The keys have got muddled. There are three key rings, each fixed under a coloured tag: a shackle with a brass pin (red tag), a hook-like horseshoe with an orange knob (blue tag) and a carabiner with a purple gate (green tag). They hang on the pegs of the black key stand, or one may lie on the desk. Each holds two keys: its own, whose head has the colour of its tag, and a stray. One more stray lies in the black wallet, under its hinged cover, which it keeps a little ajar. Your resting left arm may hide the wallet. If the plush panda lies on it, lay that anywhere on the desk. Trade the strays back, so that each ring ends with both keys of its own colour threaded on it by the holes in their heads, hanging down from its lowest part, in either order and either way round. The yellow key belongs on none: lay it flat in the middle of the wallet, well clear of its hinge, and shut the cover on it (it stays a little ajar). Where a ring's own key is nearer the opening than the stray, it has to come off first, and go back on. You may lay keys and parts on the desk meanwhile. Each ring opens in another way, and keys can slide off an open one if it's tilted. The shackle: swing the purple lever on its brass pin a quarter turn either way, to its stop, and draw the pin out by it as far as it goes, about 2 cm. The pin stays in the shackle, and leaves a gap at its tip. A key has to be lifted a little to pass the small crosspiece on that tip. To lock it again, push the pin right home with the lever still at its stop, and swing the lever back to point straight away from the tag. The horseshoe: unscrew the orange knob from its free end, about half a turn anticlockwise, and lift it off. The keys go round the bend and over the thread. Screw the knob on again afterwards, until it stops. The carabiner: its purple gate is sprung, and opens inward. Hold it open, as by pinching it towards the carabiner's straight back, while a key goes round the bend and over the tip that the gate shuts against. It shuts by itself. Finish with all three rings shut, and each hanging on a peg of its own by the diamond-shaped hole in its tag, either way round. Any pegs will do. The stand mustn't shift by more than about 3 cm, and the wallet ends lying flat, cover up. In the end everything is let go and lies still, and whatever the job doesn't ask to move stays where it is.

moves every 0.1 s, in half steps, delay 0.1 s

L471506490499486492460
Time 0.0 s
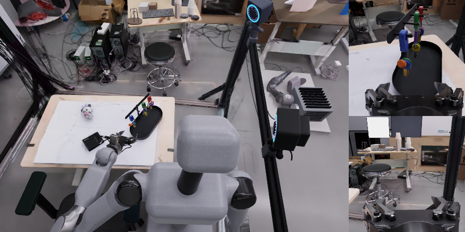C557 R571785435491526596600499510088e578781272 L434787408523557579596500472088e396739260

L442512482498470484460
L429516476496464481461e526494457
L429516476498464482479e513480463
L427518474498466484491
L427520474496464481500
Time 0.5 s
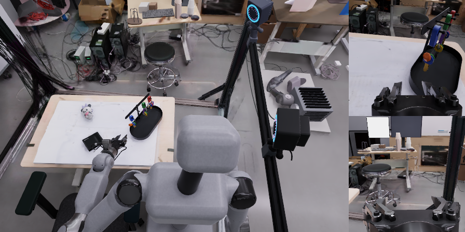C557 R571785435491526596600499510088e578781272 L421790403511555583599485498039e402739252

L425514476497464479500e522498475
L428512478499464480500e511490479
L425516476496466483500
L429518474496466481500
L425514476498464482500
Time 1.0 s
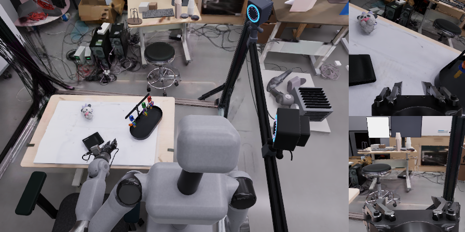C557 R571785435491526596600499510088e578781272 L403794397494557582590467529038e408741246

L426512478498464482500e511502491
L457506488499480490500e488484498
L456508486499480492500
L440514478498470484500
L456508486499480490500
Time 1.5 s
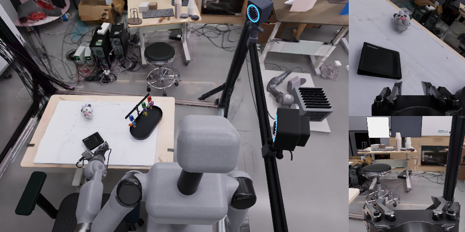C557 R571785435491526596600499510088e578781272 L389797392482560578574456551038e412743244

L461504491499482492500e495500503
L456508486500478488500e495500503
L454508486499480490500
L471504490499488494500
L476500495499490496500
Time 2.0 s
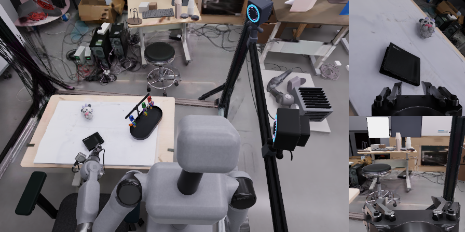C557 R571785435491526596600499510088e578781272 L379799389475563574560450563038e413745244

L475502494499488494500
L475502494501488494500
L478502495501490496500
L483502494501492496500
L482502496501492496500
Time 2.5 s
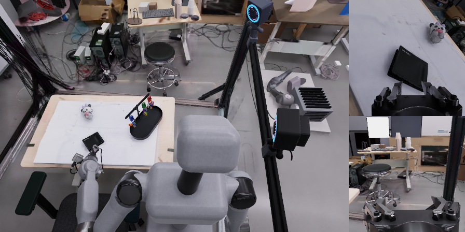C557 R571785435491526596600499510088e578781272 L374800387472565571552448568038e414747245

L480502495499492496500
L482502496501492496500
L486500498
L494500499
L496498499
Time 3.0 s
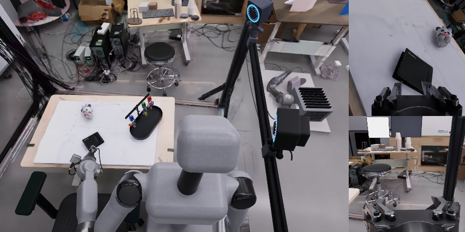C557 R571785435491526596600499510088e578781272 L371801386470566569547447571038e414748246

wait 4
L493528507
L490556515500498500500
L487554520
L484532526
L482500528497502504500
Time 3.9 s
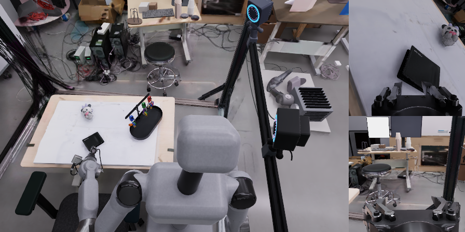C557 R571785435491526596600499510088e578781272 L368809389469565569545446571038e413750249

L487484524497504506500
L503460525494516515500
L513444522489524523500
L525440526488526529500
L531448526488526529500
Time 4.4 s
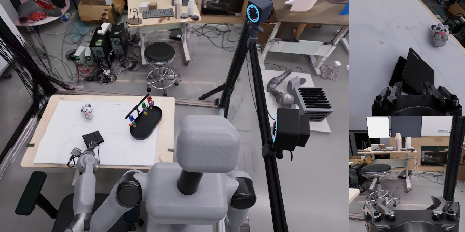C557 R571785435491526596600499510088e578781272 L367801395469566568559457568038e405746254

L539462526488528527500
L541468528488528527500e448442523
L541478526486528526500e444436529
L539482527486528528500
L531492524486528528500
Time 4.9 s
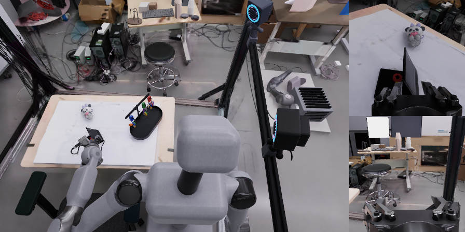C557 R571785435491526596600499510088e578781272 L376792402469565569582482555038e393734260

L525496524486528528500
L521500523486528526500e456434544
L523500523486528526500e455428548
L525508524486528528500
L531516526486528528500
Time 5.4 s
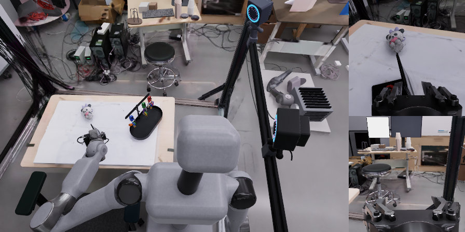C557 R571785435491526596600499510088e578781272 L381790409469565569594509533038e383720272

L535522527486526528500
L535522527486526528500
L537528527486528526500
L533534527486528528500e484394631
L529546522486526528500e504366678
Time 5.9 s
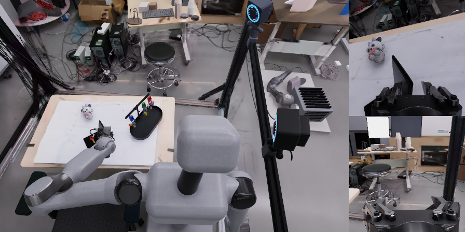C557 R571785435491526596600499510088e578781272 L390794416469565569593535508038e377704293

L538560519484528528500
L515560506486522526500
L518564504489516519500
L518548488492508511500
L521526479497504506500
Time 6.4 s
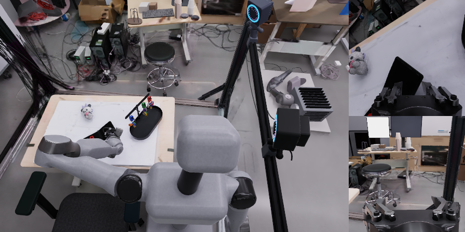C557 R571785435491526596600499510088e578781272 L397807420469565569584552488038e381685328

L524498473
L526476473
L513462478490496486500
L505460480481490475500
L497450492482486471500
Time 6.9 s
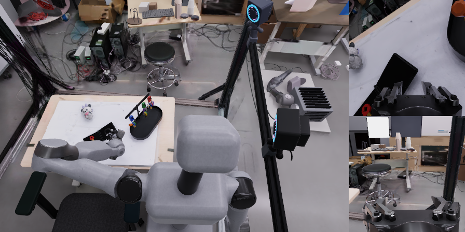C557 R571785435491526596600499510088e578781272 L401805413471572563587548485038e380686321

L499452492482486469500e478596366
L499454494482484469500
L490454499488478472500
L493468507496490485500
L492488499494502497500
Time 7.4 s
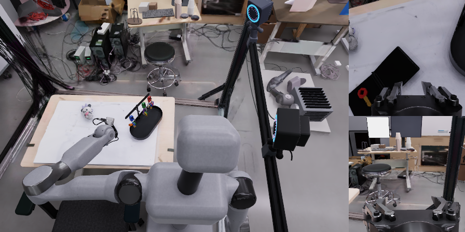C557 R571785435491526596600499510088e578781272 L401795410484586548597522492038e376699298

L496492483494496485500
L498492486496494485500
L489494492497496495500e501482496
Le499488506
hold
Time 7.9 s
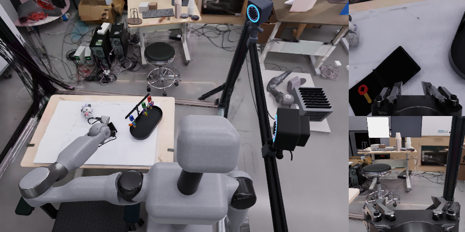C557 R571785435491526596600499510088e578781272 L400793409489588546599515495038e376696296

L502504498
hold
hold
hold
R471496506502492500460 L508476499507510495500
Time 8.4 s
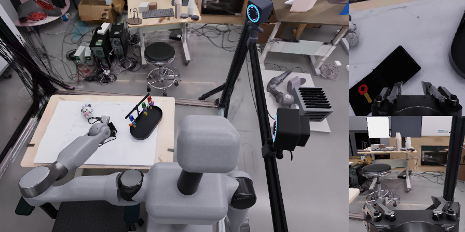C557 R571785435491526596600499510088e579781273 L400793409489588546599516495038e376695295

R442492514502484502460 L516452498512520489500
R437492516502484502468e549496525 L508446497514518490500
R437492516504484503487e559494528 L512446500515518490500
R431496517504482501500 L514442500515520490500e510510439
R435496515502484500500 L510446499513516492500e510520445
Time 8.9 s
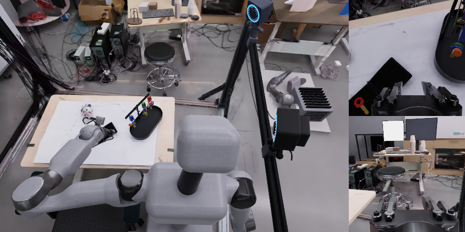C557 R557783438478523595598501522045e586781278 L404782408505583555597508479038e377691284

R437494516502484500500e531498537 L514448500514516490500
R433492517502482500500e537496541 L518448498514522488500
R439494516502484500500 L512452500512520489500
R437492516504484503500 L512456504511518491500
R431494515504482503500 L522456505511522491500
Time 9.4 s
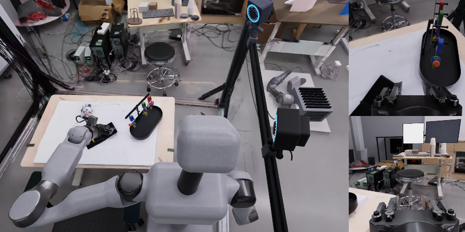C557 R540781442464521591593501536045e591781287 L409769408524575561593501462038e379693274

R438494514502484502500e518498543 L518462504509520493500e501516492
R437494516502484502500e518496547 L519468507509522495500e498518502
R433492517504482501500 L531472506509524493500
R437494516502484500500 L529478506505522495500
R437494516502484502500 L533484509503524496500
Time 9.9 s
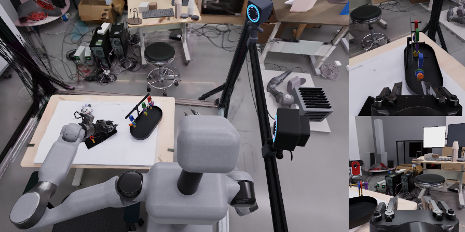C557 R524779446450518585587501550045e593781298 L416761408542568560582499443038e379695274

R431494517502482502500 L539484511504528499500
R437496516502484502500e503494549 L535490511502524498500
R439492516504484503500e505492551 L535492511502524498500
R435496517504484501500 L541494510502528498500
R439496516502484500500 L539494509502524498500
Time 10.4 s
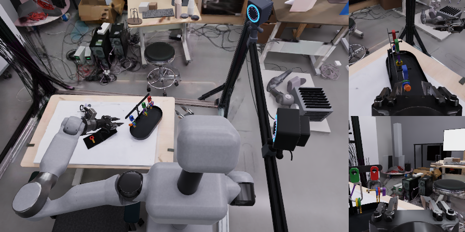C557 R507777449438515577578501563045e592780310 L426757410557566549566499425038e377696283

R436494513502484500500 L537494511502524498500
R435492517502484502500 L541494510500528498500
R437494516502484502500e496486556 L539494511500524500500
R439496518502484502500e500480561 L539494511502524500500
R435498517504482501500 L543492510502528498500
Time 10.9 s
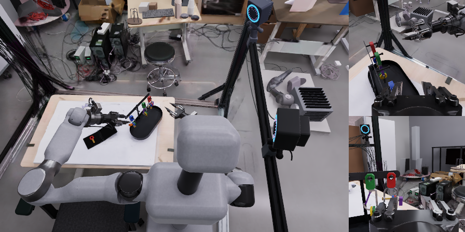C557 R490775453427512567568501574045e588778323 L437756412568565535547498412038e376697296

R439496516502484500500 L539492511502524498500
R445498517502488500500 L537492513502524498500
R449498517502490500500 L535494511502524498500
R454502514500490500500e493478548 L531494510502520498500
R468500512500494500500e504476541 L521496507502514500500
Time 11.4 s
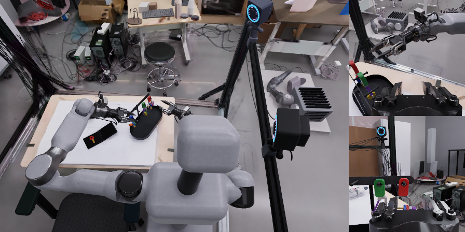C557 R476773457419509558558500581045e583774335 L448754414576562519526499403038e376697310

R478504513 L521496507502514500500
R480506511 L521494507502514498500
R481502509500498500500 L519496507500512500500e508488533
R485502510e505484525 L513496506500510500500e506486527
R487502508e511482526 L514498504500510500500
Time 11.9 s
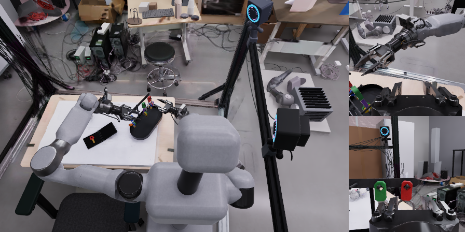C557 R470773459418509556556501583045e582771341 L453753415578562511514499401038e378697318

R489504509 L512500504500508500500
R489504509 L514500502500508500500
R489502507500498500500 L512500502500508500500
R494500503e506490513 L506500501
Re509490509
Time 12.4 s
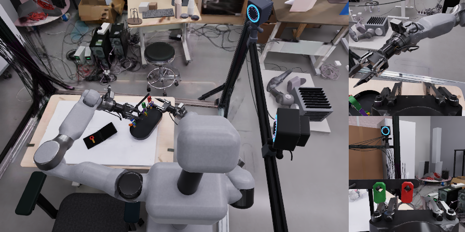C557 R467774461417509555555500583045e582768345 L456752416579562505507499400038e379696323

hold
hold
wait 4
R489502505502500500500
R481504507502498502500
R475506507
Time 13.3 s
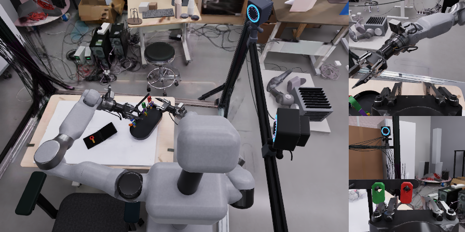C557 R466774462417509555555500583045e582767347 L456752416579562505507499400038e379696324

R485506506e500486518
R487502504e505482521
R489502507
R487502506
R485502506
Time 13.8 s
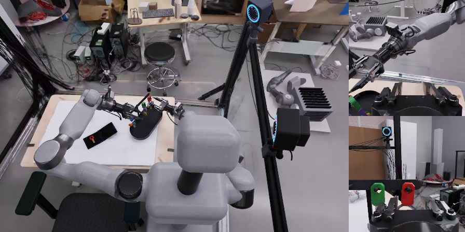C557 R463775464417508555555500584045e581764351 L456752416579562505507499400038e379696324

R485500506
R492500503e504486515
R496500499e509488511
hold
hold
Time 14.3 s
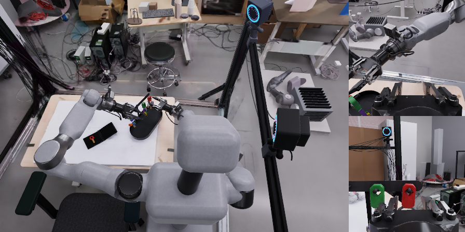C557 R461775465417508554555500584045e580763353 L456752416579562505507499400038e379696324

hold
hold
R498500500500498500460
R498500500500498500460
R500500500500500500467
R500498500500500500475
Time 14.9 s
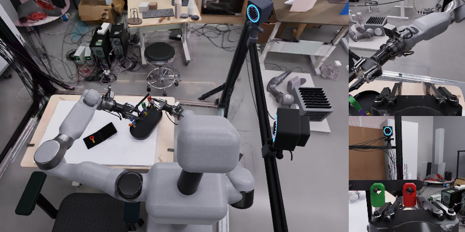C557 R461775465416509554554500584026e580762353 L456752416579562505507499400038e379696324

R500498500500500500475
R500498500500500500475
hold
hold
hold
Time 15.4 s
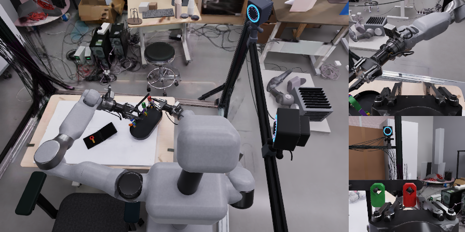C557 R461775465416509554554500584026e580762353 L456752416579562505507499400038e379696324

hold
hold
hold
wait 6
R504498499
R509494495500500498490
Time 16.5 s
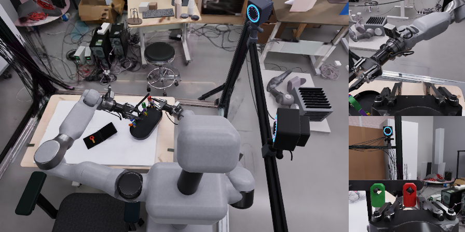C557 R461775465416509554554500584026e581762353 L456752416579562505507499400038e379696324

R511494493
R511496491
R511500491e524490503
R511502491e526488504
R508502489
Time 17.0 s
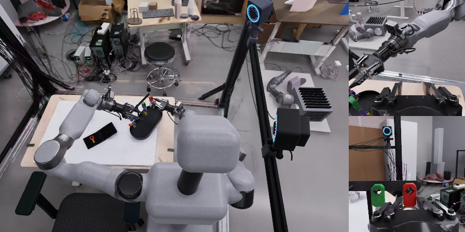C557 R464774463416509554554500584026e585762353 L456752416579562505507499400038e379696324

R510502489
R510502489
R512502489
R510502489
R507502495e512494502
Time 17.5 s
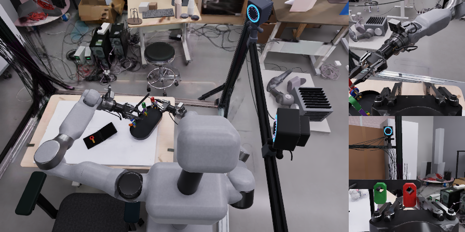C557 R466773461416509554554499584026e589761352 L456752416579562505507499400038e379696324

Re507492505
hold
hold
hold
hold
R519486482502498500490 L501500504500504498483
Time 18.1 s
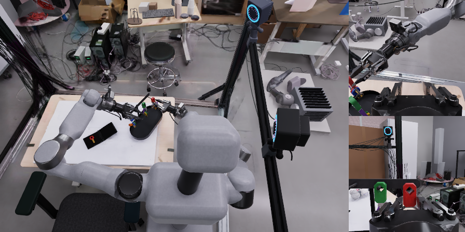C557 R467774461416509554554499584026e591760352 L456752416579562505507499400038e379696324

R539470467502498502490 L503498506501508496483
R541468465 L505500507501508496489
R523466451504492515490 L505500507501510496500
R513464437509484525490 L507500507499512496500
R513488451506488517490 L505500507499508496500
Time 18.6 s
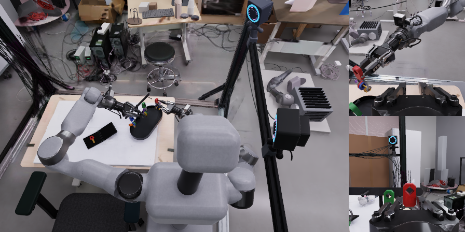C557 R474766452413501550550500587026e599761346 L457752417581559499499500400022e381696329

R512486455505490519490 L509504507501508496500
R508472441508484527490 L513508508501510496500
R508490455506488517490 L513506506499508496500e513490526
R511492461506490517490 L514510504498504498500e509488519
R512476445509486525490e488524470 L516518502500504500500
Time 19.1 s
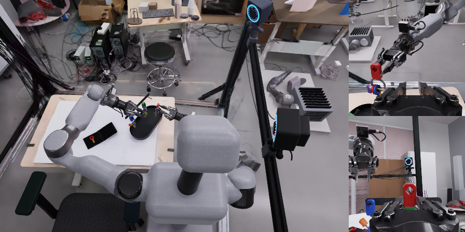C557 R476760438409481538539502592026e601764340 L460753418582556493491500400022e383696336

R508492459504490519490e485522474 L518512500
R506488458505490519490 L516514500498502498500
R510474445509486525490 L518518498
R506490458504488519490 L516516498
R507492463504490517490 L515512496
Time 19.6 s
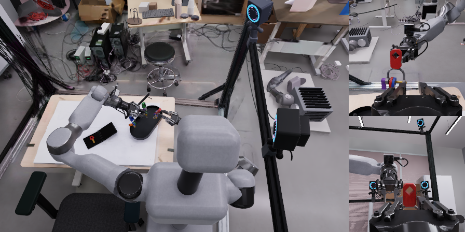C557 R478755425411461525526502596026e599769334 L463757418582556491489500401022e385696338

R508482457507490521490e469524478 L516512498e505488509
R504488456505490519490e463528475 L517514496e505488509
R505494478502494512490 L508508497
R506494487503496508490 L508506499
R505492480503494510490 L510506499
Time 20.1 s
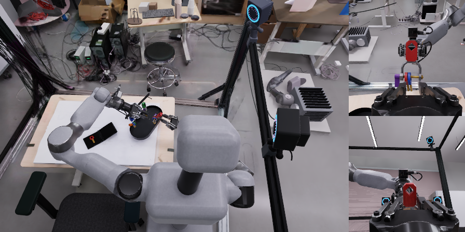C557 R480751415416448515518500598026e593773330 L466759418582556491489500401022e385694339

R503492478503494510490e476516485 L510506497
R502498484501496508490e474516482 L508506497
R502498488501498506490 L506506497
R502498488501498506490 L506506497
R504496488501496506490 L506506499e505488507
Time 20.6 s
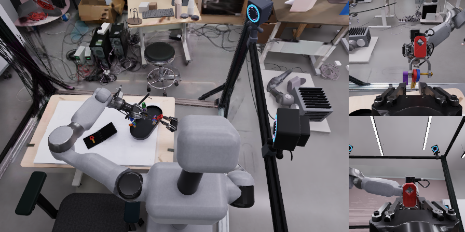C557 R481749411420441510514499599026e589776328 L467760418582556491489500401022e386695340

R502496488501496506490 L506506499e505488507
R501498492e482510487 L504504499
R499500494e486508488 L504500499
L504500501
hold
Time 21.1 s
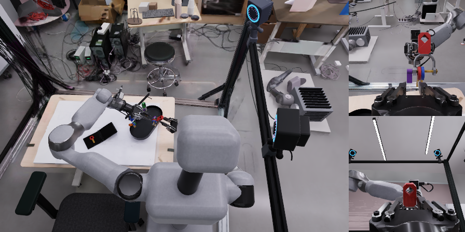C557 R481748408422438508512498599026e587777327 L468761417582556490489500401022e386693340

hold
hold
hold
hold
Re476512487
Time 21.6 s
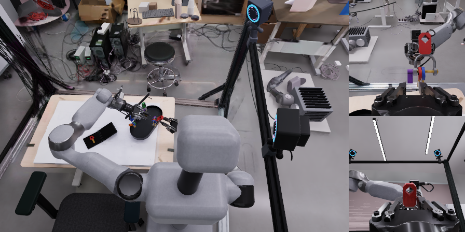C557 R481748408422438508512498599026e586777326 L468761418582556491489500401022e386693340

Re451522471
R502498502
R503496505
R502500502
hold
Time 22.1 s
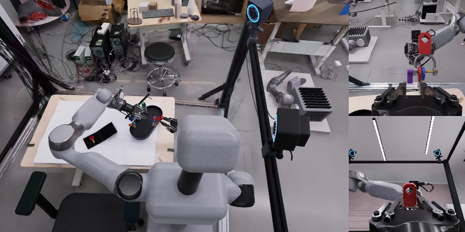C557 R481748408422438509512499599026e581780323 L468761418582556491489500401022e386693341

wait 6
L506504501502502500500
L512508502
L514510502
L508508501
L508508499
L510508497
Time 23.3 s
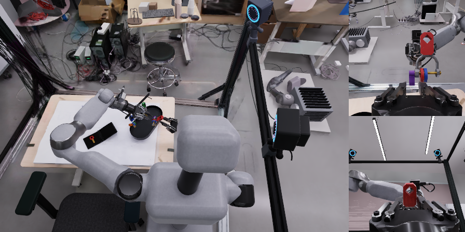C557 R481748408422438508512498599026e581780323 L471763418583556491488501401022e387694342

L513510496
L508506497
L503504496
hold
hold
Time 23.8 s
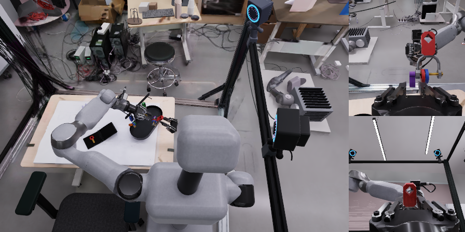C557 R481748408422438508512498599026e581780323 L473764418583556490488501401022e387694343

hold
hold
L498500500500500498486
L498500500500500498486
L498500502500500500491
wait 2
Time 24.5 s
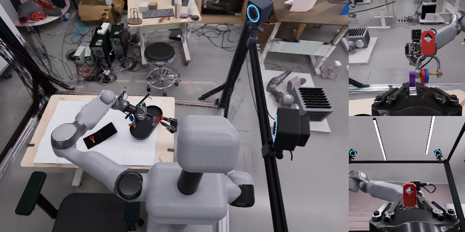C557 R481748408422438508512498599026e581779323 L473764418583555490488501401011e387693343

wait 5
R498498500499500494490 L496498499502500516500
R496496499498500488490 L494498499506500531500
R498490498500500484490 L498490500507500535500
R496494497500498484490e547484510 L496492497505500537500
R496494499500500484490e549482513 L498492500505500537500
R496496499498500484490 L500492500505500535500
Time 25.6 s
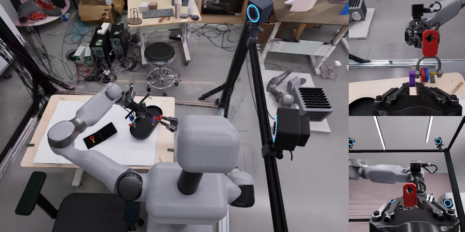C557 R479747409415448509511499599026e588778324 L471764418563577493488501401011e388687343

R496496497498500484490 L500494498505502535500
R496496497500500484490 L500494498505502537500e525446522
R494496497500500484490 L500492498505502537500e533440525
R492496497498500482490 L498492498507502537500
R492498497498498482490e533482513 L501494496505502537500
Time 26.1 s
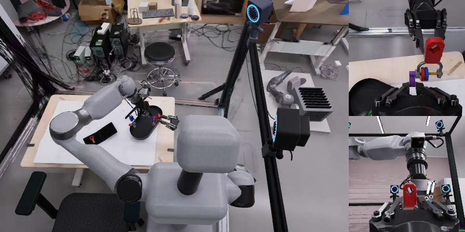C557 R478746409408462511512499599026e596774325 L469762419534594497489501401011e395675348

R494498497500498484490 L503494496505502537500
R492500497500500484490 L503494496505502539500e564426531
R492500497498500482490 L503494496505502539500e577418531
R493498495498498482490 L501492494505502537500
R491498495498498484490 L503494494503502537500
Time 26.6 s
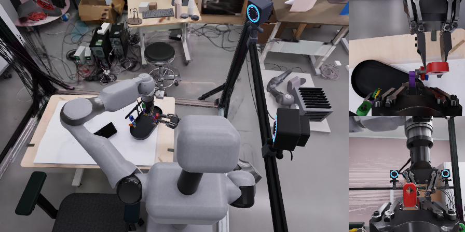C557 R476746410403476511512499599026e602771328 L469761419500600502489502401011e408660355

R493502495499500490490 L503498494501502522500e560454516
R497502495 L505500497499502506500e530472502
R497502495 L503500494
R499504496 L503502494
R499504496 L503502494
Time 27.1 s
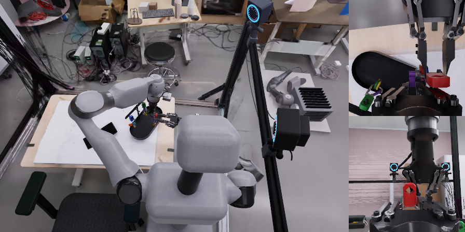C557 R475745409402482511512499599026e604769329 L469760419487599503488501401011e419652359

R499504496 L505502497
R499504496 L505502497
R499504496 L505502497
R498504498 L503502496
R498504498 L505502497
R498504498 L505502497
R498504498 L503502496
R498504498 L503502496
L505502497
L505500497
L504500499
L504500499
L504500499
L504500499
L504500499
L505500505
L505500511
L505498509e525476497
L505498509e533468496
R498496498 L500500500
R498496498
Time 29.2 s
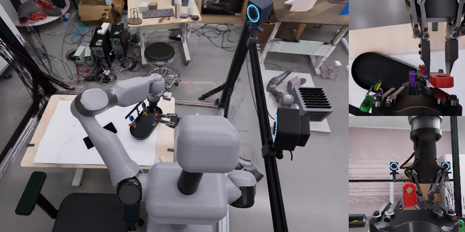C557 R475746409402482511512499599026e604769329 L469761420487599502488500401011e423649359

R498496498
R498496498
R500496498
R500496498
hold
L500502502
L497502504
L497502508e524482499
L498502512e534476501
R498494500 L498498516
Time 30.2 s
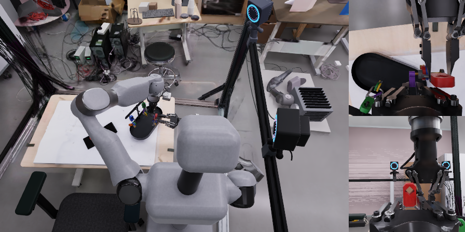C557 R475746409402483511511499599026e604769329 L469761420488599502488500401011e424647358

R500494500 L498500518
R500496500 L498500518
L498502516e536482503
L498502514e540478501
R500494500 L496498514
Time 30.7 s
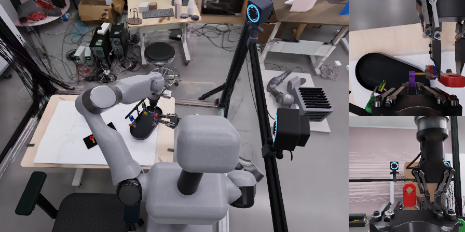C557 R475746409402483511511499599026e604769329 L469761424488599502488501401011e430644359

R500494500 L496498512
R500496500 L497500508
L497502506
L497502506
L497502506
L497502506
L495502505
L495500505
L497500506
L497500506500500500531
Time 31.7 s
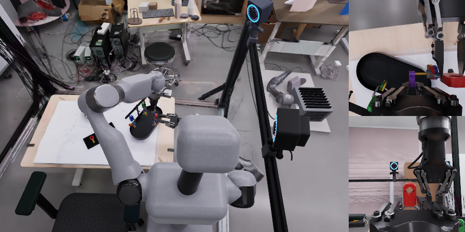C557 R475746409402483511512499599026e604769329 L469761425487599502488500401011e432642359

L495500503500500500531
L496500501500500502522
R501504506 L496502499500500502506
R501504506 L496502499
R501504504 L494502497
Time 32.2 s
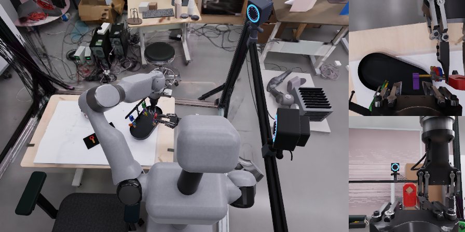C557 R475745409402482510511499599026e604769329 L470761425487599502487501401041e433642359

R501504504 L494502497
R501504504 L494502497
R501504504 L494502497
R502504502 L498472498500498500500
L505442497500496498500
L510436501
R505508509498506500490 L512468502506492483500e484478470
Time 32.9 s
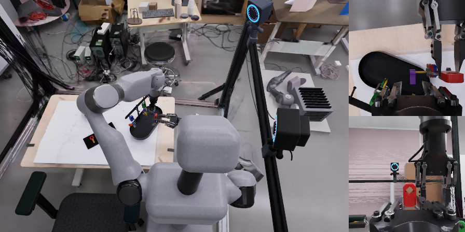C557 R475745409402482511511499599026e604769329 L470754425487599502489501401041e431640357

R510516515496510497490 L512496498510484471500e453492463
R514518516495512495490 L497512494510480469500
R514514518494514497490 L503520490508482469500
R512514516496514497490 L508522489509484467500e432520464
R512516516496512497490 L512520489511484467500e438520463
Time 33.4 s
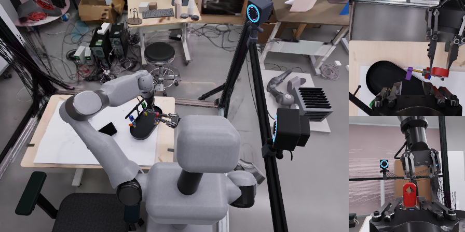C557 R477749413403485521521502598026e605770326 L473754425512599512504511401041e418642348

R514514516496512497490 L504522488510482469500
R514516518495514495490 L508522489509482467500
R514514516495514495490 L510524489509482467500
R514512516496514497490 L508524489509482467500e440544464
R514514516496514497490 L510526485507484467500e445548462
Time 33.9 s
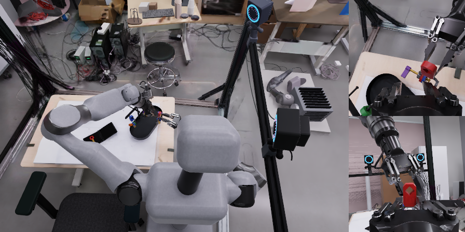C557 R481754418406490534533506594026e607770321 L475759425538589526525518405041e400652338

R512516516496512497490 L506524489508482469500
R512514516496512497490 L508524489509482467500
R514516518494514497490 L510524485509484467500
R512514516494514497490 L510526487509482467500
R512512516496512497490 L510526487509482467500
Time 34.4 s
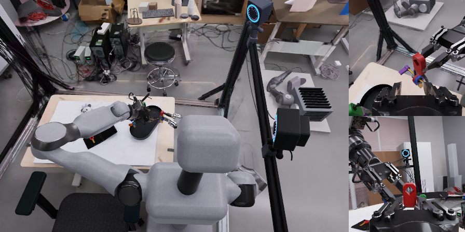C557 R484759423411494545545509589026e607772318 L477764424556571542545517412041e387667329

R512512516496512497490 L508526487509482467500
R512514518496514497490 L508526489509482467500
R510512515496514497490 L508528487507484467500
R510512515494512497490 L506530487506484469500
R512510516494512497490 L509534495508482471500
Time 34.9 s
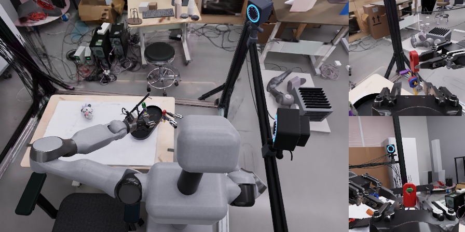C557 R487763428417499556556511582026e606773315 L479768423566547559563508423041e381681323

R512512516496514497490 L516538498508484471500
R510510514496512497490 L527544510503490480500
R507510511496508499490 L528546518499496492500
R507504511498508500490 L529532522
R505504507 L516522514500500498500
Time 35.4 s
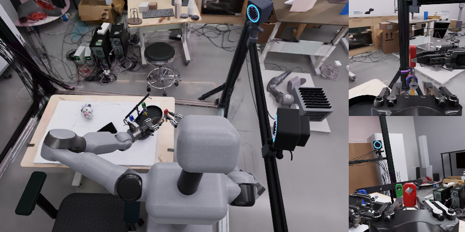C557 R490766432423503564564513576026e604774313 L484776426567532567571500430041e384686336

R503502505500504500490 L512514514e506522517
R505502507500504500490 L512514516e502524512
R503502505498504500490 L512510516
R505502505 L511510512
R501500504500504500490 L511508510
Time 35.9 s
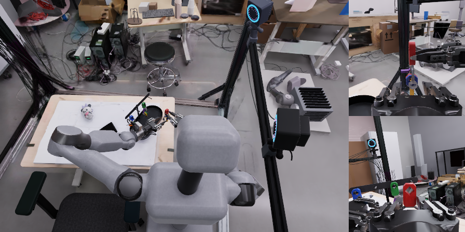C557 R491768433426505567567513573026e603775312 L487780429567531567571500430041e387690342

R503500505 L509508509
R502502502500502500490 L509508509e501518504
R504502503498504498490 L509508511e500520502
L505504507
R498496500 L501500504
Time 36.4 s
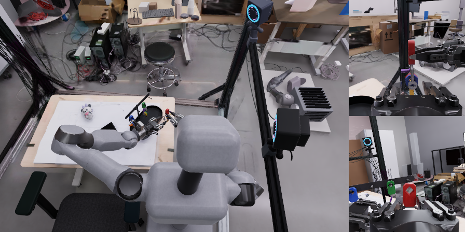C557 R492769434428506569569513571026e603775312 L490782431567531567571499430041e388693344

hold
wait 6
L504502503
L507504507
L509504511500498500500
L507504511
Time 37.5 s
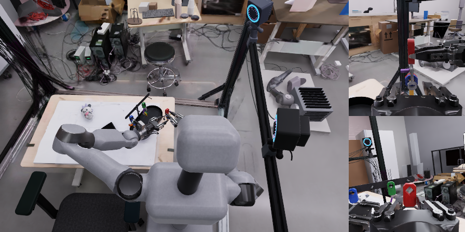C557 R491768434428506569569513571026e602775312 L491783433567531567571500430041e389693346

L505502505e498512500
Le495510493
hold
hold
hold
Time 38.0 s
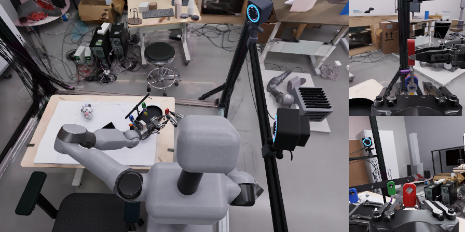C557 R491768434428506569569513571026e602775312 L492783434567531568571500430041e389695346

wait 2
L498500502500498500460
L500500500500498500460
L502500498500500500471
L502500498500500500474
L500500498500500500474
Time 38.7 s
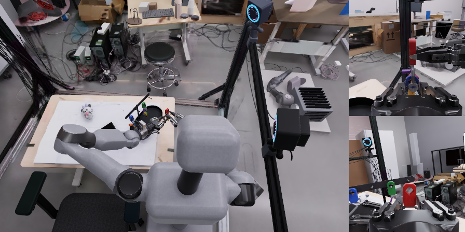C557 R491768434428506569569513571026e602775312 L491783434566531569572500431027e389695346

L502500498500502500474
hold
hold
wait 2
L498498498493500505490
L495496493485498510490
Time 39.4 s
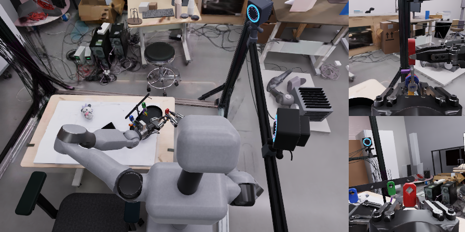C557 R491769434428506569569513571026e602775312 L492783434566532568572500430027e389695346

L495492493487498508490
L497492495493500505490
L499496494
L499498496
L499500496
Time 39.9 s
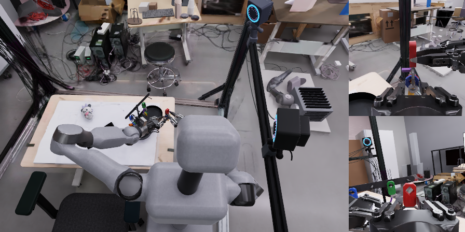C557 R491769434428506569569513571026e602775312 L491782433564541565572499431027e388691344

L499498496
L499496496
L499498496
L499498496
L499500496
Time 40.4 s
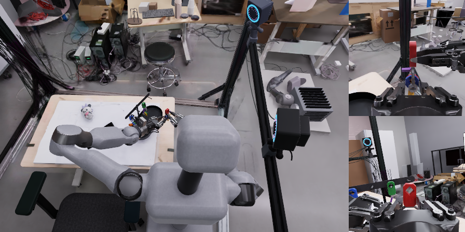C557 R491768434428506569569513571026e602775312 L490782432564541565572499431027e387691343

L499500496
L497500494
L495500491
L495500491
L493500489
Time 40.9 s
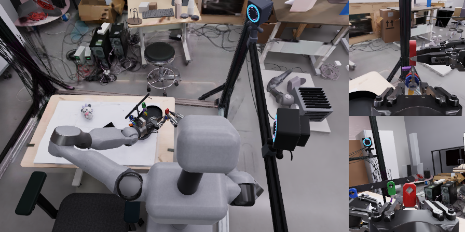C557 R491768434428506569569513571026e602775312 L489782431564541566572499431027e387691341

L493498489
L495504491
L499510494
L499514494
L497518495
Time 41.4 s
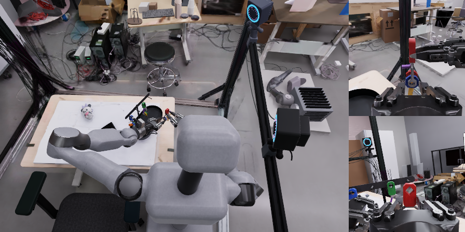C557 R491768434428506569569513571026e602775312 L488782430564541565572498431027e386691340

L498516498
L498516498
L498516498
L498516498
L497516495495500503490
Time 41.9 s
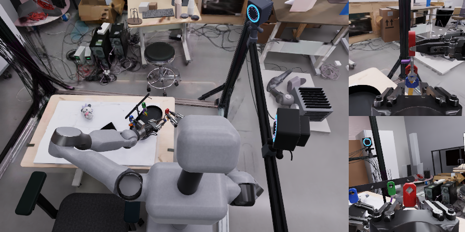C557 R491768434428506569569513571026e602775312 L488786429564541565572498431027e386692341

L495516493495500505490
L497510495495500503490
L495506491495500503490
L493500489495500503490
L493500489495500503490
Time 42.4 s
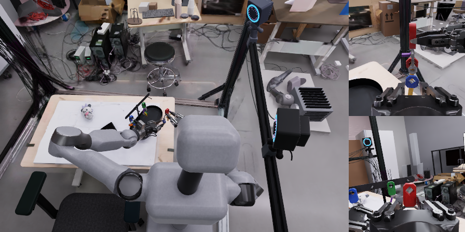C557 R491768434428506569569513571026e602775312 L486789428562546564572499431027e386691341

L493498489
L491498489496500501490
L491500489
L497496494
L501500494
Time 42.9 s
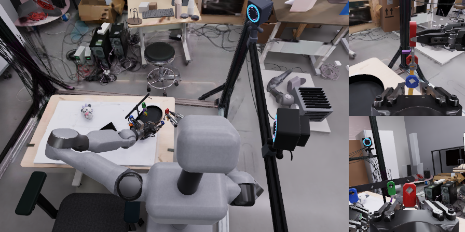C557 R491768434428506569569513571026e602775312 L484788426561549563572498431027e385690337

hold
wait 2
L485492478495502507490
L467484459492504513490
L473484464487508518490
L482498469482510526490
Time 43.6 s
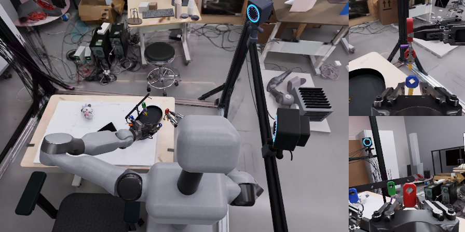C557 R491768434428506569569513571026e602775312 L480788420558557558571500429027e382688331

L489498476484510528490
L489502474482510528490
L489504474482512528490
L489504476482512528490
L489504474482510528490
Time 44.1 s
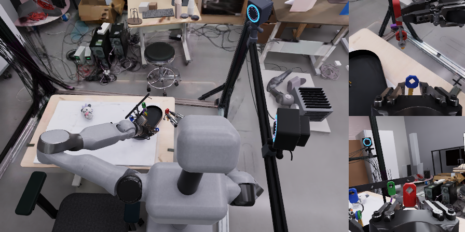C557 R491768434428506569569513571026e602775312 L475790412545579541563504422027e384680332

L487504474482510528490
L489504476482512528490
L487504478482512528490e564422561
L487504478482510528490e580412565
L477506477482510532490
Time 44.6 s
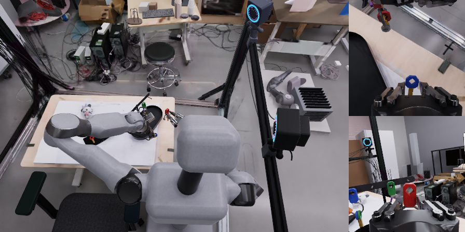C557 R491768434428506569569513571026e602775312 L472792404526594521554504416027e395668344

L479508475482510532490
L483508477482510530490e595442555
L487510476480512528490e617434558
L479510479482512530490
L478528481484510528490
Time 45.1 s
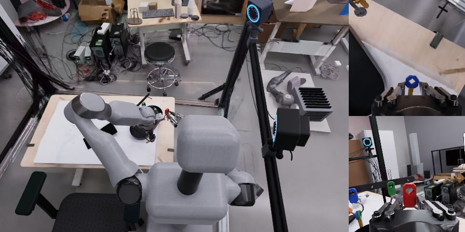C557 R491768434428506569569513571026e602775312 L467795397500600502544502410027e419653359

L482546481484508526490e619494559
L488536486490504515490e594494539
L494532497
L494536501
L498540498e547512523
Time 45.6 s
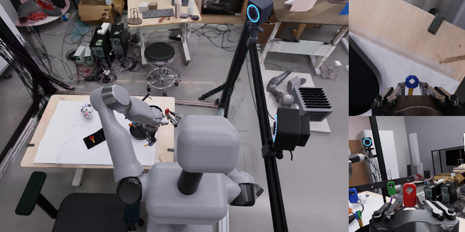C557 R491768434428506569569513571026e602775312 L464803394486599494540500408027e440650369

L500532500e558504520
L494522501
L496516499
L500516500
L500516502e521508509
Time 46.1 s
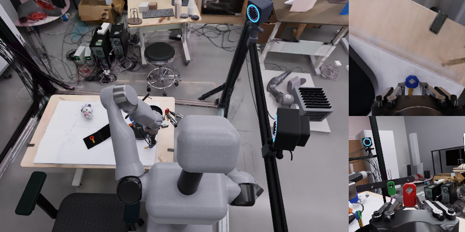C557 R491768434428506569569513571026e602775312 L464810393486599494540500408027e447653372

L500516500e523508509
L498514502
L500514502
L500510502
L500504500
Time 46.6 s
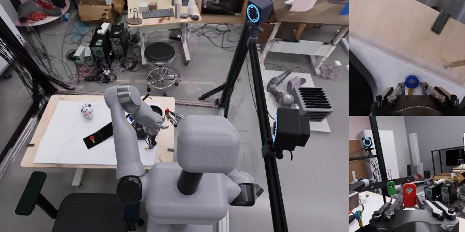C557 R491768434428506569569513571026e602775312 L464813393486599494540500408027e449655374

hold
hold
L500500502500500502515
L500500502500500502515
L500500500500500500513
L502502498500500500505
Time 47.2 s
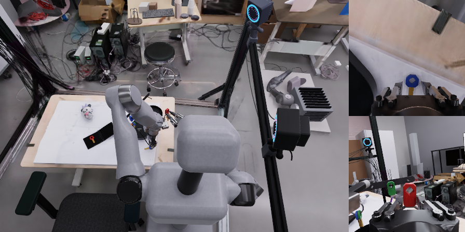C557 R491768434428506569569513571026e602775312 L464813394486599494539500408038e450655374

hold
hold
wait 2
L492458497500494498500
L483416494502488498500
L459426490506476497500
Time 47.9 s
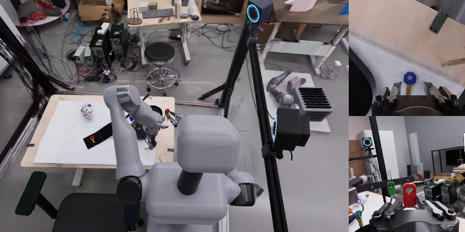C557 R491768434428506569569513571026e602775312 L463808393486599493542500409041e448652372

L442458478507468493500
L456484480503478496500
L458484482505478497500e492472473
L446480479507470495500e485466462
L452484483504478499500
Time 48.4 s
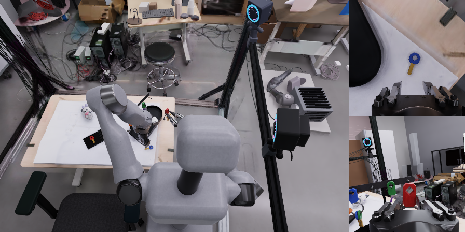C557 R491768434428506569569513571026e602775312 L453799389492600496562502421041e439642361

L458486482503478496500
L448480479505468495500e471476460
L431476474507462495500e467470449
L431476474509464495500
L428480478509462495500
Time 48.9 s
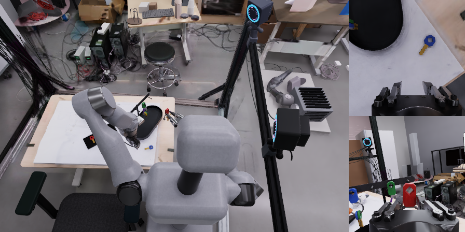C557 R491768434428506569569513571026e602775312 L439795384497600499580502440041e431636351

L430482482507462493500
L426488494509464495500
L425492504508464497500e468496465
L449494505506476499500e486498484
L450498513506478499500
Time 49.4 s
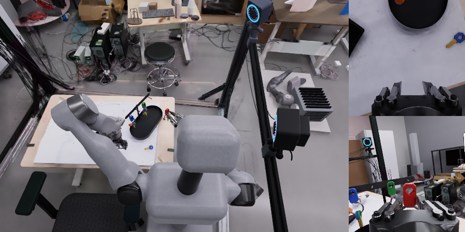C557 R491768434428506569569513571026e602775312 L422792381500600505595502468041e421634340

L441502518506474497500
L441502518506476499500
L442504522506478501500
L437508530508476501500
L433510529508476501500
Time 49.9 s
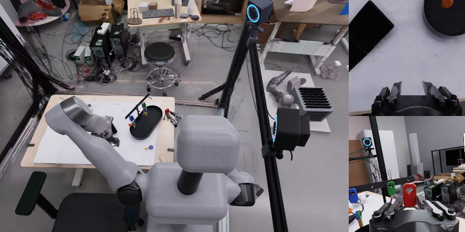C557 R491768434428506569569513571026e602775312 L409792386500599511599502488041e416636338

L434510527506476501500
L431512533506474501500
L431512531506474501500
L431512529506476501500
L429512531506476503500
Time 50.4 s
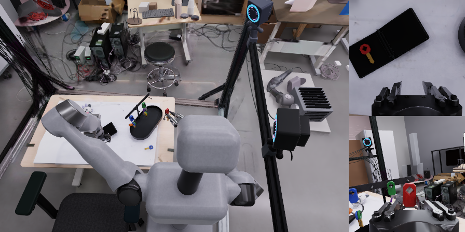C557 R491768434428506569569513571026e602775312 L393795393497599516599502511041e409642339

L429512531506474503500
L433512531508476501500e468532498
L433512533508476501500e465534493
L435512533506476501500
L439512534504476499500
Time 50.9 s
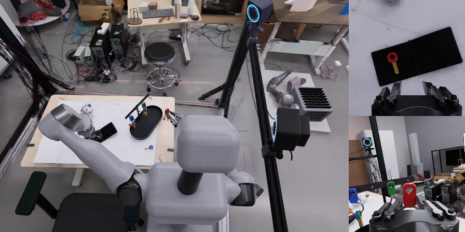C557 R491768434428506569569513571026e602775312 L376798401491598520594502533041e403649339

L445514531504478499500
L450516525502482500500e469540494
L463512519500486500500e467538487
L477514519498488498500
L488518516495492495500
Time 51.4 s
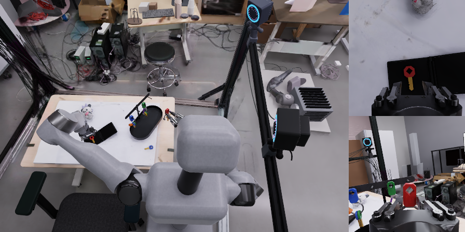C557 R491768434428506569569513571026e602775312 L365802407489598519587501549041e397658340

L488518511495494495500
L489514509496494497500e486528500
L491512507496494497500e482528496
L493512509496494497500
L493512509496496497500
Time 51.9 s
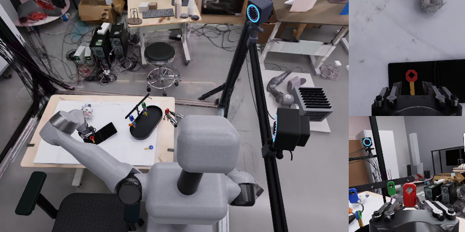C557 R491768434428506569569513571026e602775312 L363806408491599513584500554041e395665342

L493512507496496497500
L495506505e490516497
L497500504e489510490
hold
hold
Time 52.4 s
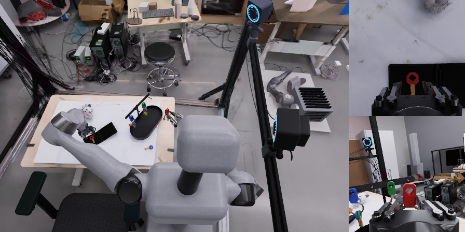C557 R491768434428506569569513571026e602775312 L362808409492599511583500556041e394668344

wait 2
L498506502
L498512502
L500516502
L499516504e489518492
L499516504e485520490
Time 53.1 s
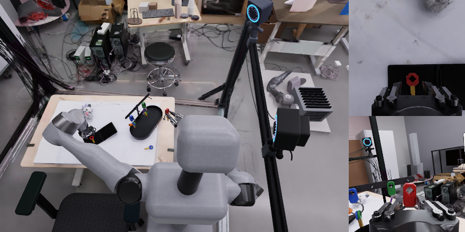C557 R491768434428506569569513571026e602775312 L362810410492599511583501555041e394670344

L502514502
L500512502
L498514502
L498514502e491516495
L500508502e491512493
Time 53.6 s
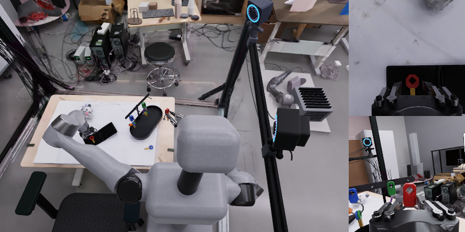C557 R491768434428506569569513571026e602775312 L362813410492599511583501556041e392673344

hold
L500500500
hold
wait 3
L500500500500500500460
L500500500500500500460
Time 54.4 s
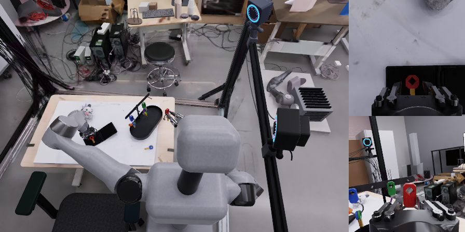C557 R491768434428506569569513571026e602775312 L362813410492599511583500556035e391674343

L500502498500500500470
L500502498500500500474
L498502498498500500474
L498502498498500500474
hold
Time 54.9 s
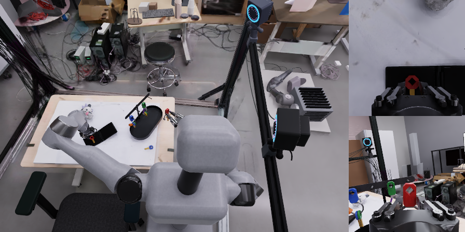C557 R491768434428506569569513571026e602775312 L362813410492599511583500556026e391674342

hold
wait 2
L518476498504504503490
R500500500500500502490 L534452499507508505490
L550438503512510504490
L534460501508508501490
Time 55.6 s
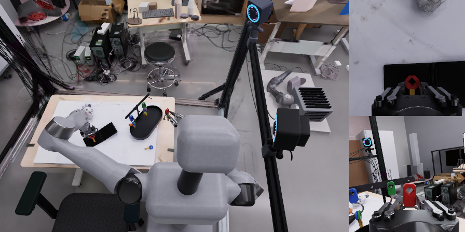C557 R491769434428506569569513571026e602775312 L365807410490598515585501553026e390670338

L545474498508510501490
R500498500499500504490 L555472495512514504490
L573466496512518502490
L553478495508512501490
R502498502498500502490 L555488495508514499490
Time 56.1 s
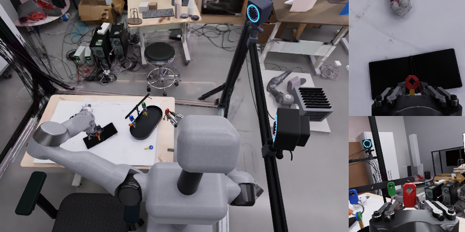C557 R491769434428505569569515571026e602776311 L377799410489596525590499543026e388663328

L564492491510520499490
L580494489512522498490
L556496491508514497490
L556498491508516497490
R500500500498500502490 L563498495512520500490
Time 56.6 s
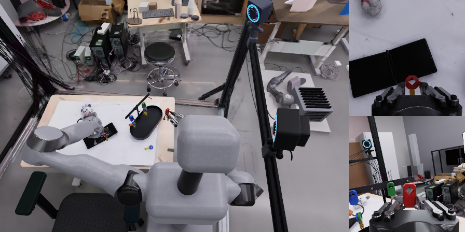C557 R492768434428505569569516571026e602776311 L391798409493594534596496528026e387661322

L581502487511522495490
L554502489506514497490
R500502500 L552500491506514499490
R500502500500500502490 L564498493510520499490
R502502500 L578500489511524495490e490514483
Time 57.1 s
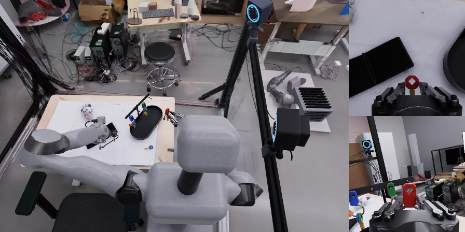C557 R492768434428505569569517571026e602776311 L406797407500590543599494512026e387661319

L552502491506514497490e490514485
R502500502498500502490 L551500493508514497490
L566498493512520500490
L581502485510522497490
L552502489505514497490
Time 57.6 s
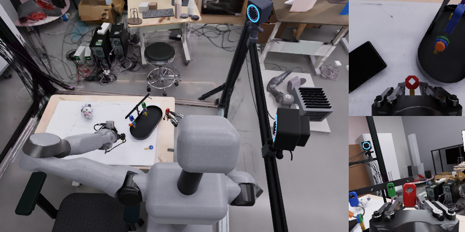C557 R492769434428505569568519570026e601776311 L421797406509586550600493494026e385663317

L551500493506514497490
R502500500498500502490 L565498495512520498490
L581500487510524497490
L550500491506514499490
R500500500 L551498495508514497490e489526494
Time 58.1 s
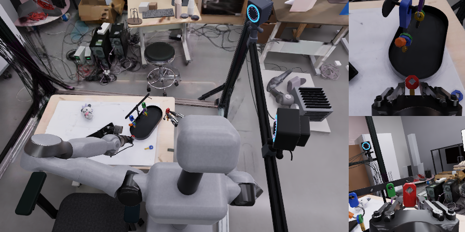C557 R492768435428505569568520570026e601776311 L436798403519582554597492478026e384667318

R500500500500500502490 L566498493510520497490e486534496
L578498489511522495490
L551498495508514497490
R500502502498500502490 L549500493508514499490
R500500502 L565498495512520500490
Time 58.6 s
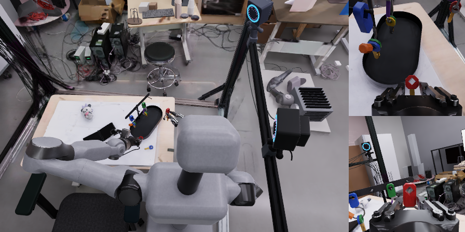C557 R492768435428505569568521570026e601776311 L450798402528577558592494462026e382673319

R502502500 L580498489511522495490
L550498491506514497490
R502500500500500502490 L549496497511516495490e498520512
L566490505517522494490e501524524
R502502502498500502490 L559494500513518494490
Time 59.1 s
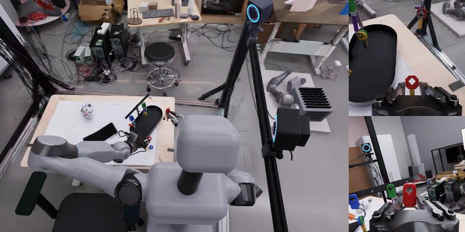C557 R492768435427504569568522570026e601776311 L465797401540570560584497447026e382678324

L549488511519516491490
R502502500498500502490 L545478524526520485490
R502500500 L526476534527516479490
R502502502498502502490 L506470545527510477490
L493472550527506477490
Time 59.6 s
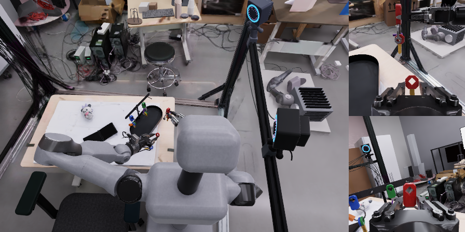C557 R493768435427504569567525570026e601776311 L477791406559549565575499433026e382684330

R500502500497500504490 L491468553530506476490
L503484553523506483490e505546525
L515500551514504490490e506546527
R502500502 L522496543509502491490
L515498526505502495490
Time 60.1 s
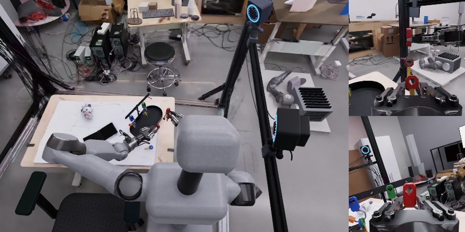C557 R493769435428504569567527569026e600777310 L478786419568525569571500430026e383693335

R500500500500500502490 L513502520
L516506518e498528498
R500502500 L518502519e493532491
L510500515
L510500514
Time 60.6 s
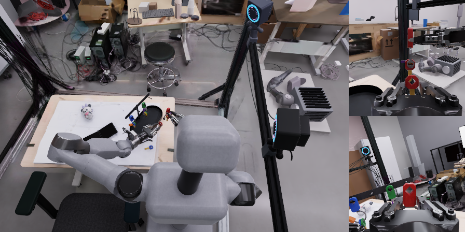C557 R493769435427503569567528569026e600777310 L482787423569524569571500430026e385698338

R502500500 L511502512
R502500500498500502490 L511502512
L511500512e502514502
L507498509e499514496
L501498504
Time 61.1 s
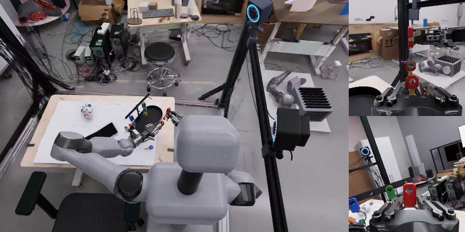C557 R493769436428503569567529569026e600777310 L484788426569523569571499429026e386700340

hold
hold
L502496502
L502496502
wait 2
L505500505502498500490
L509502509
L513502508500498502490
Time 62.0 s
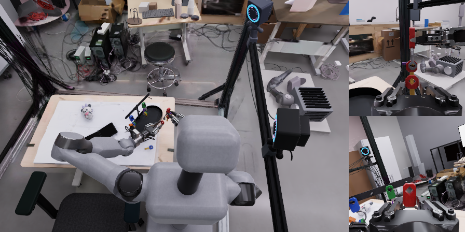C557 R493769435427503569567529569026e600777310 L484788427568523570572500430026e386701340

L507502509
L511500508502500498490
L511500510505500495490
L511502510505500495490
L507504507
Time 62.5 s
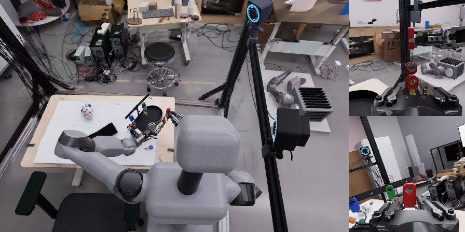C557 R493769435427503569567529569026e600777310 L487788429568521571572501431026e388702344

L503496505
L501488504
L502486502
L502486502
L500488498
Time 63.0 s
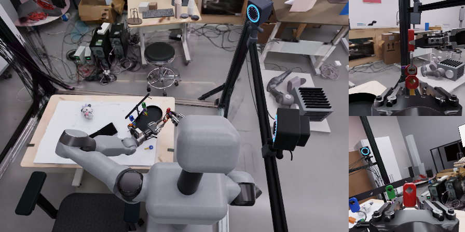C557 R493769435427503569567529569026e600777310 L488787430568520571572501431026e388702344

L498486498
L500486498
L502486500
L504488501
L504486503
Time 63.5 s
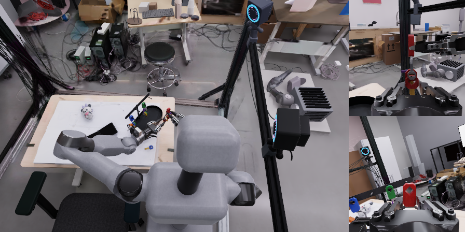C557 R493769435427503569567529569026e600777310 L488784430568520571572501431026e387701343

L506484503e493502489
L503486505e493502489
L504492503
L506498503
L506500503
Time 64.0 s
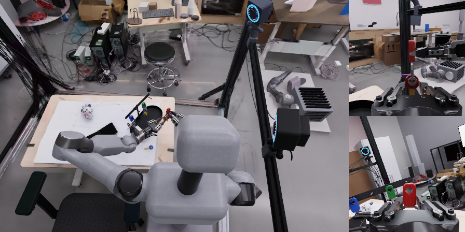C557 R493769435427503569567529569026e600777310 L488782431568520571572501431026e386701341

L506500503
L503500505
L501500504
L501500504
L501500504
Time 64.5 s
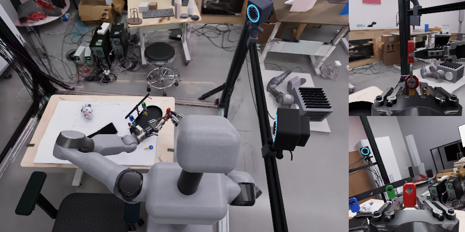C557 R493769435427503569567529569026e600777310 L489782431568520570572501430026e387701342

L501500504
L501500504
L502500502
L504502503
L505504505
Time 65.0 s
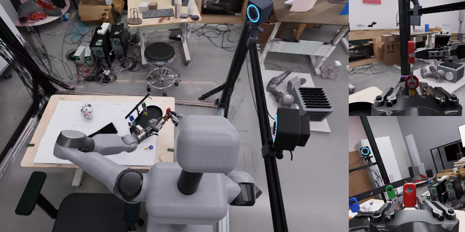C557 R493769435427503569567529569026e600777310 L490782432568520571572501430026e387701343

L505504507
L505506509
L507508509
L507506507
L503502505
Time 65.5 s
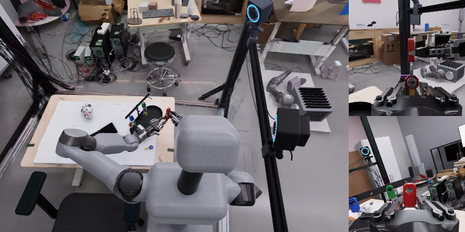C557 R493769435427503569567529569026e600777310 L491783433568520570572501430026e388702345

hold
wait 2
L500500502500500500516
L500500502500500500516
L500500500500500500514
hold
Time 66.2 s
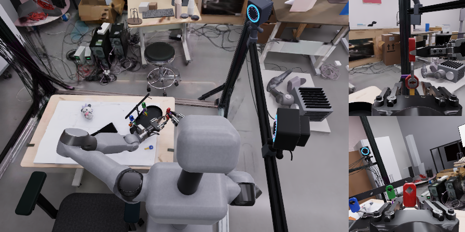C557 R493769435427503569567529569026e600777310 L491783434568520571572501431039e388702345

hold
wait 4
L481496477500500502500
L460492456497502504500
L464498465495500503500
L479506479488506514500
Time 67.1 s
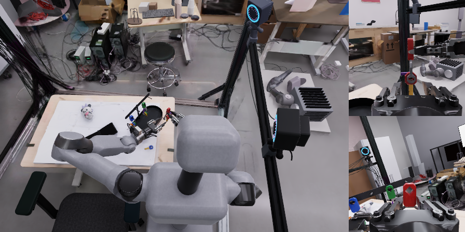C557 R493769435427503569567529569026e600777310 L487782429568522570572501430041e385700339

L485516478478512525500
L476510485478510527500
L482512483476512525500
L482512485476512527500
L482512487478512527500
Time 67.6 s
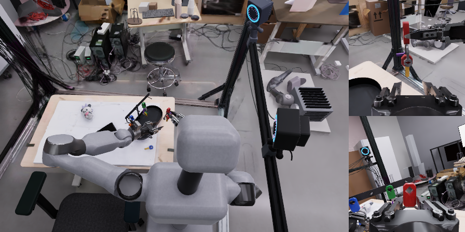C557 R493769435427503569567529569026e600777310 L482788423566550556564501423041e382692332

L479492491480516528500
L475476494480518528500
L470446512489518523500
L471430518493518519500
L471434520496516518500
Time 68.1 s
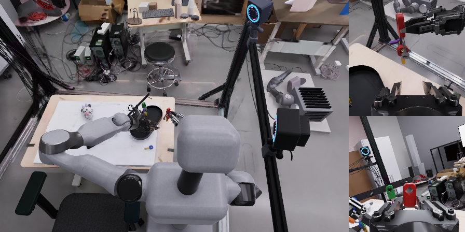C557 R493769435427503569567529569026e600777310 L476784419559573534550500414041e383684332

R488484482508500499490 L473432521496516518500
R477470464514498498490 L471432518496516518500
R466466453516496500490 L473426523496516518500
R482480471510498499490 L482454516499508510500
R475474462512498500490 L477444519498512516500
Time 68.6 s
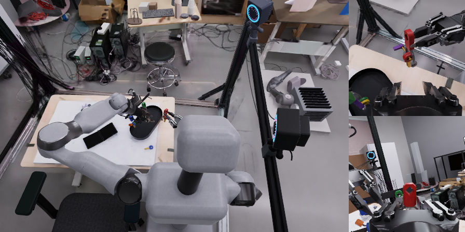C557 R489763430427497568566522572026e600777307 L470768422551583521537501407041e387673335

R465456445522498499490 L468432510491522525500e548418531
R455448431524494499490 L474416525496524530500e566400537
R457450434522492499490 L473432521498522532500
R467460449518482500490 L482452512497522534500
R475472462512474500490 L491462509497520534500
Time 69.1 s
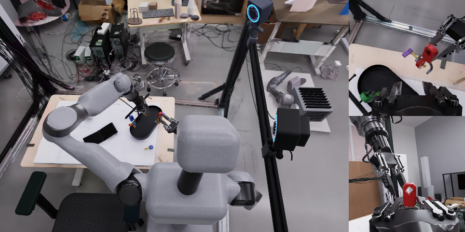C557 R480752416423485562562508578026e600777305 L465753424534594507517502401041e400656342

R492486487508474499490 L497468504497520534500e585428528
R497492494506472501490 L497470506499520534500e590428522
R500498502504470499490 L495470503499520536500
R500496502504470499490 L495472503499520536500
R501496504506472499490 L510498503500516530500
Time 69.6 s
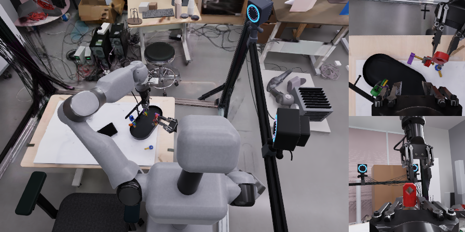C557 R476747410409481538538503593026e605774315 L465745424504600502497502400041e420641349

R501498504504474499490 L516522502499512522500e576476522
R501502506502484498490 L510526497498508514500e556482516
R499504504502490500490 L503524496499502508500
R498502498500490500490 L502522498
R500500502500492500490 L505524497
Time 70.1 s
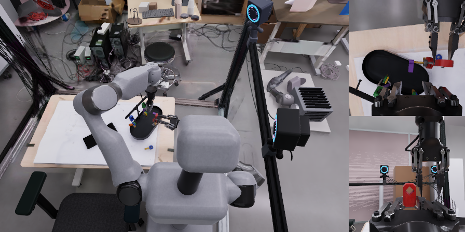C557 R476746409404479520521500598026e605770324 L468748425490599502489501401041e434636353

R500500502500492498490 L504520499
R498502500500492498490 L504516499e520494503
R498500502500494500490 L506514499e522492501
R498502502500494500490 L500512500
R498502500500494500490 L500514498
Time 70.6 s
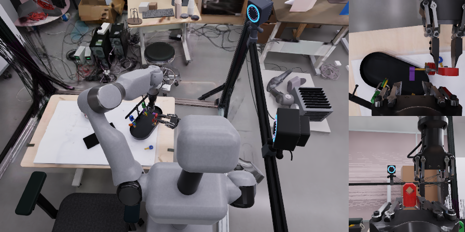C557 R475746409403480513514499599026e604769328 L469753425490599501489500401041e436636355

L500512498
L498506498
hold
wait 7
L500508498
L500516498500502502500
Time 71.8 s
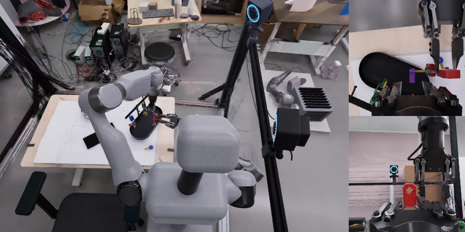C557 R475746409403480511512500599026e604769329 L470754425489599501489500401041e437637355

L499518496
L498514498
L496512499
L496514501e512498502
L496516499e514498504
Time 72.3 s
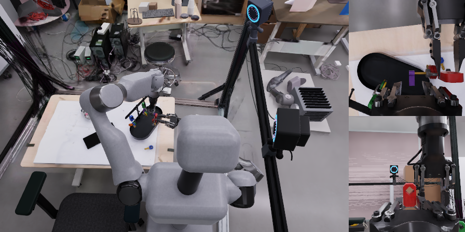C557 R475746409403480511512500599026e604769329 L469758424489599501488500401041e437637356

L496508499
hold
hold
hold
hold
L502500500500502502467
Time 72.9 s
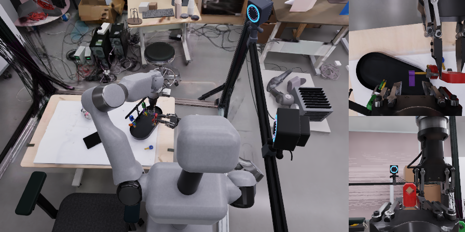C557 R475746409403480511512500599026e604769329 L469759424489599501488500401041e439637357

L500500500500502502467
L500500500500500500477
L500500500500500500494
hold
hold
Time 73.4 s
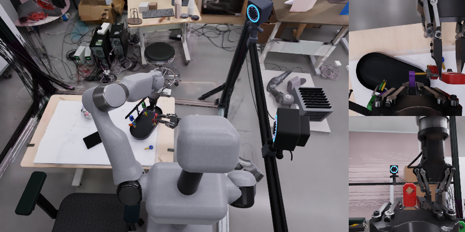C557 R475746409403479511512500599026e604769329 L469760424488599501487500401011e439637357

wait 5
L500500500501500504500
L500498500501500508500
L499498496
L497498490
L500500488
L500500488
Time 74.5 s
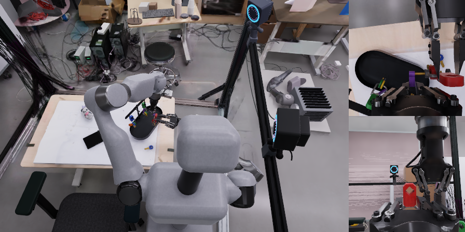C557 R475746409403480511512500599026e604769329 L469760423484599502487500401011e441636357

L498500486
L498500488
L498500488
L498498486
L498498488e508488489
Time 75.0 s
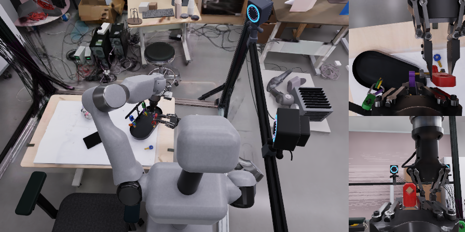C557 R475746409403480511512500599026e604769329 L469760420484599502487500401011e440635355

L498500488e508488489
L498500486
L498500488
L499500492
L499500494500498500505
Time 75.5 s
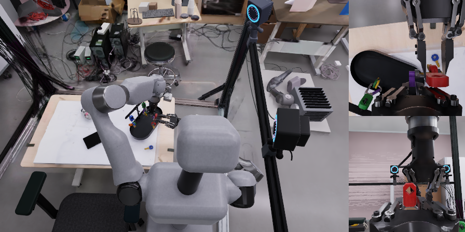C557 R475746409403479511511499599026e604769329 L468759418484599502487500401011e441633353

L499502494
L499502494
L499502494
L499500494
L499500494
L501502494
R504502501501500506490 L500504498496500483500
R508502501502500514490 L502506500494500467500
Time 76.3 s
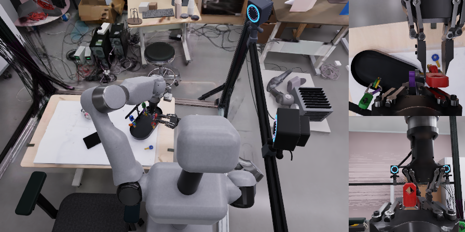C557 R475746409403479511511499599026e604769329 L468759418486599503487501401011e439634353

R508504501502500516490 L500508498493498461500
R508504499502500516490 L501510496493498463500
R506504499500500516490 L501508496493498463500
R506504499500500516490 L499508496493498463500
R508504499502500516490 L500508498493500461500
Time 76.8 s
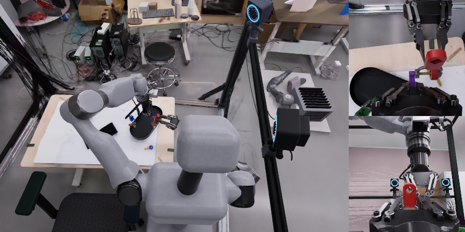C557 R477746409407465511512499599026e599773326 L469761418519598498487501401011e419642350

R508506499502500516490 L502508498493500461500
R506506499500500516490 L500510498493498463500
R508506501500500518490 L502508500495498463500
R508506501502500518490 L502506500495500463500
R506506501502500516490 L502506500495500463500
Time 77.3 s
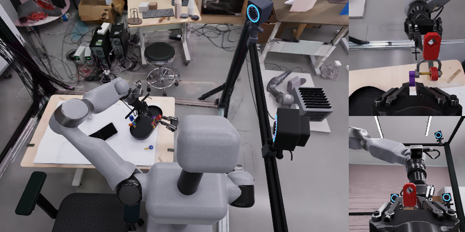C557 R479747408414450510512499599026e592776325 L470762418552585494487501401011e404655348

R506506501502500516490 L504506501495498463500
R506506499502500516490 L504508501493498463500
R506506499500500516490e473506504 L502508500493500463500
R506508499500500516490 L502508500495500463500
R502506500501498508490 L498508502497500479500
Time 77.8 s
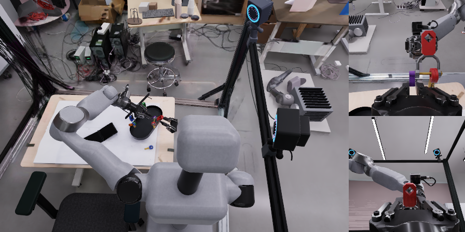C557 R481748408422438509512499599026e585778325 L472763418578562490488500401011e397669349

R500504502 L496506501
R502496500 L499498504
hold
hold
hold
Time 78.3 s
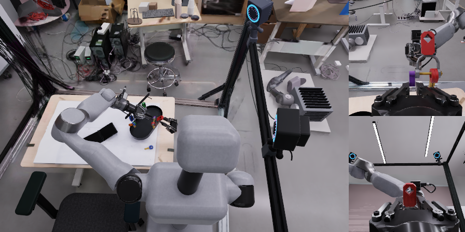C557 R481749409423436508512499599026e583778326 L472764418581557490488500401011e396673350

hold
L498498500500500500521
L498500500500500500521
L500500502500500500515
hold
hold
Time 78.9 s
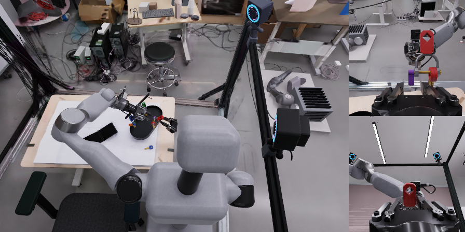C557 R481748409424436508512499599026e583778326 L471764418581557489487499401030e396673350

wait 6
L477482503
L453466506
L451456507501488506500
L464456501500478512500
R496512528496508487490 L494464485498476516500
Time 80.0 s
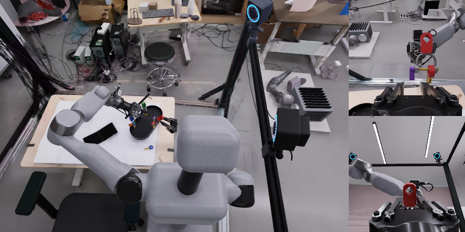C557 R481748408424436508512499599026e584778326 L464758419580560494493499400030e393671345

R494526558489516474490 L515476480496472518500
R498514542494512483490 L519484478497484510500
R495508538496510483490 L517484476499484510500
R490520555492516473490 L515488482496474518500
R501510540495512481490 L519484480498484512500
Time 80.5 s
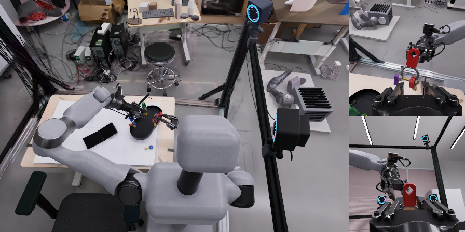C557 R480755420415452522523503597026e589776327 L465753417570570509516496401030e389665330

R497508538494510483490 L519484480498484512500
R490524557491514475490 L515488480496474518500
R498508542496510483490 L519486480497484510500
R497508540495510481490e521482521 L519486480497484510500
R492524557490516472490e523478525 L512488484496472518500
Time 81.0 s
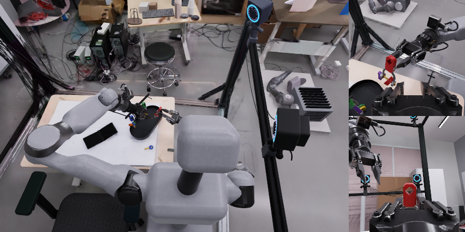C557 R479759432411471534534504594026e594773330 L469749413559578519535497406030e388660322

R497506540496510483490 L517486482498484512500
R493506537496510483490 L509492495501484506500e520460489
R494526558492516473490 L492496513501470508500e526452489
R497506540496510481490 L491500505499480508500
R493506539496510483490 L481508520502482500500
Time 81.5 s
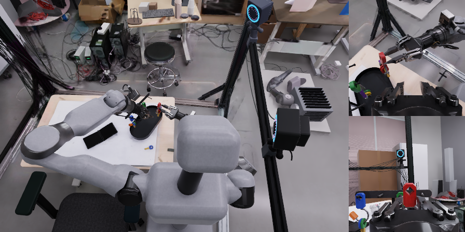C557 R478765445412492546546502589026e596770335 L470747414546583530555500416030e391653319

R489524551493514479490 L469512538505474495500e508484497
R488510545494510483490 L472514530503478494500e518472500
R480510530497504492490 L472512526504484499500
R478514525 L476510527505486497500
R477516521500502498490 L481508522503488496500e509488505
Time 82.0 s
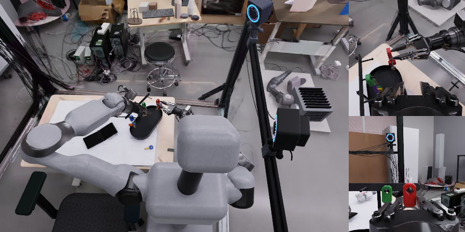C557 R475769454415505553553500585026e594767341 L465748422543580542568501427030e393650319

R483512520 L484508516501490496500e515480506
R486506514500502498490e495488522 L482508514500494498500
R488506513e499486520 L484506512502494498500
R492506513 L488506511
R492508513498502498490 L493506507500496498500e507490505
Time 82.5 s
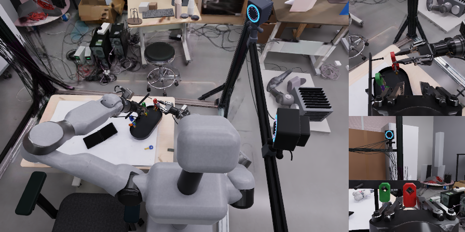C557 R471772457416507554554499584026e590766345 L461750426542578546573501432030e394649320

R488504511 L493506509500494498500e509490505
R489502509 L489506507
R495502507 L494504503
R497500504e503492508 L496502499
R497496504e505492509
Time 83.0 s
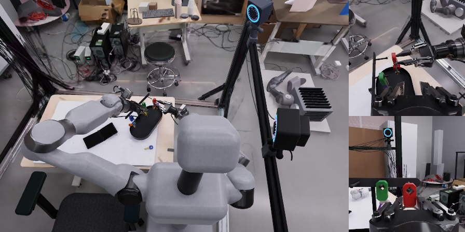C557 R469774459416508554554499584026e589765347 L460750428542577548575500434030e395648321

R501496504
R501498504
hold
hold
R502498502
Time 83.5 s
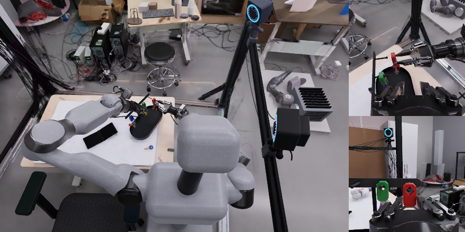C557 R469774459416508554554499584026e589765347 L460750428542578548575500434030e395648321

R502498502
hold
hold
hold
hold
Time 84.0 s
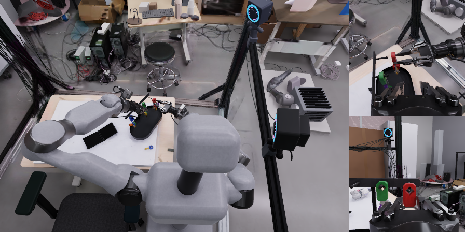C557 R469773459416508554554499584026e589764348 L460750428542578548575500434030e395648321

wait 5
R495500503
R489500507500498500490
R485502508
R489502507498498498490
R489504507e500486516
R487500506e498486518
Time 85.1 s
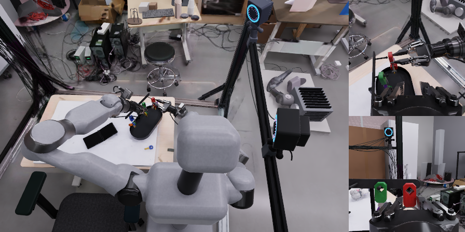C557 R467773461416508553554499584026e587763350 L460750428542578548575500434030e395648321

R487504506
R489504507
R487502506
R487502506
R485502506e494488515
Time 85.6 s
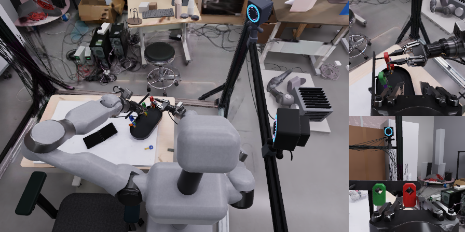C557 R465773463416509553553499584026e586761353 L460750428542578548575500434030e395648321

R487502504e500486516
R489504507
R489506509
R485504506
R489502505
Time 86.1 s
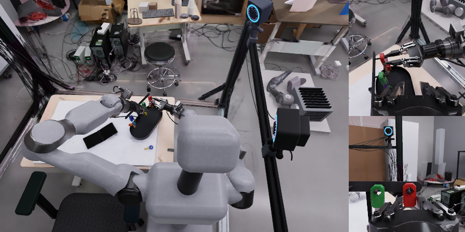C557 R462774464416509553553499584026e584759355 L460750428542578548575500434030e395648321

R494506503e498488512
R494510503e500488512
R496510501
R500508502
hold
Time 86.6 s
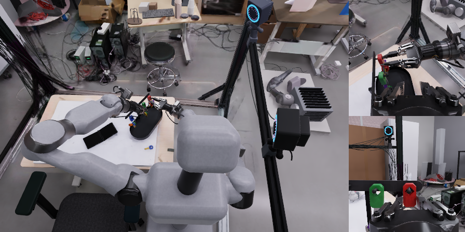C557 R460775465416509553553499585026e583758357 L460750428542578548575500434030e395648321

hold
hold
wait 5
R500500498500500500519
R500500500500500500519
R500500500500500500517
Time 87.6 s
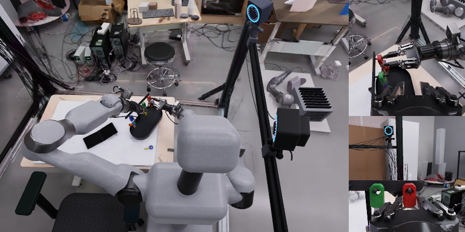C557 R460775465416509553553499585033e583758357 L460750428542578548575500434030e395648321

R500502500500500500505
hold
hold
hold
L500500500519534521500
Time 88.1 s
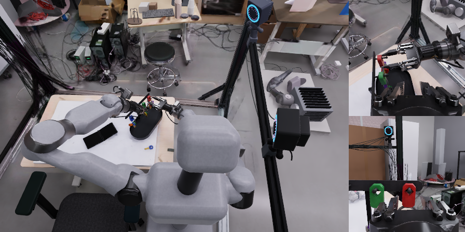C557 R460775465416509553553499585044e584758357 L460750428542578548575500434030e395647321

L500500500539568542500
R522498485 L500502498542578548500
R545496470 L500502498542578550500
R554496457 L500502500542578550500
R544490447e567502467 L500502498542580550500e508492503
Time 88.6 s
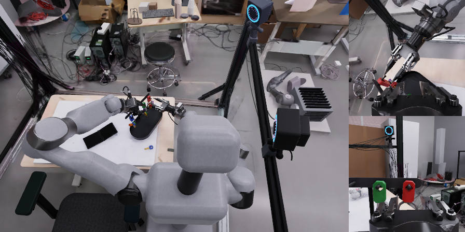C557 R466775461416509553553499585044e589759354 L460750428542577548514547413030e398644321

R506490438e544504472 L498500500536568543500e500500500
R475494432 L502498502530556534500
R461496428 L502498502528552530500
R467498435 L500500502528552532500
R467498435 L498500500528552534500
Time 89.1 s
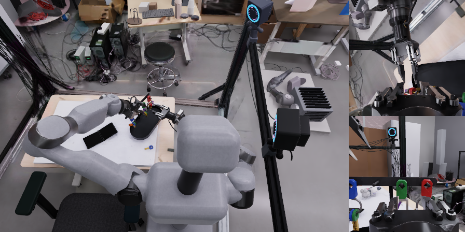C557 R465773447416509554554499584044e597761347 L460751428542577548446563444030e400642322

R465498435500500502500 L502498500528552532500
R465498435 L502498500528552530500e490510497
R463500432 L502500500528554532500
R461496434 L504496501528552530500
R462496438 L504496503528552530500
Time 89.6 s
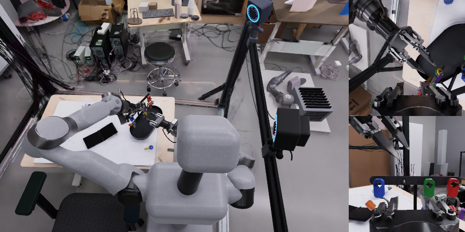C557 R456773431416508554554499584044e596765342 L459751428541578548412548497030e399643321

R463496444 L504498501524548530500
R468498453 L504498501521540523500
R475498462 L504498503518532519500e496506499
R487500480 L502498502509516509500
R485500494 L504496503509518509500
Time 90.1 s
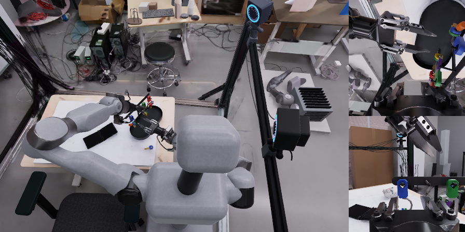C557 R449773420416508554554499584044e593769339 L459751428541578548410524537030e398644321

R481502504 L502498502514526516500
R479502503 L502498502514524514500
R485504506 L502500500511520512500
R487502504 L500500498509518511500
R487502504 L500500500509516511500
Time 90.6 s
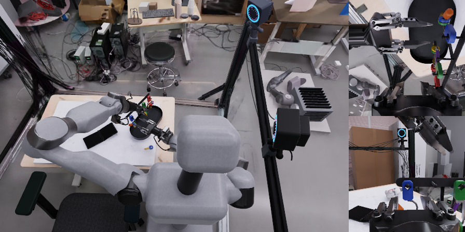C557 R444773420416508553554500584044e589769340 L460751428541577548418509556030e398644321

R487502504 L500500500509516509500
R489502505e494492517 L502500498507516509500
R495502503e498492514 L500500498503508505500
hold
hold
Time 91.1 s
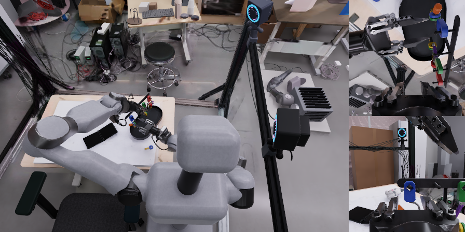C557 R441773420416508553554499584044e587769343 L460751428541577548424500565030e399643322

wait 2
R489502509500504500500
R480502513
R479502509
R490504511500502498500
R491502509
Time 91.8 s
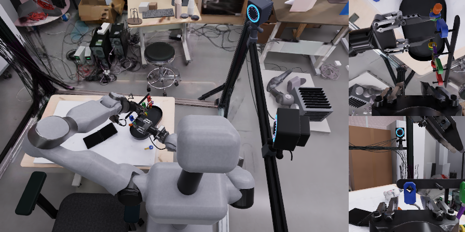C557 R438774422417508555555500583044e584769344 L460750428542577548424500565030e399643322

R487500506e493488521
R487500508e495484524
R487500508
R487500508
R493502505
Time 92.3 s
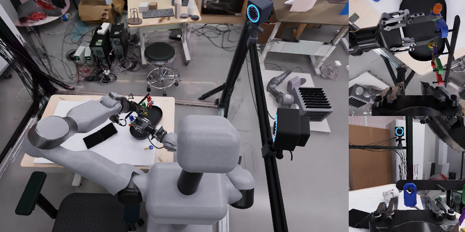C557 R435774424417508556556499583044e581767347 L460750428542577548424500565030e399643322

hold
Re503494508
Re503494508
hold
hold
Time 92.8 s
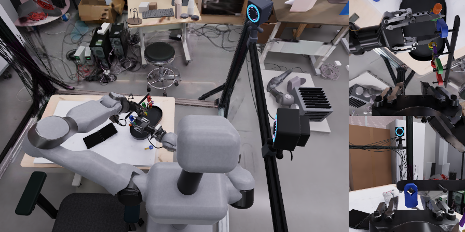C557 R434774424417508555555499583044e581766348 L460750428542577548424500565030e399643322

hold
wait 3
R500498502500500500460
R500498500500500500460
R500500500500500500468
R500500500500500500475
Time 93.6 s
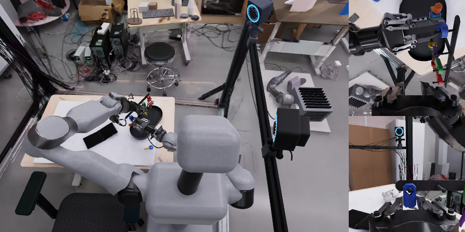C557 R435774425417508556556499583026e581766348 L460750428542577548424500565030e399643322

R498500500500500500475
R498500500500500500475
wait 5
R505496497
R509492493498498498490
R509490493
R509492493
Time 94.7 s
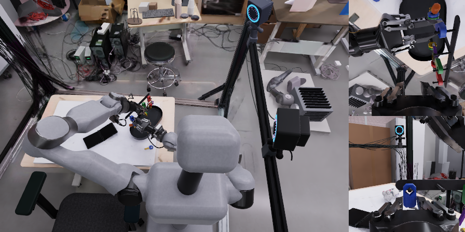C557 R436774424417510555555499583026e582766349 L460750428542577548424500565030e399643322

R511494491
R515496492e520490505
R513496492e519488507
R511496491
R512496489
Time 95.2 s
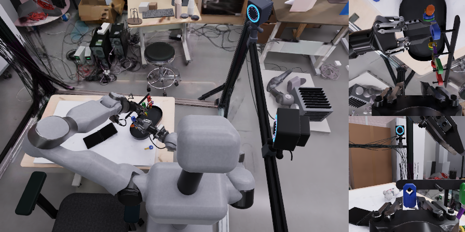C557 R438773422417510555555499583026e586764349 L460750428542577548424500565030e399643322

R514496490
R512498489
R507500493
R503498494
R501498496
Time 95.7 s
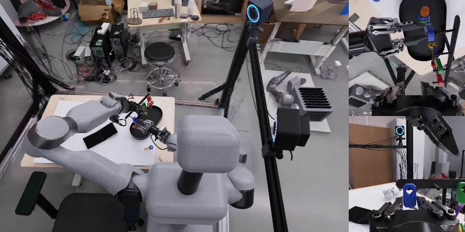C557 R441773421417510555555499583026e588765348 L460750428542577548424500565030e399643322

hold
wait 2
Re493518477
Re484536455
Re475542446
R500496502e471540446
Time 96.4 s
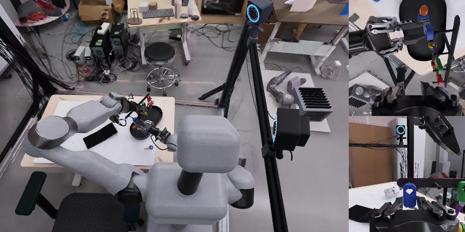C557 R441773420417510555555498584026e586769342 L460750428542577548424500565030e399643322

R500496502e469538445
R502496502e465536445
R501498504e463532446
R502498502e461528446
Re457526448
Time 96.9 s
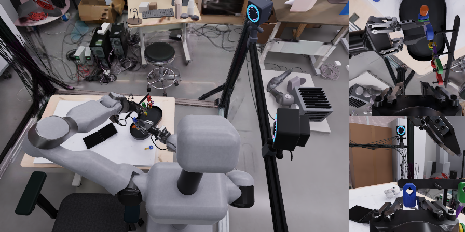C557 R441773420417510554555498584026e578778329 L460750428542577548424500565030e399643322

R504498503e455522447
R501496504e452518449
R501496504
hold
hold
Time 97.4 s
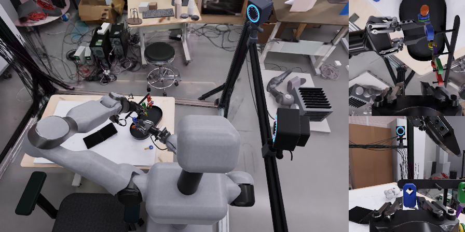C557 R441773420417510555555499584026e569782318 L460750428542577548424500565030e399643322

hold
hold
hold
R524486489
R549472478
R553466479e567494499
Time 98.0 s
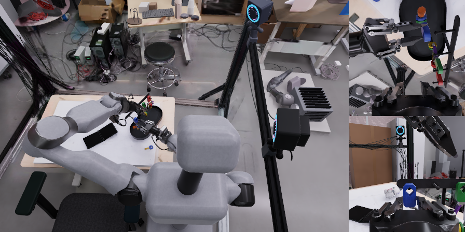C557 R444772419417510555555499584026e571782317 L460750428542577548424500565030e399643322

R555474495502506502490e567488509
R561484510504508501490
R561488514502506502490
R564492521502508502490 L522516489500502500500
R567494525502510502490e551488499 L545532478500506500500
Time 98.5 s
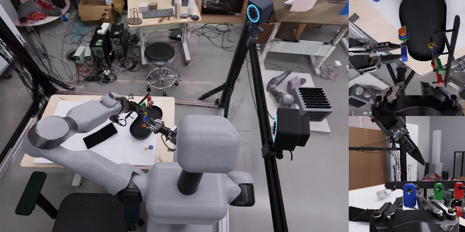C557 R459768421420509559559499580026e585781316 L460751428541577548424500565030e399643322

R565496525500510502490e550486501 L559540466498508500500
R563496525502508500490 L556540471500506500500
R565492525502508500490 L556540475500506498500
R567498525502508500490 L554542475498506498500
R563494523502508502490 L544542486
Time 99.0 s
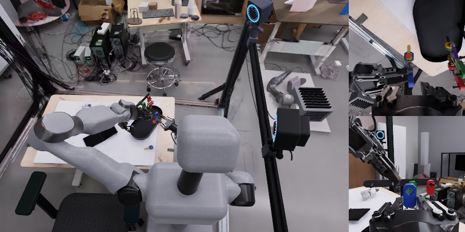C557 R476767427425508566566499575026e595778314 L472760423544576547427499569030e401645329

R558498520500508502490 L537538497
R548496517502508500490 L528532500
R538496515502506500490 L522524501
R525496509 L514516502
R512498504 L511514506
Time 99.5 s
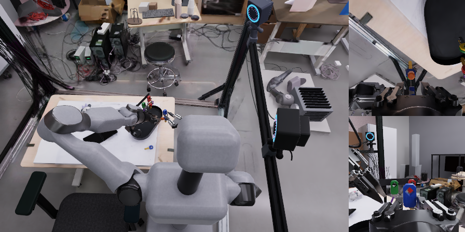C557 R489767432429507570571499571026e600777311 L480767422545577546428500570030e403647337

L511516510
L511516510
L511514508
L509512507
L509512507
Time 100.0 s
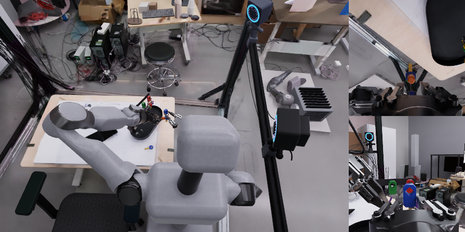C557 R490767432429507571571499571026e601776310 L482771424545577546428500570030e405648342

L509512507
L507508505
L504504503
hold
hold
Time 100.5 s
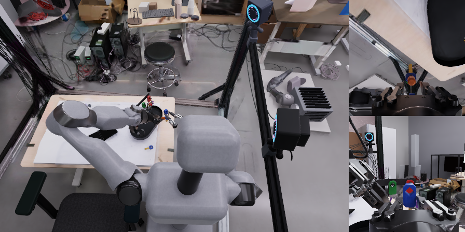C557 R490767432429507571571499571026e601776310 L483773425545577546428500570030e407650345

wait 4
L503506505500502500500
L507510509
L509512507
L507508505
L505508505
L505510507
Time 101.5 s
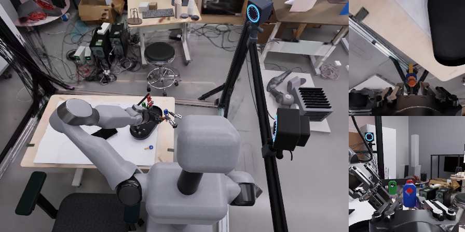C557 R490767432429507571571499571026e601776310 L485775427545577546429500570030e408651348

L505512507
L503508505
hold
hold
hold
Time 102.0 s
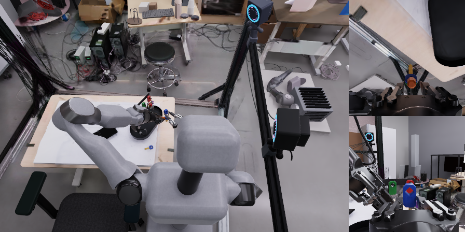C557 R490767432429507571571499571026e601776310 L486777428545577546429500570030e409652350

hold
L500500500500502500469
L500500500500502500469
L500500498500500500481
L498502500500500500484
L498502500500500500484
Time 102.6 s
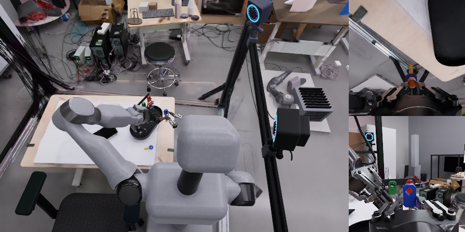C557 R490767432429507571571499571026e601776310 L486777428546577545429500571016e409652350

L498500500500500502484
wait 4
L498500500481466479490
L498500500461434460490
L500500500456424454490
L500500500456424454490
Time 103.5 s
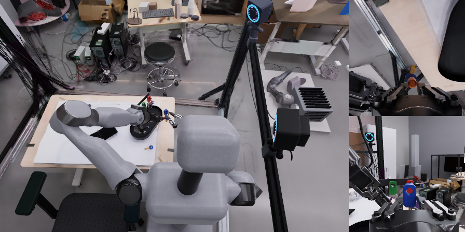C557 R490767432429507571571499571026e601776310 L485777428545577545413526542016e405655348

L500500498456424454490
L500498500456424454490
L502498500456424454490
L502498500456424454490
L502498500456424454490
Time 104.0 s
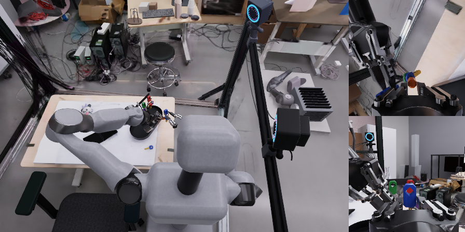C557 R490767432429507570571499571026e601776310 L485777428545577545433563461016e396665345

L502498500456424454490
L502498500456424454490
L502498500456424454490
L502498500456424454490
L500498500458424454490
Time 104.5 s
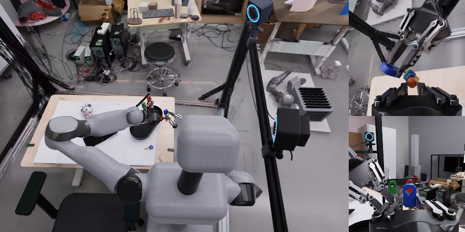C557 R490767432429507571571499571026e601776310 L485776427545577545509546412016e390675342

L500498502458424456490
L500498500456426456490
L500496502456426454490
L500498502456424454490
L500498502456424456490
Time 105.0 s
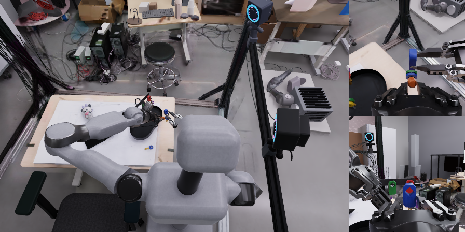C557 R490767432430507571571499571026e601776310 L485776427546577545577491437016e387683339

L500498502456424456490e498506498
L496492499477456475490
L493490495497490495490
L493490495
L492490497
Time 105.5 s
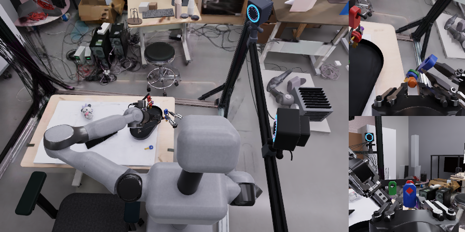C557 R490767432429506571571499571026e601776310 L485775427546576546589460478016e386685338

L493490495
L493492495
L493492493
L491490493
L493490493
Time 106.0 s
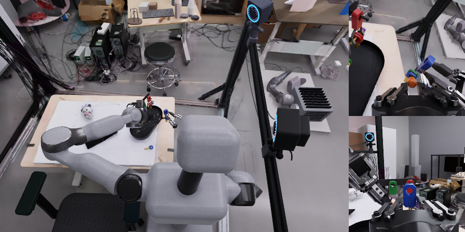C557 R490767432429507570571499571026e601776310 L483772425546576546589460477016e384685335

L496494497
hold
hold
hold
hold
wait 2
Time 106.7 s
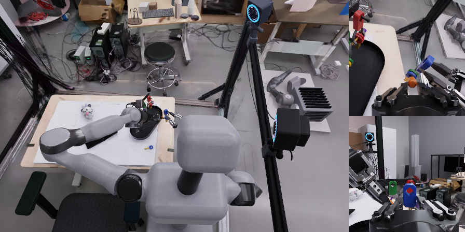C557 R490767432429507570571499571026e601776310 L483771425545576546589461478016e384685334

L483496474495506507490
L469492447492512513490
L475490462497508510490
L481512461494512513490
L479534447489520521490
L483528459492514515490e505476505
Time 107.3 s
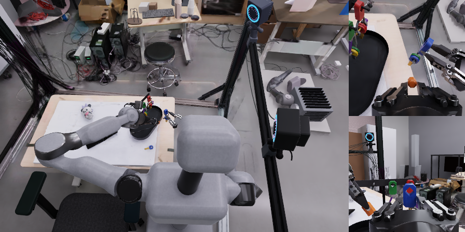C557 R490767432429507570571499571026e601776310 L477772414541584537590469470016e382684329

L486528458492514515490e509470507
L479534447489518521490
L484528457492514517490
L483528459492516517490
L479536447489520521490e527442526
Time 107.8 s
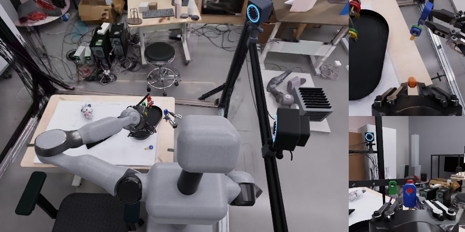C557 R490767432429507570571499571026e601776310 L473779403532592525589480460016e384679331

L484528457492514517490
L480528457492514517490
L477536446489518521490
L482530455490516517490e542440532
L480530453490516517490e546444535
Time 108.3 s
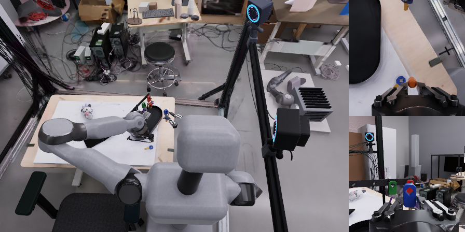C557 R490767432429507570571499571026e601776310 L469787391519597512585490448016e391667337

L473534448491518523490
L482528455492514517490
L485540460492514513490e553468544
L481554459492514515490e569468560
L476558454490514517490
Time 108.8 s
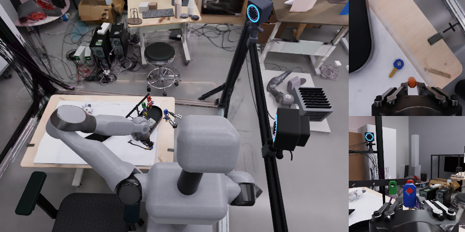C557 R490767432429507570571499571026e601776310 L465795381506600504578498437016e402658347

L486556472492508511490
L493550489e552498549
L496542497e557490542
L490534497
L493528495
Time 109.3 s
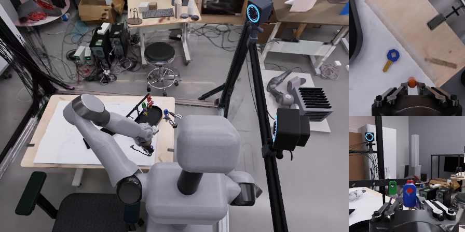C557 R490767432429507570571499571026e601776310 L463807376501600501575500434016e415656359

L496520499e535494521
L496518501e541488522
L492516501
L494516499
L498518498
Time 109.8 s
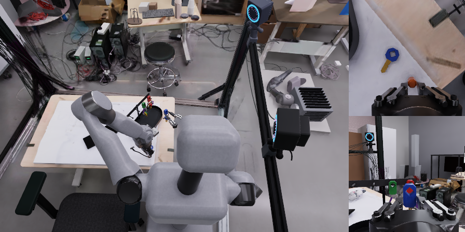C557 R490767432429507570571499571026e601776310 L463811376500600500575500434016e421656363

L498518500e526502518
L498510502e524496513
L496506501
L496506499
L496506499
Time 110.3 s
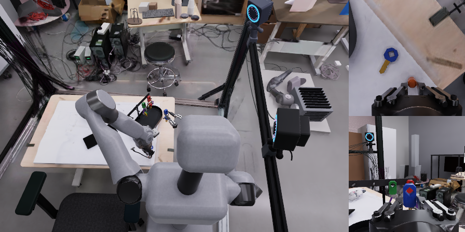C557 R490767432429507570571499571026e601776310 L463813376500600500575500433016e424656365

L496506499
L496506499
L496506499
L496506499
L496504499500500500526
L498502500500500500526
L498500500500500500521
L500496500500500500506
L500470502e514466486
L498446500e513444467
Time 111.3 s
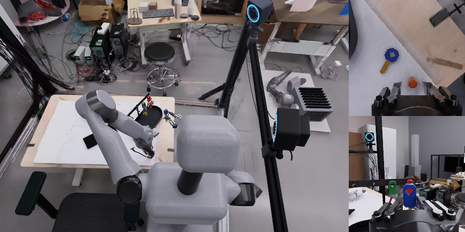C557 R490767432429507570571499571026e601776310 L463812376500600500575500434040e423655364

L503442523514502490500
L511450540523500479500
L512462542526500475500
L516470547528500474500
L514474542526500473500
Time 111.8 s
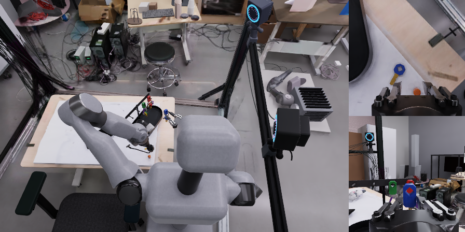C557 R490767432429507570571499571026e601776310 L466799385515597517574500432041e415648351

L514474542526500473500
L514474544526500473500
L514476544526500473500
L514476546528500474500
L512476546528500474500
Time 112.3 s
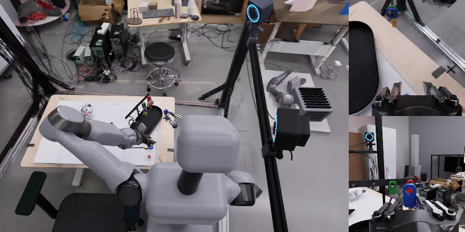C557 R490767432429507570571499571026e601776310 L471792397539583540572500431041e400654340

L512478544526500473500e450556469
L510480546526500473500e453562473
L512478548526500473500
L514478548526500475500
L514478548528500474500
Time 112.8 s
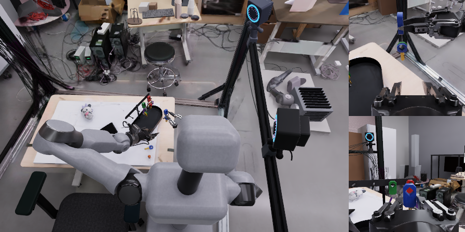C557 R490767432429507570571499571026e601776310 L476784410557558558572500430041e389668334

L512480548528500474500
L518494549521500481500
L524502546514500488500e500556528
L527504538510502489500e497554520
L513504526505500493500
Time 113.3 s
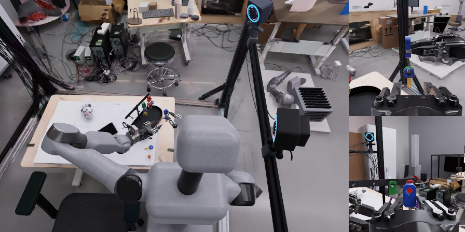C557 R490767432429507570571499571026e601776310 L482779422566534567571500430041e387681339

L512508518
L516508516e501524508
L516508516e497528504
L510506514
L511506512502500500500
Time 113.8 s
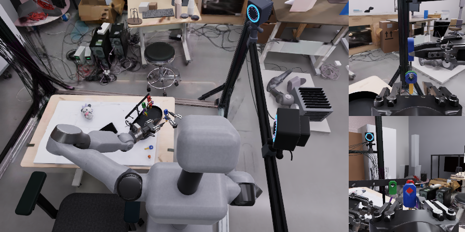C557 R490767432429507571571499571026e601776310 L485781427567532567571500430041e387687342

L509506511
L509506509e498522500
L509506509e495526495
L505504505
L502504502
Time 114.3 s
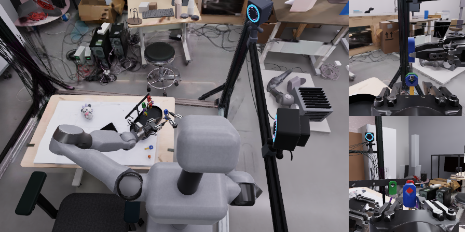C557 R490767432429507571571499571026e601776310 L488782430567531568571500430041e388691343

hold
hold
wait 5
L506500503
L509502507
L511504512500500498500
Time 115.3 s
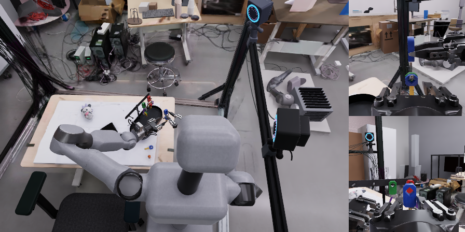C557 R490767432429507571571499571026e601776310 L488782430567531567571500429041e388691344

L509504511e500516502
L503504506e497514495
hold
hold
hold
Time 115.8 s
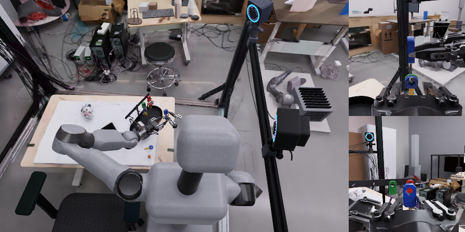C557 R490767432429507571571499571026e601776310 L490783432567531567571500429041e389693345

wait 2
L500500500500502500460
L500500500500502500460
L498500502500500500471
L500498500500498500474
L500498500500498500474
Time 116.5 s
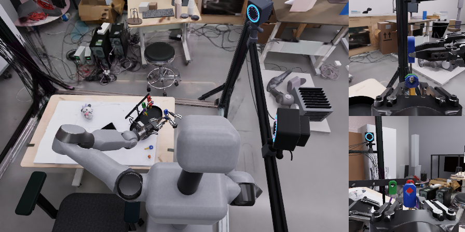C557 R490767432429507571571499571026e601776310 L490783432568531567570500429027e389693345

L502500498500500500474
L500500500
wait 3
L498496498488500511490
L497494495477500519490
R502496500 L497486495475500523490
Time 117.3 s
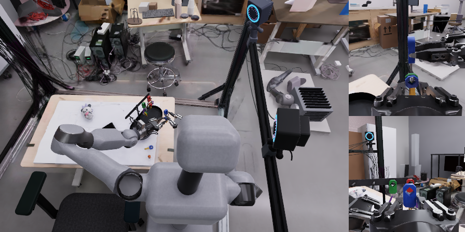C557 R490767432429507570571499571026e601776310 L490784431566539565571499429027e388691344

R502496500 L497488495474502527490
L499488496474502527490
L498488498476500527490
L498486498476502527490
L498486500476502529490
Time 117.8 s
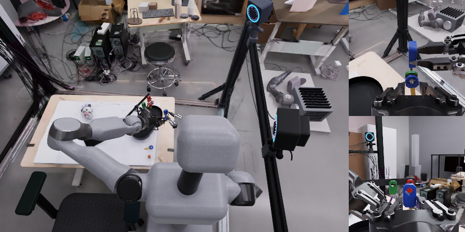C557 R490767432429507570570499571026e601776310 L488783429552568551571498429027e392678345

L500488500474502529490
L502488502476502527490
L502490502476502527490
L502490502476500527490
L503492505488500514490e561450528
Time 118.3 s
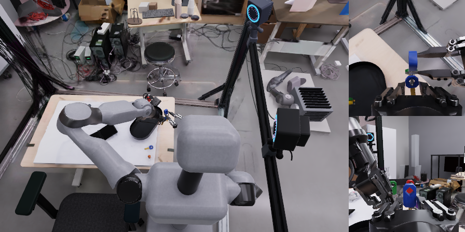C557 R490767432429506570571499571026e601776310 L487781428532590531571499429027e403666354

L503496506e531468510
R496502497 L492502501
R496502497
R496502497
hold
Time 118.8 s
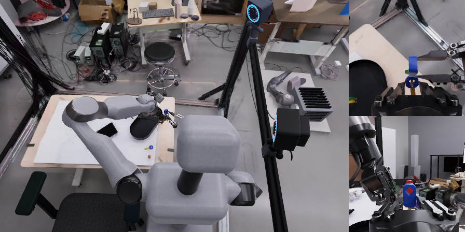C557 R490767432430506571571499571026e601776310 L487780429529592528571499429027e410660358

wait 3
L498500498
L497500495
L497498495e524468499
L496498497e534458501
L492496499
L494498497
L499498496e522476499
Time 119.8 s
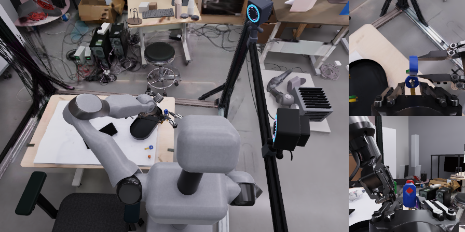C557 R490767432429506571571499571026e601776310 L487779429529591528571499429027e414654357

L497498494e528470500
L492498497
L494498497
L497496495e519480496
L495492493e521474495
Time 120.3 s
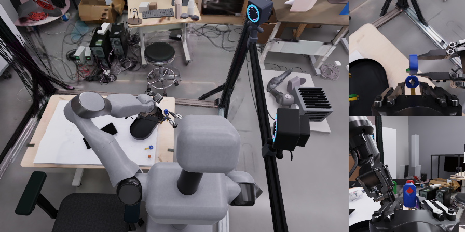C557 R490767432429506571571499571026e601776310 L486779428529591528571499429027e418650356

L491490493
L491490491
L495492491
L493492491e515480492
L491490491e519476491
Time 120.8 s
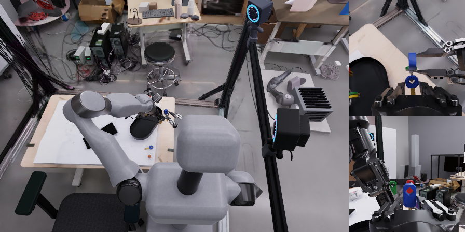C557 R490767432429506571571499571026e601776310 L485776426529591528571499429027e420646354

L491490495
L494496497
hold
L501502496
hold
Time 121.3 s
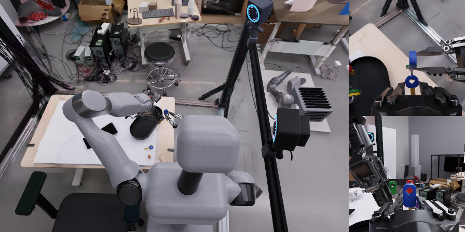C557 R490767432429506571571499571026e601776310 L484775426529592528571499429027e421643353

hold
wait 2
L477498479495506507490
L455494458490510513490
L455492460492510513490
L457510460492510513490e530470488
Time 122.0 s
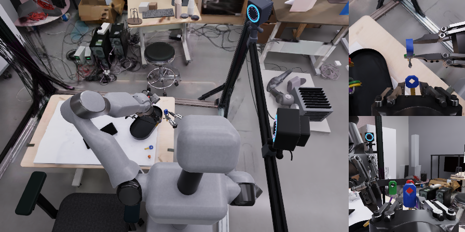C557 R490767432429506571571499571026e601776310 L478774420525594523567500426027e422641351

L456526456490512515490e546472502
L448534453489514519490
L464524469492508513490
L466524465490508513490e537488509
L457532458490512517490e548486515
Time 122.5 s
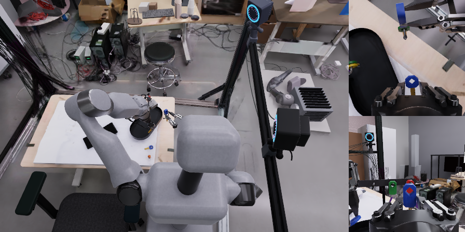C557 R490767432429507571571499571026e601776310 L468780410515598513560502420027e428636350

L450536453489514519490
L466526465490510513490
L467526463490508513490
L457532458490512517490e532502518
L452538449487514518490e533506523
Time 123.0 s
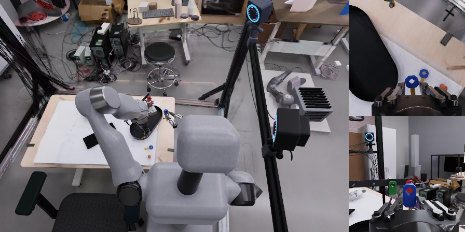C557 R490767432429507571571499571026e601776310 L458787401502600504551503414027e436635353

L467526463490510511490
L470532468492508511490
L464544465492508513490
L462554454488510514490
L472538470490508511490
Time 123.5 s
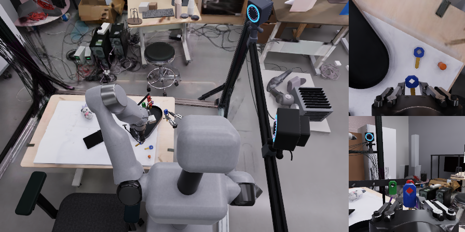C557 R490767432429507571571499571026e601776310 L449796391490599497542501409027e441638359

L486538486495504505490
L492544497
L497544495
L498536498
L500528500
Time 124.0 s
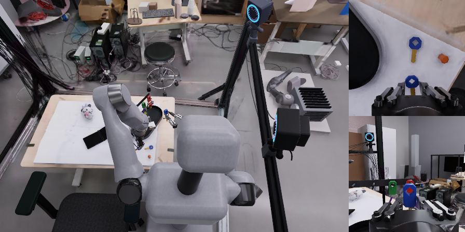C557 R490767432429507571571499571026e601776310 L446806388486599494540500408027e443645366

L500522498e488520511
L502518500e487518508
L502516502
L502516502
L502516502
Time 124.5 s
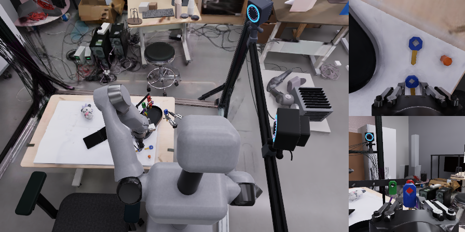C557 R490767432429507571571499571026e601776310 L446811388486599494540500408027e442650369

L502516502
L504512503
L504506503
L504502503
L504502503
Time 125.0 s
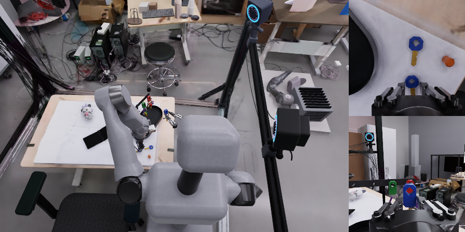C557 R490767432429507571571499571026e601776310 L445813388486599494540500408027e442652370

L504502503
L504502503
L502500502
hold
L502500502500502500516
L502500502500502500516
L502500500500500500513
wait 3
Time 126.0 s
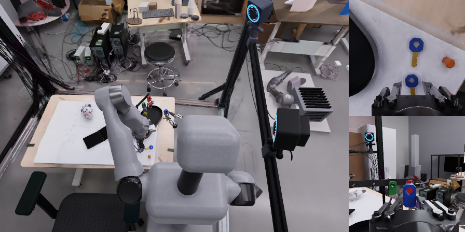C557 R490767432429507571571499571026e601776310 L446813388486599494540500408040e441651369

hold
L503460505503500496500
L507420509505498493500
L517426525515494482500
L526456530520492472500
L527472526520492468500
L528474528520492468500
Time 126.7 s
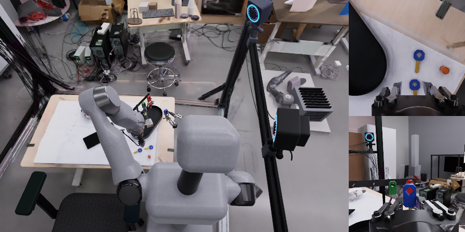C557 R490767432429507571571499571026e601776310 L451800393502600505543503410040e432642358

L528476528520490468500
L528476530520490468500
L528476528520490468500
L528476528520490468500e422530453
L529478526520492468500e423538455
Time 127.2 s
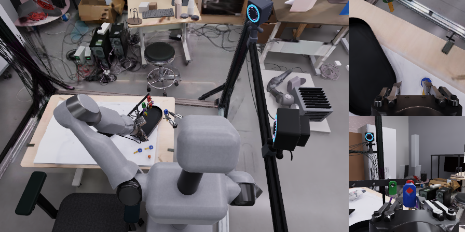C557 R490767432429507571571499571026e601776310 L460794402529592525552507415040e414645347

L530476530520492468500
L530476528520490468500
L528478528520490468500
L529482524518492468500
L529482526520492468500
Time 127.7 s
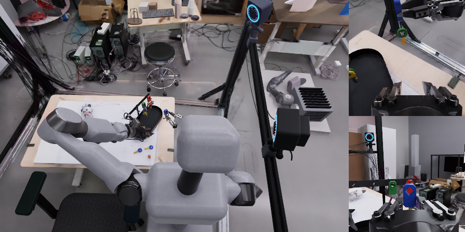C557 R490767432429507571571499571026e601776310 L469787410551573545560507420040e398656339

L530478530520490468500
L530480530518490468500
L530478530520492468500e467574493
L528480530520492468500e468580496
L534490535516492474500
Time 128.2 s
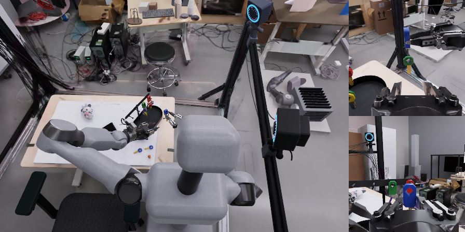C557 R490767432429507571571499571026e601776310 L477780418565545561567503426040e389672338

L535500537510494483500
L536504531508498489500e502550527
L520504517505500493500e490546501
L512506516
L514506516
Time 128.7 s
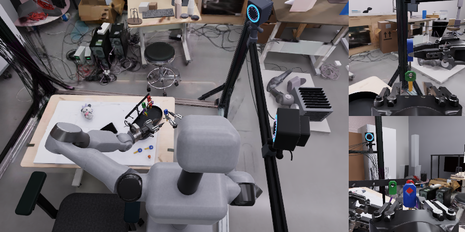C557 R490767432429507571571499571026e601776310 L484780426568532567570500429040e388684342

L518504517e499522506
L512506514e494528497
L509504511
L509504509
L509504509
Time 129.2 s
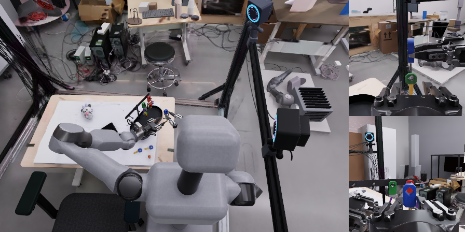C557 R490767432429507571571499571026e601776310 L488781429568531567570500429040e388689344

L509504511e498520500
L507502509e493524493
hold
hold
hold
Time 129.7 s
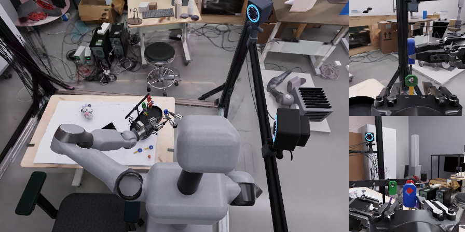C557 R490767432429507571571499571026e601776310 L489782431568531567570500429040e389691345

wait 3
L504502503
L507504507
L507502507
L507502509
L509502511e500518502
L505500507e495520495
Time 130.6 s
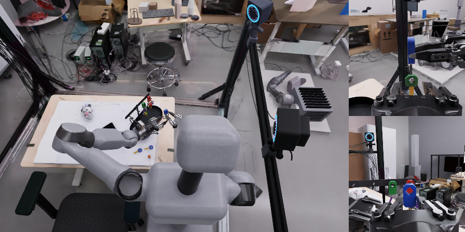C557 R490767432429507571571499571026e601776310 L491783432568532566570500428040e389692346

hold
hold
hold
hold
L502500500500500498460
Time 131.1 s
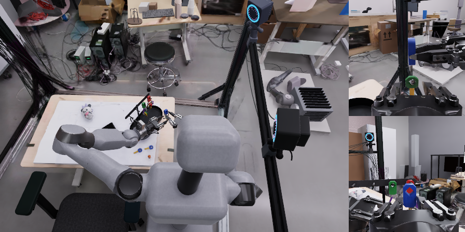C557 R490767432429507571571499571026e601776310 L491783433568531567570500429040e389694345

L502500500500500498460
L500500500500500500472
L500500500500500500474
L500500500500500500474
L502500500500500500474
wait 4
L498498498495500503490
L497496495491502507490
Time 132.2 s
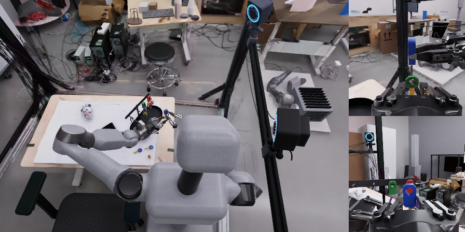C557 R490767432429507571571499571026e601776310 L491783433568532566570500429026e389694345

L493494493491500509490
L491494491491500509490
L491494489493500507490
L493494493486500514490
L495496493474500525490
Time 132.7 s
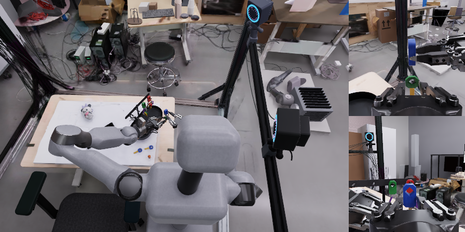C557 R490767432429507570571499571026e601776310 L489783431565544563570499428026e387689342

R502496502 L496488497474500527490
R502496502 L496486497476502527490
R502498502 L498486498476502527490
R502498502 L498486500474500527490
L500488500474500527490
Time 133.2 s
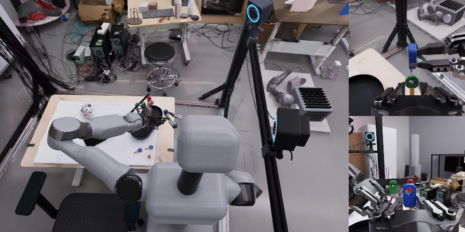C557 R489767432429507570570499571026e601776310 L487782429550572548570498429026e392678345

L500488502476502529490
L502490502476502527490
L502490502476502525490
L501492504488502514490e556450530
L503494505e531466510
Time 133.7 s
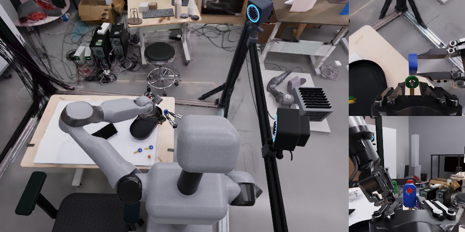C557 R490767432429506571571499571026e601776310 L487780428531591529570499428026e404666356

L492502501
hold
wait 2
L498498500
L498496500
L498496498e524466499
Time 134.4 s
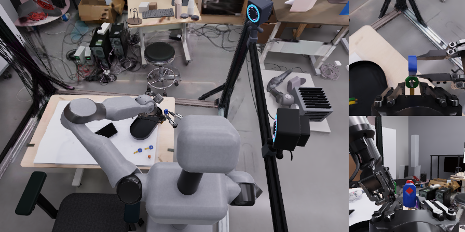C557 R490767432430506571571499571026e601776310 L487780429530591529570500428026e408662357

L496498497e532456500
L492498497
L492498497
L499498496e522474499
L499498496e528466500
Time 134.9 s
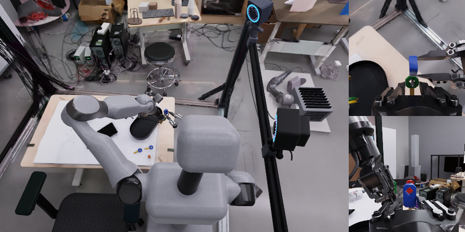C557 R490767432429506571571499571026e601776310 L487779429530591529570499428026e412656356

L495498495
L495498495
L497494494
L495492493e519472493
L493492491e523468491
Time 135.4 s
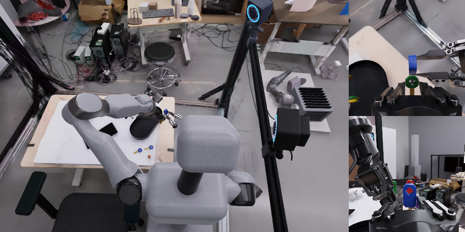C557 R490767432429506571571499571026e601776310 L486778428530591529570499428026e415651356

L489490492
L491492493
L493490491
L491490491e514478490
L493492491e519474491
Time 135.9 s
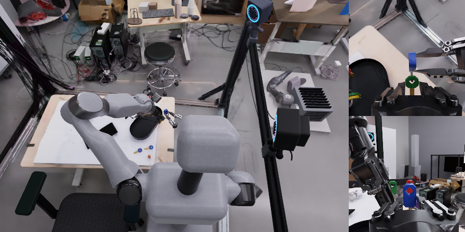C557 R490767432429506571571499571026e601776310 L484775426530591529570499428026e418647353

L495496495
L499500496
hold
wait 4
L481496475495504505490
L464490453492508511490
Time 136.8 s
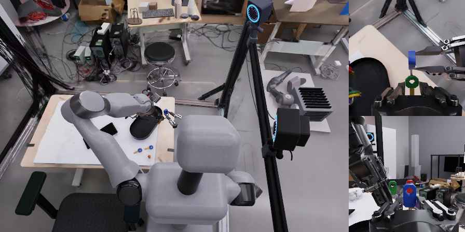C557 R490767432429506571571499571026e601776310 L483774425530591528569499428026e420643352

L462488452494506511490
L464506451494508511490e521468481
L463522446490510513490e533470492
L458530442490510517490
L471520464494506511490
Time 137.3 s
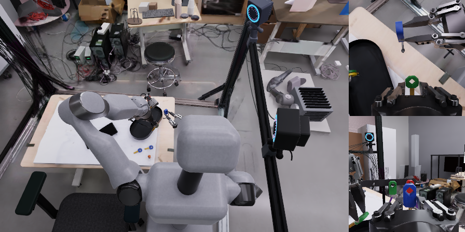C557 R490767432429506571571499571026e601776310 L474776412521596519563501423026e423637347

L473520460492508511490
L464526453492510515490e540480503
L462530440490510515490e548478507
L471520460492508511490
L473520462492508511490
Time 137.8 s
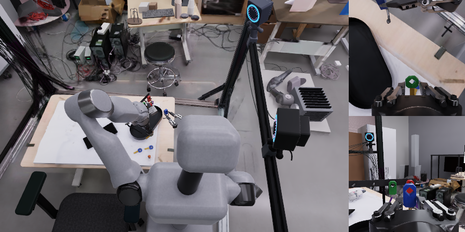C557 R490767432429506571571499571026e601776310 L466782400512599511557502418026e430633347

L466526451492510513490
L462532438490510515490e537492513
L473522458492506511490e537492511
L471522460492508511490
L464528451490510513490
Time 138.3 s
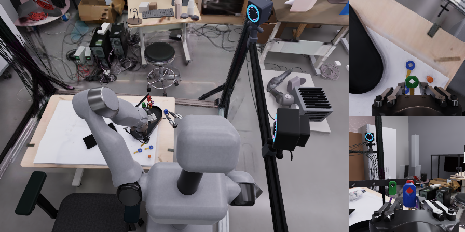C557 R490767432429506571571499571026e601776310 L459787389502600504550502414026e436632349

L462532440490510517490
L473522460492508511490
L477530461493508509490
L471542458492508511490
L471550448490508513490
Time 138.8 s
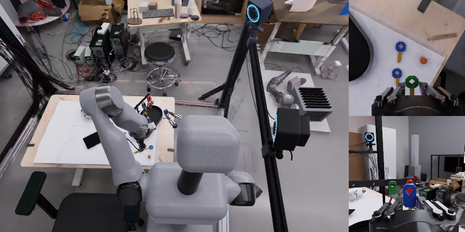C557 R490767432429506571571499571026e601776310 L451794378491600498543501410026e440634354

L480534467495506507490
L490536483
L495542495500502502490
L497544494
L500536498e484536526
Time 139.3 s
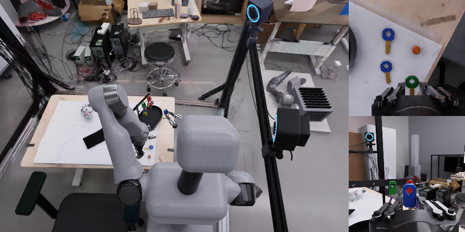C557 R490767432429506571571499571026e601776310 L447804372486599495540501408026e441641362

L502528500e483530520
L502520500
L502516502
L501516504
L503516505
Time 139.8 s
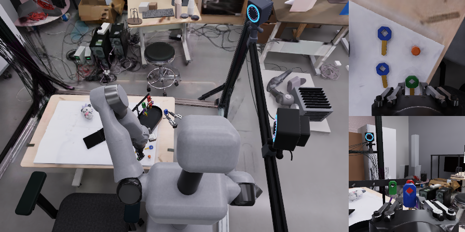C557 R490767432429506571571499571026e601776310 L447810371486599494540500408026e440647366

L503516505
L504516503
L501512504
L504506503
L503504505
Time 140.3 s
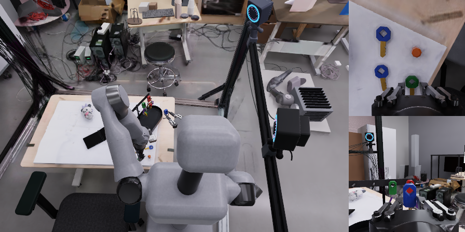C557 R490767432429506571571499571026e601776310 L447813371486599494540500408026e440650368

L501504504
L501502504
L502502502
L501502504
L501502504
L502502502
L501502504
L501502504
L502502502
L502502502
L501502504
L501502504
L502502502
L502502502
L501502504
L501502504
L502502502
L502502502
L501502504
L501502504
L502502502
L502502502
L501502504
L501502504500500500516
L502502502500500500516
L502502502500500500514
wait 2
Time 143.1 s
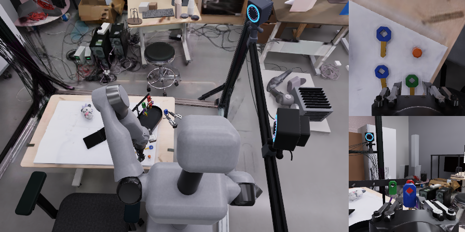C557 R490767432429506571571499571026e601776310 L447813372486599494540500408041e440650368

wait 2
L502462514
L500424528500500498500
L498440558505502497500
L494476562505500497500
L492494555505498497500
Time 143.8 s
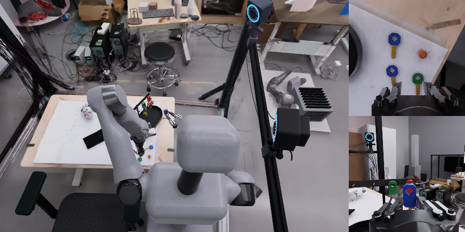C557 R490767432429506571571499571026e601776310 L448804378488599494539499408041e440643362

L494496546
L496498526
L496510516502500498500
L497518510
L495520507
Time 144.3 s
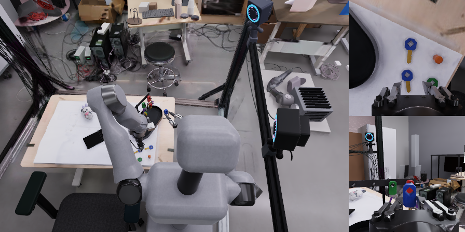C557 R490767432429506571571499571026e601776310 L447804386490599496540500408041e439644363

L495516507
L497514508
L497514508
L499514508
L499512508
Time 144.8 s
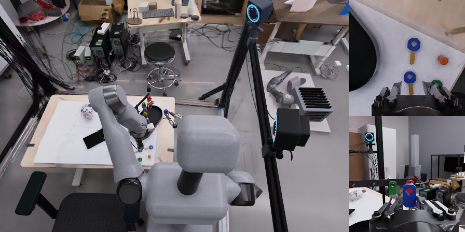C557 R490767432429506571571499571026e601776310 L446808387490599496540500408041e439647366

L501508506
L501502504
hold
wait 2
L500506502500498498500
L500512502500494498500
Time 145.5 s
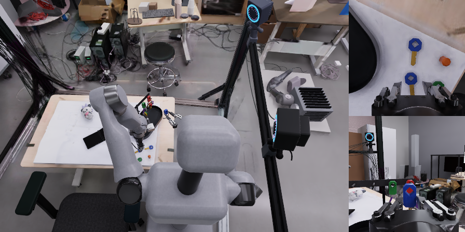C557 R490767432429506571571499571026e601776310 L446809388490599496540500408041e439649367

L498516500500492498500
L498516500500492500500
L498516500500492500500
L498514500500494500500
L498514500
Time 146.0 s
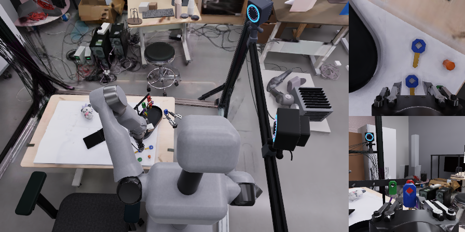C557 R490767432429506571571499571026e601776310 L446813388491599495546500411041e437651369

L498514500
L498514498
L500508498
hold
L500500500
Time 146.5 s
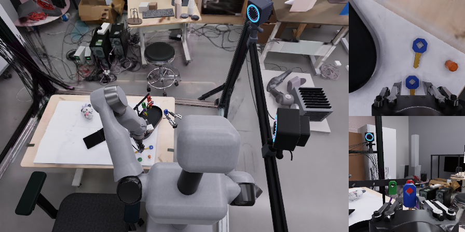C557 R490767432429506571571499571026e601776310 L446815388491599495547500411041e437653370

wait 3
L500500500500500500460
L500500500500500500460
L500500500500500500471
L500500500500500500474
L500500500500500500474
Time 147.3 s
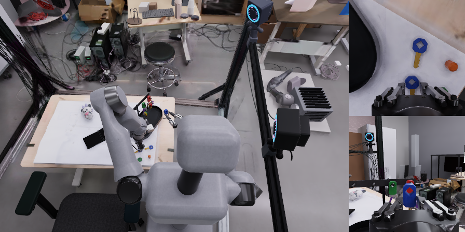C557 R490767432429506571571499571026e601776310 L446815388491599495547500412026e437652368

L500500500500500500474
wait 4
L504454503500500498490
L505406505503498496490
L517392526512494487490
L531402537517490480490
L539424542520488474490
L546440547520486470490
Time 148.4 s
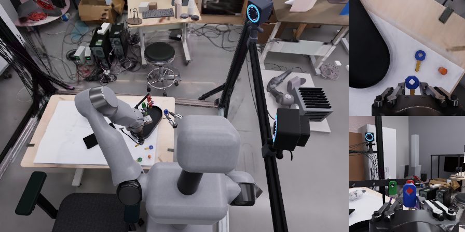C557 R490767432429506571571499571026e601776310 L452794394502600503551502414026e431639355

L544448544518484470490
L546448547520486470490
L546448547520486470490
L546448545520486470490
L548448547522486471490
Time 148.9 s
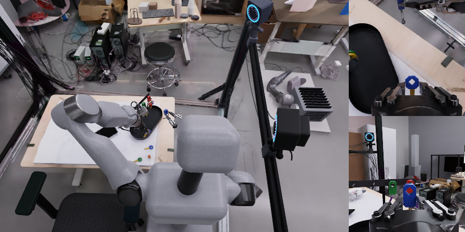C557 R490767432429506571571499571026e601776310 L464780406527593523562502422026e418637342

L550448547520486468490
L549466543515490476490e461528491
L541484540510494485490e479526509
L536492531505496491490
L523496523505496495490
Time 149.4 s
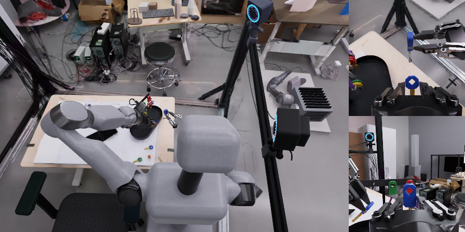C557 R490767432429506571571499571026e601776310 L476772418542582539569499428026e409642339

L520502519
L518508517
L516506516
L513506512
L511506512
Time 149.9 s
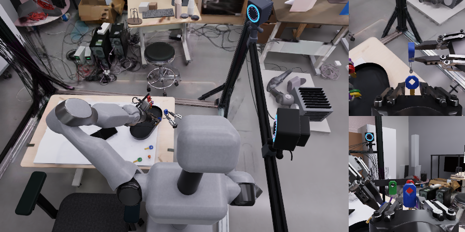C557 R490767432429507571571499571026e601776310 L480772422543580541570499428026e411644343

L509506511
L511504512
L511504510
L507502507
hold
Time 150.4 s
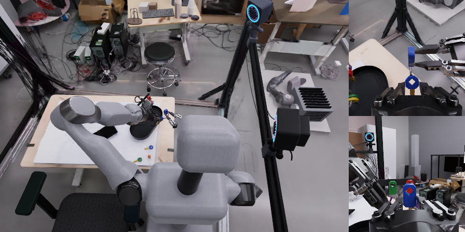C557 R490767432429507571571499571026e601776310 L483773425543580541570499428026e412645346

Le494506499
Le492506499
hold
hold
hold
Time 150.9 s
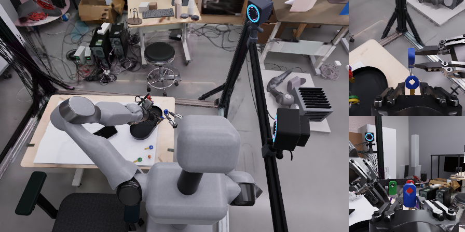C557 R490767432429507571571499571026e601776310 L483773425543580541570499428026e412645347

L500506502496500501490
L503508505493500505490
L509508507
L511510508
L507512505
L507510505
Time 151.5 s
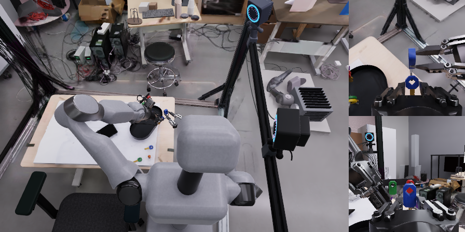C557 R490767432429507571571499571026e601776310 L484775426541583538570498428026e415646350

L507508507
L505508507
L507508507
L507508505
L507508505
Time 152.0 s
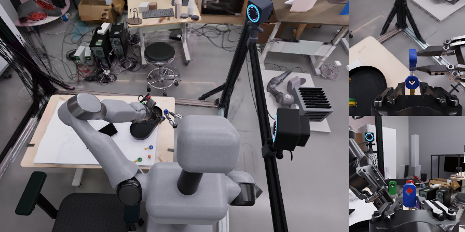C557 R490767432429507571571499571026e601776310 L485778427541583538570498428026e416647352

L507510505
L507510507503500496490
L507510505505500495490
L503508505514500486490
L504508501523500477490
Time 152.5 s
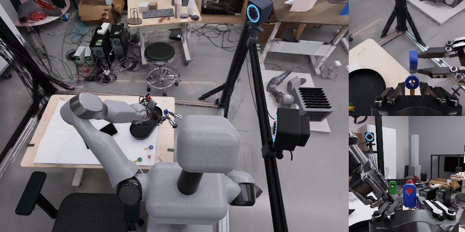C557 R490767432430506571571499571026e601776310 L487779429545579542569499428026e415651354

L499512496524498473490
L501512496524498473490
L502512498524498471490e450574497
L502514498524498471490e454582500
L504512503519498476490
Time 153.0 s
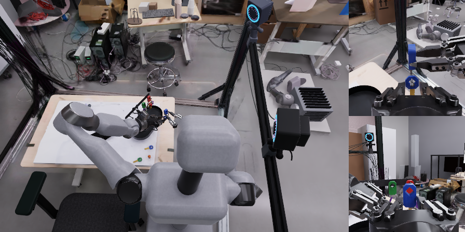C557 R490767432429506571571499571026e601776310 L489780431561553558569499428026e403665353

L507512505515498482490
L509508509515500482490
L505508505510500487490e469564488
L502508502505500495490e472544482
L499498504
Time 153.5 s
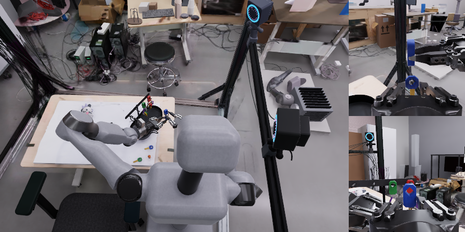C557 R490767432429507570571499571026e601776310 L490782432568536564569498428026e397680354

hold
hold
hold
L502498500500500500516
L502498500500500500516
L502498500500500500514
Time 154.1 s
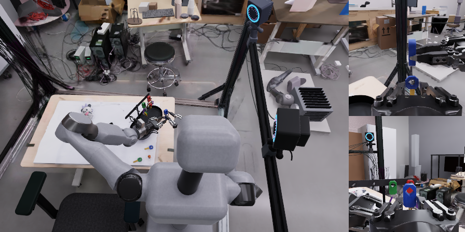C557 R490767432429507570571499571026e601776310 L490782432568535565570498428032e396682353

hold
hold
hold
hold
hold
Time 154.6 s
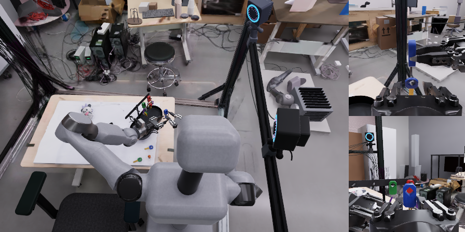C557 R490767432429507570571499571026e601776310 L490782432568535565570498428041e396681352

hold
L479492479498500502500
L459484458497500506500
L466490467e458502438
R503498506 L480504471490504513500e472494452
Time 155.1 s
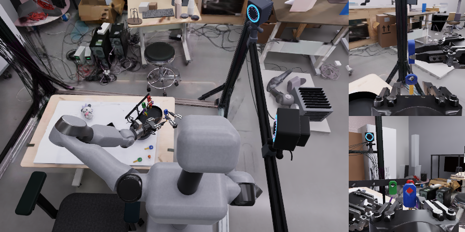C557 R490767432429507570571499571026e601776311 L486780428567538564570499428041e392678347

R507496511 L480516469483508524500
R510494514 L482512469482510528500
R510496514 L480516467482510530500
R510498514 L483518465480510532500
R510498514 L483520465480510532500
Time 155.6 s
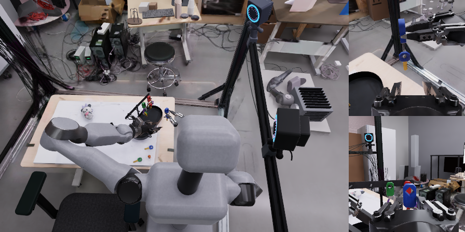C557 R491766435429506571571499571026e601776312 L480785419559562552564503423041e391671341

R511498512500498502490 L484518468482510530500
R510498514 L482520467480510530500
R512498514 L483522465480510532500
R510494514 L480522467482510532500
R510496514 L482520467480510532500e546470531
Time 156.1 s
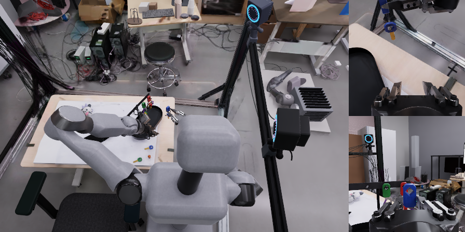C557 R493765437429506570570500571026e602775313 L475791410541585533556505417041e401658346

R510496514 L482520467480510532500e550474535
R510498514 L485518474482510530500
R510496514 L484522470480510530500
R510498514 L482522469480510532500
R510496514502498500490 L482524469480510532500e610470553
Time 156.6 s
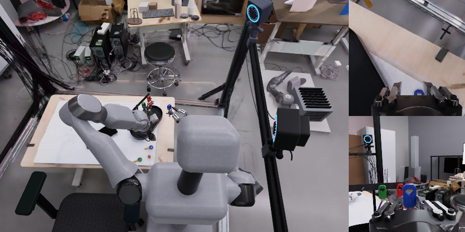C557 R495764440429505570570500571026e602775315 L470797401516598513547504412041e416651356

R510496514 L484524470480510530500e626472554
R512498514 L476524472482510530500
R507498507 L480518483487506520500
R505498507 L493520493495502509500e554502521
R505498505 L496524497e544504518
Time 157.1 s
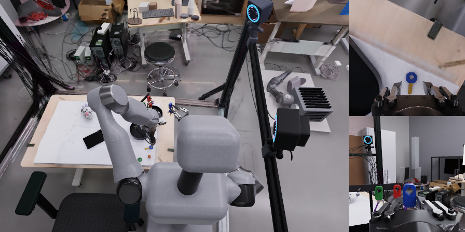C557 R497764443428505569569500572026e603774317 L466802394494600498540500409041e439647366

R505498505 L490524497497500504500
R503498505 L490520497
R503498505 L494518497498500502500
R503498505 L494518497
R503498505 L494516499500500502500
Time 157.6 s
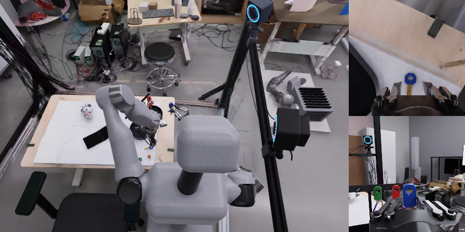C557 R498763443428505569569500572026e603774317 L466807393492600496540500408041e444649369

R503496505 L494516499499500504500e517510510
R504498503 L496512499e515506508
L498506502
L496502501
hold
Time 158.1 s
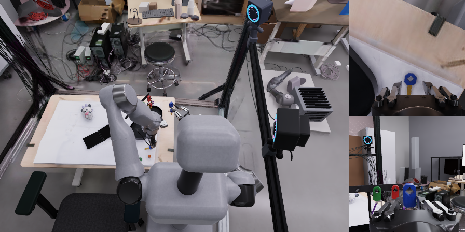C557 R498763444428505569569500572026e603774317 L465809393490599496540500408041e446651371

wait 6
L500506500500504500500
L500512502500510500500
L498516500498510500500
L498516498498510500500
L498514498500510500500
L498512498500508500500
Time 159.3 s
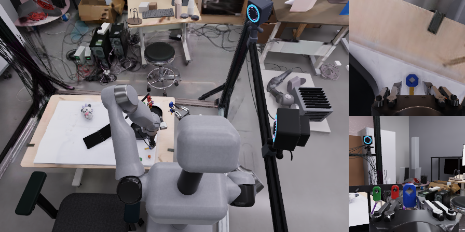C557 R498763444428505569569500572026e603774318 L464812394490599497533500406041e447653372

L498514498e487514506
L498514498e485516506
L502512498
L502506500
hold
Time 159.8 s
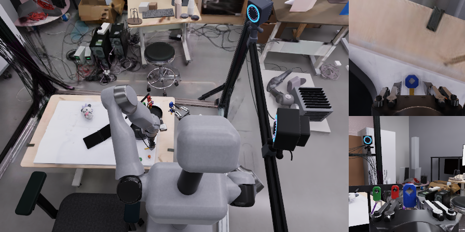C557 R498763444428505569569500572026e603774318 L464815393490599497530500405041e446656374

L500500500
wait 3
L500500500500500500460
L500500500500500500460
L502500500500500500471
L502500500500500500474
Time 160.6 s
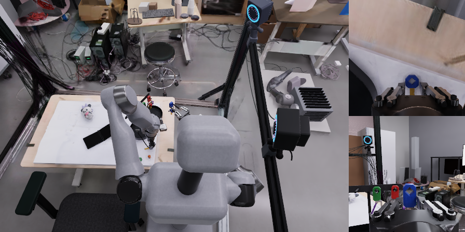C557 R498763444428505569569500572026e603774317 L464815393490599497530500405026e445655373

L500500500500500500474
L500500500500500500474
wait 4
R496500497 L502470500
R495502493 L502440502500498498490
R493502491 L503424506
R490504486 L504426513507494493490
R488504486 L510428517510490485490
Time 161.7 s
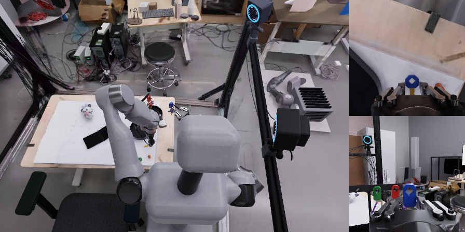C557 R498763443428505570570500572026e603774317 L464804394492600498532500405026e443648368

R488504486 L508442515508490485490
R488502486 L509452521510486483490e472466456
R486502484 L515454526513482478490e464470455
R484502482 L512452532516480474490
R484502482 L512454532516480474490
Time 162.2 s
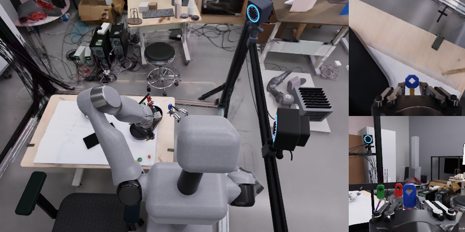C557 R496765441428505570570500572026e603774315 L468790400509599508543504410026e433639356

R486502484 L512456532516480474490
R486502484 L516454532516480474490
R486504484 L514454532516480474490
R484504482 L516454532516480474490
R484502482 L514456530516480474490
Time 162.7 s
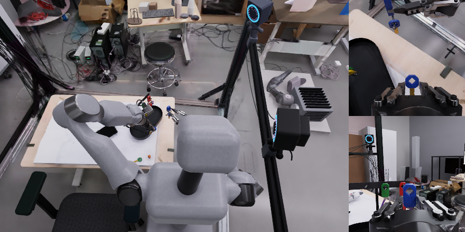C557 R494766437428505570570500572026e602775313 L472779410529592526560504420026e417639344

R484502482 L516456530516482474490
R486502484 L524472534513486480490
R488502486 L528486534508490487490e479524507
R489500488 L530494530505494491490e488522514
R493498491 L519496521503496492490
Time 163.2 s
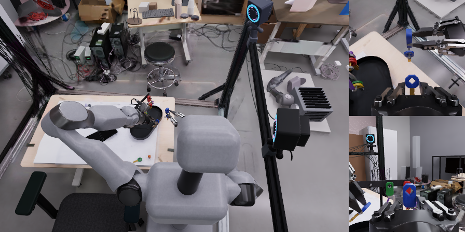C557 R492767435428505569570500572026e602776312 L477772418540582540570501429026e408643339

R493498493 L516502514
R493500493 L516504516
R491502491 L516504516
R491500491 L514502514
R493498493 L513502512
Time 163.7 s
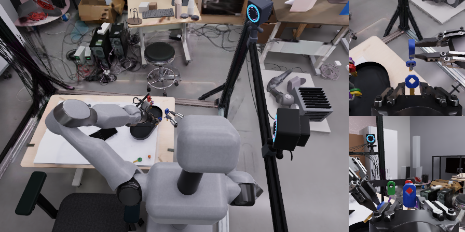C557 R491767433428505569570500572026e602776311 L480773422541581541571500430026e409646343

R493498493 L513502512
R493500493 L513504510
R493500493 L511502510
R495498495 L507500505
R495498495 L504498503
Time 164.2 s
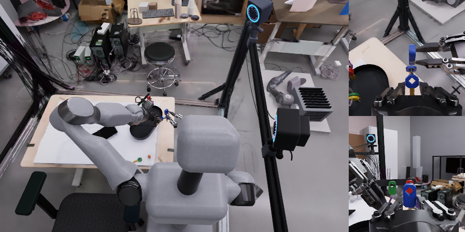C557 R491767433428505569570500572026e601776311 L483774425541581541571500430026e411646346

R495498495
R494498497 L504498503
R494498497 L504498503
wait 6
L504504503497500504490
L507508505495500505490
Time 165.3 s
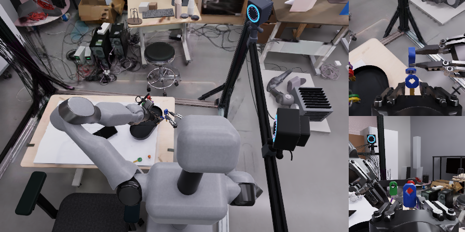C557 R490767432428505569569500572026e601776311 L483774425541581541571500430026e411646347

L505506505
L503506505
L503510505
L503512505
L503510505
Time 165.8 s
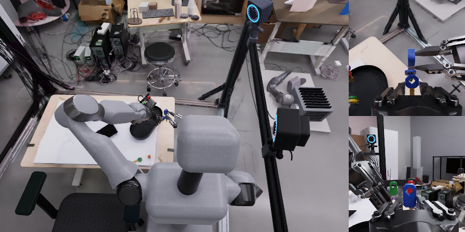C557 R490767432428505569569500572026e601776311 L485775426540583540571500430026e414646350

L505510505
L505508507
L505510507
L505508507
L505508505
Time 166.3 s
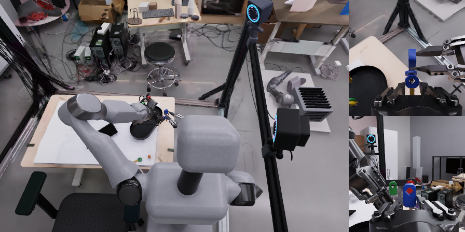C557 R490767432428505569570500572026e601776311 L486778428539583540571500430026e416648353

L505508505
L507510505502500498490
L507510505505500495490
L505508505516502484490
L504508503523500477490
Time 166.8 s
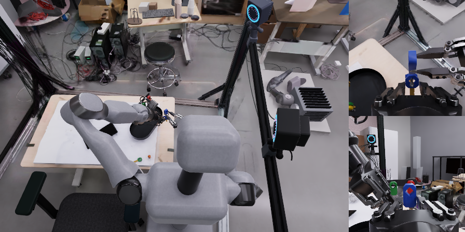C557 R490767433428505570570500572026e601776311 L488780430543579543571501429026e415651355

R499502496 L501512496524498473490
L502510498524500473490
L502512498524500473490
R500504500 L502512498526498473490
R500506500 L504514499526498473490e458590500
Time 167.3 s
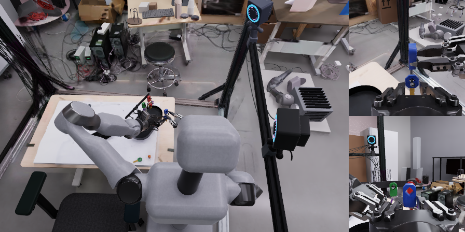C557 R490766432428504569569499572026e601776311 L489780431559554560571501429026e403665354

R500506500 L506516501524500473490e458602498
R502504500 L504512503513500482490
R502502502 L500508500503500494490
R504502503 Le491510491
R504500503 Le491508491
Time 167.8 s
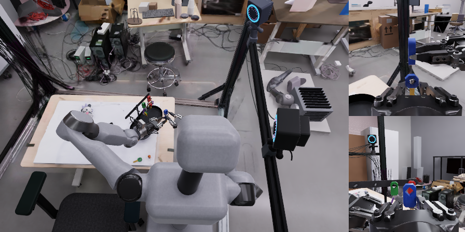C557 R489767432428505569569500572026e601776310 L490782432566536566571500430026e397680354

R503500505
R503500505
R504500503
R504500503
R503500505
R503500505
R503500505
R504500503
R504500503
R504500503
R504498503
R504498503
R504500503
R504500503
R504500503
R504498503
R504498503
R504500503
R504500503
R504500503
R502498502
R502500502
R502500502
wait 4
L500500500500500500516
L500500500500500500516
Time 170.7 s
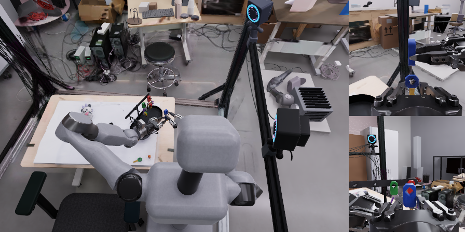C557 R490767432428505569569500572026e601776310 L490782432566536566571500430027e396681353

L500500500500500500514
hold
hold
hold
hold
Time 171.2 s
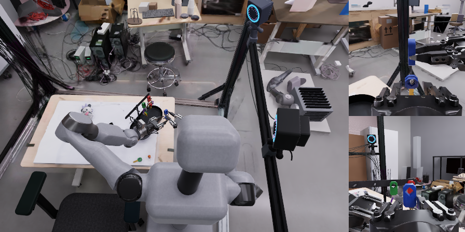C557 R490767432428505569569500572026e601776310 L490782432566536566571500430041e396681353

hold
hold
L481492479498500502500
L462484456495500503500
L466486467e456500435
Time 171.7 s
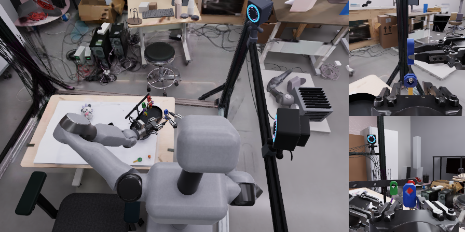C557 R490767432428505569569500572026e601776310 L488781429566537566571500429041e394680350

L477502463488498513500e466492441
L476510452479498521500
L479508445475498523500
L477512444474498525500
L480512443474498525500
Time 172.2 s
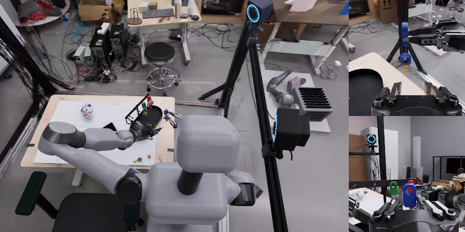C557 R490767432428505569569500572026e601776310 L480785416557558558572500430041e388674337

L477514444474498525500
L477516444472500524500
L477516446474500527500
L477516446474500527500e523464511
L477516444474498527500e526468518
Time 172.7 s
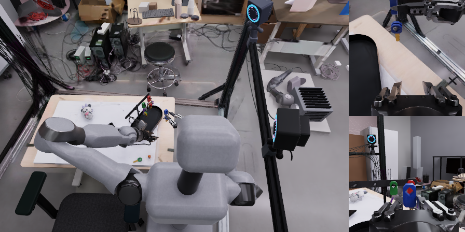C557 R490767432428505569569500572026e601776310 L473790401539583540573499432041e392663336

L481514449474498525500
L481516447474500525500
L477516448474500527500
L477518444472500526500
L478518451476500525500e585454558
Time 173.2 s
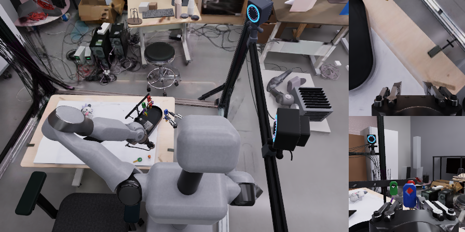C557 R490767432428505569569500572026e601776310 L467795385517597517574499433041e402654343

L479518461481500522500e591454557
L480516469483502518500
L486520482490500511500
L495524495495500505500e546494533
L496522497e550492531
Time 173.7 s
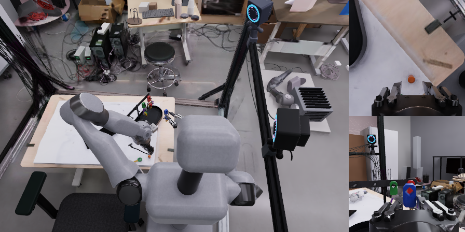C557 R490767432428505569569500572026e601776310 L464800377503600503574499433041e417648354

L490518499497500504500
L493516495
L496516497497498504500
L494516499e533498521
L498514502e536496519
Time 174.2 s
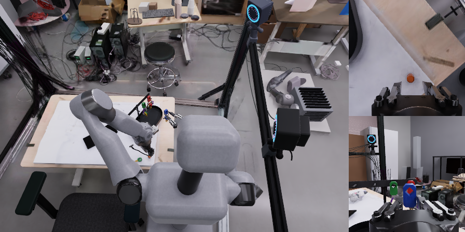C557 R490767432428505569569500572026e601776310 L463804376501600500574499433041e424648359

L492510499
L494506499
hold
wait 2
L497512504
L500522502500498502500
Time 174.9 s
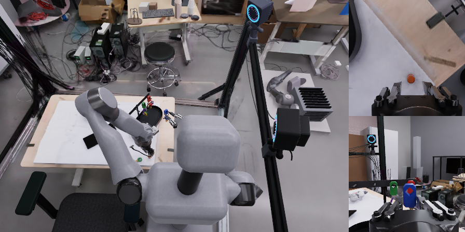C557 R490767432428505569569500572026e601776310 L463806376501600500574500433041e428648362

L498522502
L502512502
L501510504
L501512504
L502512502
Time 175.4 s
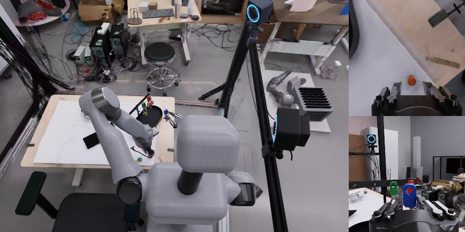C557 R490767432428505569569500572026e601776310 L463810376500600500575500434041e429651365

L502512502
L502512502
L501510504
L501506504
L501502504
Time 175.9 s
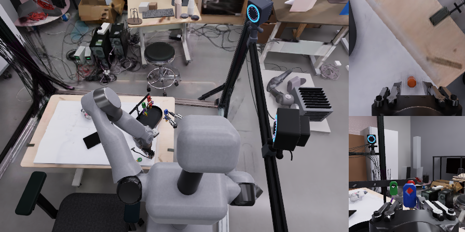C557 R490767432428505569569500572026e601776310 L463813375500600500575500434041e430654367

hold
hold
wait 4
L500500500500500500460
L500500500500500500460
L500500500500500500471
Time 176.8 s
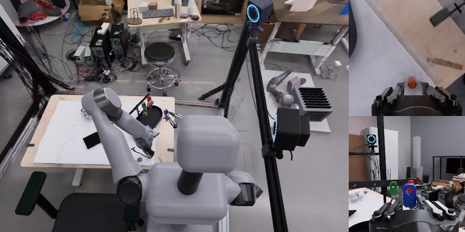C557 R490767432428505569569500572026e601776310 L463813376500600500575500434023e430653366

L500500500500500500484
L500500500500500500484
L500500500500500500484
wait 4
L501454504500498498490
L503408506503496496490
L508394527508488489490
L513404540511482481490
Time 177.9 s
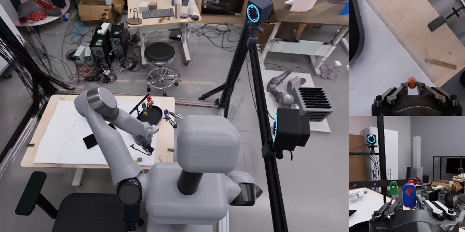C557 R490767432428505569569500572026e601776310 L464802378502600501576499436016e427646359

L513426554513478478490
L514446556514476474490e459482442
L514454560514474474490e462492452
L512454562513474476490
L516454563514476474490
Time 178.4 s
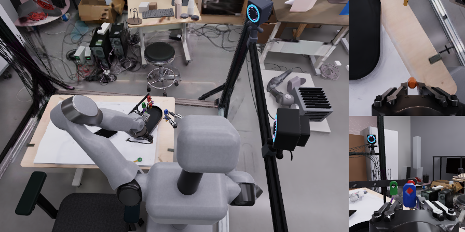C557 R490767432428505569569500572026e601776310 L468786391522596515586488451016e415639343

L516454561514476474490
L514454560514474474490
L516452559514476474490
L516454559514476474490
L516454561514476472490e453536473
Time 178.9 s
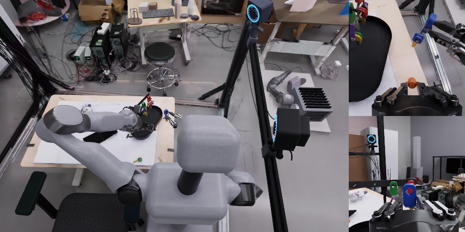C557 R490767432428505569569500572026e601776310 L473774407538586534591472468016e405643334

L523472556511482479490e468534498
L526488548508488487490
L527498536503492490490
L517500525501494494490
L514506518
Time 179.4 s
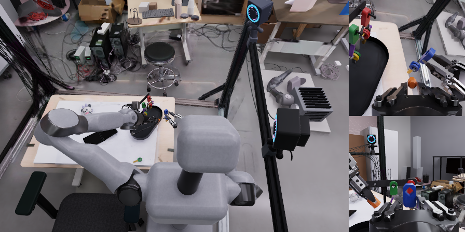C557 R490767432428505569569500572026e601776310 L478769420545577545589461478016e400649335

L514510516
L514510512e500516518
L513508510e496518514
L511508508
L509508509
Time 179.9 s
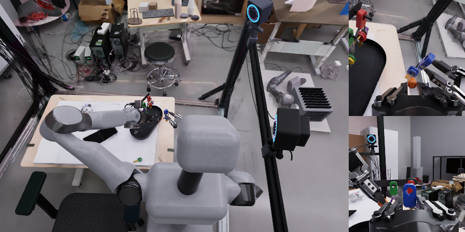C557 R490767432428505569569500572026e601776310 L481771423545577546589461478016e401652340

L509506509
L509506509
L505504505
Le494508499
Le492508497
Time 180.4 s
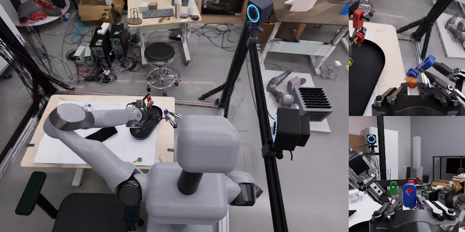C557 R490767432428505569569500572026e601776310 L483772425545577546589461478016e403653343

hold
hold
hold
L500504500
L502508502
L503510505
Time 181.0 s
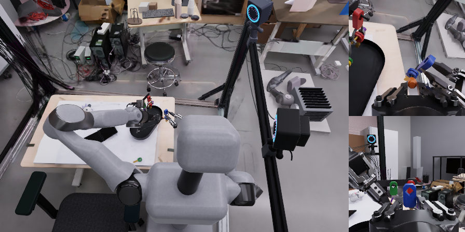C557 R490767432428505569569500572026e601776310 L483773425545577546589461478017e402654343

L507508507
L507508505e497514510
L507508505e495516507
L507510505
L507508507
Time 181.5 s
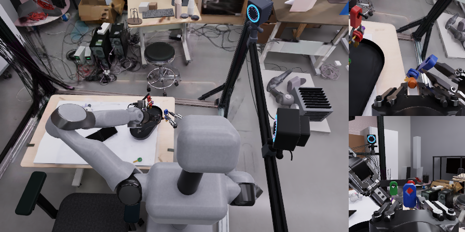C557 R490767432428505569569500572026e601776310 L485775426545577546589461478017e402655346

L503504505522536519490
L502502502543570540490
L500502500546578547490
L498502500546578549490
L498500500546578549490e533474509
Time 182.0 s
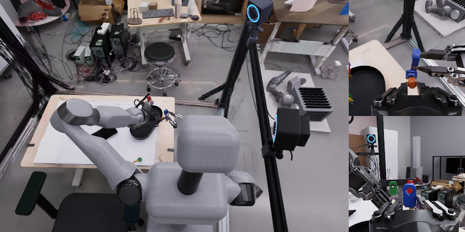C557 R490767432428505569570500572026e601776310 L485776427546576546572499431017e409651349

L498500500546578547490e531476508
L500500500546578547490
L498502500548580549490
L498502500548580549490
L498502498546578547490e545476510
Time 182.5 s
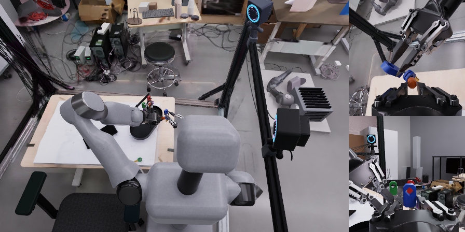C557 R490767432428505569570500572026e601776310 L486776428546576546495554416016e421644353

L498500498546578549490e541480510
L498502500546578549490
L498502498546580549490
L498502498546580549490
L498502498546578549490
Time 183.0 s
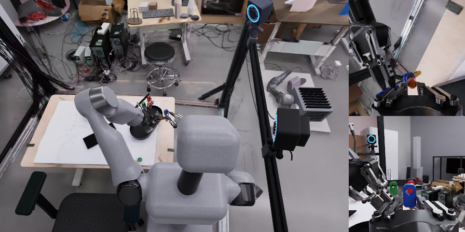C557 R490767432428505569569500572026e601776310 L486776428546576546423560477016e434638356

L498502500546578547490e539492507
L498502498546580547490e529496506
L498502500546578547490
L498502500526542528490
L496502497505510507490e500500500
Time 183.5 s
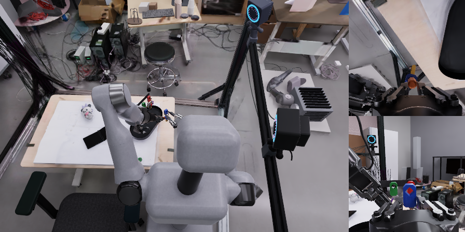C557 R490767432428505569569500572026e601776310 L486777428546576546418517555016e447636358

Le484502498
hold
hold
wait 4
L500500500505508507490
L500500500511518512490
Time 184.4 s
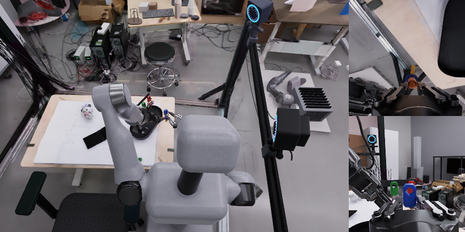C557 R490767432428505569569500572026e601776310 L486777428546576545420514558016e447636358

L498500500514522514490e482502498
L498502500514520514490e466504495
L500500500513518512490
L498500500513520512490
L498500500513522512490e480502497
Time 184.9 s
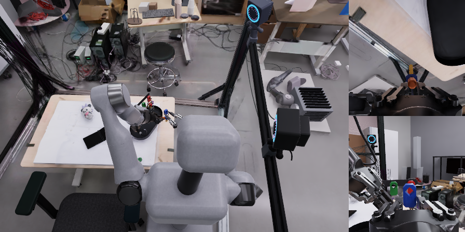C557 R490767432428505569569500572026e601776310 L486777428545576546432497573016e446636358

L498502500513522512490e466506495
L498500500511520512490
L498500500512520514490
L498502500512520514490e478504497
L498502498513520512490e460506495
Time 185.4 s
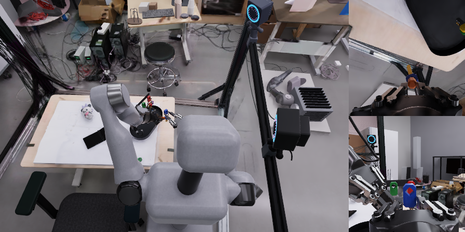C557 R490767432428505569569500572026e601776310 L486777428545577545449480584016e445636358

L498500500513520510490
L500500500500500500490
L500500500500500500490
L500500500504506503490
hold
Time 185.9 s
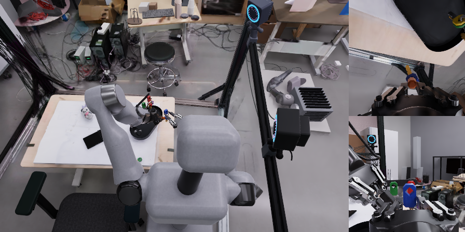C557 R490767432428505569569500572026e601776310 L486777428546576546458473587017e441637357

hold
hold
L500500500500500500516
L500500500500500500516
L500500500500500500513
R498494498
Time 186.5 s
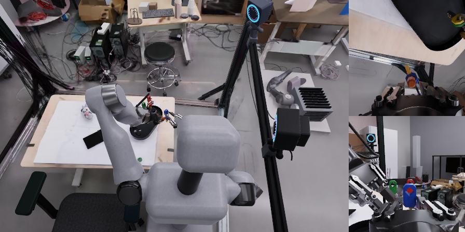C557 R490768432428505570570500572026e601776310 L486777428546576546459472587029e442637358

R498494498
R498494498
R498496498
hold
hold
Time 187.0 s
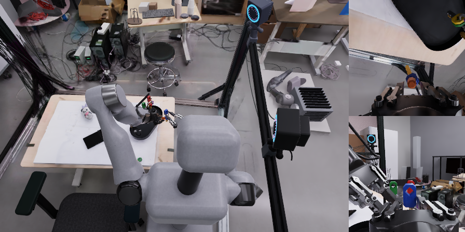C557 R490767432428505569569500572026e601776310 L486777428546576546459472587031e441636357

L486478486
L471456474
L458444480e448466434
L453444490500496500500e449470432
L458450496
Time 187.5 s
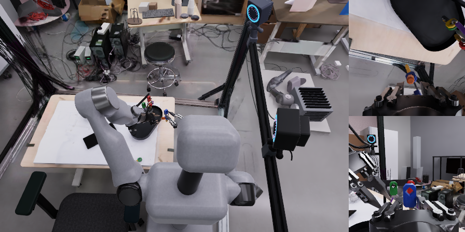C557 R490767432428505569569500572026e601776310 L480769424545577545459473587031e436631349

R488500496500498500490 L457454502498496502500
R477500491 L446456509498494502500
R468500485498496500490 L441448520500492502500
R479500491 L462468513
R481498491500496500490 L464466513502496502500
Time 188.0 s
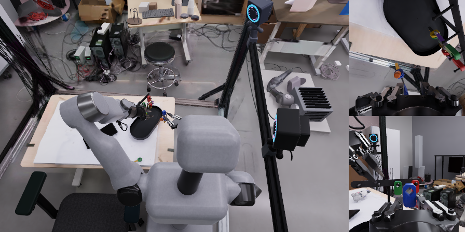C557 R486767431427506568568500573026e600777311 L468758425543578546456474586031e432626337

R473500488 L452460510498496502500
R468502485500494500490 L441448518500492502500
R479500491 L462466515502494500500
R475500493500496498490 L485486506483462479500
R462502485500494498490 L498500500462428456500
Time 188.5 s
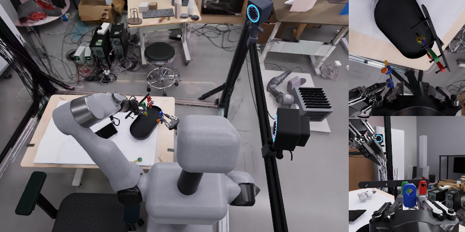C557 R481767428425506566566500575026e598777312 L458750427540579547448478582031e430624331

R454502480500494500490 L506496501458420450500
R456504482498494500490 L506496501460420450500
R454502482498494498490 L504496501460420452500
R456500482500494498490 L505500497458420452500
R454502480500494500490 L506498499458420450500
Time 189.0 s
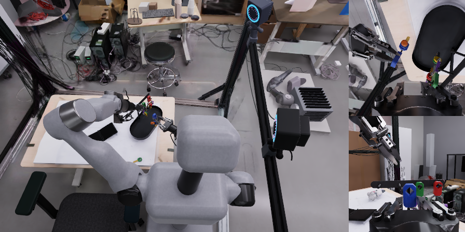C557 R471767423421506561562500579026e594778314 L458750428540579547408535519031e424626328

R456504480498494498490 L506498497458420450500e489504494
R456502480498492498490e491496523 L505500497458420452500e494502497
R456498482500492500490e492496527 L506498497458422452500
R456502484500494500490 L505500497458422452500
R454504482500494500490 L500502498458420452500
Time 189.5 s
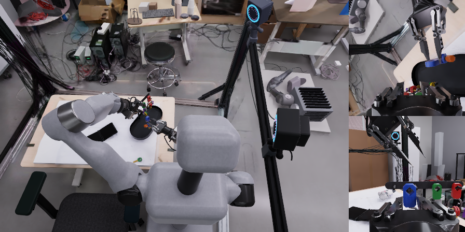C557 R460767418418507557557500582026e591778318 L459749428541578547451562439031e422626328

R453508488500494498490 L498504498458420452500e484506496
R454510494e484496532 L500502498458418452500e469514490
R458512500498496498490e485492534 L506498499462426454500
R463514503 L510496497469442461500
R473514508 L506496499476452468500
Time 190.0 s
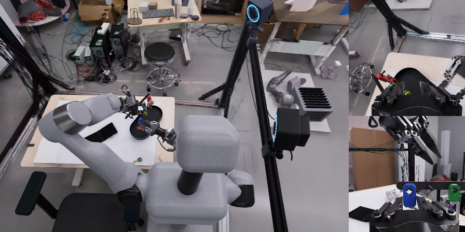C557 R450769416416508553553500585026e586778324 L458750427540579547533535412031e420628327

R483510504 L506496501488474484500
R487506504e505490525 L506496501490480486500
R485506506e506488531 L506498501486476482500e479512493
R487510508 L504498501486474482500e475514493
R489512507 L506496503488474484500
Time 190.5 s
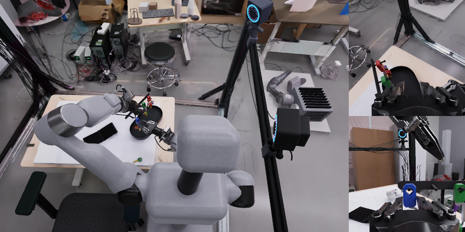C557 R446771418416508553553500585026e584777328 L458750427540579546561514422031e416630326

R485508506 L506494503488474484500
R485506506e499490524 L506496501488474482500
R489504505e507488525 L504496501493486491500
R496504501 L504498501
R500504500 L506496501
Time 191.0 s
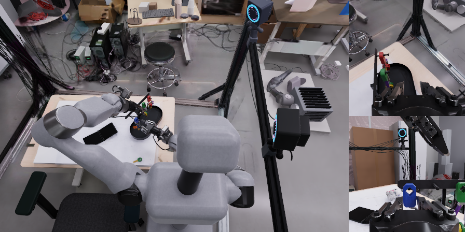C557 R443772419416508553553500585026e584775332 L458750427540579547576500435031e413631325

L504496501
L504498501
L504498501
L504498501
L504498501
L504498501
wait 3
R494502503
R489502507
R485500506
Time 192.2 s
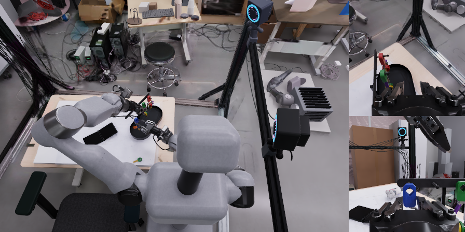C557 R443773420416509553553500585026e584775333 L459749427540579547576500435031e414631325

R489500505500502500490
R489500505e501488522
R487500504e502484529
R489500509
R491502507
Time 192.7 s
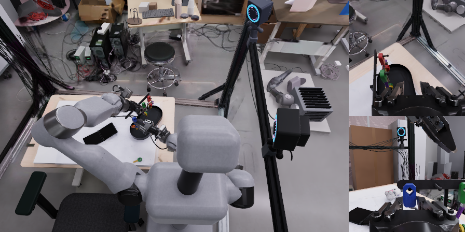C557 R440773421416509554554500584026e582773337 L459749427540579547576500435031e414631325

R487498504
R487498506e497488522
R487498508e496486526
R491500507
R489502505
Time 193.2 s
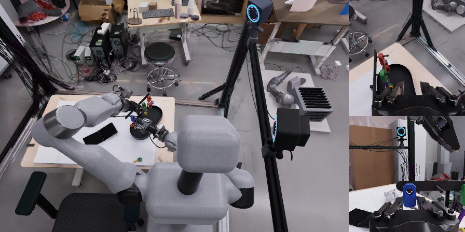C557 R437773423416509554554500584026e581771341 L459749427540579547576500435031e414631325

R487500504
R487498508e495488522
R489498507e499484524
R494502503
R494510501
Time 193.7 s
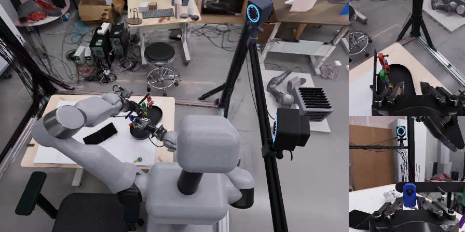C557 R435773425416509554554500584026e579770344 L459749427540579547576500435031e414631325

R496506499
R496502499
hold
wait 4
R500500498500500500524
R500500498500500500524
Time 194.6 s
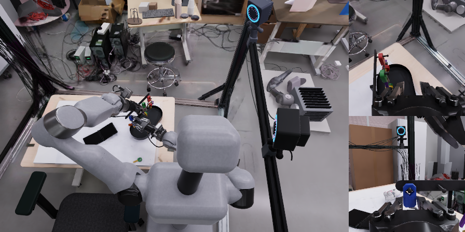C557 R434774425416509554554500584027e579770344 L459749427540579547576500435031e414631325

R500500500500500500521
R500500500500500500506
hold
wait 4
R522498485
R542496471
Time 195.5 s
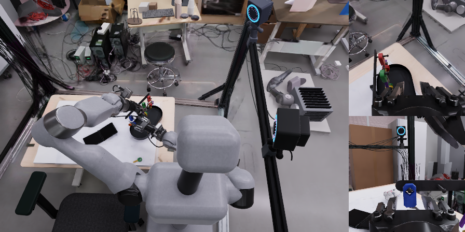C557 R435774424416509554554500584048e580770344 L459749427540579547576500435031e414631325

R560498472
R562494476
R557504510502500502500
R547512537
R546522551502502502500
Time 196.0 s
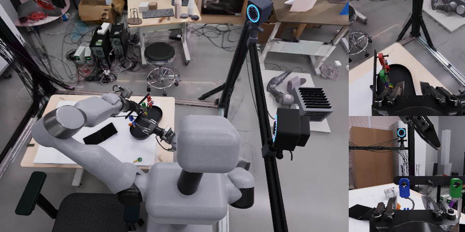C557 R448774421416508553553500585048e592769339 L459749427540579547576500435031e414631325

R545522555
R545526557502502502500e516484514
R546522559
R541526556
R533522551500502502500
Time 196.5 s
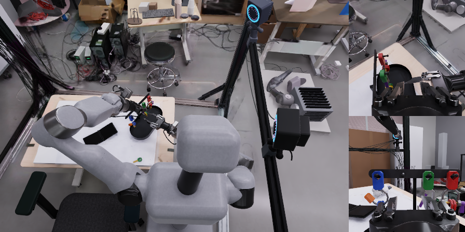C557 R458780434416505554554499584048e595766342 L459749427540579547576500435031e414631325

R530516548
R521516537
R513504522
R500502518502502500500
R489500519
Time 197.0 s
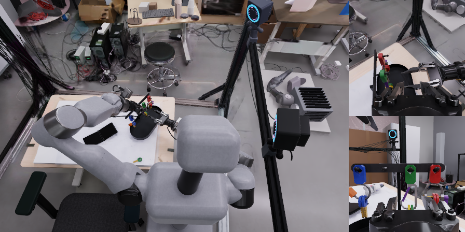C557 R463783443416504554554500584048e595765344 L459749427540579547576500435031e414631325

R489502519
R494502515
R494502513
R492500513
R492500513
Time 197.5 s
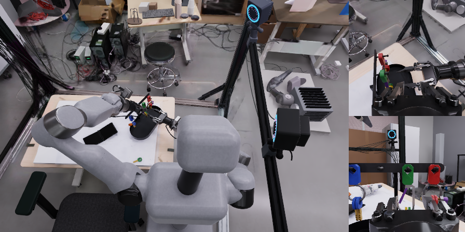C557 R461784446416504555555499584048e591765346 L459749427540579547576500435031e414631325

R494502513
R497500508
Re503492508
Re503492508
hold
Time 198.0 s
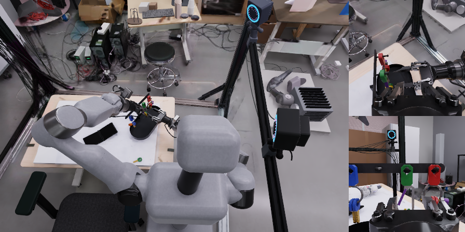C557 R459784448416504555555499584048e589764348 L459749427540579547576500435031e414631325

R504502503
R504500503
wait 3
R491502507
R482504512502500502500
R478502511
R489506509
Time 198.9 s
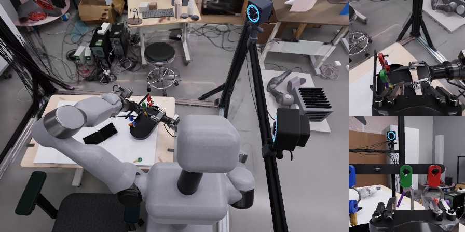C557 R457784450416502555555499584048e587764349 L459749427540579547576500435031e414631325

R491502507
R487500506
R485498506
R485500508e490488517
R487502508e491486519
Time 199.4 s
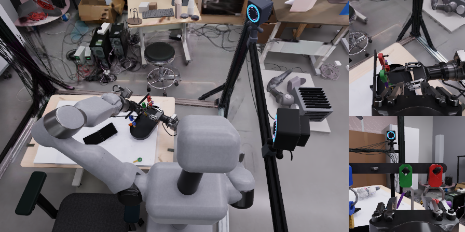C557 R455784452416502555555499584048e584763351 L459749427540579547576500435031e414631325

R491500505
hold
hold
hold
R498500500500502500460
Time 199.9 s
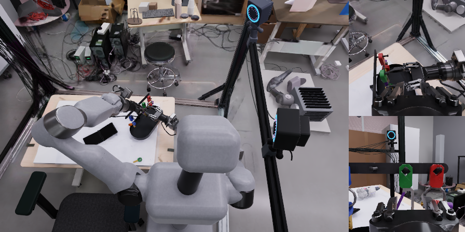C557 R454784452416502555555499584048e583762353 L459749427540579547576500435031e414631325

R498500500500502500460
R497500495500500500463
R497500495500498500480
R497500495500498500480
R498500498500500500480
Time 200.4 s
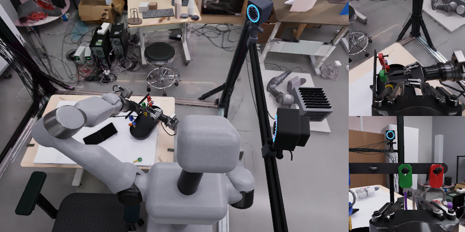C557 R454784453417503555555499583021e583762353 L459749427540579547576500435031e414631325

hold
hold
R499500496
R499500496
hold
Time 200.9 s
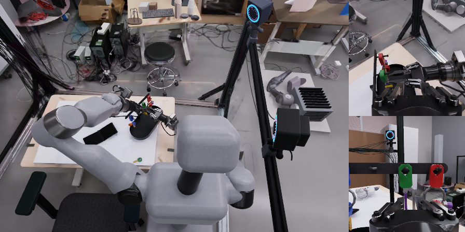C557 R453784453417502556556499583021e583762353 L459749427540579547576500435031e414631325

hold
hold
hold
hold
hold
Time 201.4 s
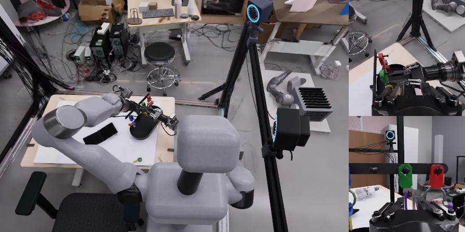C557 R453784453417502556556499583021e583762353 L459749427540579547576500435031e414631325

hold
hold
hold
hold
hold
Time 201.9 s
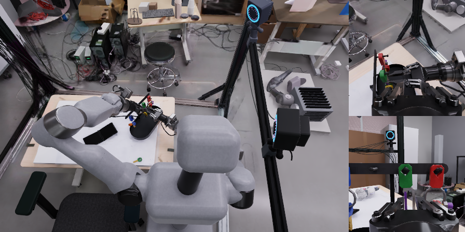C557 R453784452417502556556499583021e583762353 L459749427540579547576500435031e414631325

hold
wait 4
R505498497500498502490
R509496495499498504490
R511496495497498506490
R511496495
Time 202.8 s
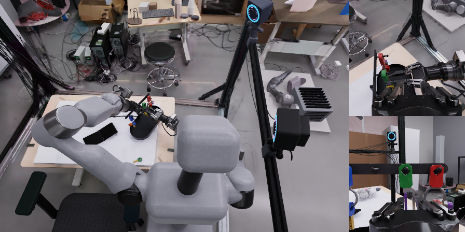C557 R454784451416501554554500584021e584762352 L459749427540579547576500435031e414631325

R513496496
R513494494
R513496496
R513498496e518490504
R513498496e518490504
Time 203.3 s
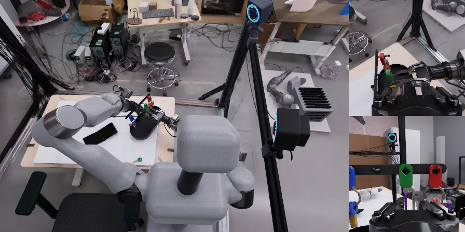C557 R457784449416501554554502584021e587762351 L459749427540579547576500435031e414631325

R513496496
R511496495
R504496499
R501496504
R501494506
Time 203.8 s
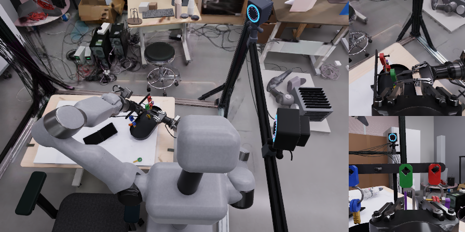C557 R459784448416501554554501584021e590761351 L459749427540579547576500435031e414631325

R501494506
R501494506
R501494506
R501494506
R501494504
R499494504
R500496502
R500496502
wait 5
Re489520480
Re477540461
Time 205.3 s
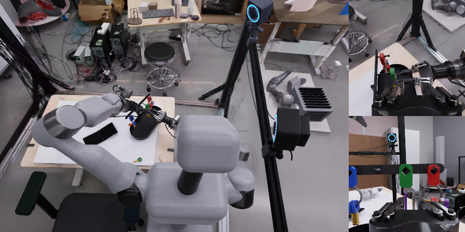C557 R459783448416501554554501584021e589762350 L459749427540579547576500435031e414631325

Re468546451
R504504501e466544451
R504502501e462540452
R504502501e458536454
Re452534453
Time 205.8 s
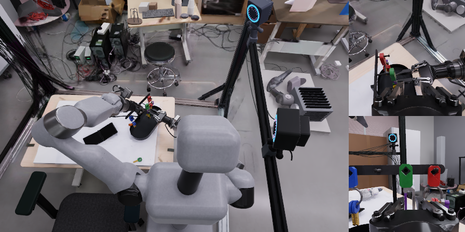C557 R459783448416501554554501584021e581772339 L459749427540579547576500435031e414631325

Re450530455
hold
hold
hold
hold
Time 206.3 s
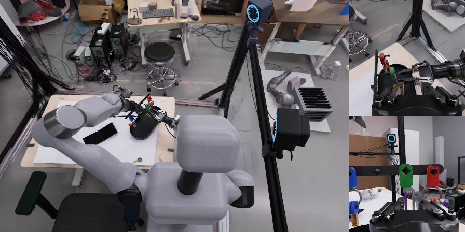C557 R459783448416500554554502584021e574777332 L459749427540579547576500435031e413631325

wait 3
R515492490 L517524496512502489510
R533482480 L534546490521504481510
R528482486 L523550479510502485507
R526480483502504500490e551492497 L527546481510502485500
R536478477e564490491 L536550491521502479500
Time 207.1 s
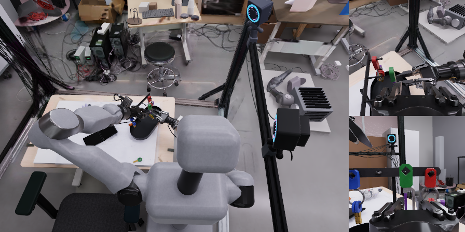C557 R465781446416501555555502584021e579778329 L464755427549568555574501433040e406639327

R525486481 L527548481510502483500e455558518
R525482483502504502490 L525550481510502485500e459564521
R541482479500510502490 L535548493523502481500
R534488485500508502490e539496481 L525548483510502485500
R530482484502506502490e538492485 L526548483508502485500
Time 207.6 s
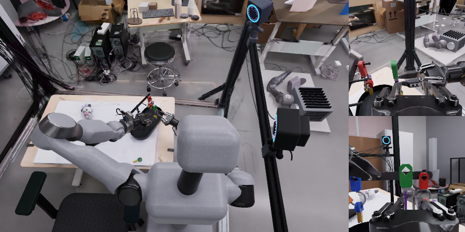C557 R474777441419500559559501581021e589777324 L472767424559550563573500431040e395656334

R537482481500508500490 L537544495521504481500
R530488484500506502490 L522550487512502486500e458600508
R526486485502506502490 L524542501505500491500e466590501
R532488488500508502490 L529526522509498491500
R530488488500508500490 L532526518507500493500
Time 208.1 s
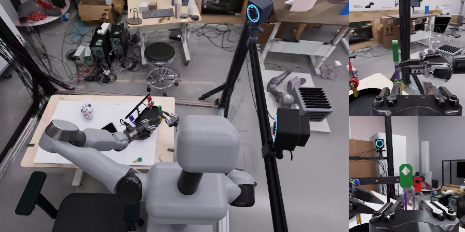C557 R482774438423499564564502577021e596776319 L479776423566535567571500430040e389675339

R521490491 L523524511503502496500e494550511
R519492491500504502490 L518516513e485548494
R521494493 L512508518
R517494492500504500490 L514504516502498498500
R515494496 L510506514e496526499
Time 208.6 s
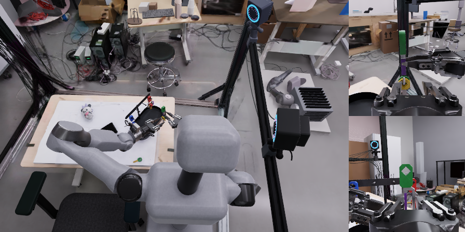C557 R487772435426499568567502574021e600776314 L485780427567531567571500429040e389684344

R511494495502504500490 L509508511e491530493
R515496496 L506504513
R513496494 L511504512
R512496498500502500490 L509506509
R506496499 L503502506e495516493
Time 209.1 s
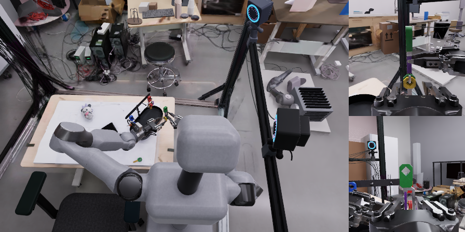C557 R491771434428498569569501572021e602776311 L488781429567531568571500430040e389688345

L499500504e491516489
L497500504
hold
hold
hold
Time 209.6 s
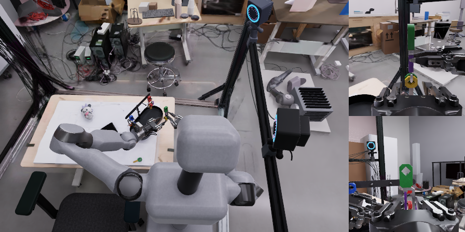C557 R491770434428498570570502572021e602776311 L488781430567531568571500430040e388690344

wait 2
L503502505
L505506507
L507508511500498500500
L505506511e498520500
L503500505e495518493
hold
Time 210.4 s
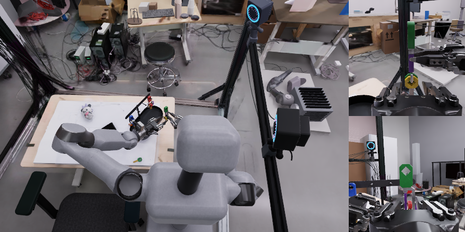C557 R491770434428498570570502572021e602776311 L489783432566531568572500430040e389692346

hold
hold
hold
L500500500500498500460
L500500500500498500460
L502500498500500500472
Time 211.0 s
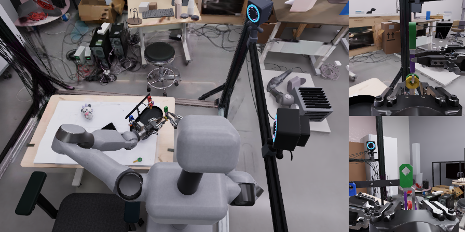C557 R491770434428498570570502572021e602776311 L489783432566531569572500431027e389692345

L500500500500500500474
L500500500500500500474
L500500500500500500474
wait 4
L498500498488500511490
L497498495477500523490
R500496500 L496488497472500526490
R500496500 L496486497472500526490
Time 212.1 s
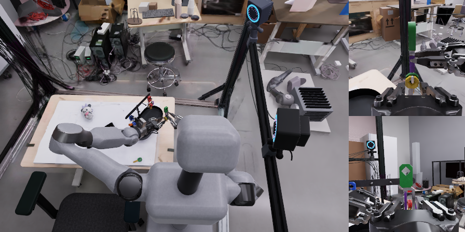C557 R491771434428499570570502572021e602776311 L489783431562546564572499431026e389687344

L498486498474500527490
L498486500474500527490
L498486500474502527490
L500486500474502527490
L500486502474500527490
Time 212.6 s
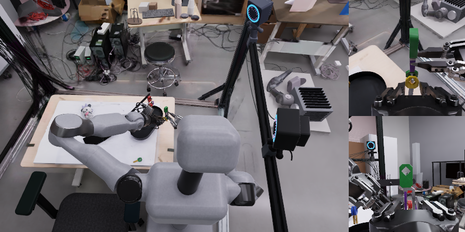C557 R491771434428499570570502572021e602776311 L487782429546575548573499431026e394674347

L500486502474502527490
L497486504474502527490
L497486504474500527490
L499484504474500527490e609422545
L501482504474500527490e644404542
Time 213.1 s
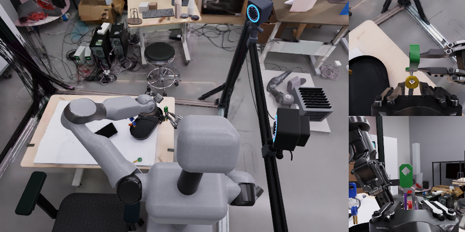C557 R491770434428498570570502572021e602776311 L486780428526593525573498431026e411661357

L491482507481500524490
L493482507488500514490
R498504500 L493488505495500509490e579454501
R498504500 L493488505499500504490e554462491
L492486503502500498490
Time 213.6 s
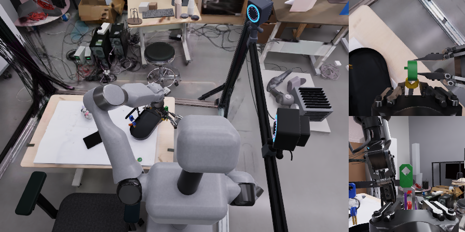C557 R491770434428498570570501572021e602776311 L486777428512599511572499431026e436644362

L492486501
L493488495505498497490e521470481
L493490493507500495490e524466475
L485492492506500497490
L487492492507500495490
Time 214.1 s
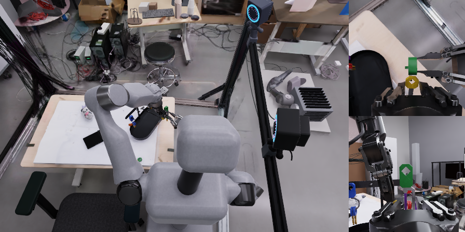C557 R491770434428498570570502572021e602776311 L485773427516597515572499431026e440638358

L489490492507500495490e497480477
L491490493505498495490e507480481
L493496495
L494500497
hold
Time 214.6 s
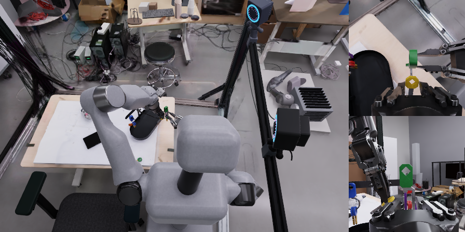C557 R491770434428498570570502572021e602776311 L484772426520596519572499431026e439635354

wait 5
L480476471500512502490
L459450442499522504490
L452458437499524504490
L458482438499524504490e493470449
L460494438497524504490e502472458
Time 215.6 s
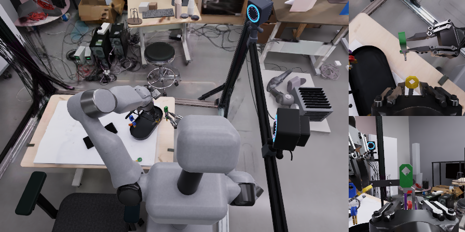C557 R491770434428498570570502572021e602776311 L477765416521597516561500421026e433630344

L471496462497514504490
L470496466499514504490
L462496452499524504490
L457494444497524504490
L448498453499524506490
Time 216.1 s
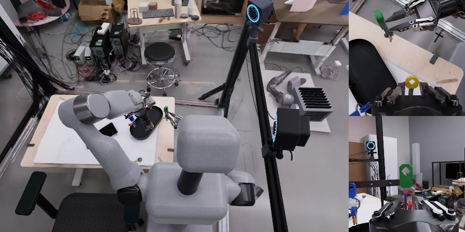C557 R491770434428498570570502572021e602776311 L468764403520597510544501410026e431626336

L443502458501526508490
L448504465499522506490
L445506474499522506490
L434510483501526508490
L439512486501522508490
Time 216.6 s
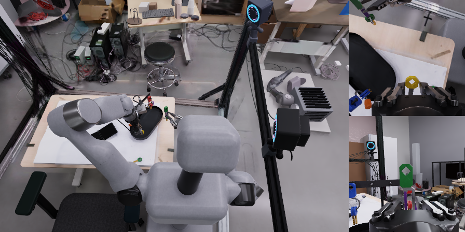C557 R491770434428498570570502572021e602776311 L454765394516599506521503402026e427625329

L438514496501520508490
L433518505503522508490e474514500
L426520506503522508490e469518504
L430522507501522508490
L430522511503522510490
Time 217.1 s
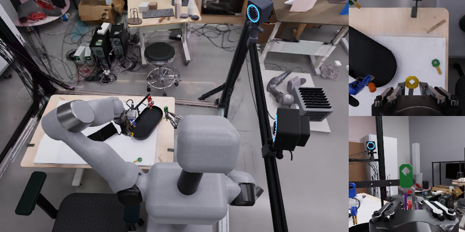C557 R491770434428498570570502572021e602776311 L437769393510599505499505400026e422627328

L428524512503522510490
L452516510501512506490
L452514510503512506490e479514503
L440518512505520509490e475518503
L430524513503520508490
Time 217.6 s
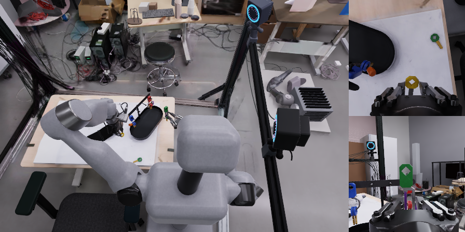C557 R491770434428498570570502572021e602776311 L422773395503600506481507402026e418630331

L452516510501512504490
L450514509501514506490
L438518512503520508490
L428524512503520508490
L453516508503512506490
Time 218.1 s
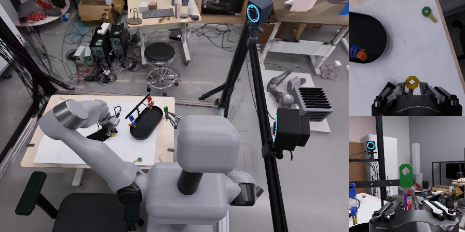C557 R491770434428498570570502572021e602776311 L407778398498600508464507407026e414634333

L453514508503514506490
L440518512503522508490
L426524510503520510490
L453516508501512506490e478520501
L453516508501514506490e476520499
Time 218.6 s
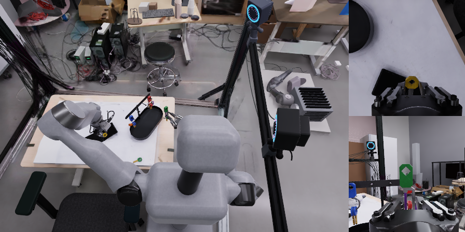C557 R491770434428498570570502572021e602776311 L393783400492599511449505414026e410638334

L440518514503520508490
L430522513503520508490
L453516506501512504490
L453518508503514506490
L440522512503520508490
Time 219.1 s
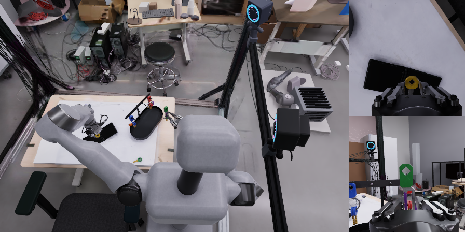C557 R491770434428498570570502572021e602776311 L380787402489598514436504424026e405643335

L434528507503518508490
L451520507503512506490
L471526504501508504490
L481532505500506502490
L489534505
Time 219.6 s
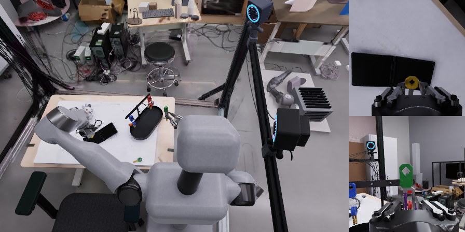C557 R491770434428498570570502572021e602776311 L369793403485597517426501433026e401649337

L491526507502504502490
L491520507
L495516505
L493514505
L495514507502504500490
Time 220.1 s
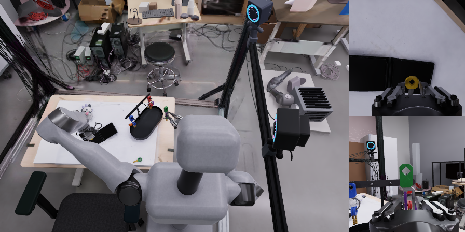C557 R491770434428498570570502572021e602776311 L367799403485597518425500434026e399654339

L495514505
L495512505
L495508505
L497502506
L499500508
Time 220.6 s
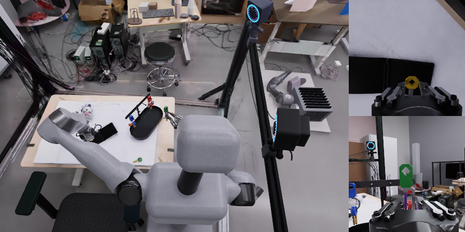C557 R491770434428498570570502572021e602776311 L366802403485597518424500435026e398656340

L501498508
L501498506
L501498504
L499498504
L499500504
L499500504
L499500504
L499500504
L499500504
L499498504
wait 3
L500516502
L500530502
L501534496
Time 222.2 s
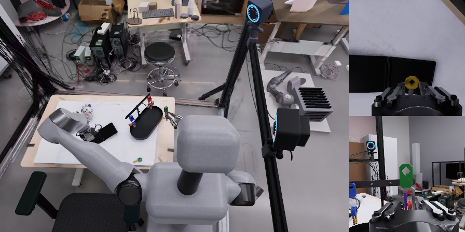C557 R491770434428498570570502572021e602776311 L365804404485597519424501435026e398657341

L500528498
L500522500
L500518500
L500516500
L500516500
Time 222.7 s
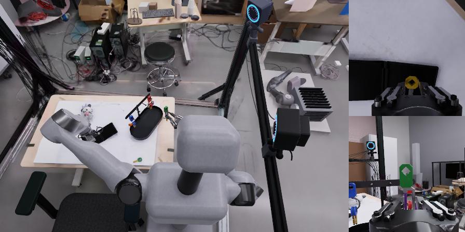C557 R491770434428498570570502572021e602776311 L365810404485597519424501435026e397661343

L500516500
L500514500
L500506500
hold
hold
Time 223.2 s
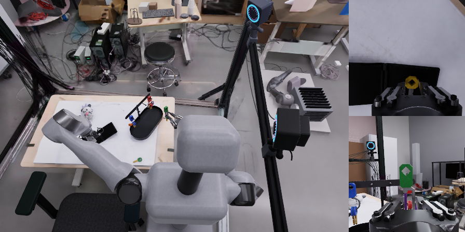C557 R491770434428498570570502572021e602776311 L365812404485597519424501435026e397663344

hold
L498502498500500502514
L498502498500500502513
L501502496500500500511
hold
hold
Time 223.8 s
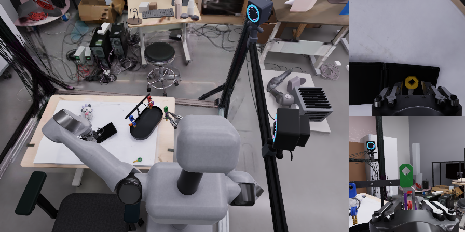C557 R491770434428498570570502572021e602776311 L365813404484597519424500435038e396663344

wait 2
L504470499501496496500
L508438501503492494500
L515448508510482489500
L525476507512474484500
L526492500513470482500
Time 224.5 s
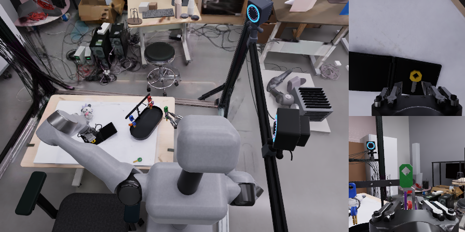C557 R491770434428498570570502572021e602776311 L368804405489597522431508428038e396658338

L526492504513470482500
L525490506513470482500
L525490506515470482500
L528492504515472482500
L528492502513472480500
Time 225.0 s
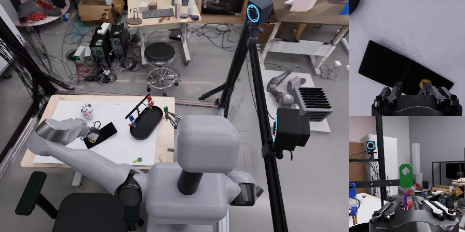C557 R491770434428498570570502572021e602776311 L374802407497594533456528415038e391659328

L528490504513472480500
L527490506515470482500
L529492506515470482500
L530494504513472480500
L528496504513472480500
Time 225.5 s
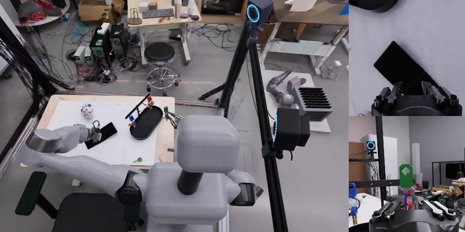C557 R491770434428498570570502572021e602776311 L381800408503589545486545412038e387661319

L528498504513472482500
L530500504513472482500
L530502504515472480500
L530504502513470480500
L528506502513470482500
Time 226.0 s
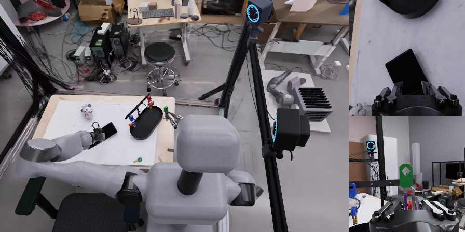C557 R491770434428498570570502572021e602776311 L387799410504582557518556419038e383665312

L531502506515472482500
L532506502513472480500
L530506502513472480500
L528504502513472480500
L528504502511474481500
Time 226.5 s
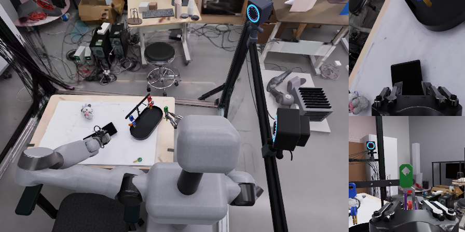C557 R491770434428498570570502572021e602776311 L394800412500573568548560436038e380672307

L524504503510478485500
L522504503508482487500
L512504500503492492500
L512502502505492495500
L512500504507486491500
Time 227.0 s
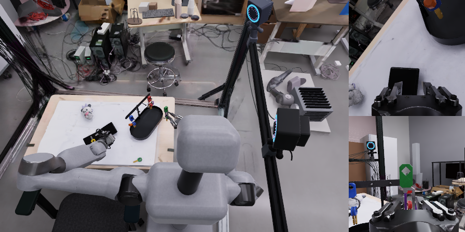C557 R491770434428498570570502572021e602776311 L398800413496568573564558449038e378679305

L518504498506484487500
L514502502505486491500
L510502501503494494500
L506500501
hold
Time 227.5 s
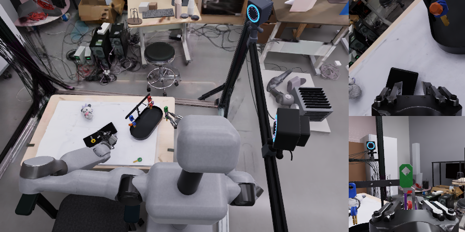C557 R491770434428498570570502572021e602776311 L401801413494566575572555458038e377685303

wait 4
L498522512
L499546522500498500500
L494548525
L492536529
L484514530
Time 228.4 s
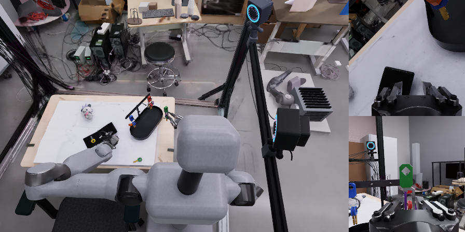C557 R491770434428498570570502572021e602776311 L401809417494566575572555458038e376696301

L482502526
L483486520502496500500
L486478512
L488460502501492492500
L486446496502488486500
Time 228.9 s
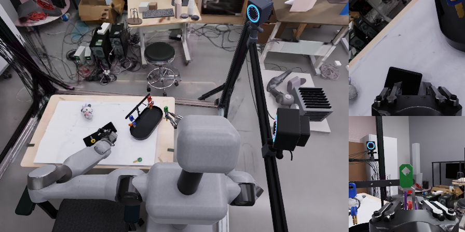C557 R491770434428498570570502572021e602776311 L397807421493566575575553461038e376699301

L480444487504482482500
L473452478503476478500
L470466472499474476500
L469470476501474476500
L469478474502474474500
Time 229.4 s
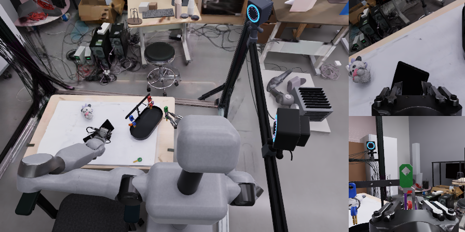C557 R491770434428498570570502572021e602776311 L391794418490565575591537480038e378678304

L468482471502474474500
L464484471504474474500
L464486471504474474500
L470496470501474476500
L477498473503474476500
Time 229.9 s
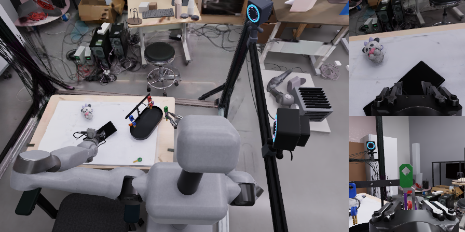C557 R491770434428498570570502572021e602776311 L382790411488566575599513504038e381667303

L486504472504474474500
L488506472504474474500
L487506474504474472500
L485508474504474472500
L473514474504474474500
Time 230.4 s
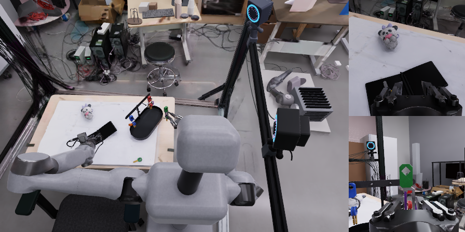C557 R491770434428498570570502572021e602776311 L378790405486566574595487529038e382665300

L465520475504474474500
L461528478504472474500
L461532478506472475500
L465538479506474475500
L465544479503474476500
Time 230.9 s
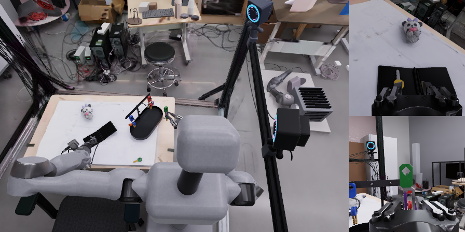C557 R491770434428498570570502572021e602776311 L370796400484566574579463550038e381668298

L472552482503474476500
L478558483504474474500
L491548481502482482500
L501532480501490492500
L511514475
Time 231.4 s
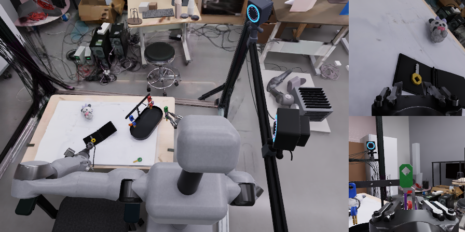C557 R491770434428498570570502572021e602776311 L364807395482566573559448562038e378676298

L520504468
L515502476
L511476479
L507448479e518450472
L506464485e511466475
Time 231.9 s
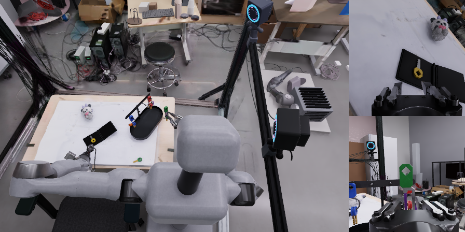C557 R491770434428498570570502572021e602776311 L367804390482566572557448563038e379673297

L507492493
L507504495
L502502498
L502502498
L502504498
L502504498
L502502498
L502502498
L502502498
L502504498
L502504498
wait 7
L511498506498510512500
L522496513496520526500
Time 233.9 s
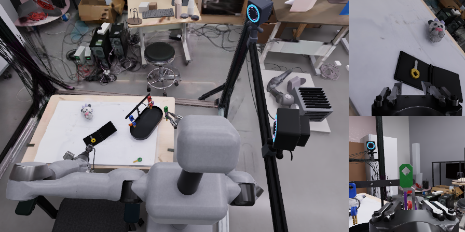C557 R491770434428498570570502572021e602776311 L367801389481567572559449562038e381669295

L532492518496522528500
L534492519496522528500
L532492520498522528500
L534494519498522528500
L532494518496522528500
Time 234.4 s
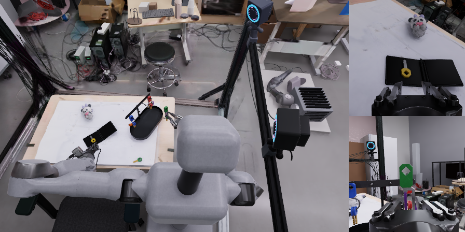C557 R491770434428498570570502572021e602776311 L373800393478564574582471549038e380670298

L532494518496522528500
L532492520498522528500
L534494519496522528500
L532492518496522528500
L532492518496522528500
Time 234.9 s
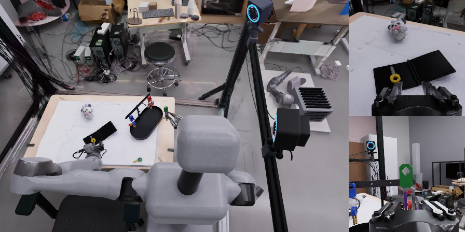C557 R491770434428498570570502572021e602776311 L380798397476561576595498532038e379673300

L532496518496522528500
L534496519496524526500e494524497
L530498520496522528500
L525500522498520528500
L529502524498522526500
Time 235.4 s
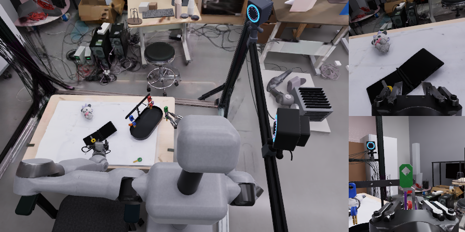C557 R491770434428498570570502572021e602776311 L386798401476557578596526511038e378678301

L527502522496522528500
L523502523496522530500
L523502525496522528500
L521502525496520528500
L521502525498522528500
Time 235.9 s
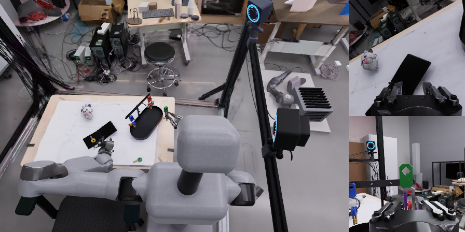C557 R491770434428498570570502572021e602776311 L393799407478554581586551490038e376687301

L525502524498522528500
L521504521496520530500
L521502523496520526500
L517500521497516520500
L512498518500512516500
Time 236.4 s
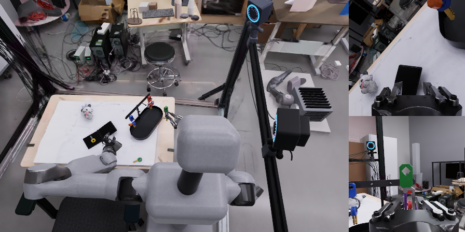C557 R491770434428498570570502572021e602776311 L398800412480552583566570472038e376694301

L509498511501508508500
L507500509499506508500
L509500511498508512500
L514498514498510512500
L510500514498510514500
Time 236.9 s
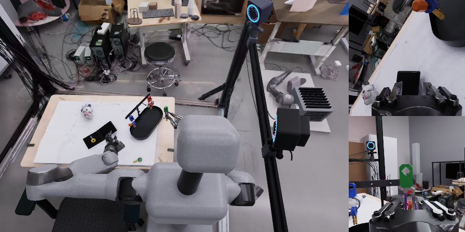C557 R491770434428498570570502572021e602776311 L401801414481551584555577466038e376698301

L507498511501508510500
L503498506
hold
hold
hold
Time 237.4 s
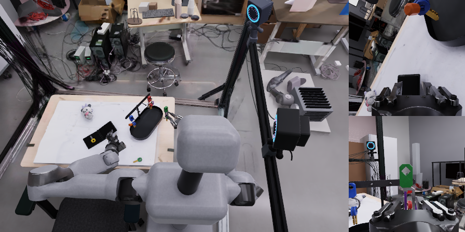C557 R491770434428498570570502572021e602776311 L402801416482550585549580464038e376701301

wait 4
L498522512
L497544524
L488544527
L484532528
L480514526
L481504522
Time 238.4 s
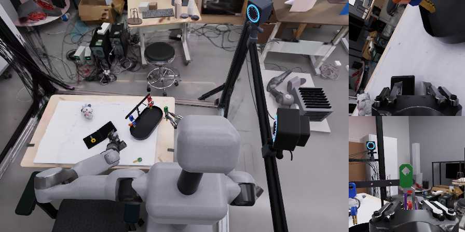C557 R491770434428498570570502572021e602776311 L400809422482550585549579464038e376710301

L483496522500498498500
L485494520
L488480511501494490500
L490468501502490484500
L489460494501484480500
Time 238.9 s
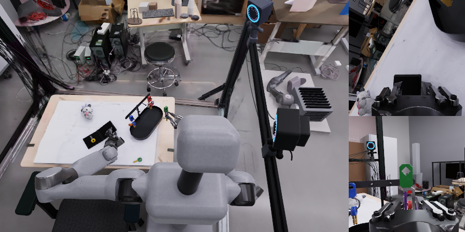C557 R491770434428498570570502572021e602776311 L397807425482551584554576465038e376710302

L487464490500480474500
L489464490502478474500
L485468490502476474500
L488474486502474474500
L484474488504474474500
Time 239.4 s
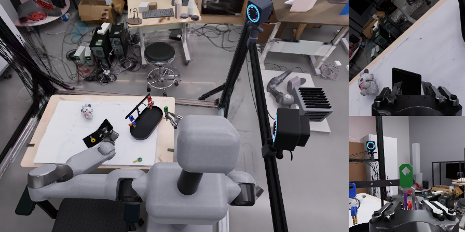C557 R491770434428498570570502572021e602776311 L393799423477556580577561480038e376700301

L486476486504474474500
L482476485503474476500
L484476486506474475500
L480476485506474475500
L487486492502486488500
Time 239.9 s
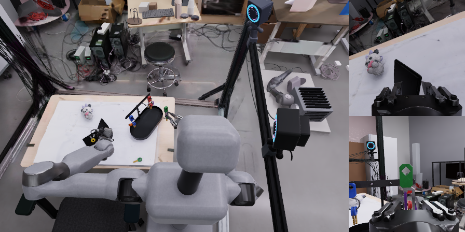C557 R491770434428498570570502572021e602776311 L388794419472559576592539503038e376692301

L496496497
hold
hold
hold
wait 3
L496498497505484497500
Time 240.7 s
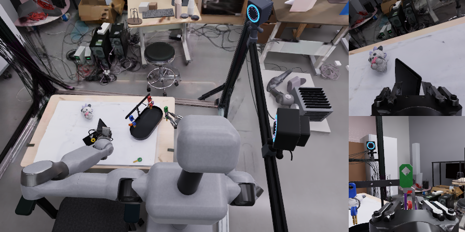C557 R491770434428498570570502572021e602776311 L387793418471560575593537506038e376691301

L494496497507468493500
L504496501509464491500
L502494502509466491500
L500496498510466489500
L495494495512466489500
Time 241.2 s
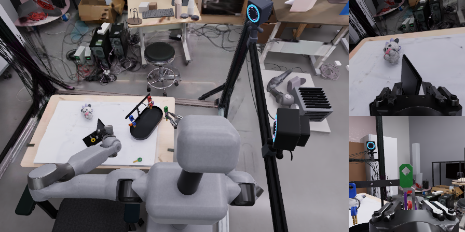C557 R491770434428498570570502572021e602776311 L385792417453557568589531535038e376703302

L497494494512466489500
L495494493512466489500
L486494488518470486500
L470494480523474483500
L460498468521484479500
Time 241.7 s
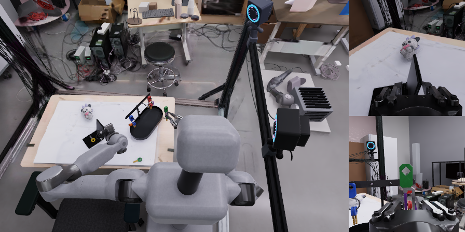C557 R491770434428498570570502572021e602776311 L382790415441555559576514563038e377712304

L462500469521494477500
L460502466519502478500
L466512465515510476500
L468518465511514475500
L468518467511514475500
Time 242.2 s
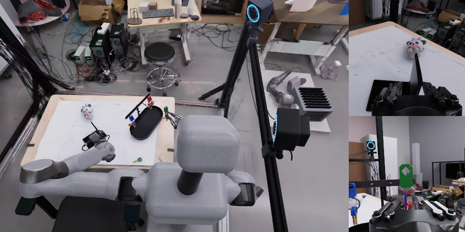C557 R491770434428498570570502572021e602776311 L376790409456555570576482562038e377685301

L468522467512514473500
L464524469510512473500
L460532468506504475500
L458534468506500475500
L466540471506498475500
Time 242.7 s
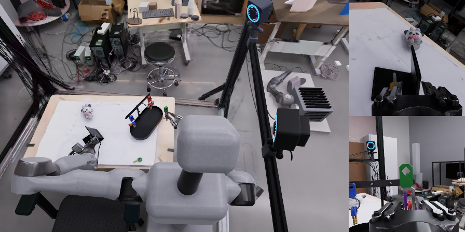C557 R491770434428498570570502572021e602776311 L371796403479557580574456551038e379674300

L466546471503496476500
L479544477503496480500
L480540481502494486500
L497530479501496490500
L505520476
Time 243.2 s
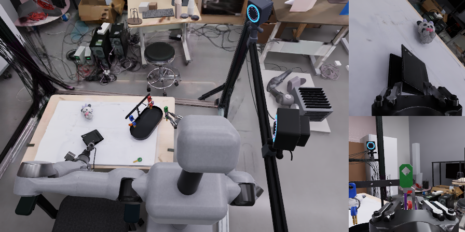C557 R491770434428498570570502572021e602776311 L367806397488557581563441551038e378680300

L512510473
L520504470
L513500480
L505474480
L499446480e515444478
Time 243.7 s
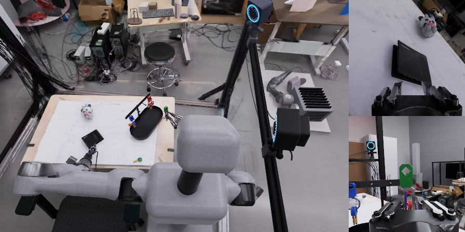C557 R491770434428498570570502572021e602776311 L370807392488557581562440551038e378679300

L498460486e511462479
L501488494
L501502496
L498502498
hold
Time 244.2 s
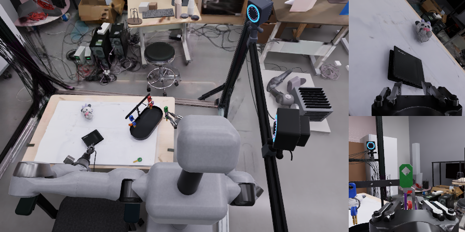C557 R491770434428498570570502572021e602776311 L370801391488557581562440551038e379672298

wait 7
L501498496491512507500
L505496495484524514500
L498486500485530518500
L500490498483530518500
L497492495483530518500
L500488498483532518500
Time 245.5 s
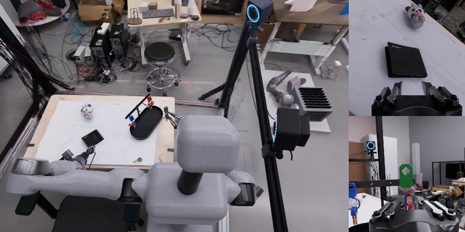C557 R491770434428498570570502572021e602776311 L372801388499567574579456542038e382667299

L498490498483530518500
L500488502485530518500
L502492498483530518500
L502490498483530518500
L502490500483532518500
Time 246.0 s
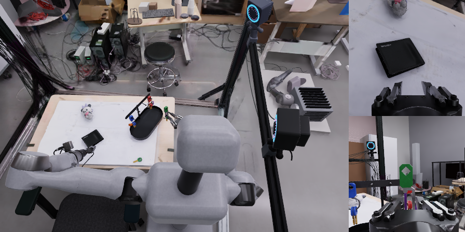C557 R491770434428498570570502572021e602776311 L373800387507579561594475522038e384660301

L502490500483532518500
L502490500484530516500
L504490501484530516500
L504490501484532516500
L504490501484532516500
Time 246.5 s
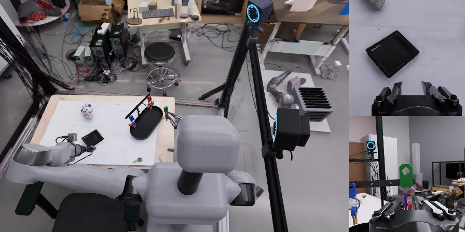C557 R491770434428498570570502572021e602776311 L374799385509589545600492496038e387656305

L494494515485532518500
L488498531487532520500
L475500551491530519500
L469504562494528517500
L473504551496518514500
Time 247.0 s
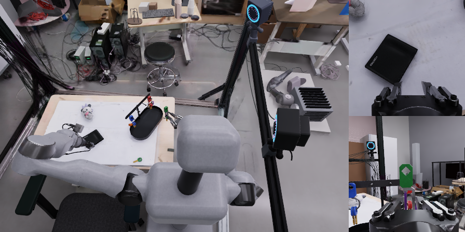C557 R491770434428498570570502572021e602776311 L370798391504595531594507468038e387657313

L475504551496518512500
L468508556494524515500
L471506553496520514500
L473506553494520513500e502526545
L466508558494524515500e508526558
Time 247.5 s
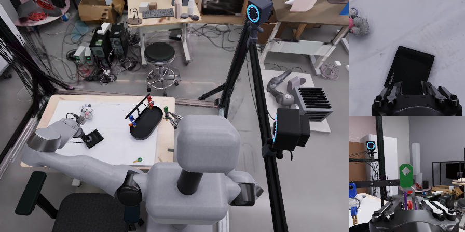C557 R491770434428498570570502572021e602776311 L362800403497596526585516450038e386663323

L470504554496518514500
L471506551494520513500
L468508558494526515500
L471506551496520516500
L471516547494520513500
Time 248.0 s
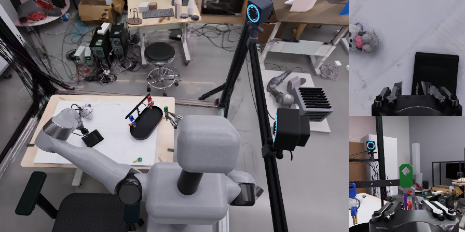C557 R491770434428498570570502572021e602776311 L354802417489597523571524434038e391668338

L469526552492524515500
L476520539496514512500
L494532517499506504500
L499548504
L509540493
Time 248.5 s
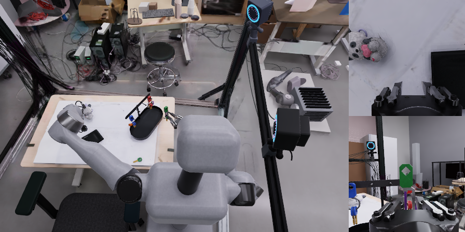C557 R491770434428498570570502572021e602776311 L348808425483596522560528425038e395674349

L518522488
L520510485
L517504478
L515502478
L517502478
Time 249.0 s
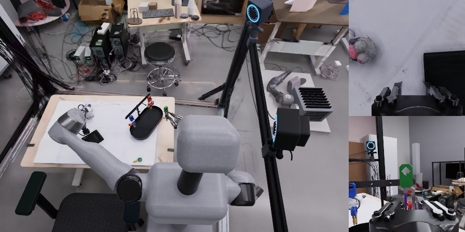C557 R491770434428498570570502572021e602776311 L351812422483596522559528425038e394675348

L510498485
L505492491
L502464498
L502440500
L501456506e493478477
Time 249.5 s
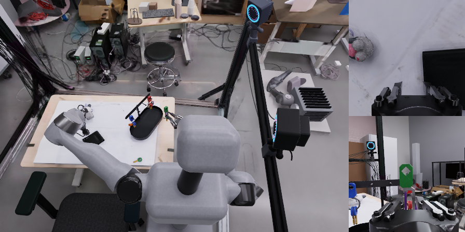C557 R491770434428498570570502572021e602776311 L352807419483596522560527424038e394672345

L502486502e494496487
L506502497
L506500501
L506500501
L504500501
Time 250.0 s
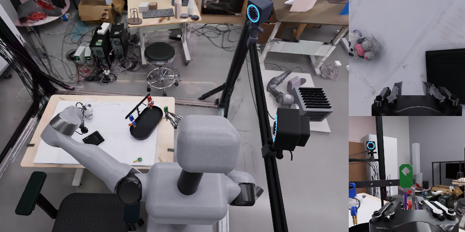C557 R491770434428498570570502572021e602776311 L352803419483596522560528425038e393669342

L504500501
L504500501
L504500501
L504500501
L504500501
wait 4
L528500488496502499500
L554500473494504499500
L569500469494506499500
L543502478
L543500478496504499500
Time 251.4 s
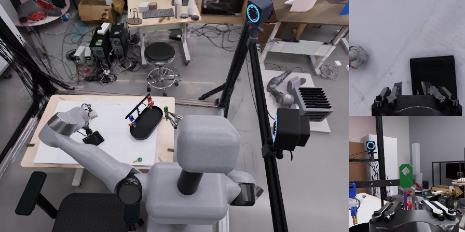C557 R491770434428498570570502572021e602776311 L362803415485597519558525422038e394665341

L552500471496504501500
L569500467494506499500
L543500478
L541500477496502499500e498490488
L552500471496502499500e500488488
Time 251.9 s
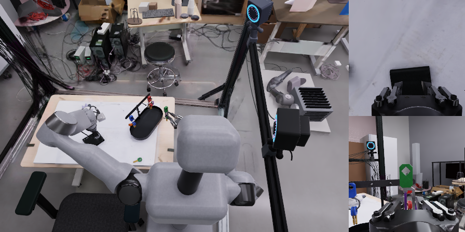C557 R491770434428498570570502572021e602776311 L374803409485598516555522420038e395660339

L571502467494506497500
L543500480
L543500478496504497500
L554500473496504499500
L567500467494504499500e523476511
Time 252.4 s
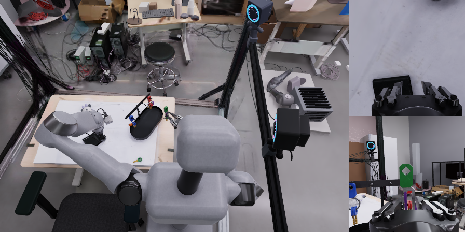C557 R491770434428498570570502572021e602776311 L387803403486598513553518417038e396657337

L545500478e524478515
L539500477496504499500
L551502469494504499500
L567500465494506499500
L545498482e532478520
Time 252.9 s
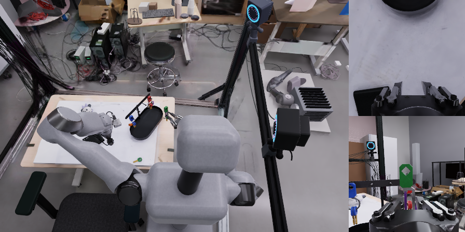C557 R491770434428498570570502572021e602776311 L400803395487599509551514415038e400653340

L545500480496504497500e539474526
L548500470494504501500
L564504460492504499500
L545502478
L543500478496504499500e541480526
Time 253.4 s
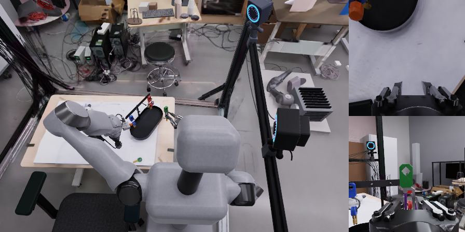C557 R491770434428498570570502572021e602776311 L413802389489599505548510413038e407649344

L554500473496504499500e554474534
L564502462494506499500
L542504473496504499500
L543502478496504499500e539486524
L554500473494504499500e554484532
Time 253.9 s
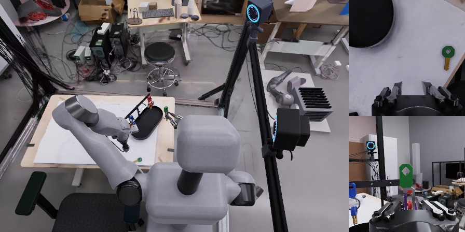C557 R491770434428498570570502572021e602776311 L426802384490599503545507411038e414645349

L565500465494506499500
L541502477
L544502476494504499500e543492522
L548502474494504501500e557490528
L550502475496506499500
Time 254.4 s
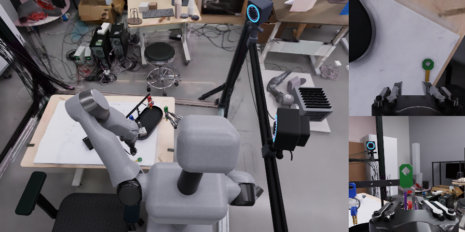C557 R491770434428498570570502572021e602776311 L439802377490599499543503410038e425642354

L541504477496504499500
L524502487e538494515
L513512492e539500522
L503520492
L504522488
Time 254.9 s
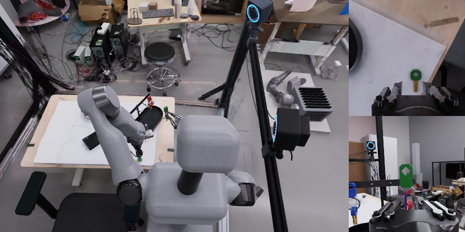C557 R491770434428498570570502572021e602776311 L446804374490599497540501409038e433642359

L505518493498502500500
L506516497
L506516499
L506516499
L504514499e512510514
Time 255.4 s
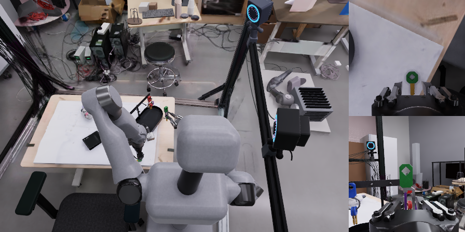C557 R491770434428498570570502572021e602776311 L447808372490599496540500408038e434645363

L502508500e513504508
L498504502
L498502502
hold
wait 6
L498506500
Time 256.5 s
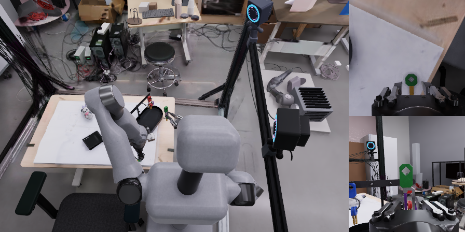C557 R491770434428498570570502572021e602776311 L448809372490599496540500408038e436646364

L496512499
L496516497500498500500
L498516500
L498514498
L500512500
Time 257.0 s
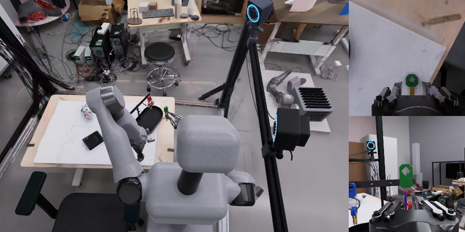C557 R491770434428498570570502572021e602776311 L447812372490599496540501408038e436649366

L500514500
L500514500
L500512498
L502506500
L500500500
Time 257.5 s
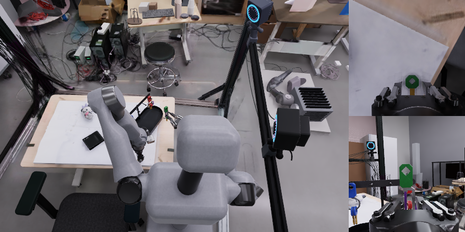C557 R491770434428498570570502572021e602776311 L447815372490599496541501409038e436652368

hold
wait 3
L500500500500500500461
L500500500500500500461
L500500500500500500474
L500500500500500500474
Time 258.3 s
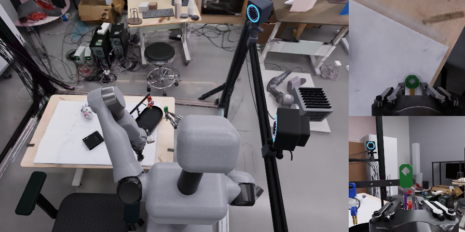C557 R491770434428498570570502572021e602776311 L447815372490599496541500409026e435650367

L500500500500500500474
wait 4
L503454505
L507406509500498498490
L521392537507492493490
L533404557510488489490
L536430561510488487490
L537452566510488487490
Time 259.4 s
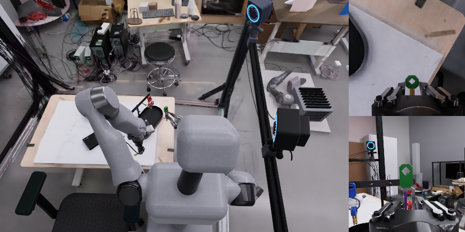C557 R491770434428498570570502572021e602776311 L451795378496600498546500411026e434636354

L536462559508488489490e510482483
L525474542507492493490e519484491
L525472542507494493490
L530468546505490491490
L536462559508488489490
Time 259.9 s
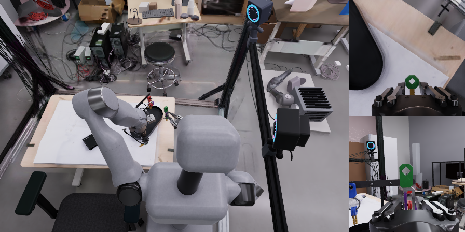C557 R491770434428498570570502572021e602776311 L459787390504600504555501416026e435632349

L525474542507492493490
L525474540507494493490
L532468547506490489490
L538460560508488487490e509492493
L525472542505492493490e517492496
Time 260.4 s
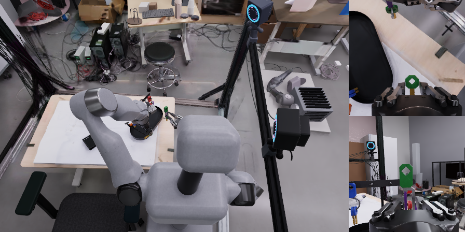C557 R491770434428498570570502572021e602776311 L466780402512599510562500422026e434631348

L525474540507494493490
L532468549507490491490
L536460559508490489490
L525472542505494493490
L529484538505494495490
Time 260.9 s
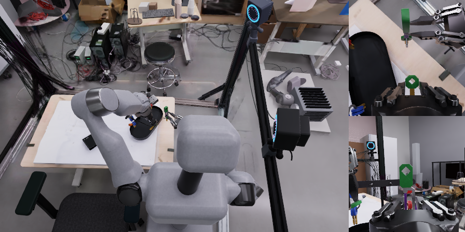C557 R491770434428498570570502572021e602776311 L473772414518597516569499427026e436631348

L535492539505494495490
L533492541505496495490
L524494530503496494490
L521500525
L520506519
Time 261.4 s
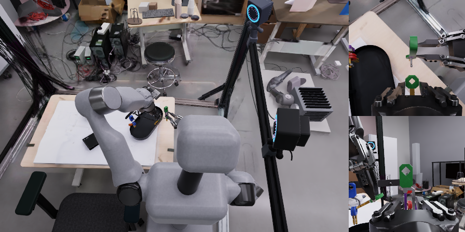C557 R491770434428498570570502572021e602776311 L480770422522595520572498431026e438632351

L518508515
L514506512
L513506512
L513506510
L513506510
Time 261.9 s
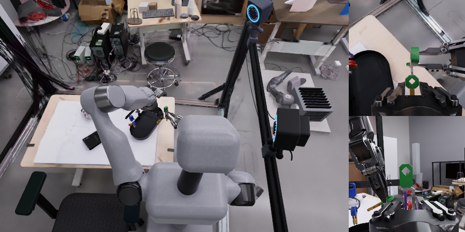C557 R491770434428498570570502572021e602776311 L483772426522595521572498431026e440634354

L513504510
L509502507
L504500503
hold
hold
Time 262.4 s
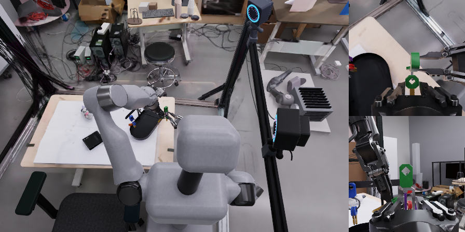C557 R491770434428498570570502572021e602776311 L484773428522595521572498431026e442635356

hold
L506504499497500504490
L508510501495502507490
L510510503497502506490
L506510503
L504512501
L504512501
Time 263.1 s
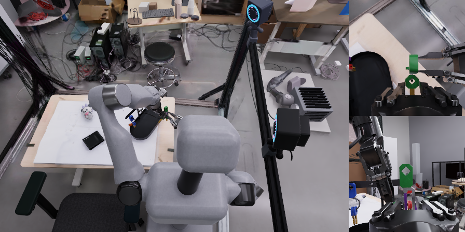C557 R491770434428498570570502572021e602776311 L485775428519597518572499431026e444636358

L504512501505500495490e471512502
L504512503512500487490e452514497
L503512496510500489490
L501512496514500486490
L502512498521500479490
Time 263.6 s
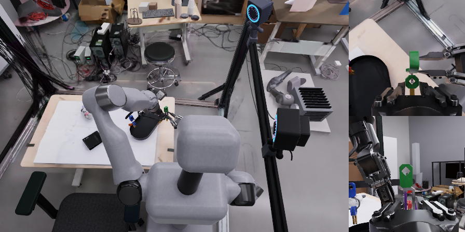C557 R491771434428499570570502572021e602776311 L486778429525593526572500430026e437639358

R497500495 L501514496524498475490
R497500495 L501514496524500475490e422540491
R498500498 L503512496524500473490e422546493
L503512496524498473490
L502512498524498475490
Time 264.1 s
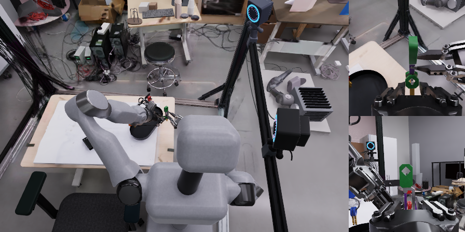C557 R491770434428498570570502572021e602776311 L487780430545577546571500430026e420647356

L502512498524498475490
L502512498524498475490
L502512498524498475490
L504512499524500475490e445588503
L504514501522500475490e440600496
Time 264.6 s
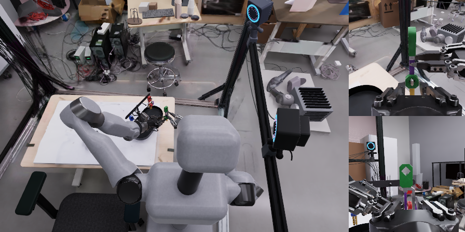C557 R491770434428498570570502572021e602776311 L489781431560551562572500430026e409662358

L505508507517498478490
L507508509514498484490
L507504507507500491490e471550488
L502506500e470532480
L500496502
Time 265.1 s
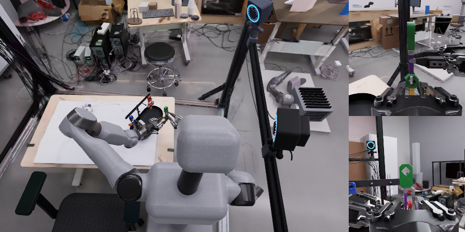C557 R491771434428499570570502572021e602776311 L490783432565535567572499430026e400679357

L504496501
hold
hold
L502500500500500500516
L502500500500500500516
L500500500500500500514
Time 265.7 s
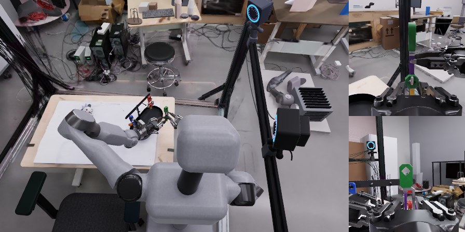C557 R491771434428499570570502572021e602776311 L490783432566534567572499430032e399680356

hold
hold
hold
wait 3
L481490479
L463480461500500502500
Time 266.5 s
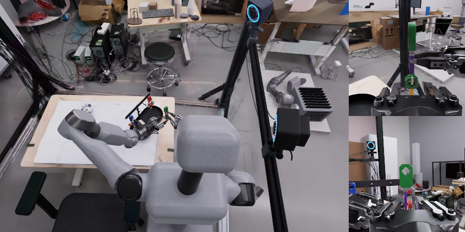C557 R491771434428498570570502572021e602776311 L489782431566534567572499430041e398679354

R473508494500496500490 L452480451490502511500e437482403
R445514488500490500490 L452478449484506516500e439474389
R447516489500490500490 L468470471491502509500
R449518491500492498490 L468474469490504513500
R435522487500490498490 L460480454483506520500
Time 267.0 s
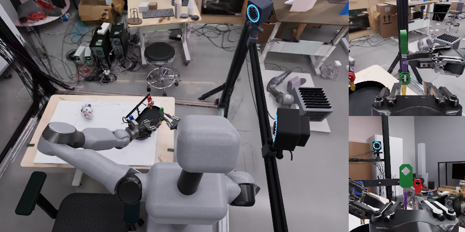C557 R483772433425498566566501575021e598777314 L478779421563547561570500428041e387673335

R447518487500490500490 L470476472490502515500
R451520491500490500490 L472476472488504514500
R439522490500490498490 L458482456481506520500
R447516489500492498490 L467478473490504515500e504462458
R454518496500492498490 L471480474490504513500e509462465
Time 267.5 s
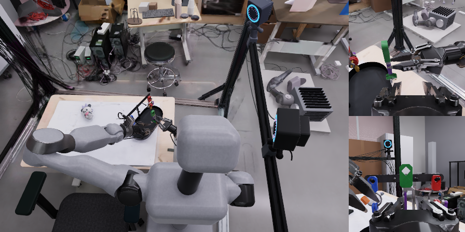C557 R469776430420498560560501580021e591778319 L469775411556565550566501425041e387662322

R451522501500492498490e481494536 L469486463486504514500
R450520499500494500490e483494538 L468482469488504516500
R472516500 L482490481493502509500
R477514503 L486492486495502507500
R477512509 L483496479493502507500
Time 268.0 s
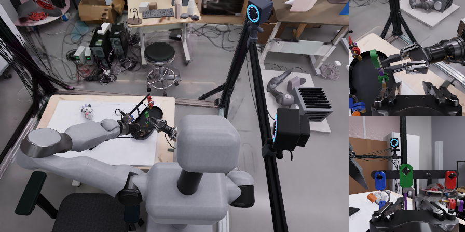C557 R460780430417498556556500583021e587777325 L462772405550576542564501423041e390653316

R475512509e490492527 L484492484493502507500
R481512507e498490528 L486494486493502507500
R485512506 L489494488495502505500
R485512506 L489496490497500504500
R483508504500498498490 L489496488497500506500
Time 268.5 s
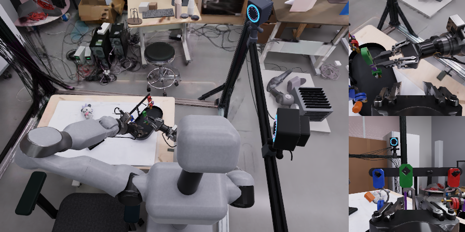C557 R456782433417498556556500583021e585776329 L458770401546580537563500422041e393647314

R483508504e499490522 L490496486495502505500
R488508502e503488523 L493496491
R492508499 L494500497
R498508500
R498504500
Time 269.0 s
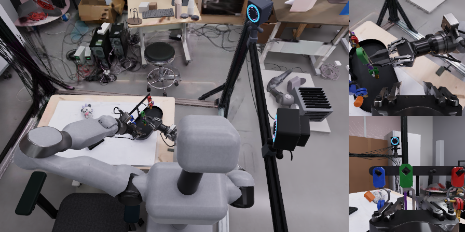C557 R453782434417498556556500583021e584775333 L457770399544582535562500422041e395645313

hold
R498504498
R498504498
R498504498
R498504498
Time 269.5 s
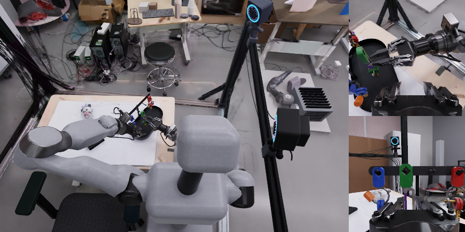C557 R453782434417498556556500583021e584775333 L457770399544583535562500422041e395645313

R498504498
hold
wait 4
R494500503
R489500505500502500490
R485498506500504500490
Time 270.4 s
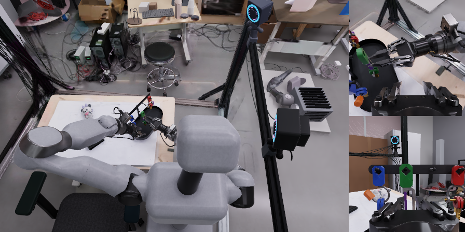C557 R453783434417499556556500583021e584775333 L457770399544583535562500422041e395645313

R490500503
R490502503e501490520
R489502507e500486526
R489500509
R493500507
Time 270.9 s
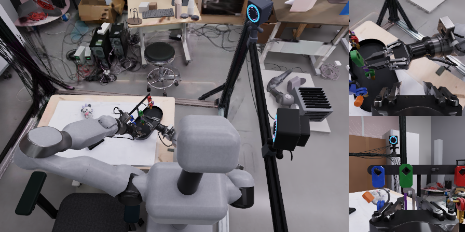C557 R450783435418499557557500582021e582774336 L457770399544583535562500422041e395645313

R489498507
R487498508
R485498508e496486526
R489498505e503484525
R491500505
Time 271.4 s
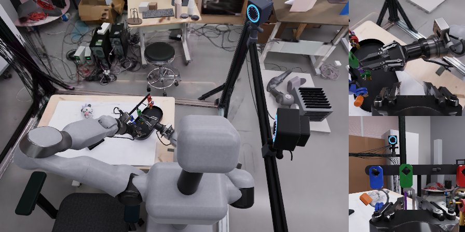C557 R447783437418498557557500582021e580772340 L457770399544583535562500422041e395645313

R493502507
R489500509
R489496507
R494504503e500488518
R494508501e503486521
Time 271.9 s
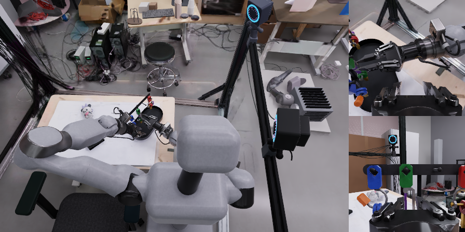C557 R445783439418499557557500582021e579771342 L457770399544583535562500422041e395645313

R498508502
R500504500
R500502500
hold
hold
R500502498500500500536
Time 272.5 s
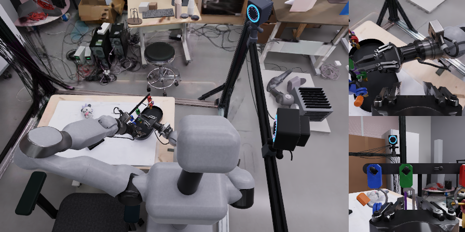C557 R445784439418498557557500582021e579769344 L457770399544583535562500422041e395645313

R500502498500500500536
R500502500500500500530
R500502500500500500511
hold
hold
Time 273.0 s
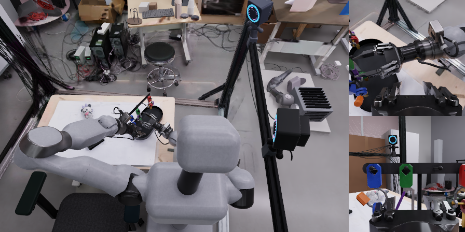C557 R445784439418498557557500582055e579769344 L457770399544583535562500422041e395645313

hold
hold
hold
hold
hold
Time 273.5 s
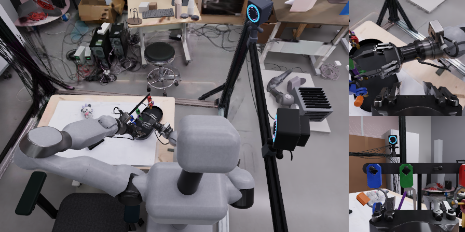C557 R445784439418498557557500582055e580769344 L457770399544583535562500422041e395645313

hold
R518502486
R532502476
R536502477
R518496484
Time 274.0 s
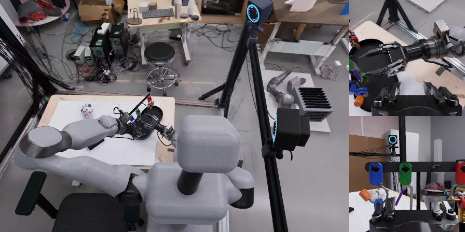C557 R449785436418498557557500582055e583770342 L457770399544583535562500422041e395645313

R514496488
R518500488
R520502489e526490502
R515500490e522490505
R511496491
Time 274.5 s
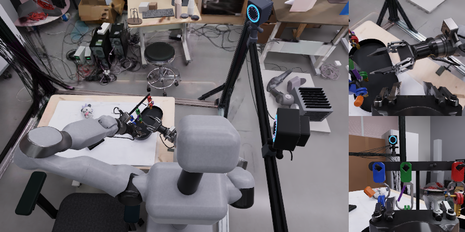C557 R453785433418498557557500582055e589769340 L457770399544583535562500422041e395645313

R511496491
R513498492
R511500491
R506498497
R504498499
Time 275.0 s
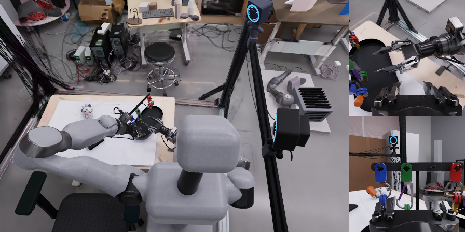C557 R455785431418498557557500582055e592769340 L457770399544583535562500422041e395645313

hold
hold
hold
hold
hold
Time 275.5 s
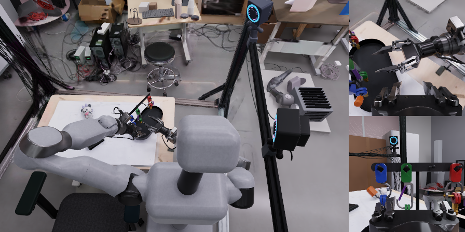C557 R456785431418498557557500582055e592769340 L457770399544583535562500422041e395645313

hold
hold
hold
hold
hold
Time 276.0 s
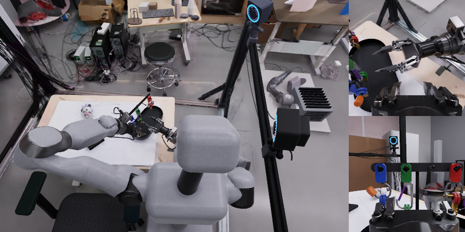C557 R456784431418498557557500582055e592769340 L457770399544583535562500422041e395645313

hold
hold
hold
hold
hold
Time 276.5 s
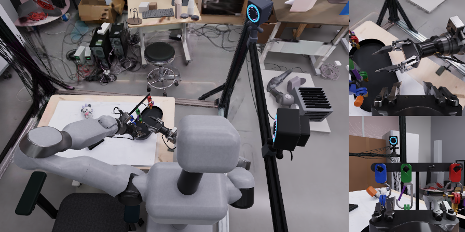C557 R456784431418498557557500582055e592769340 L457770399544583535562500422041e395645313

done
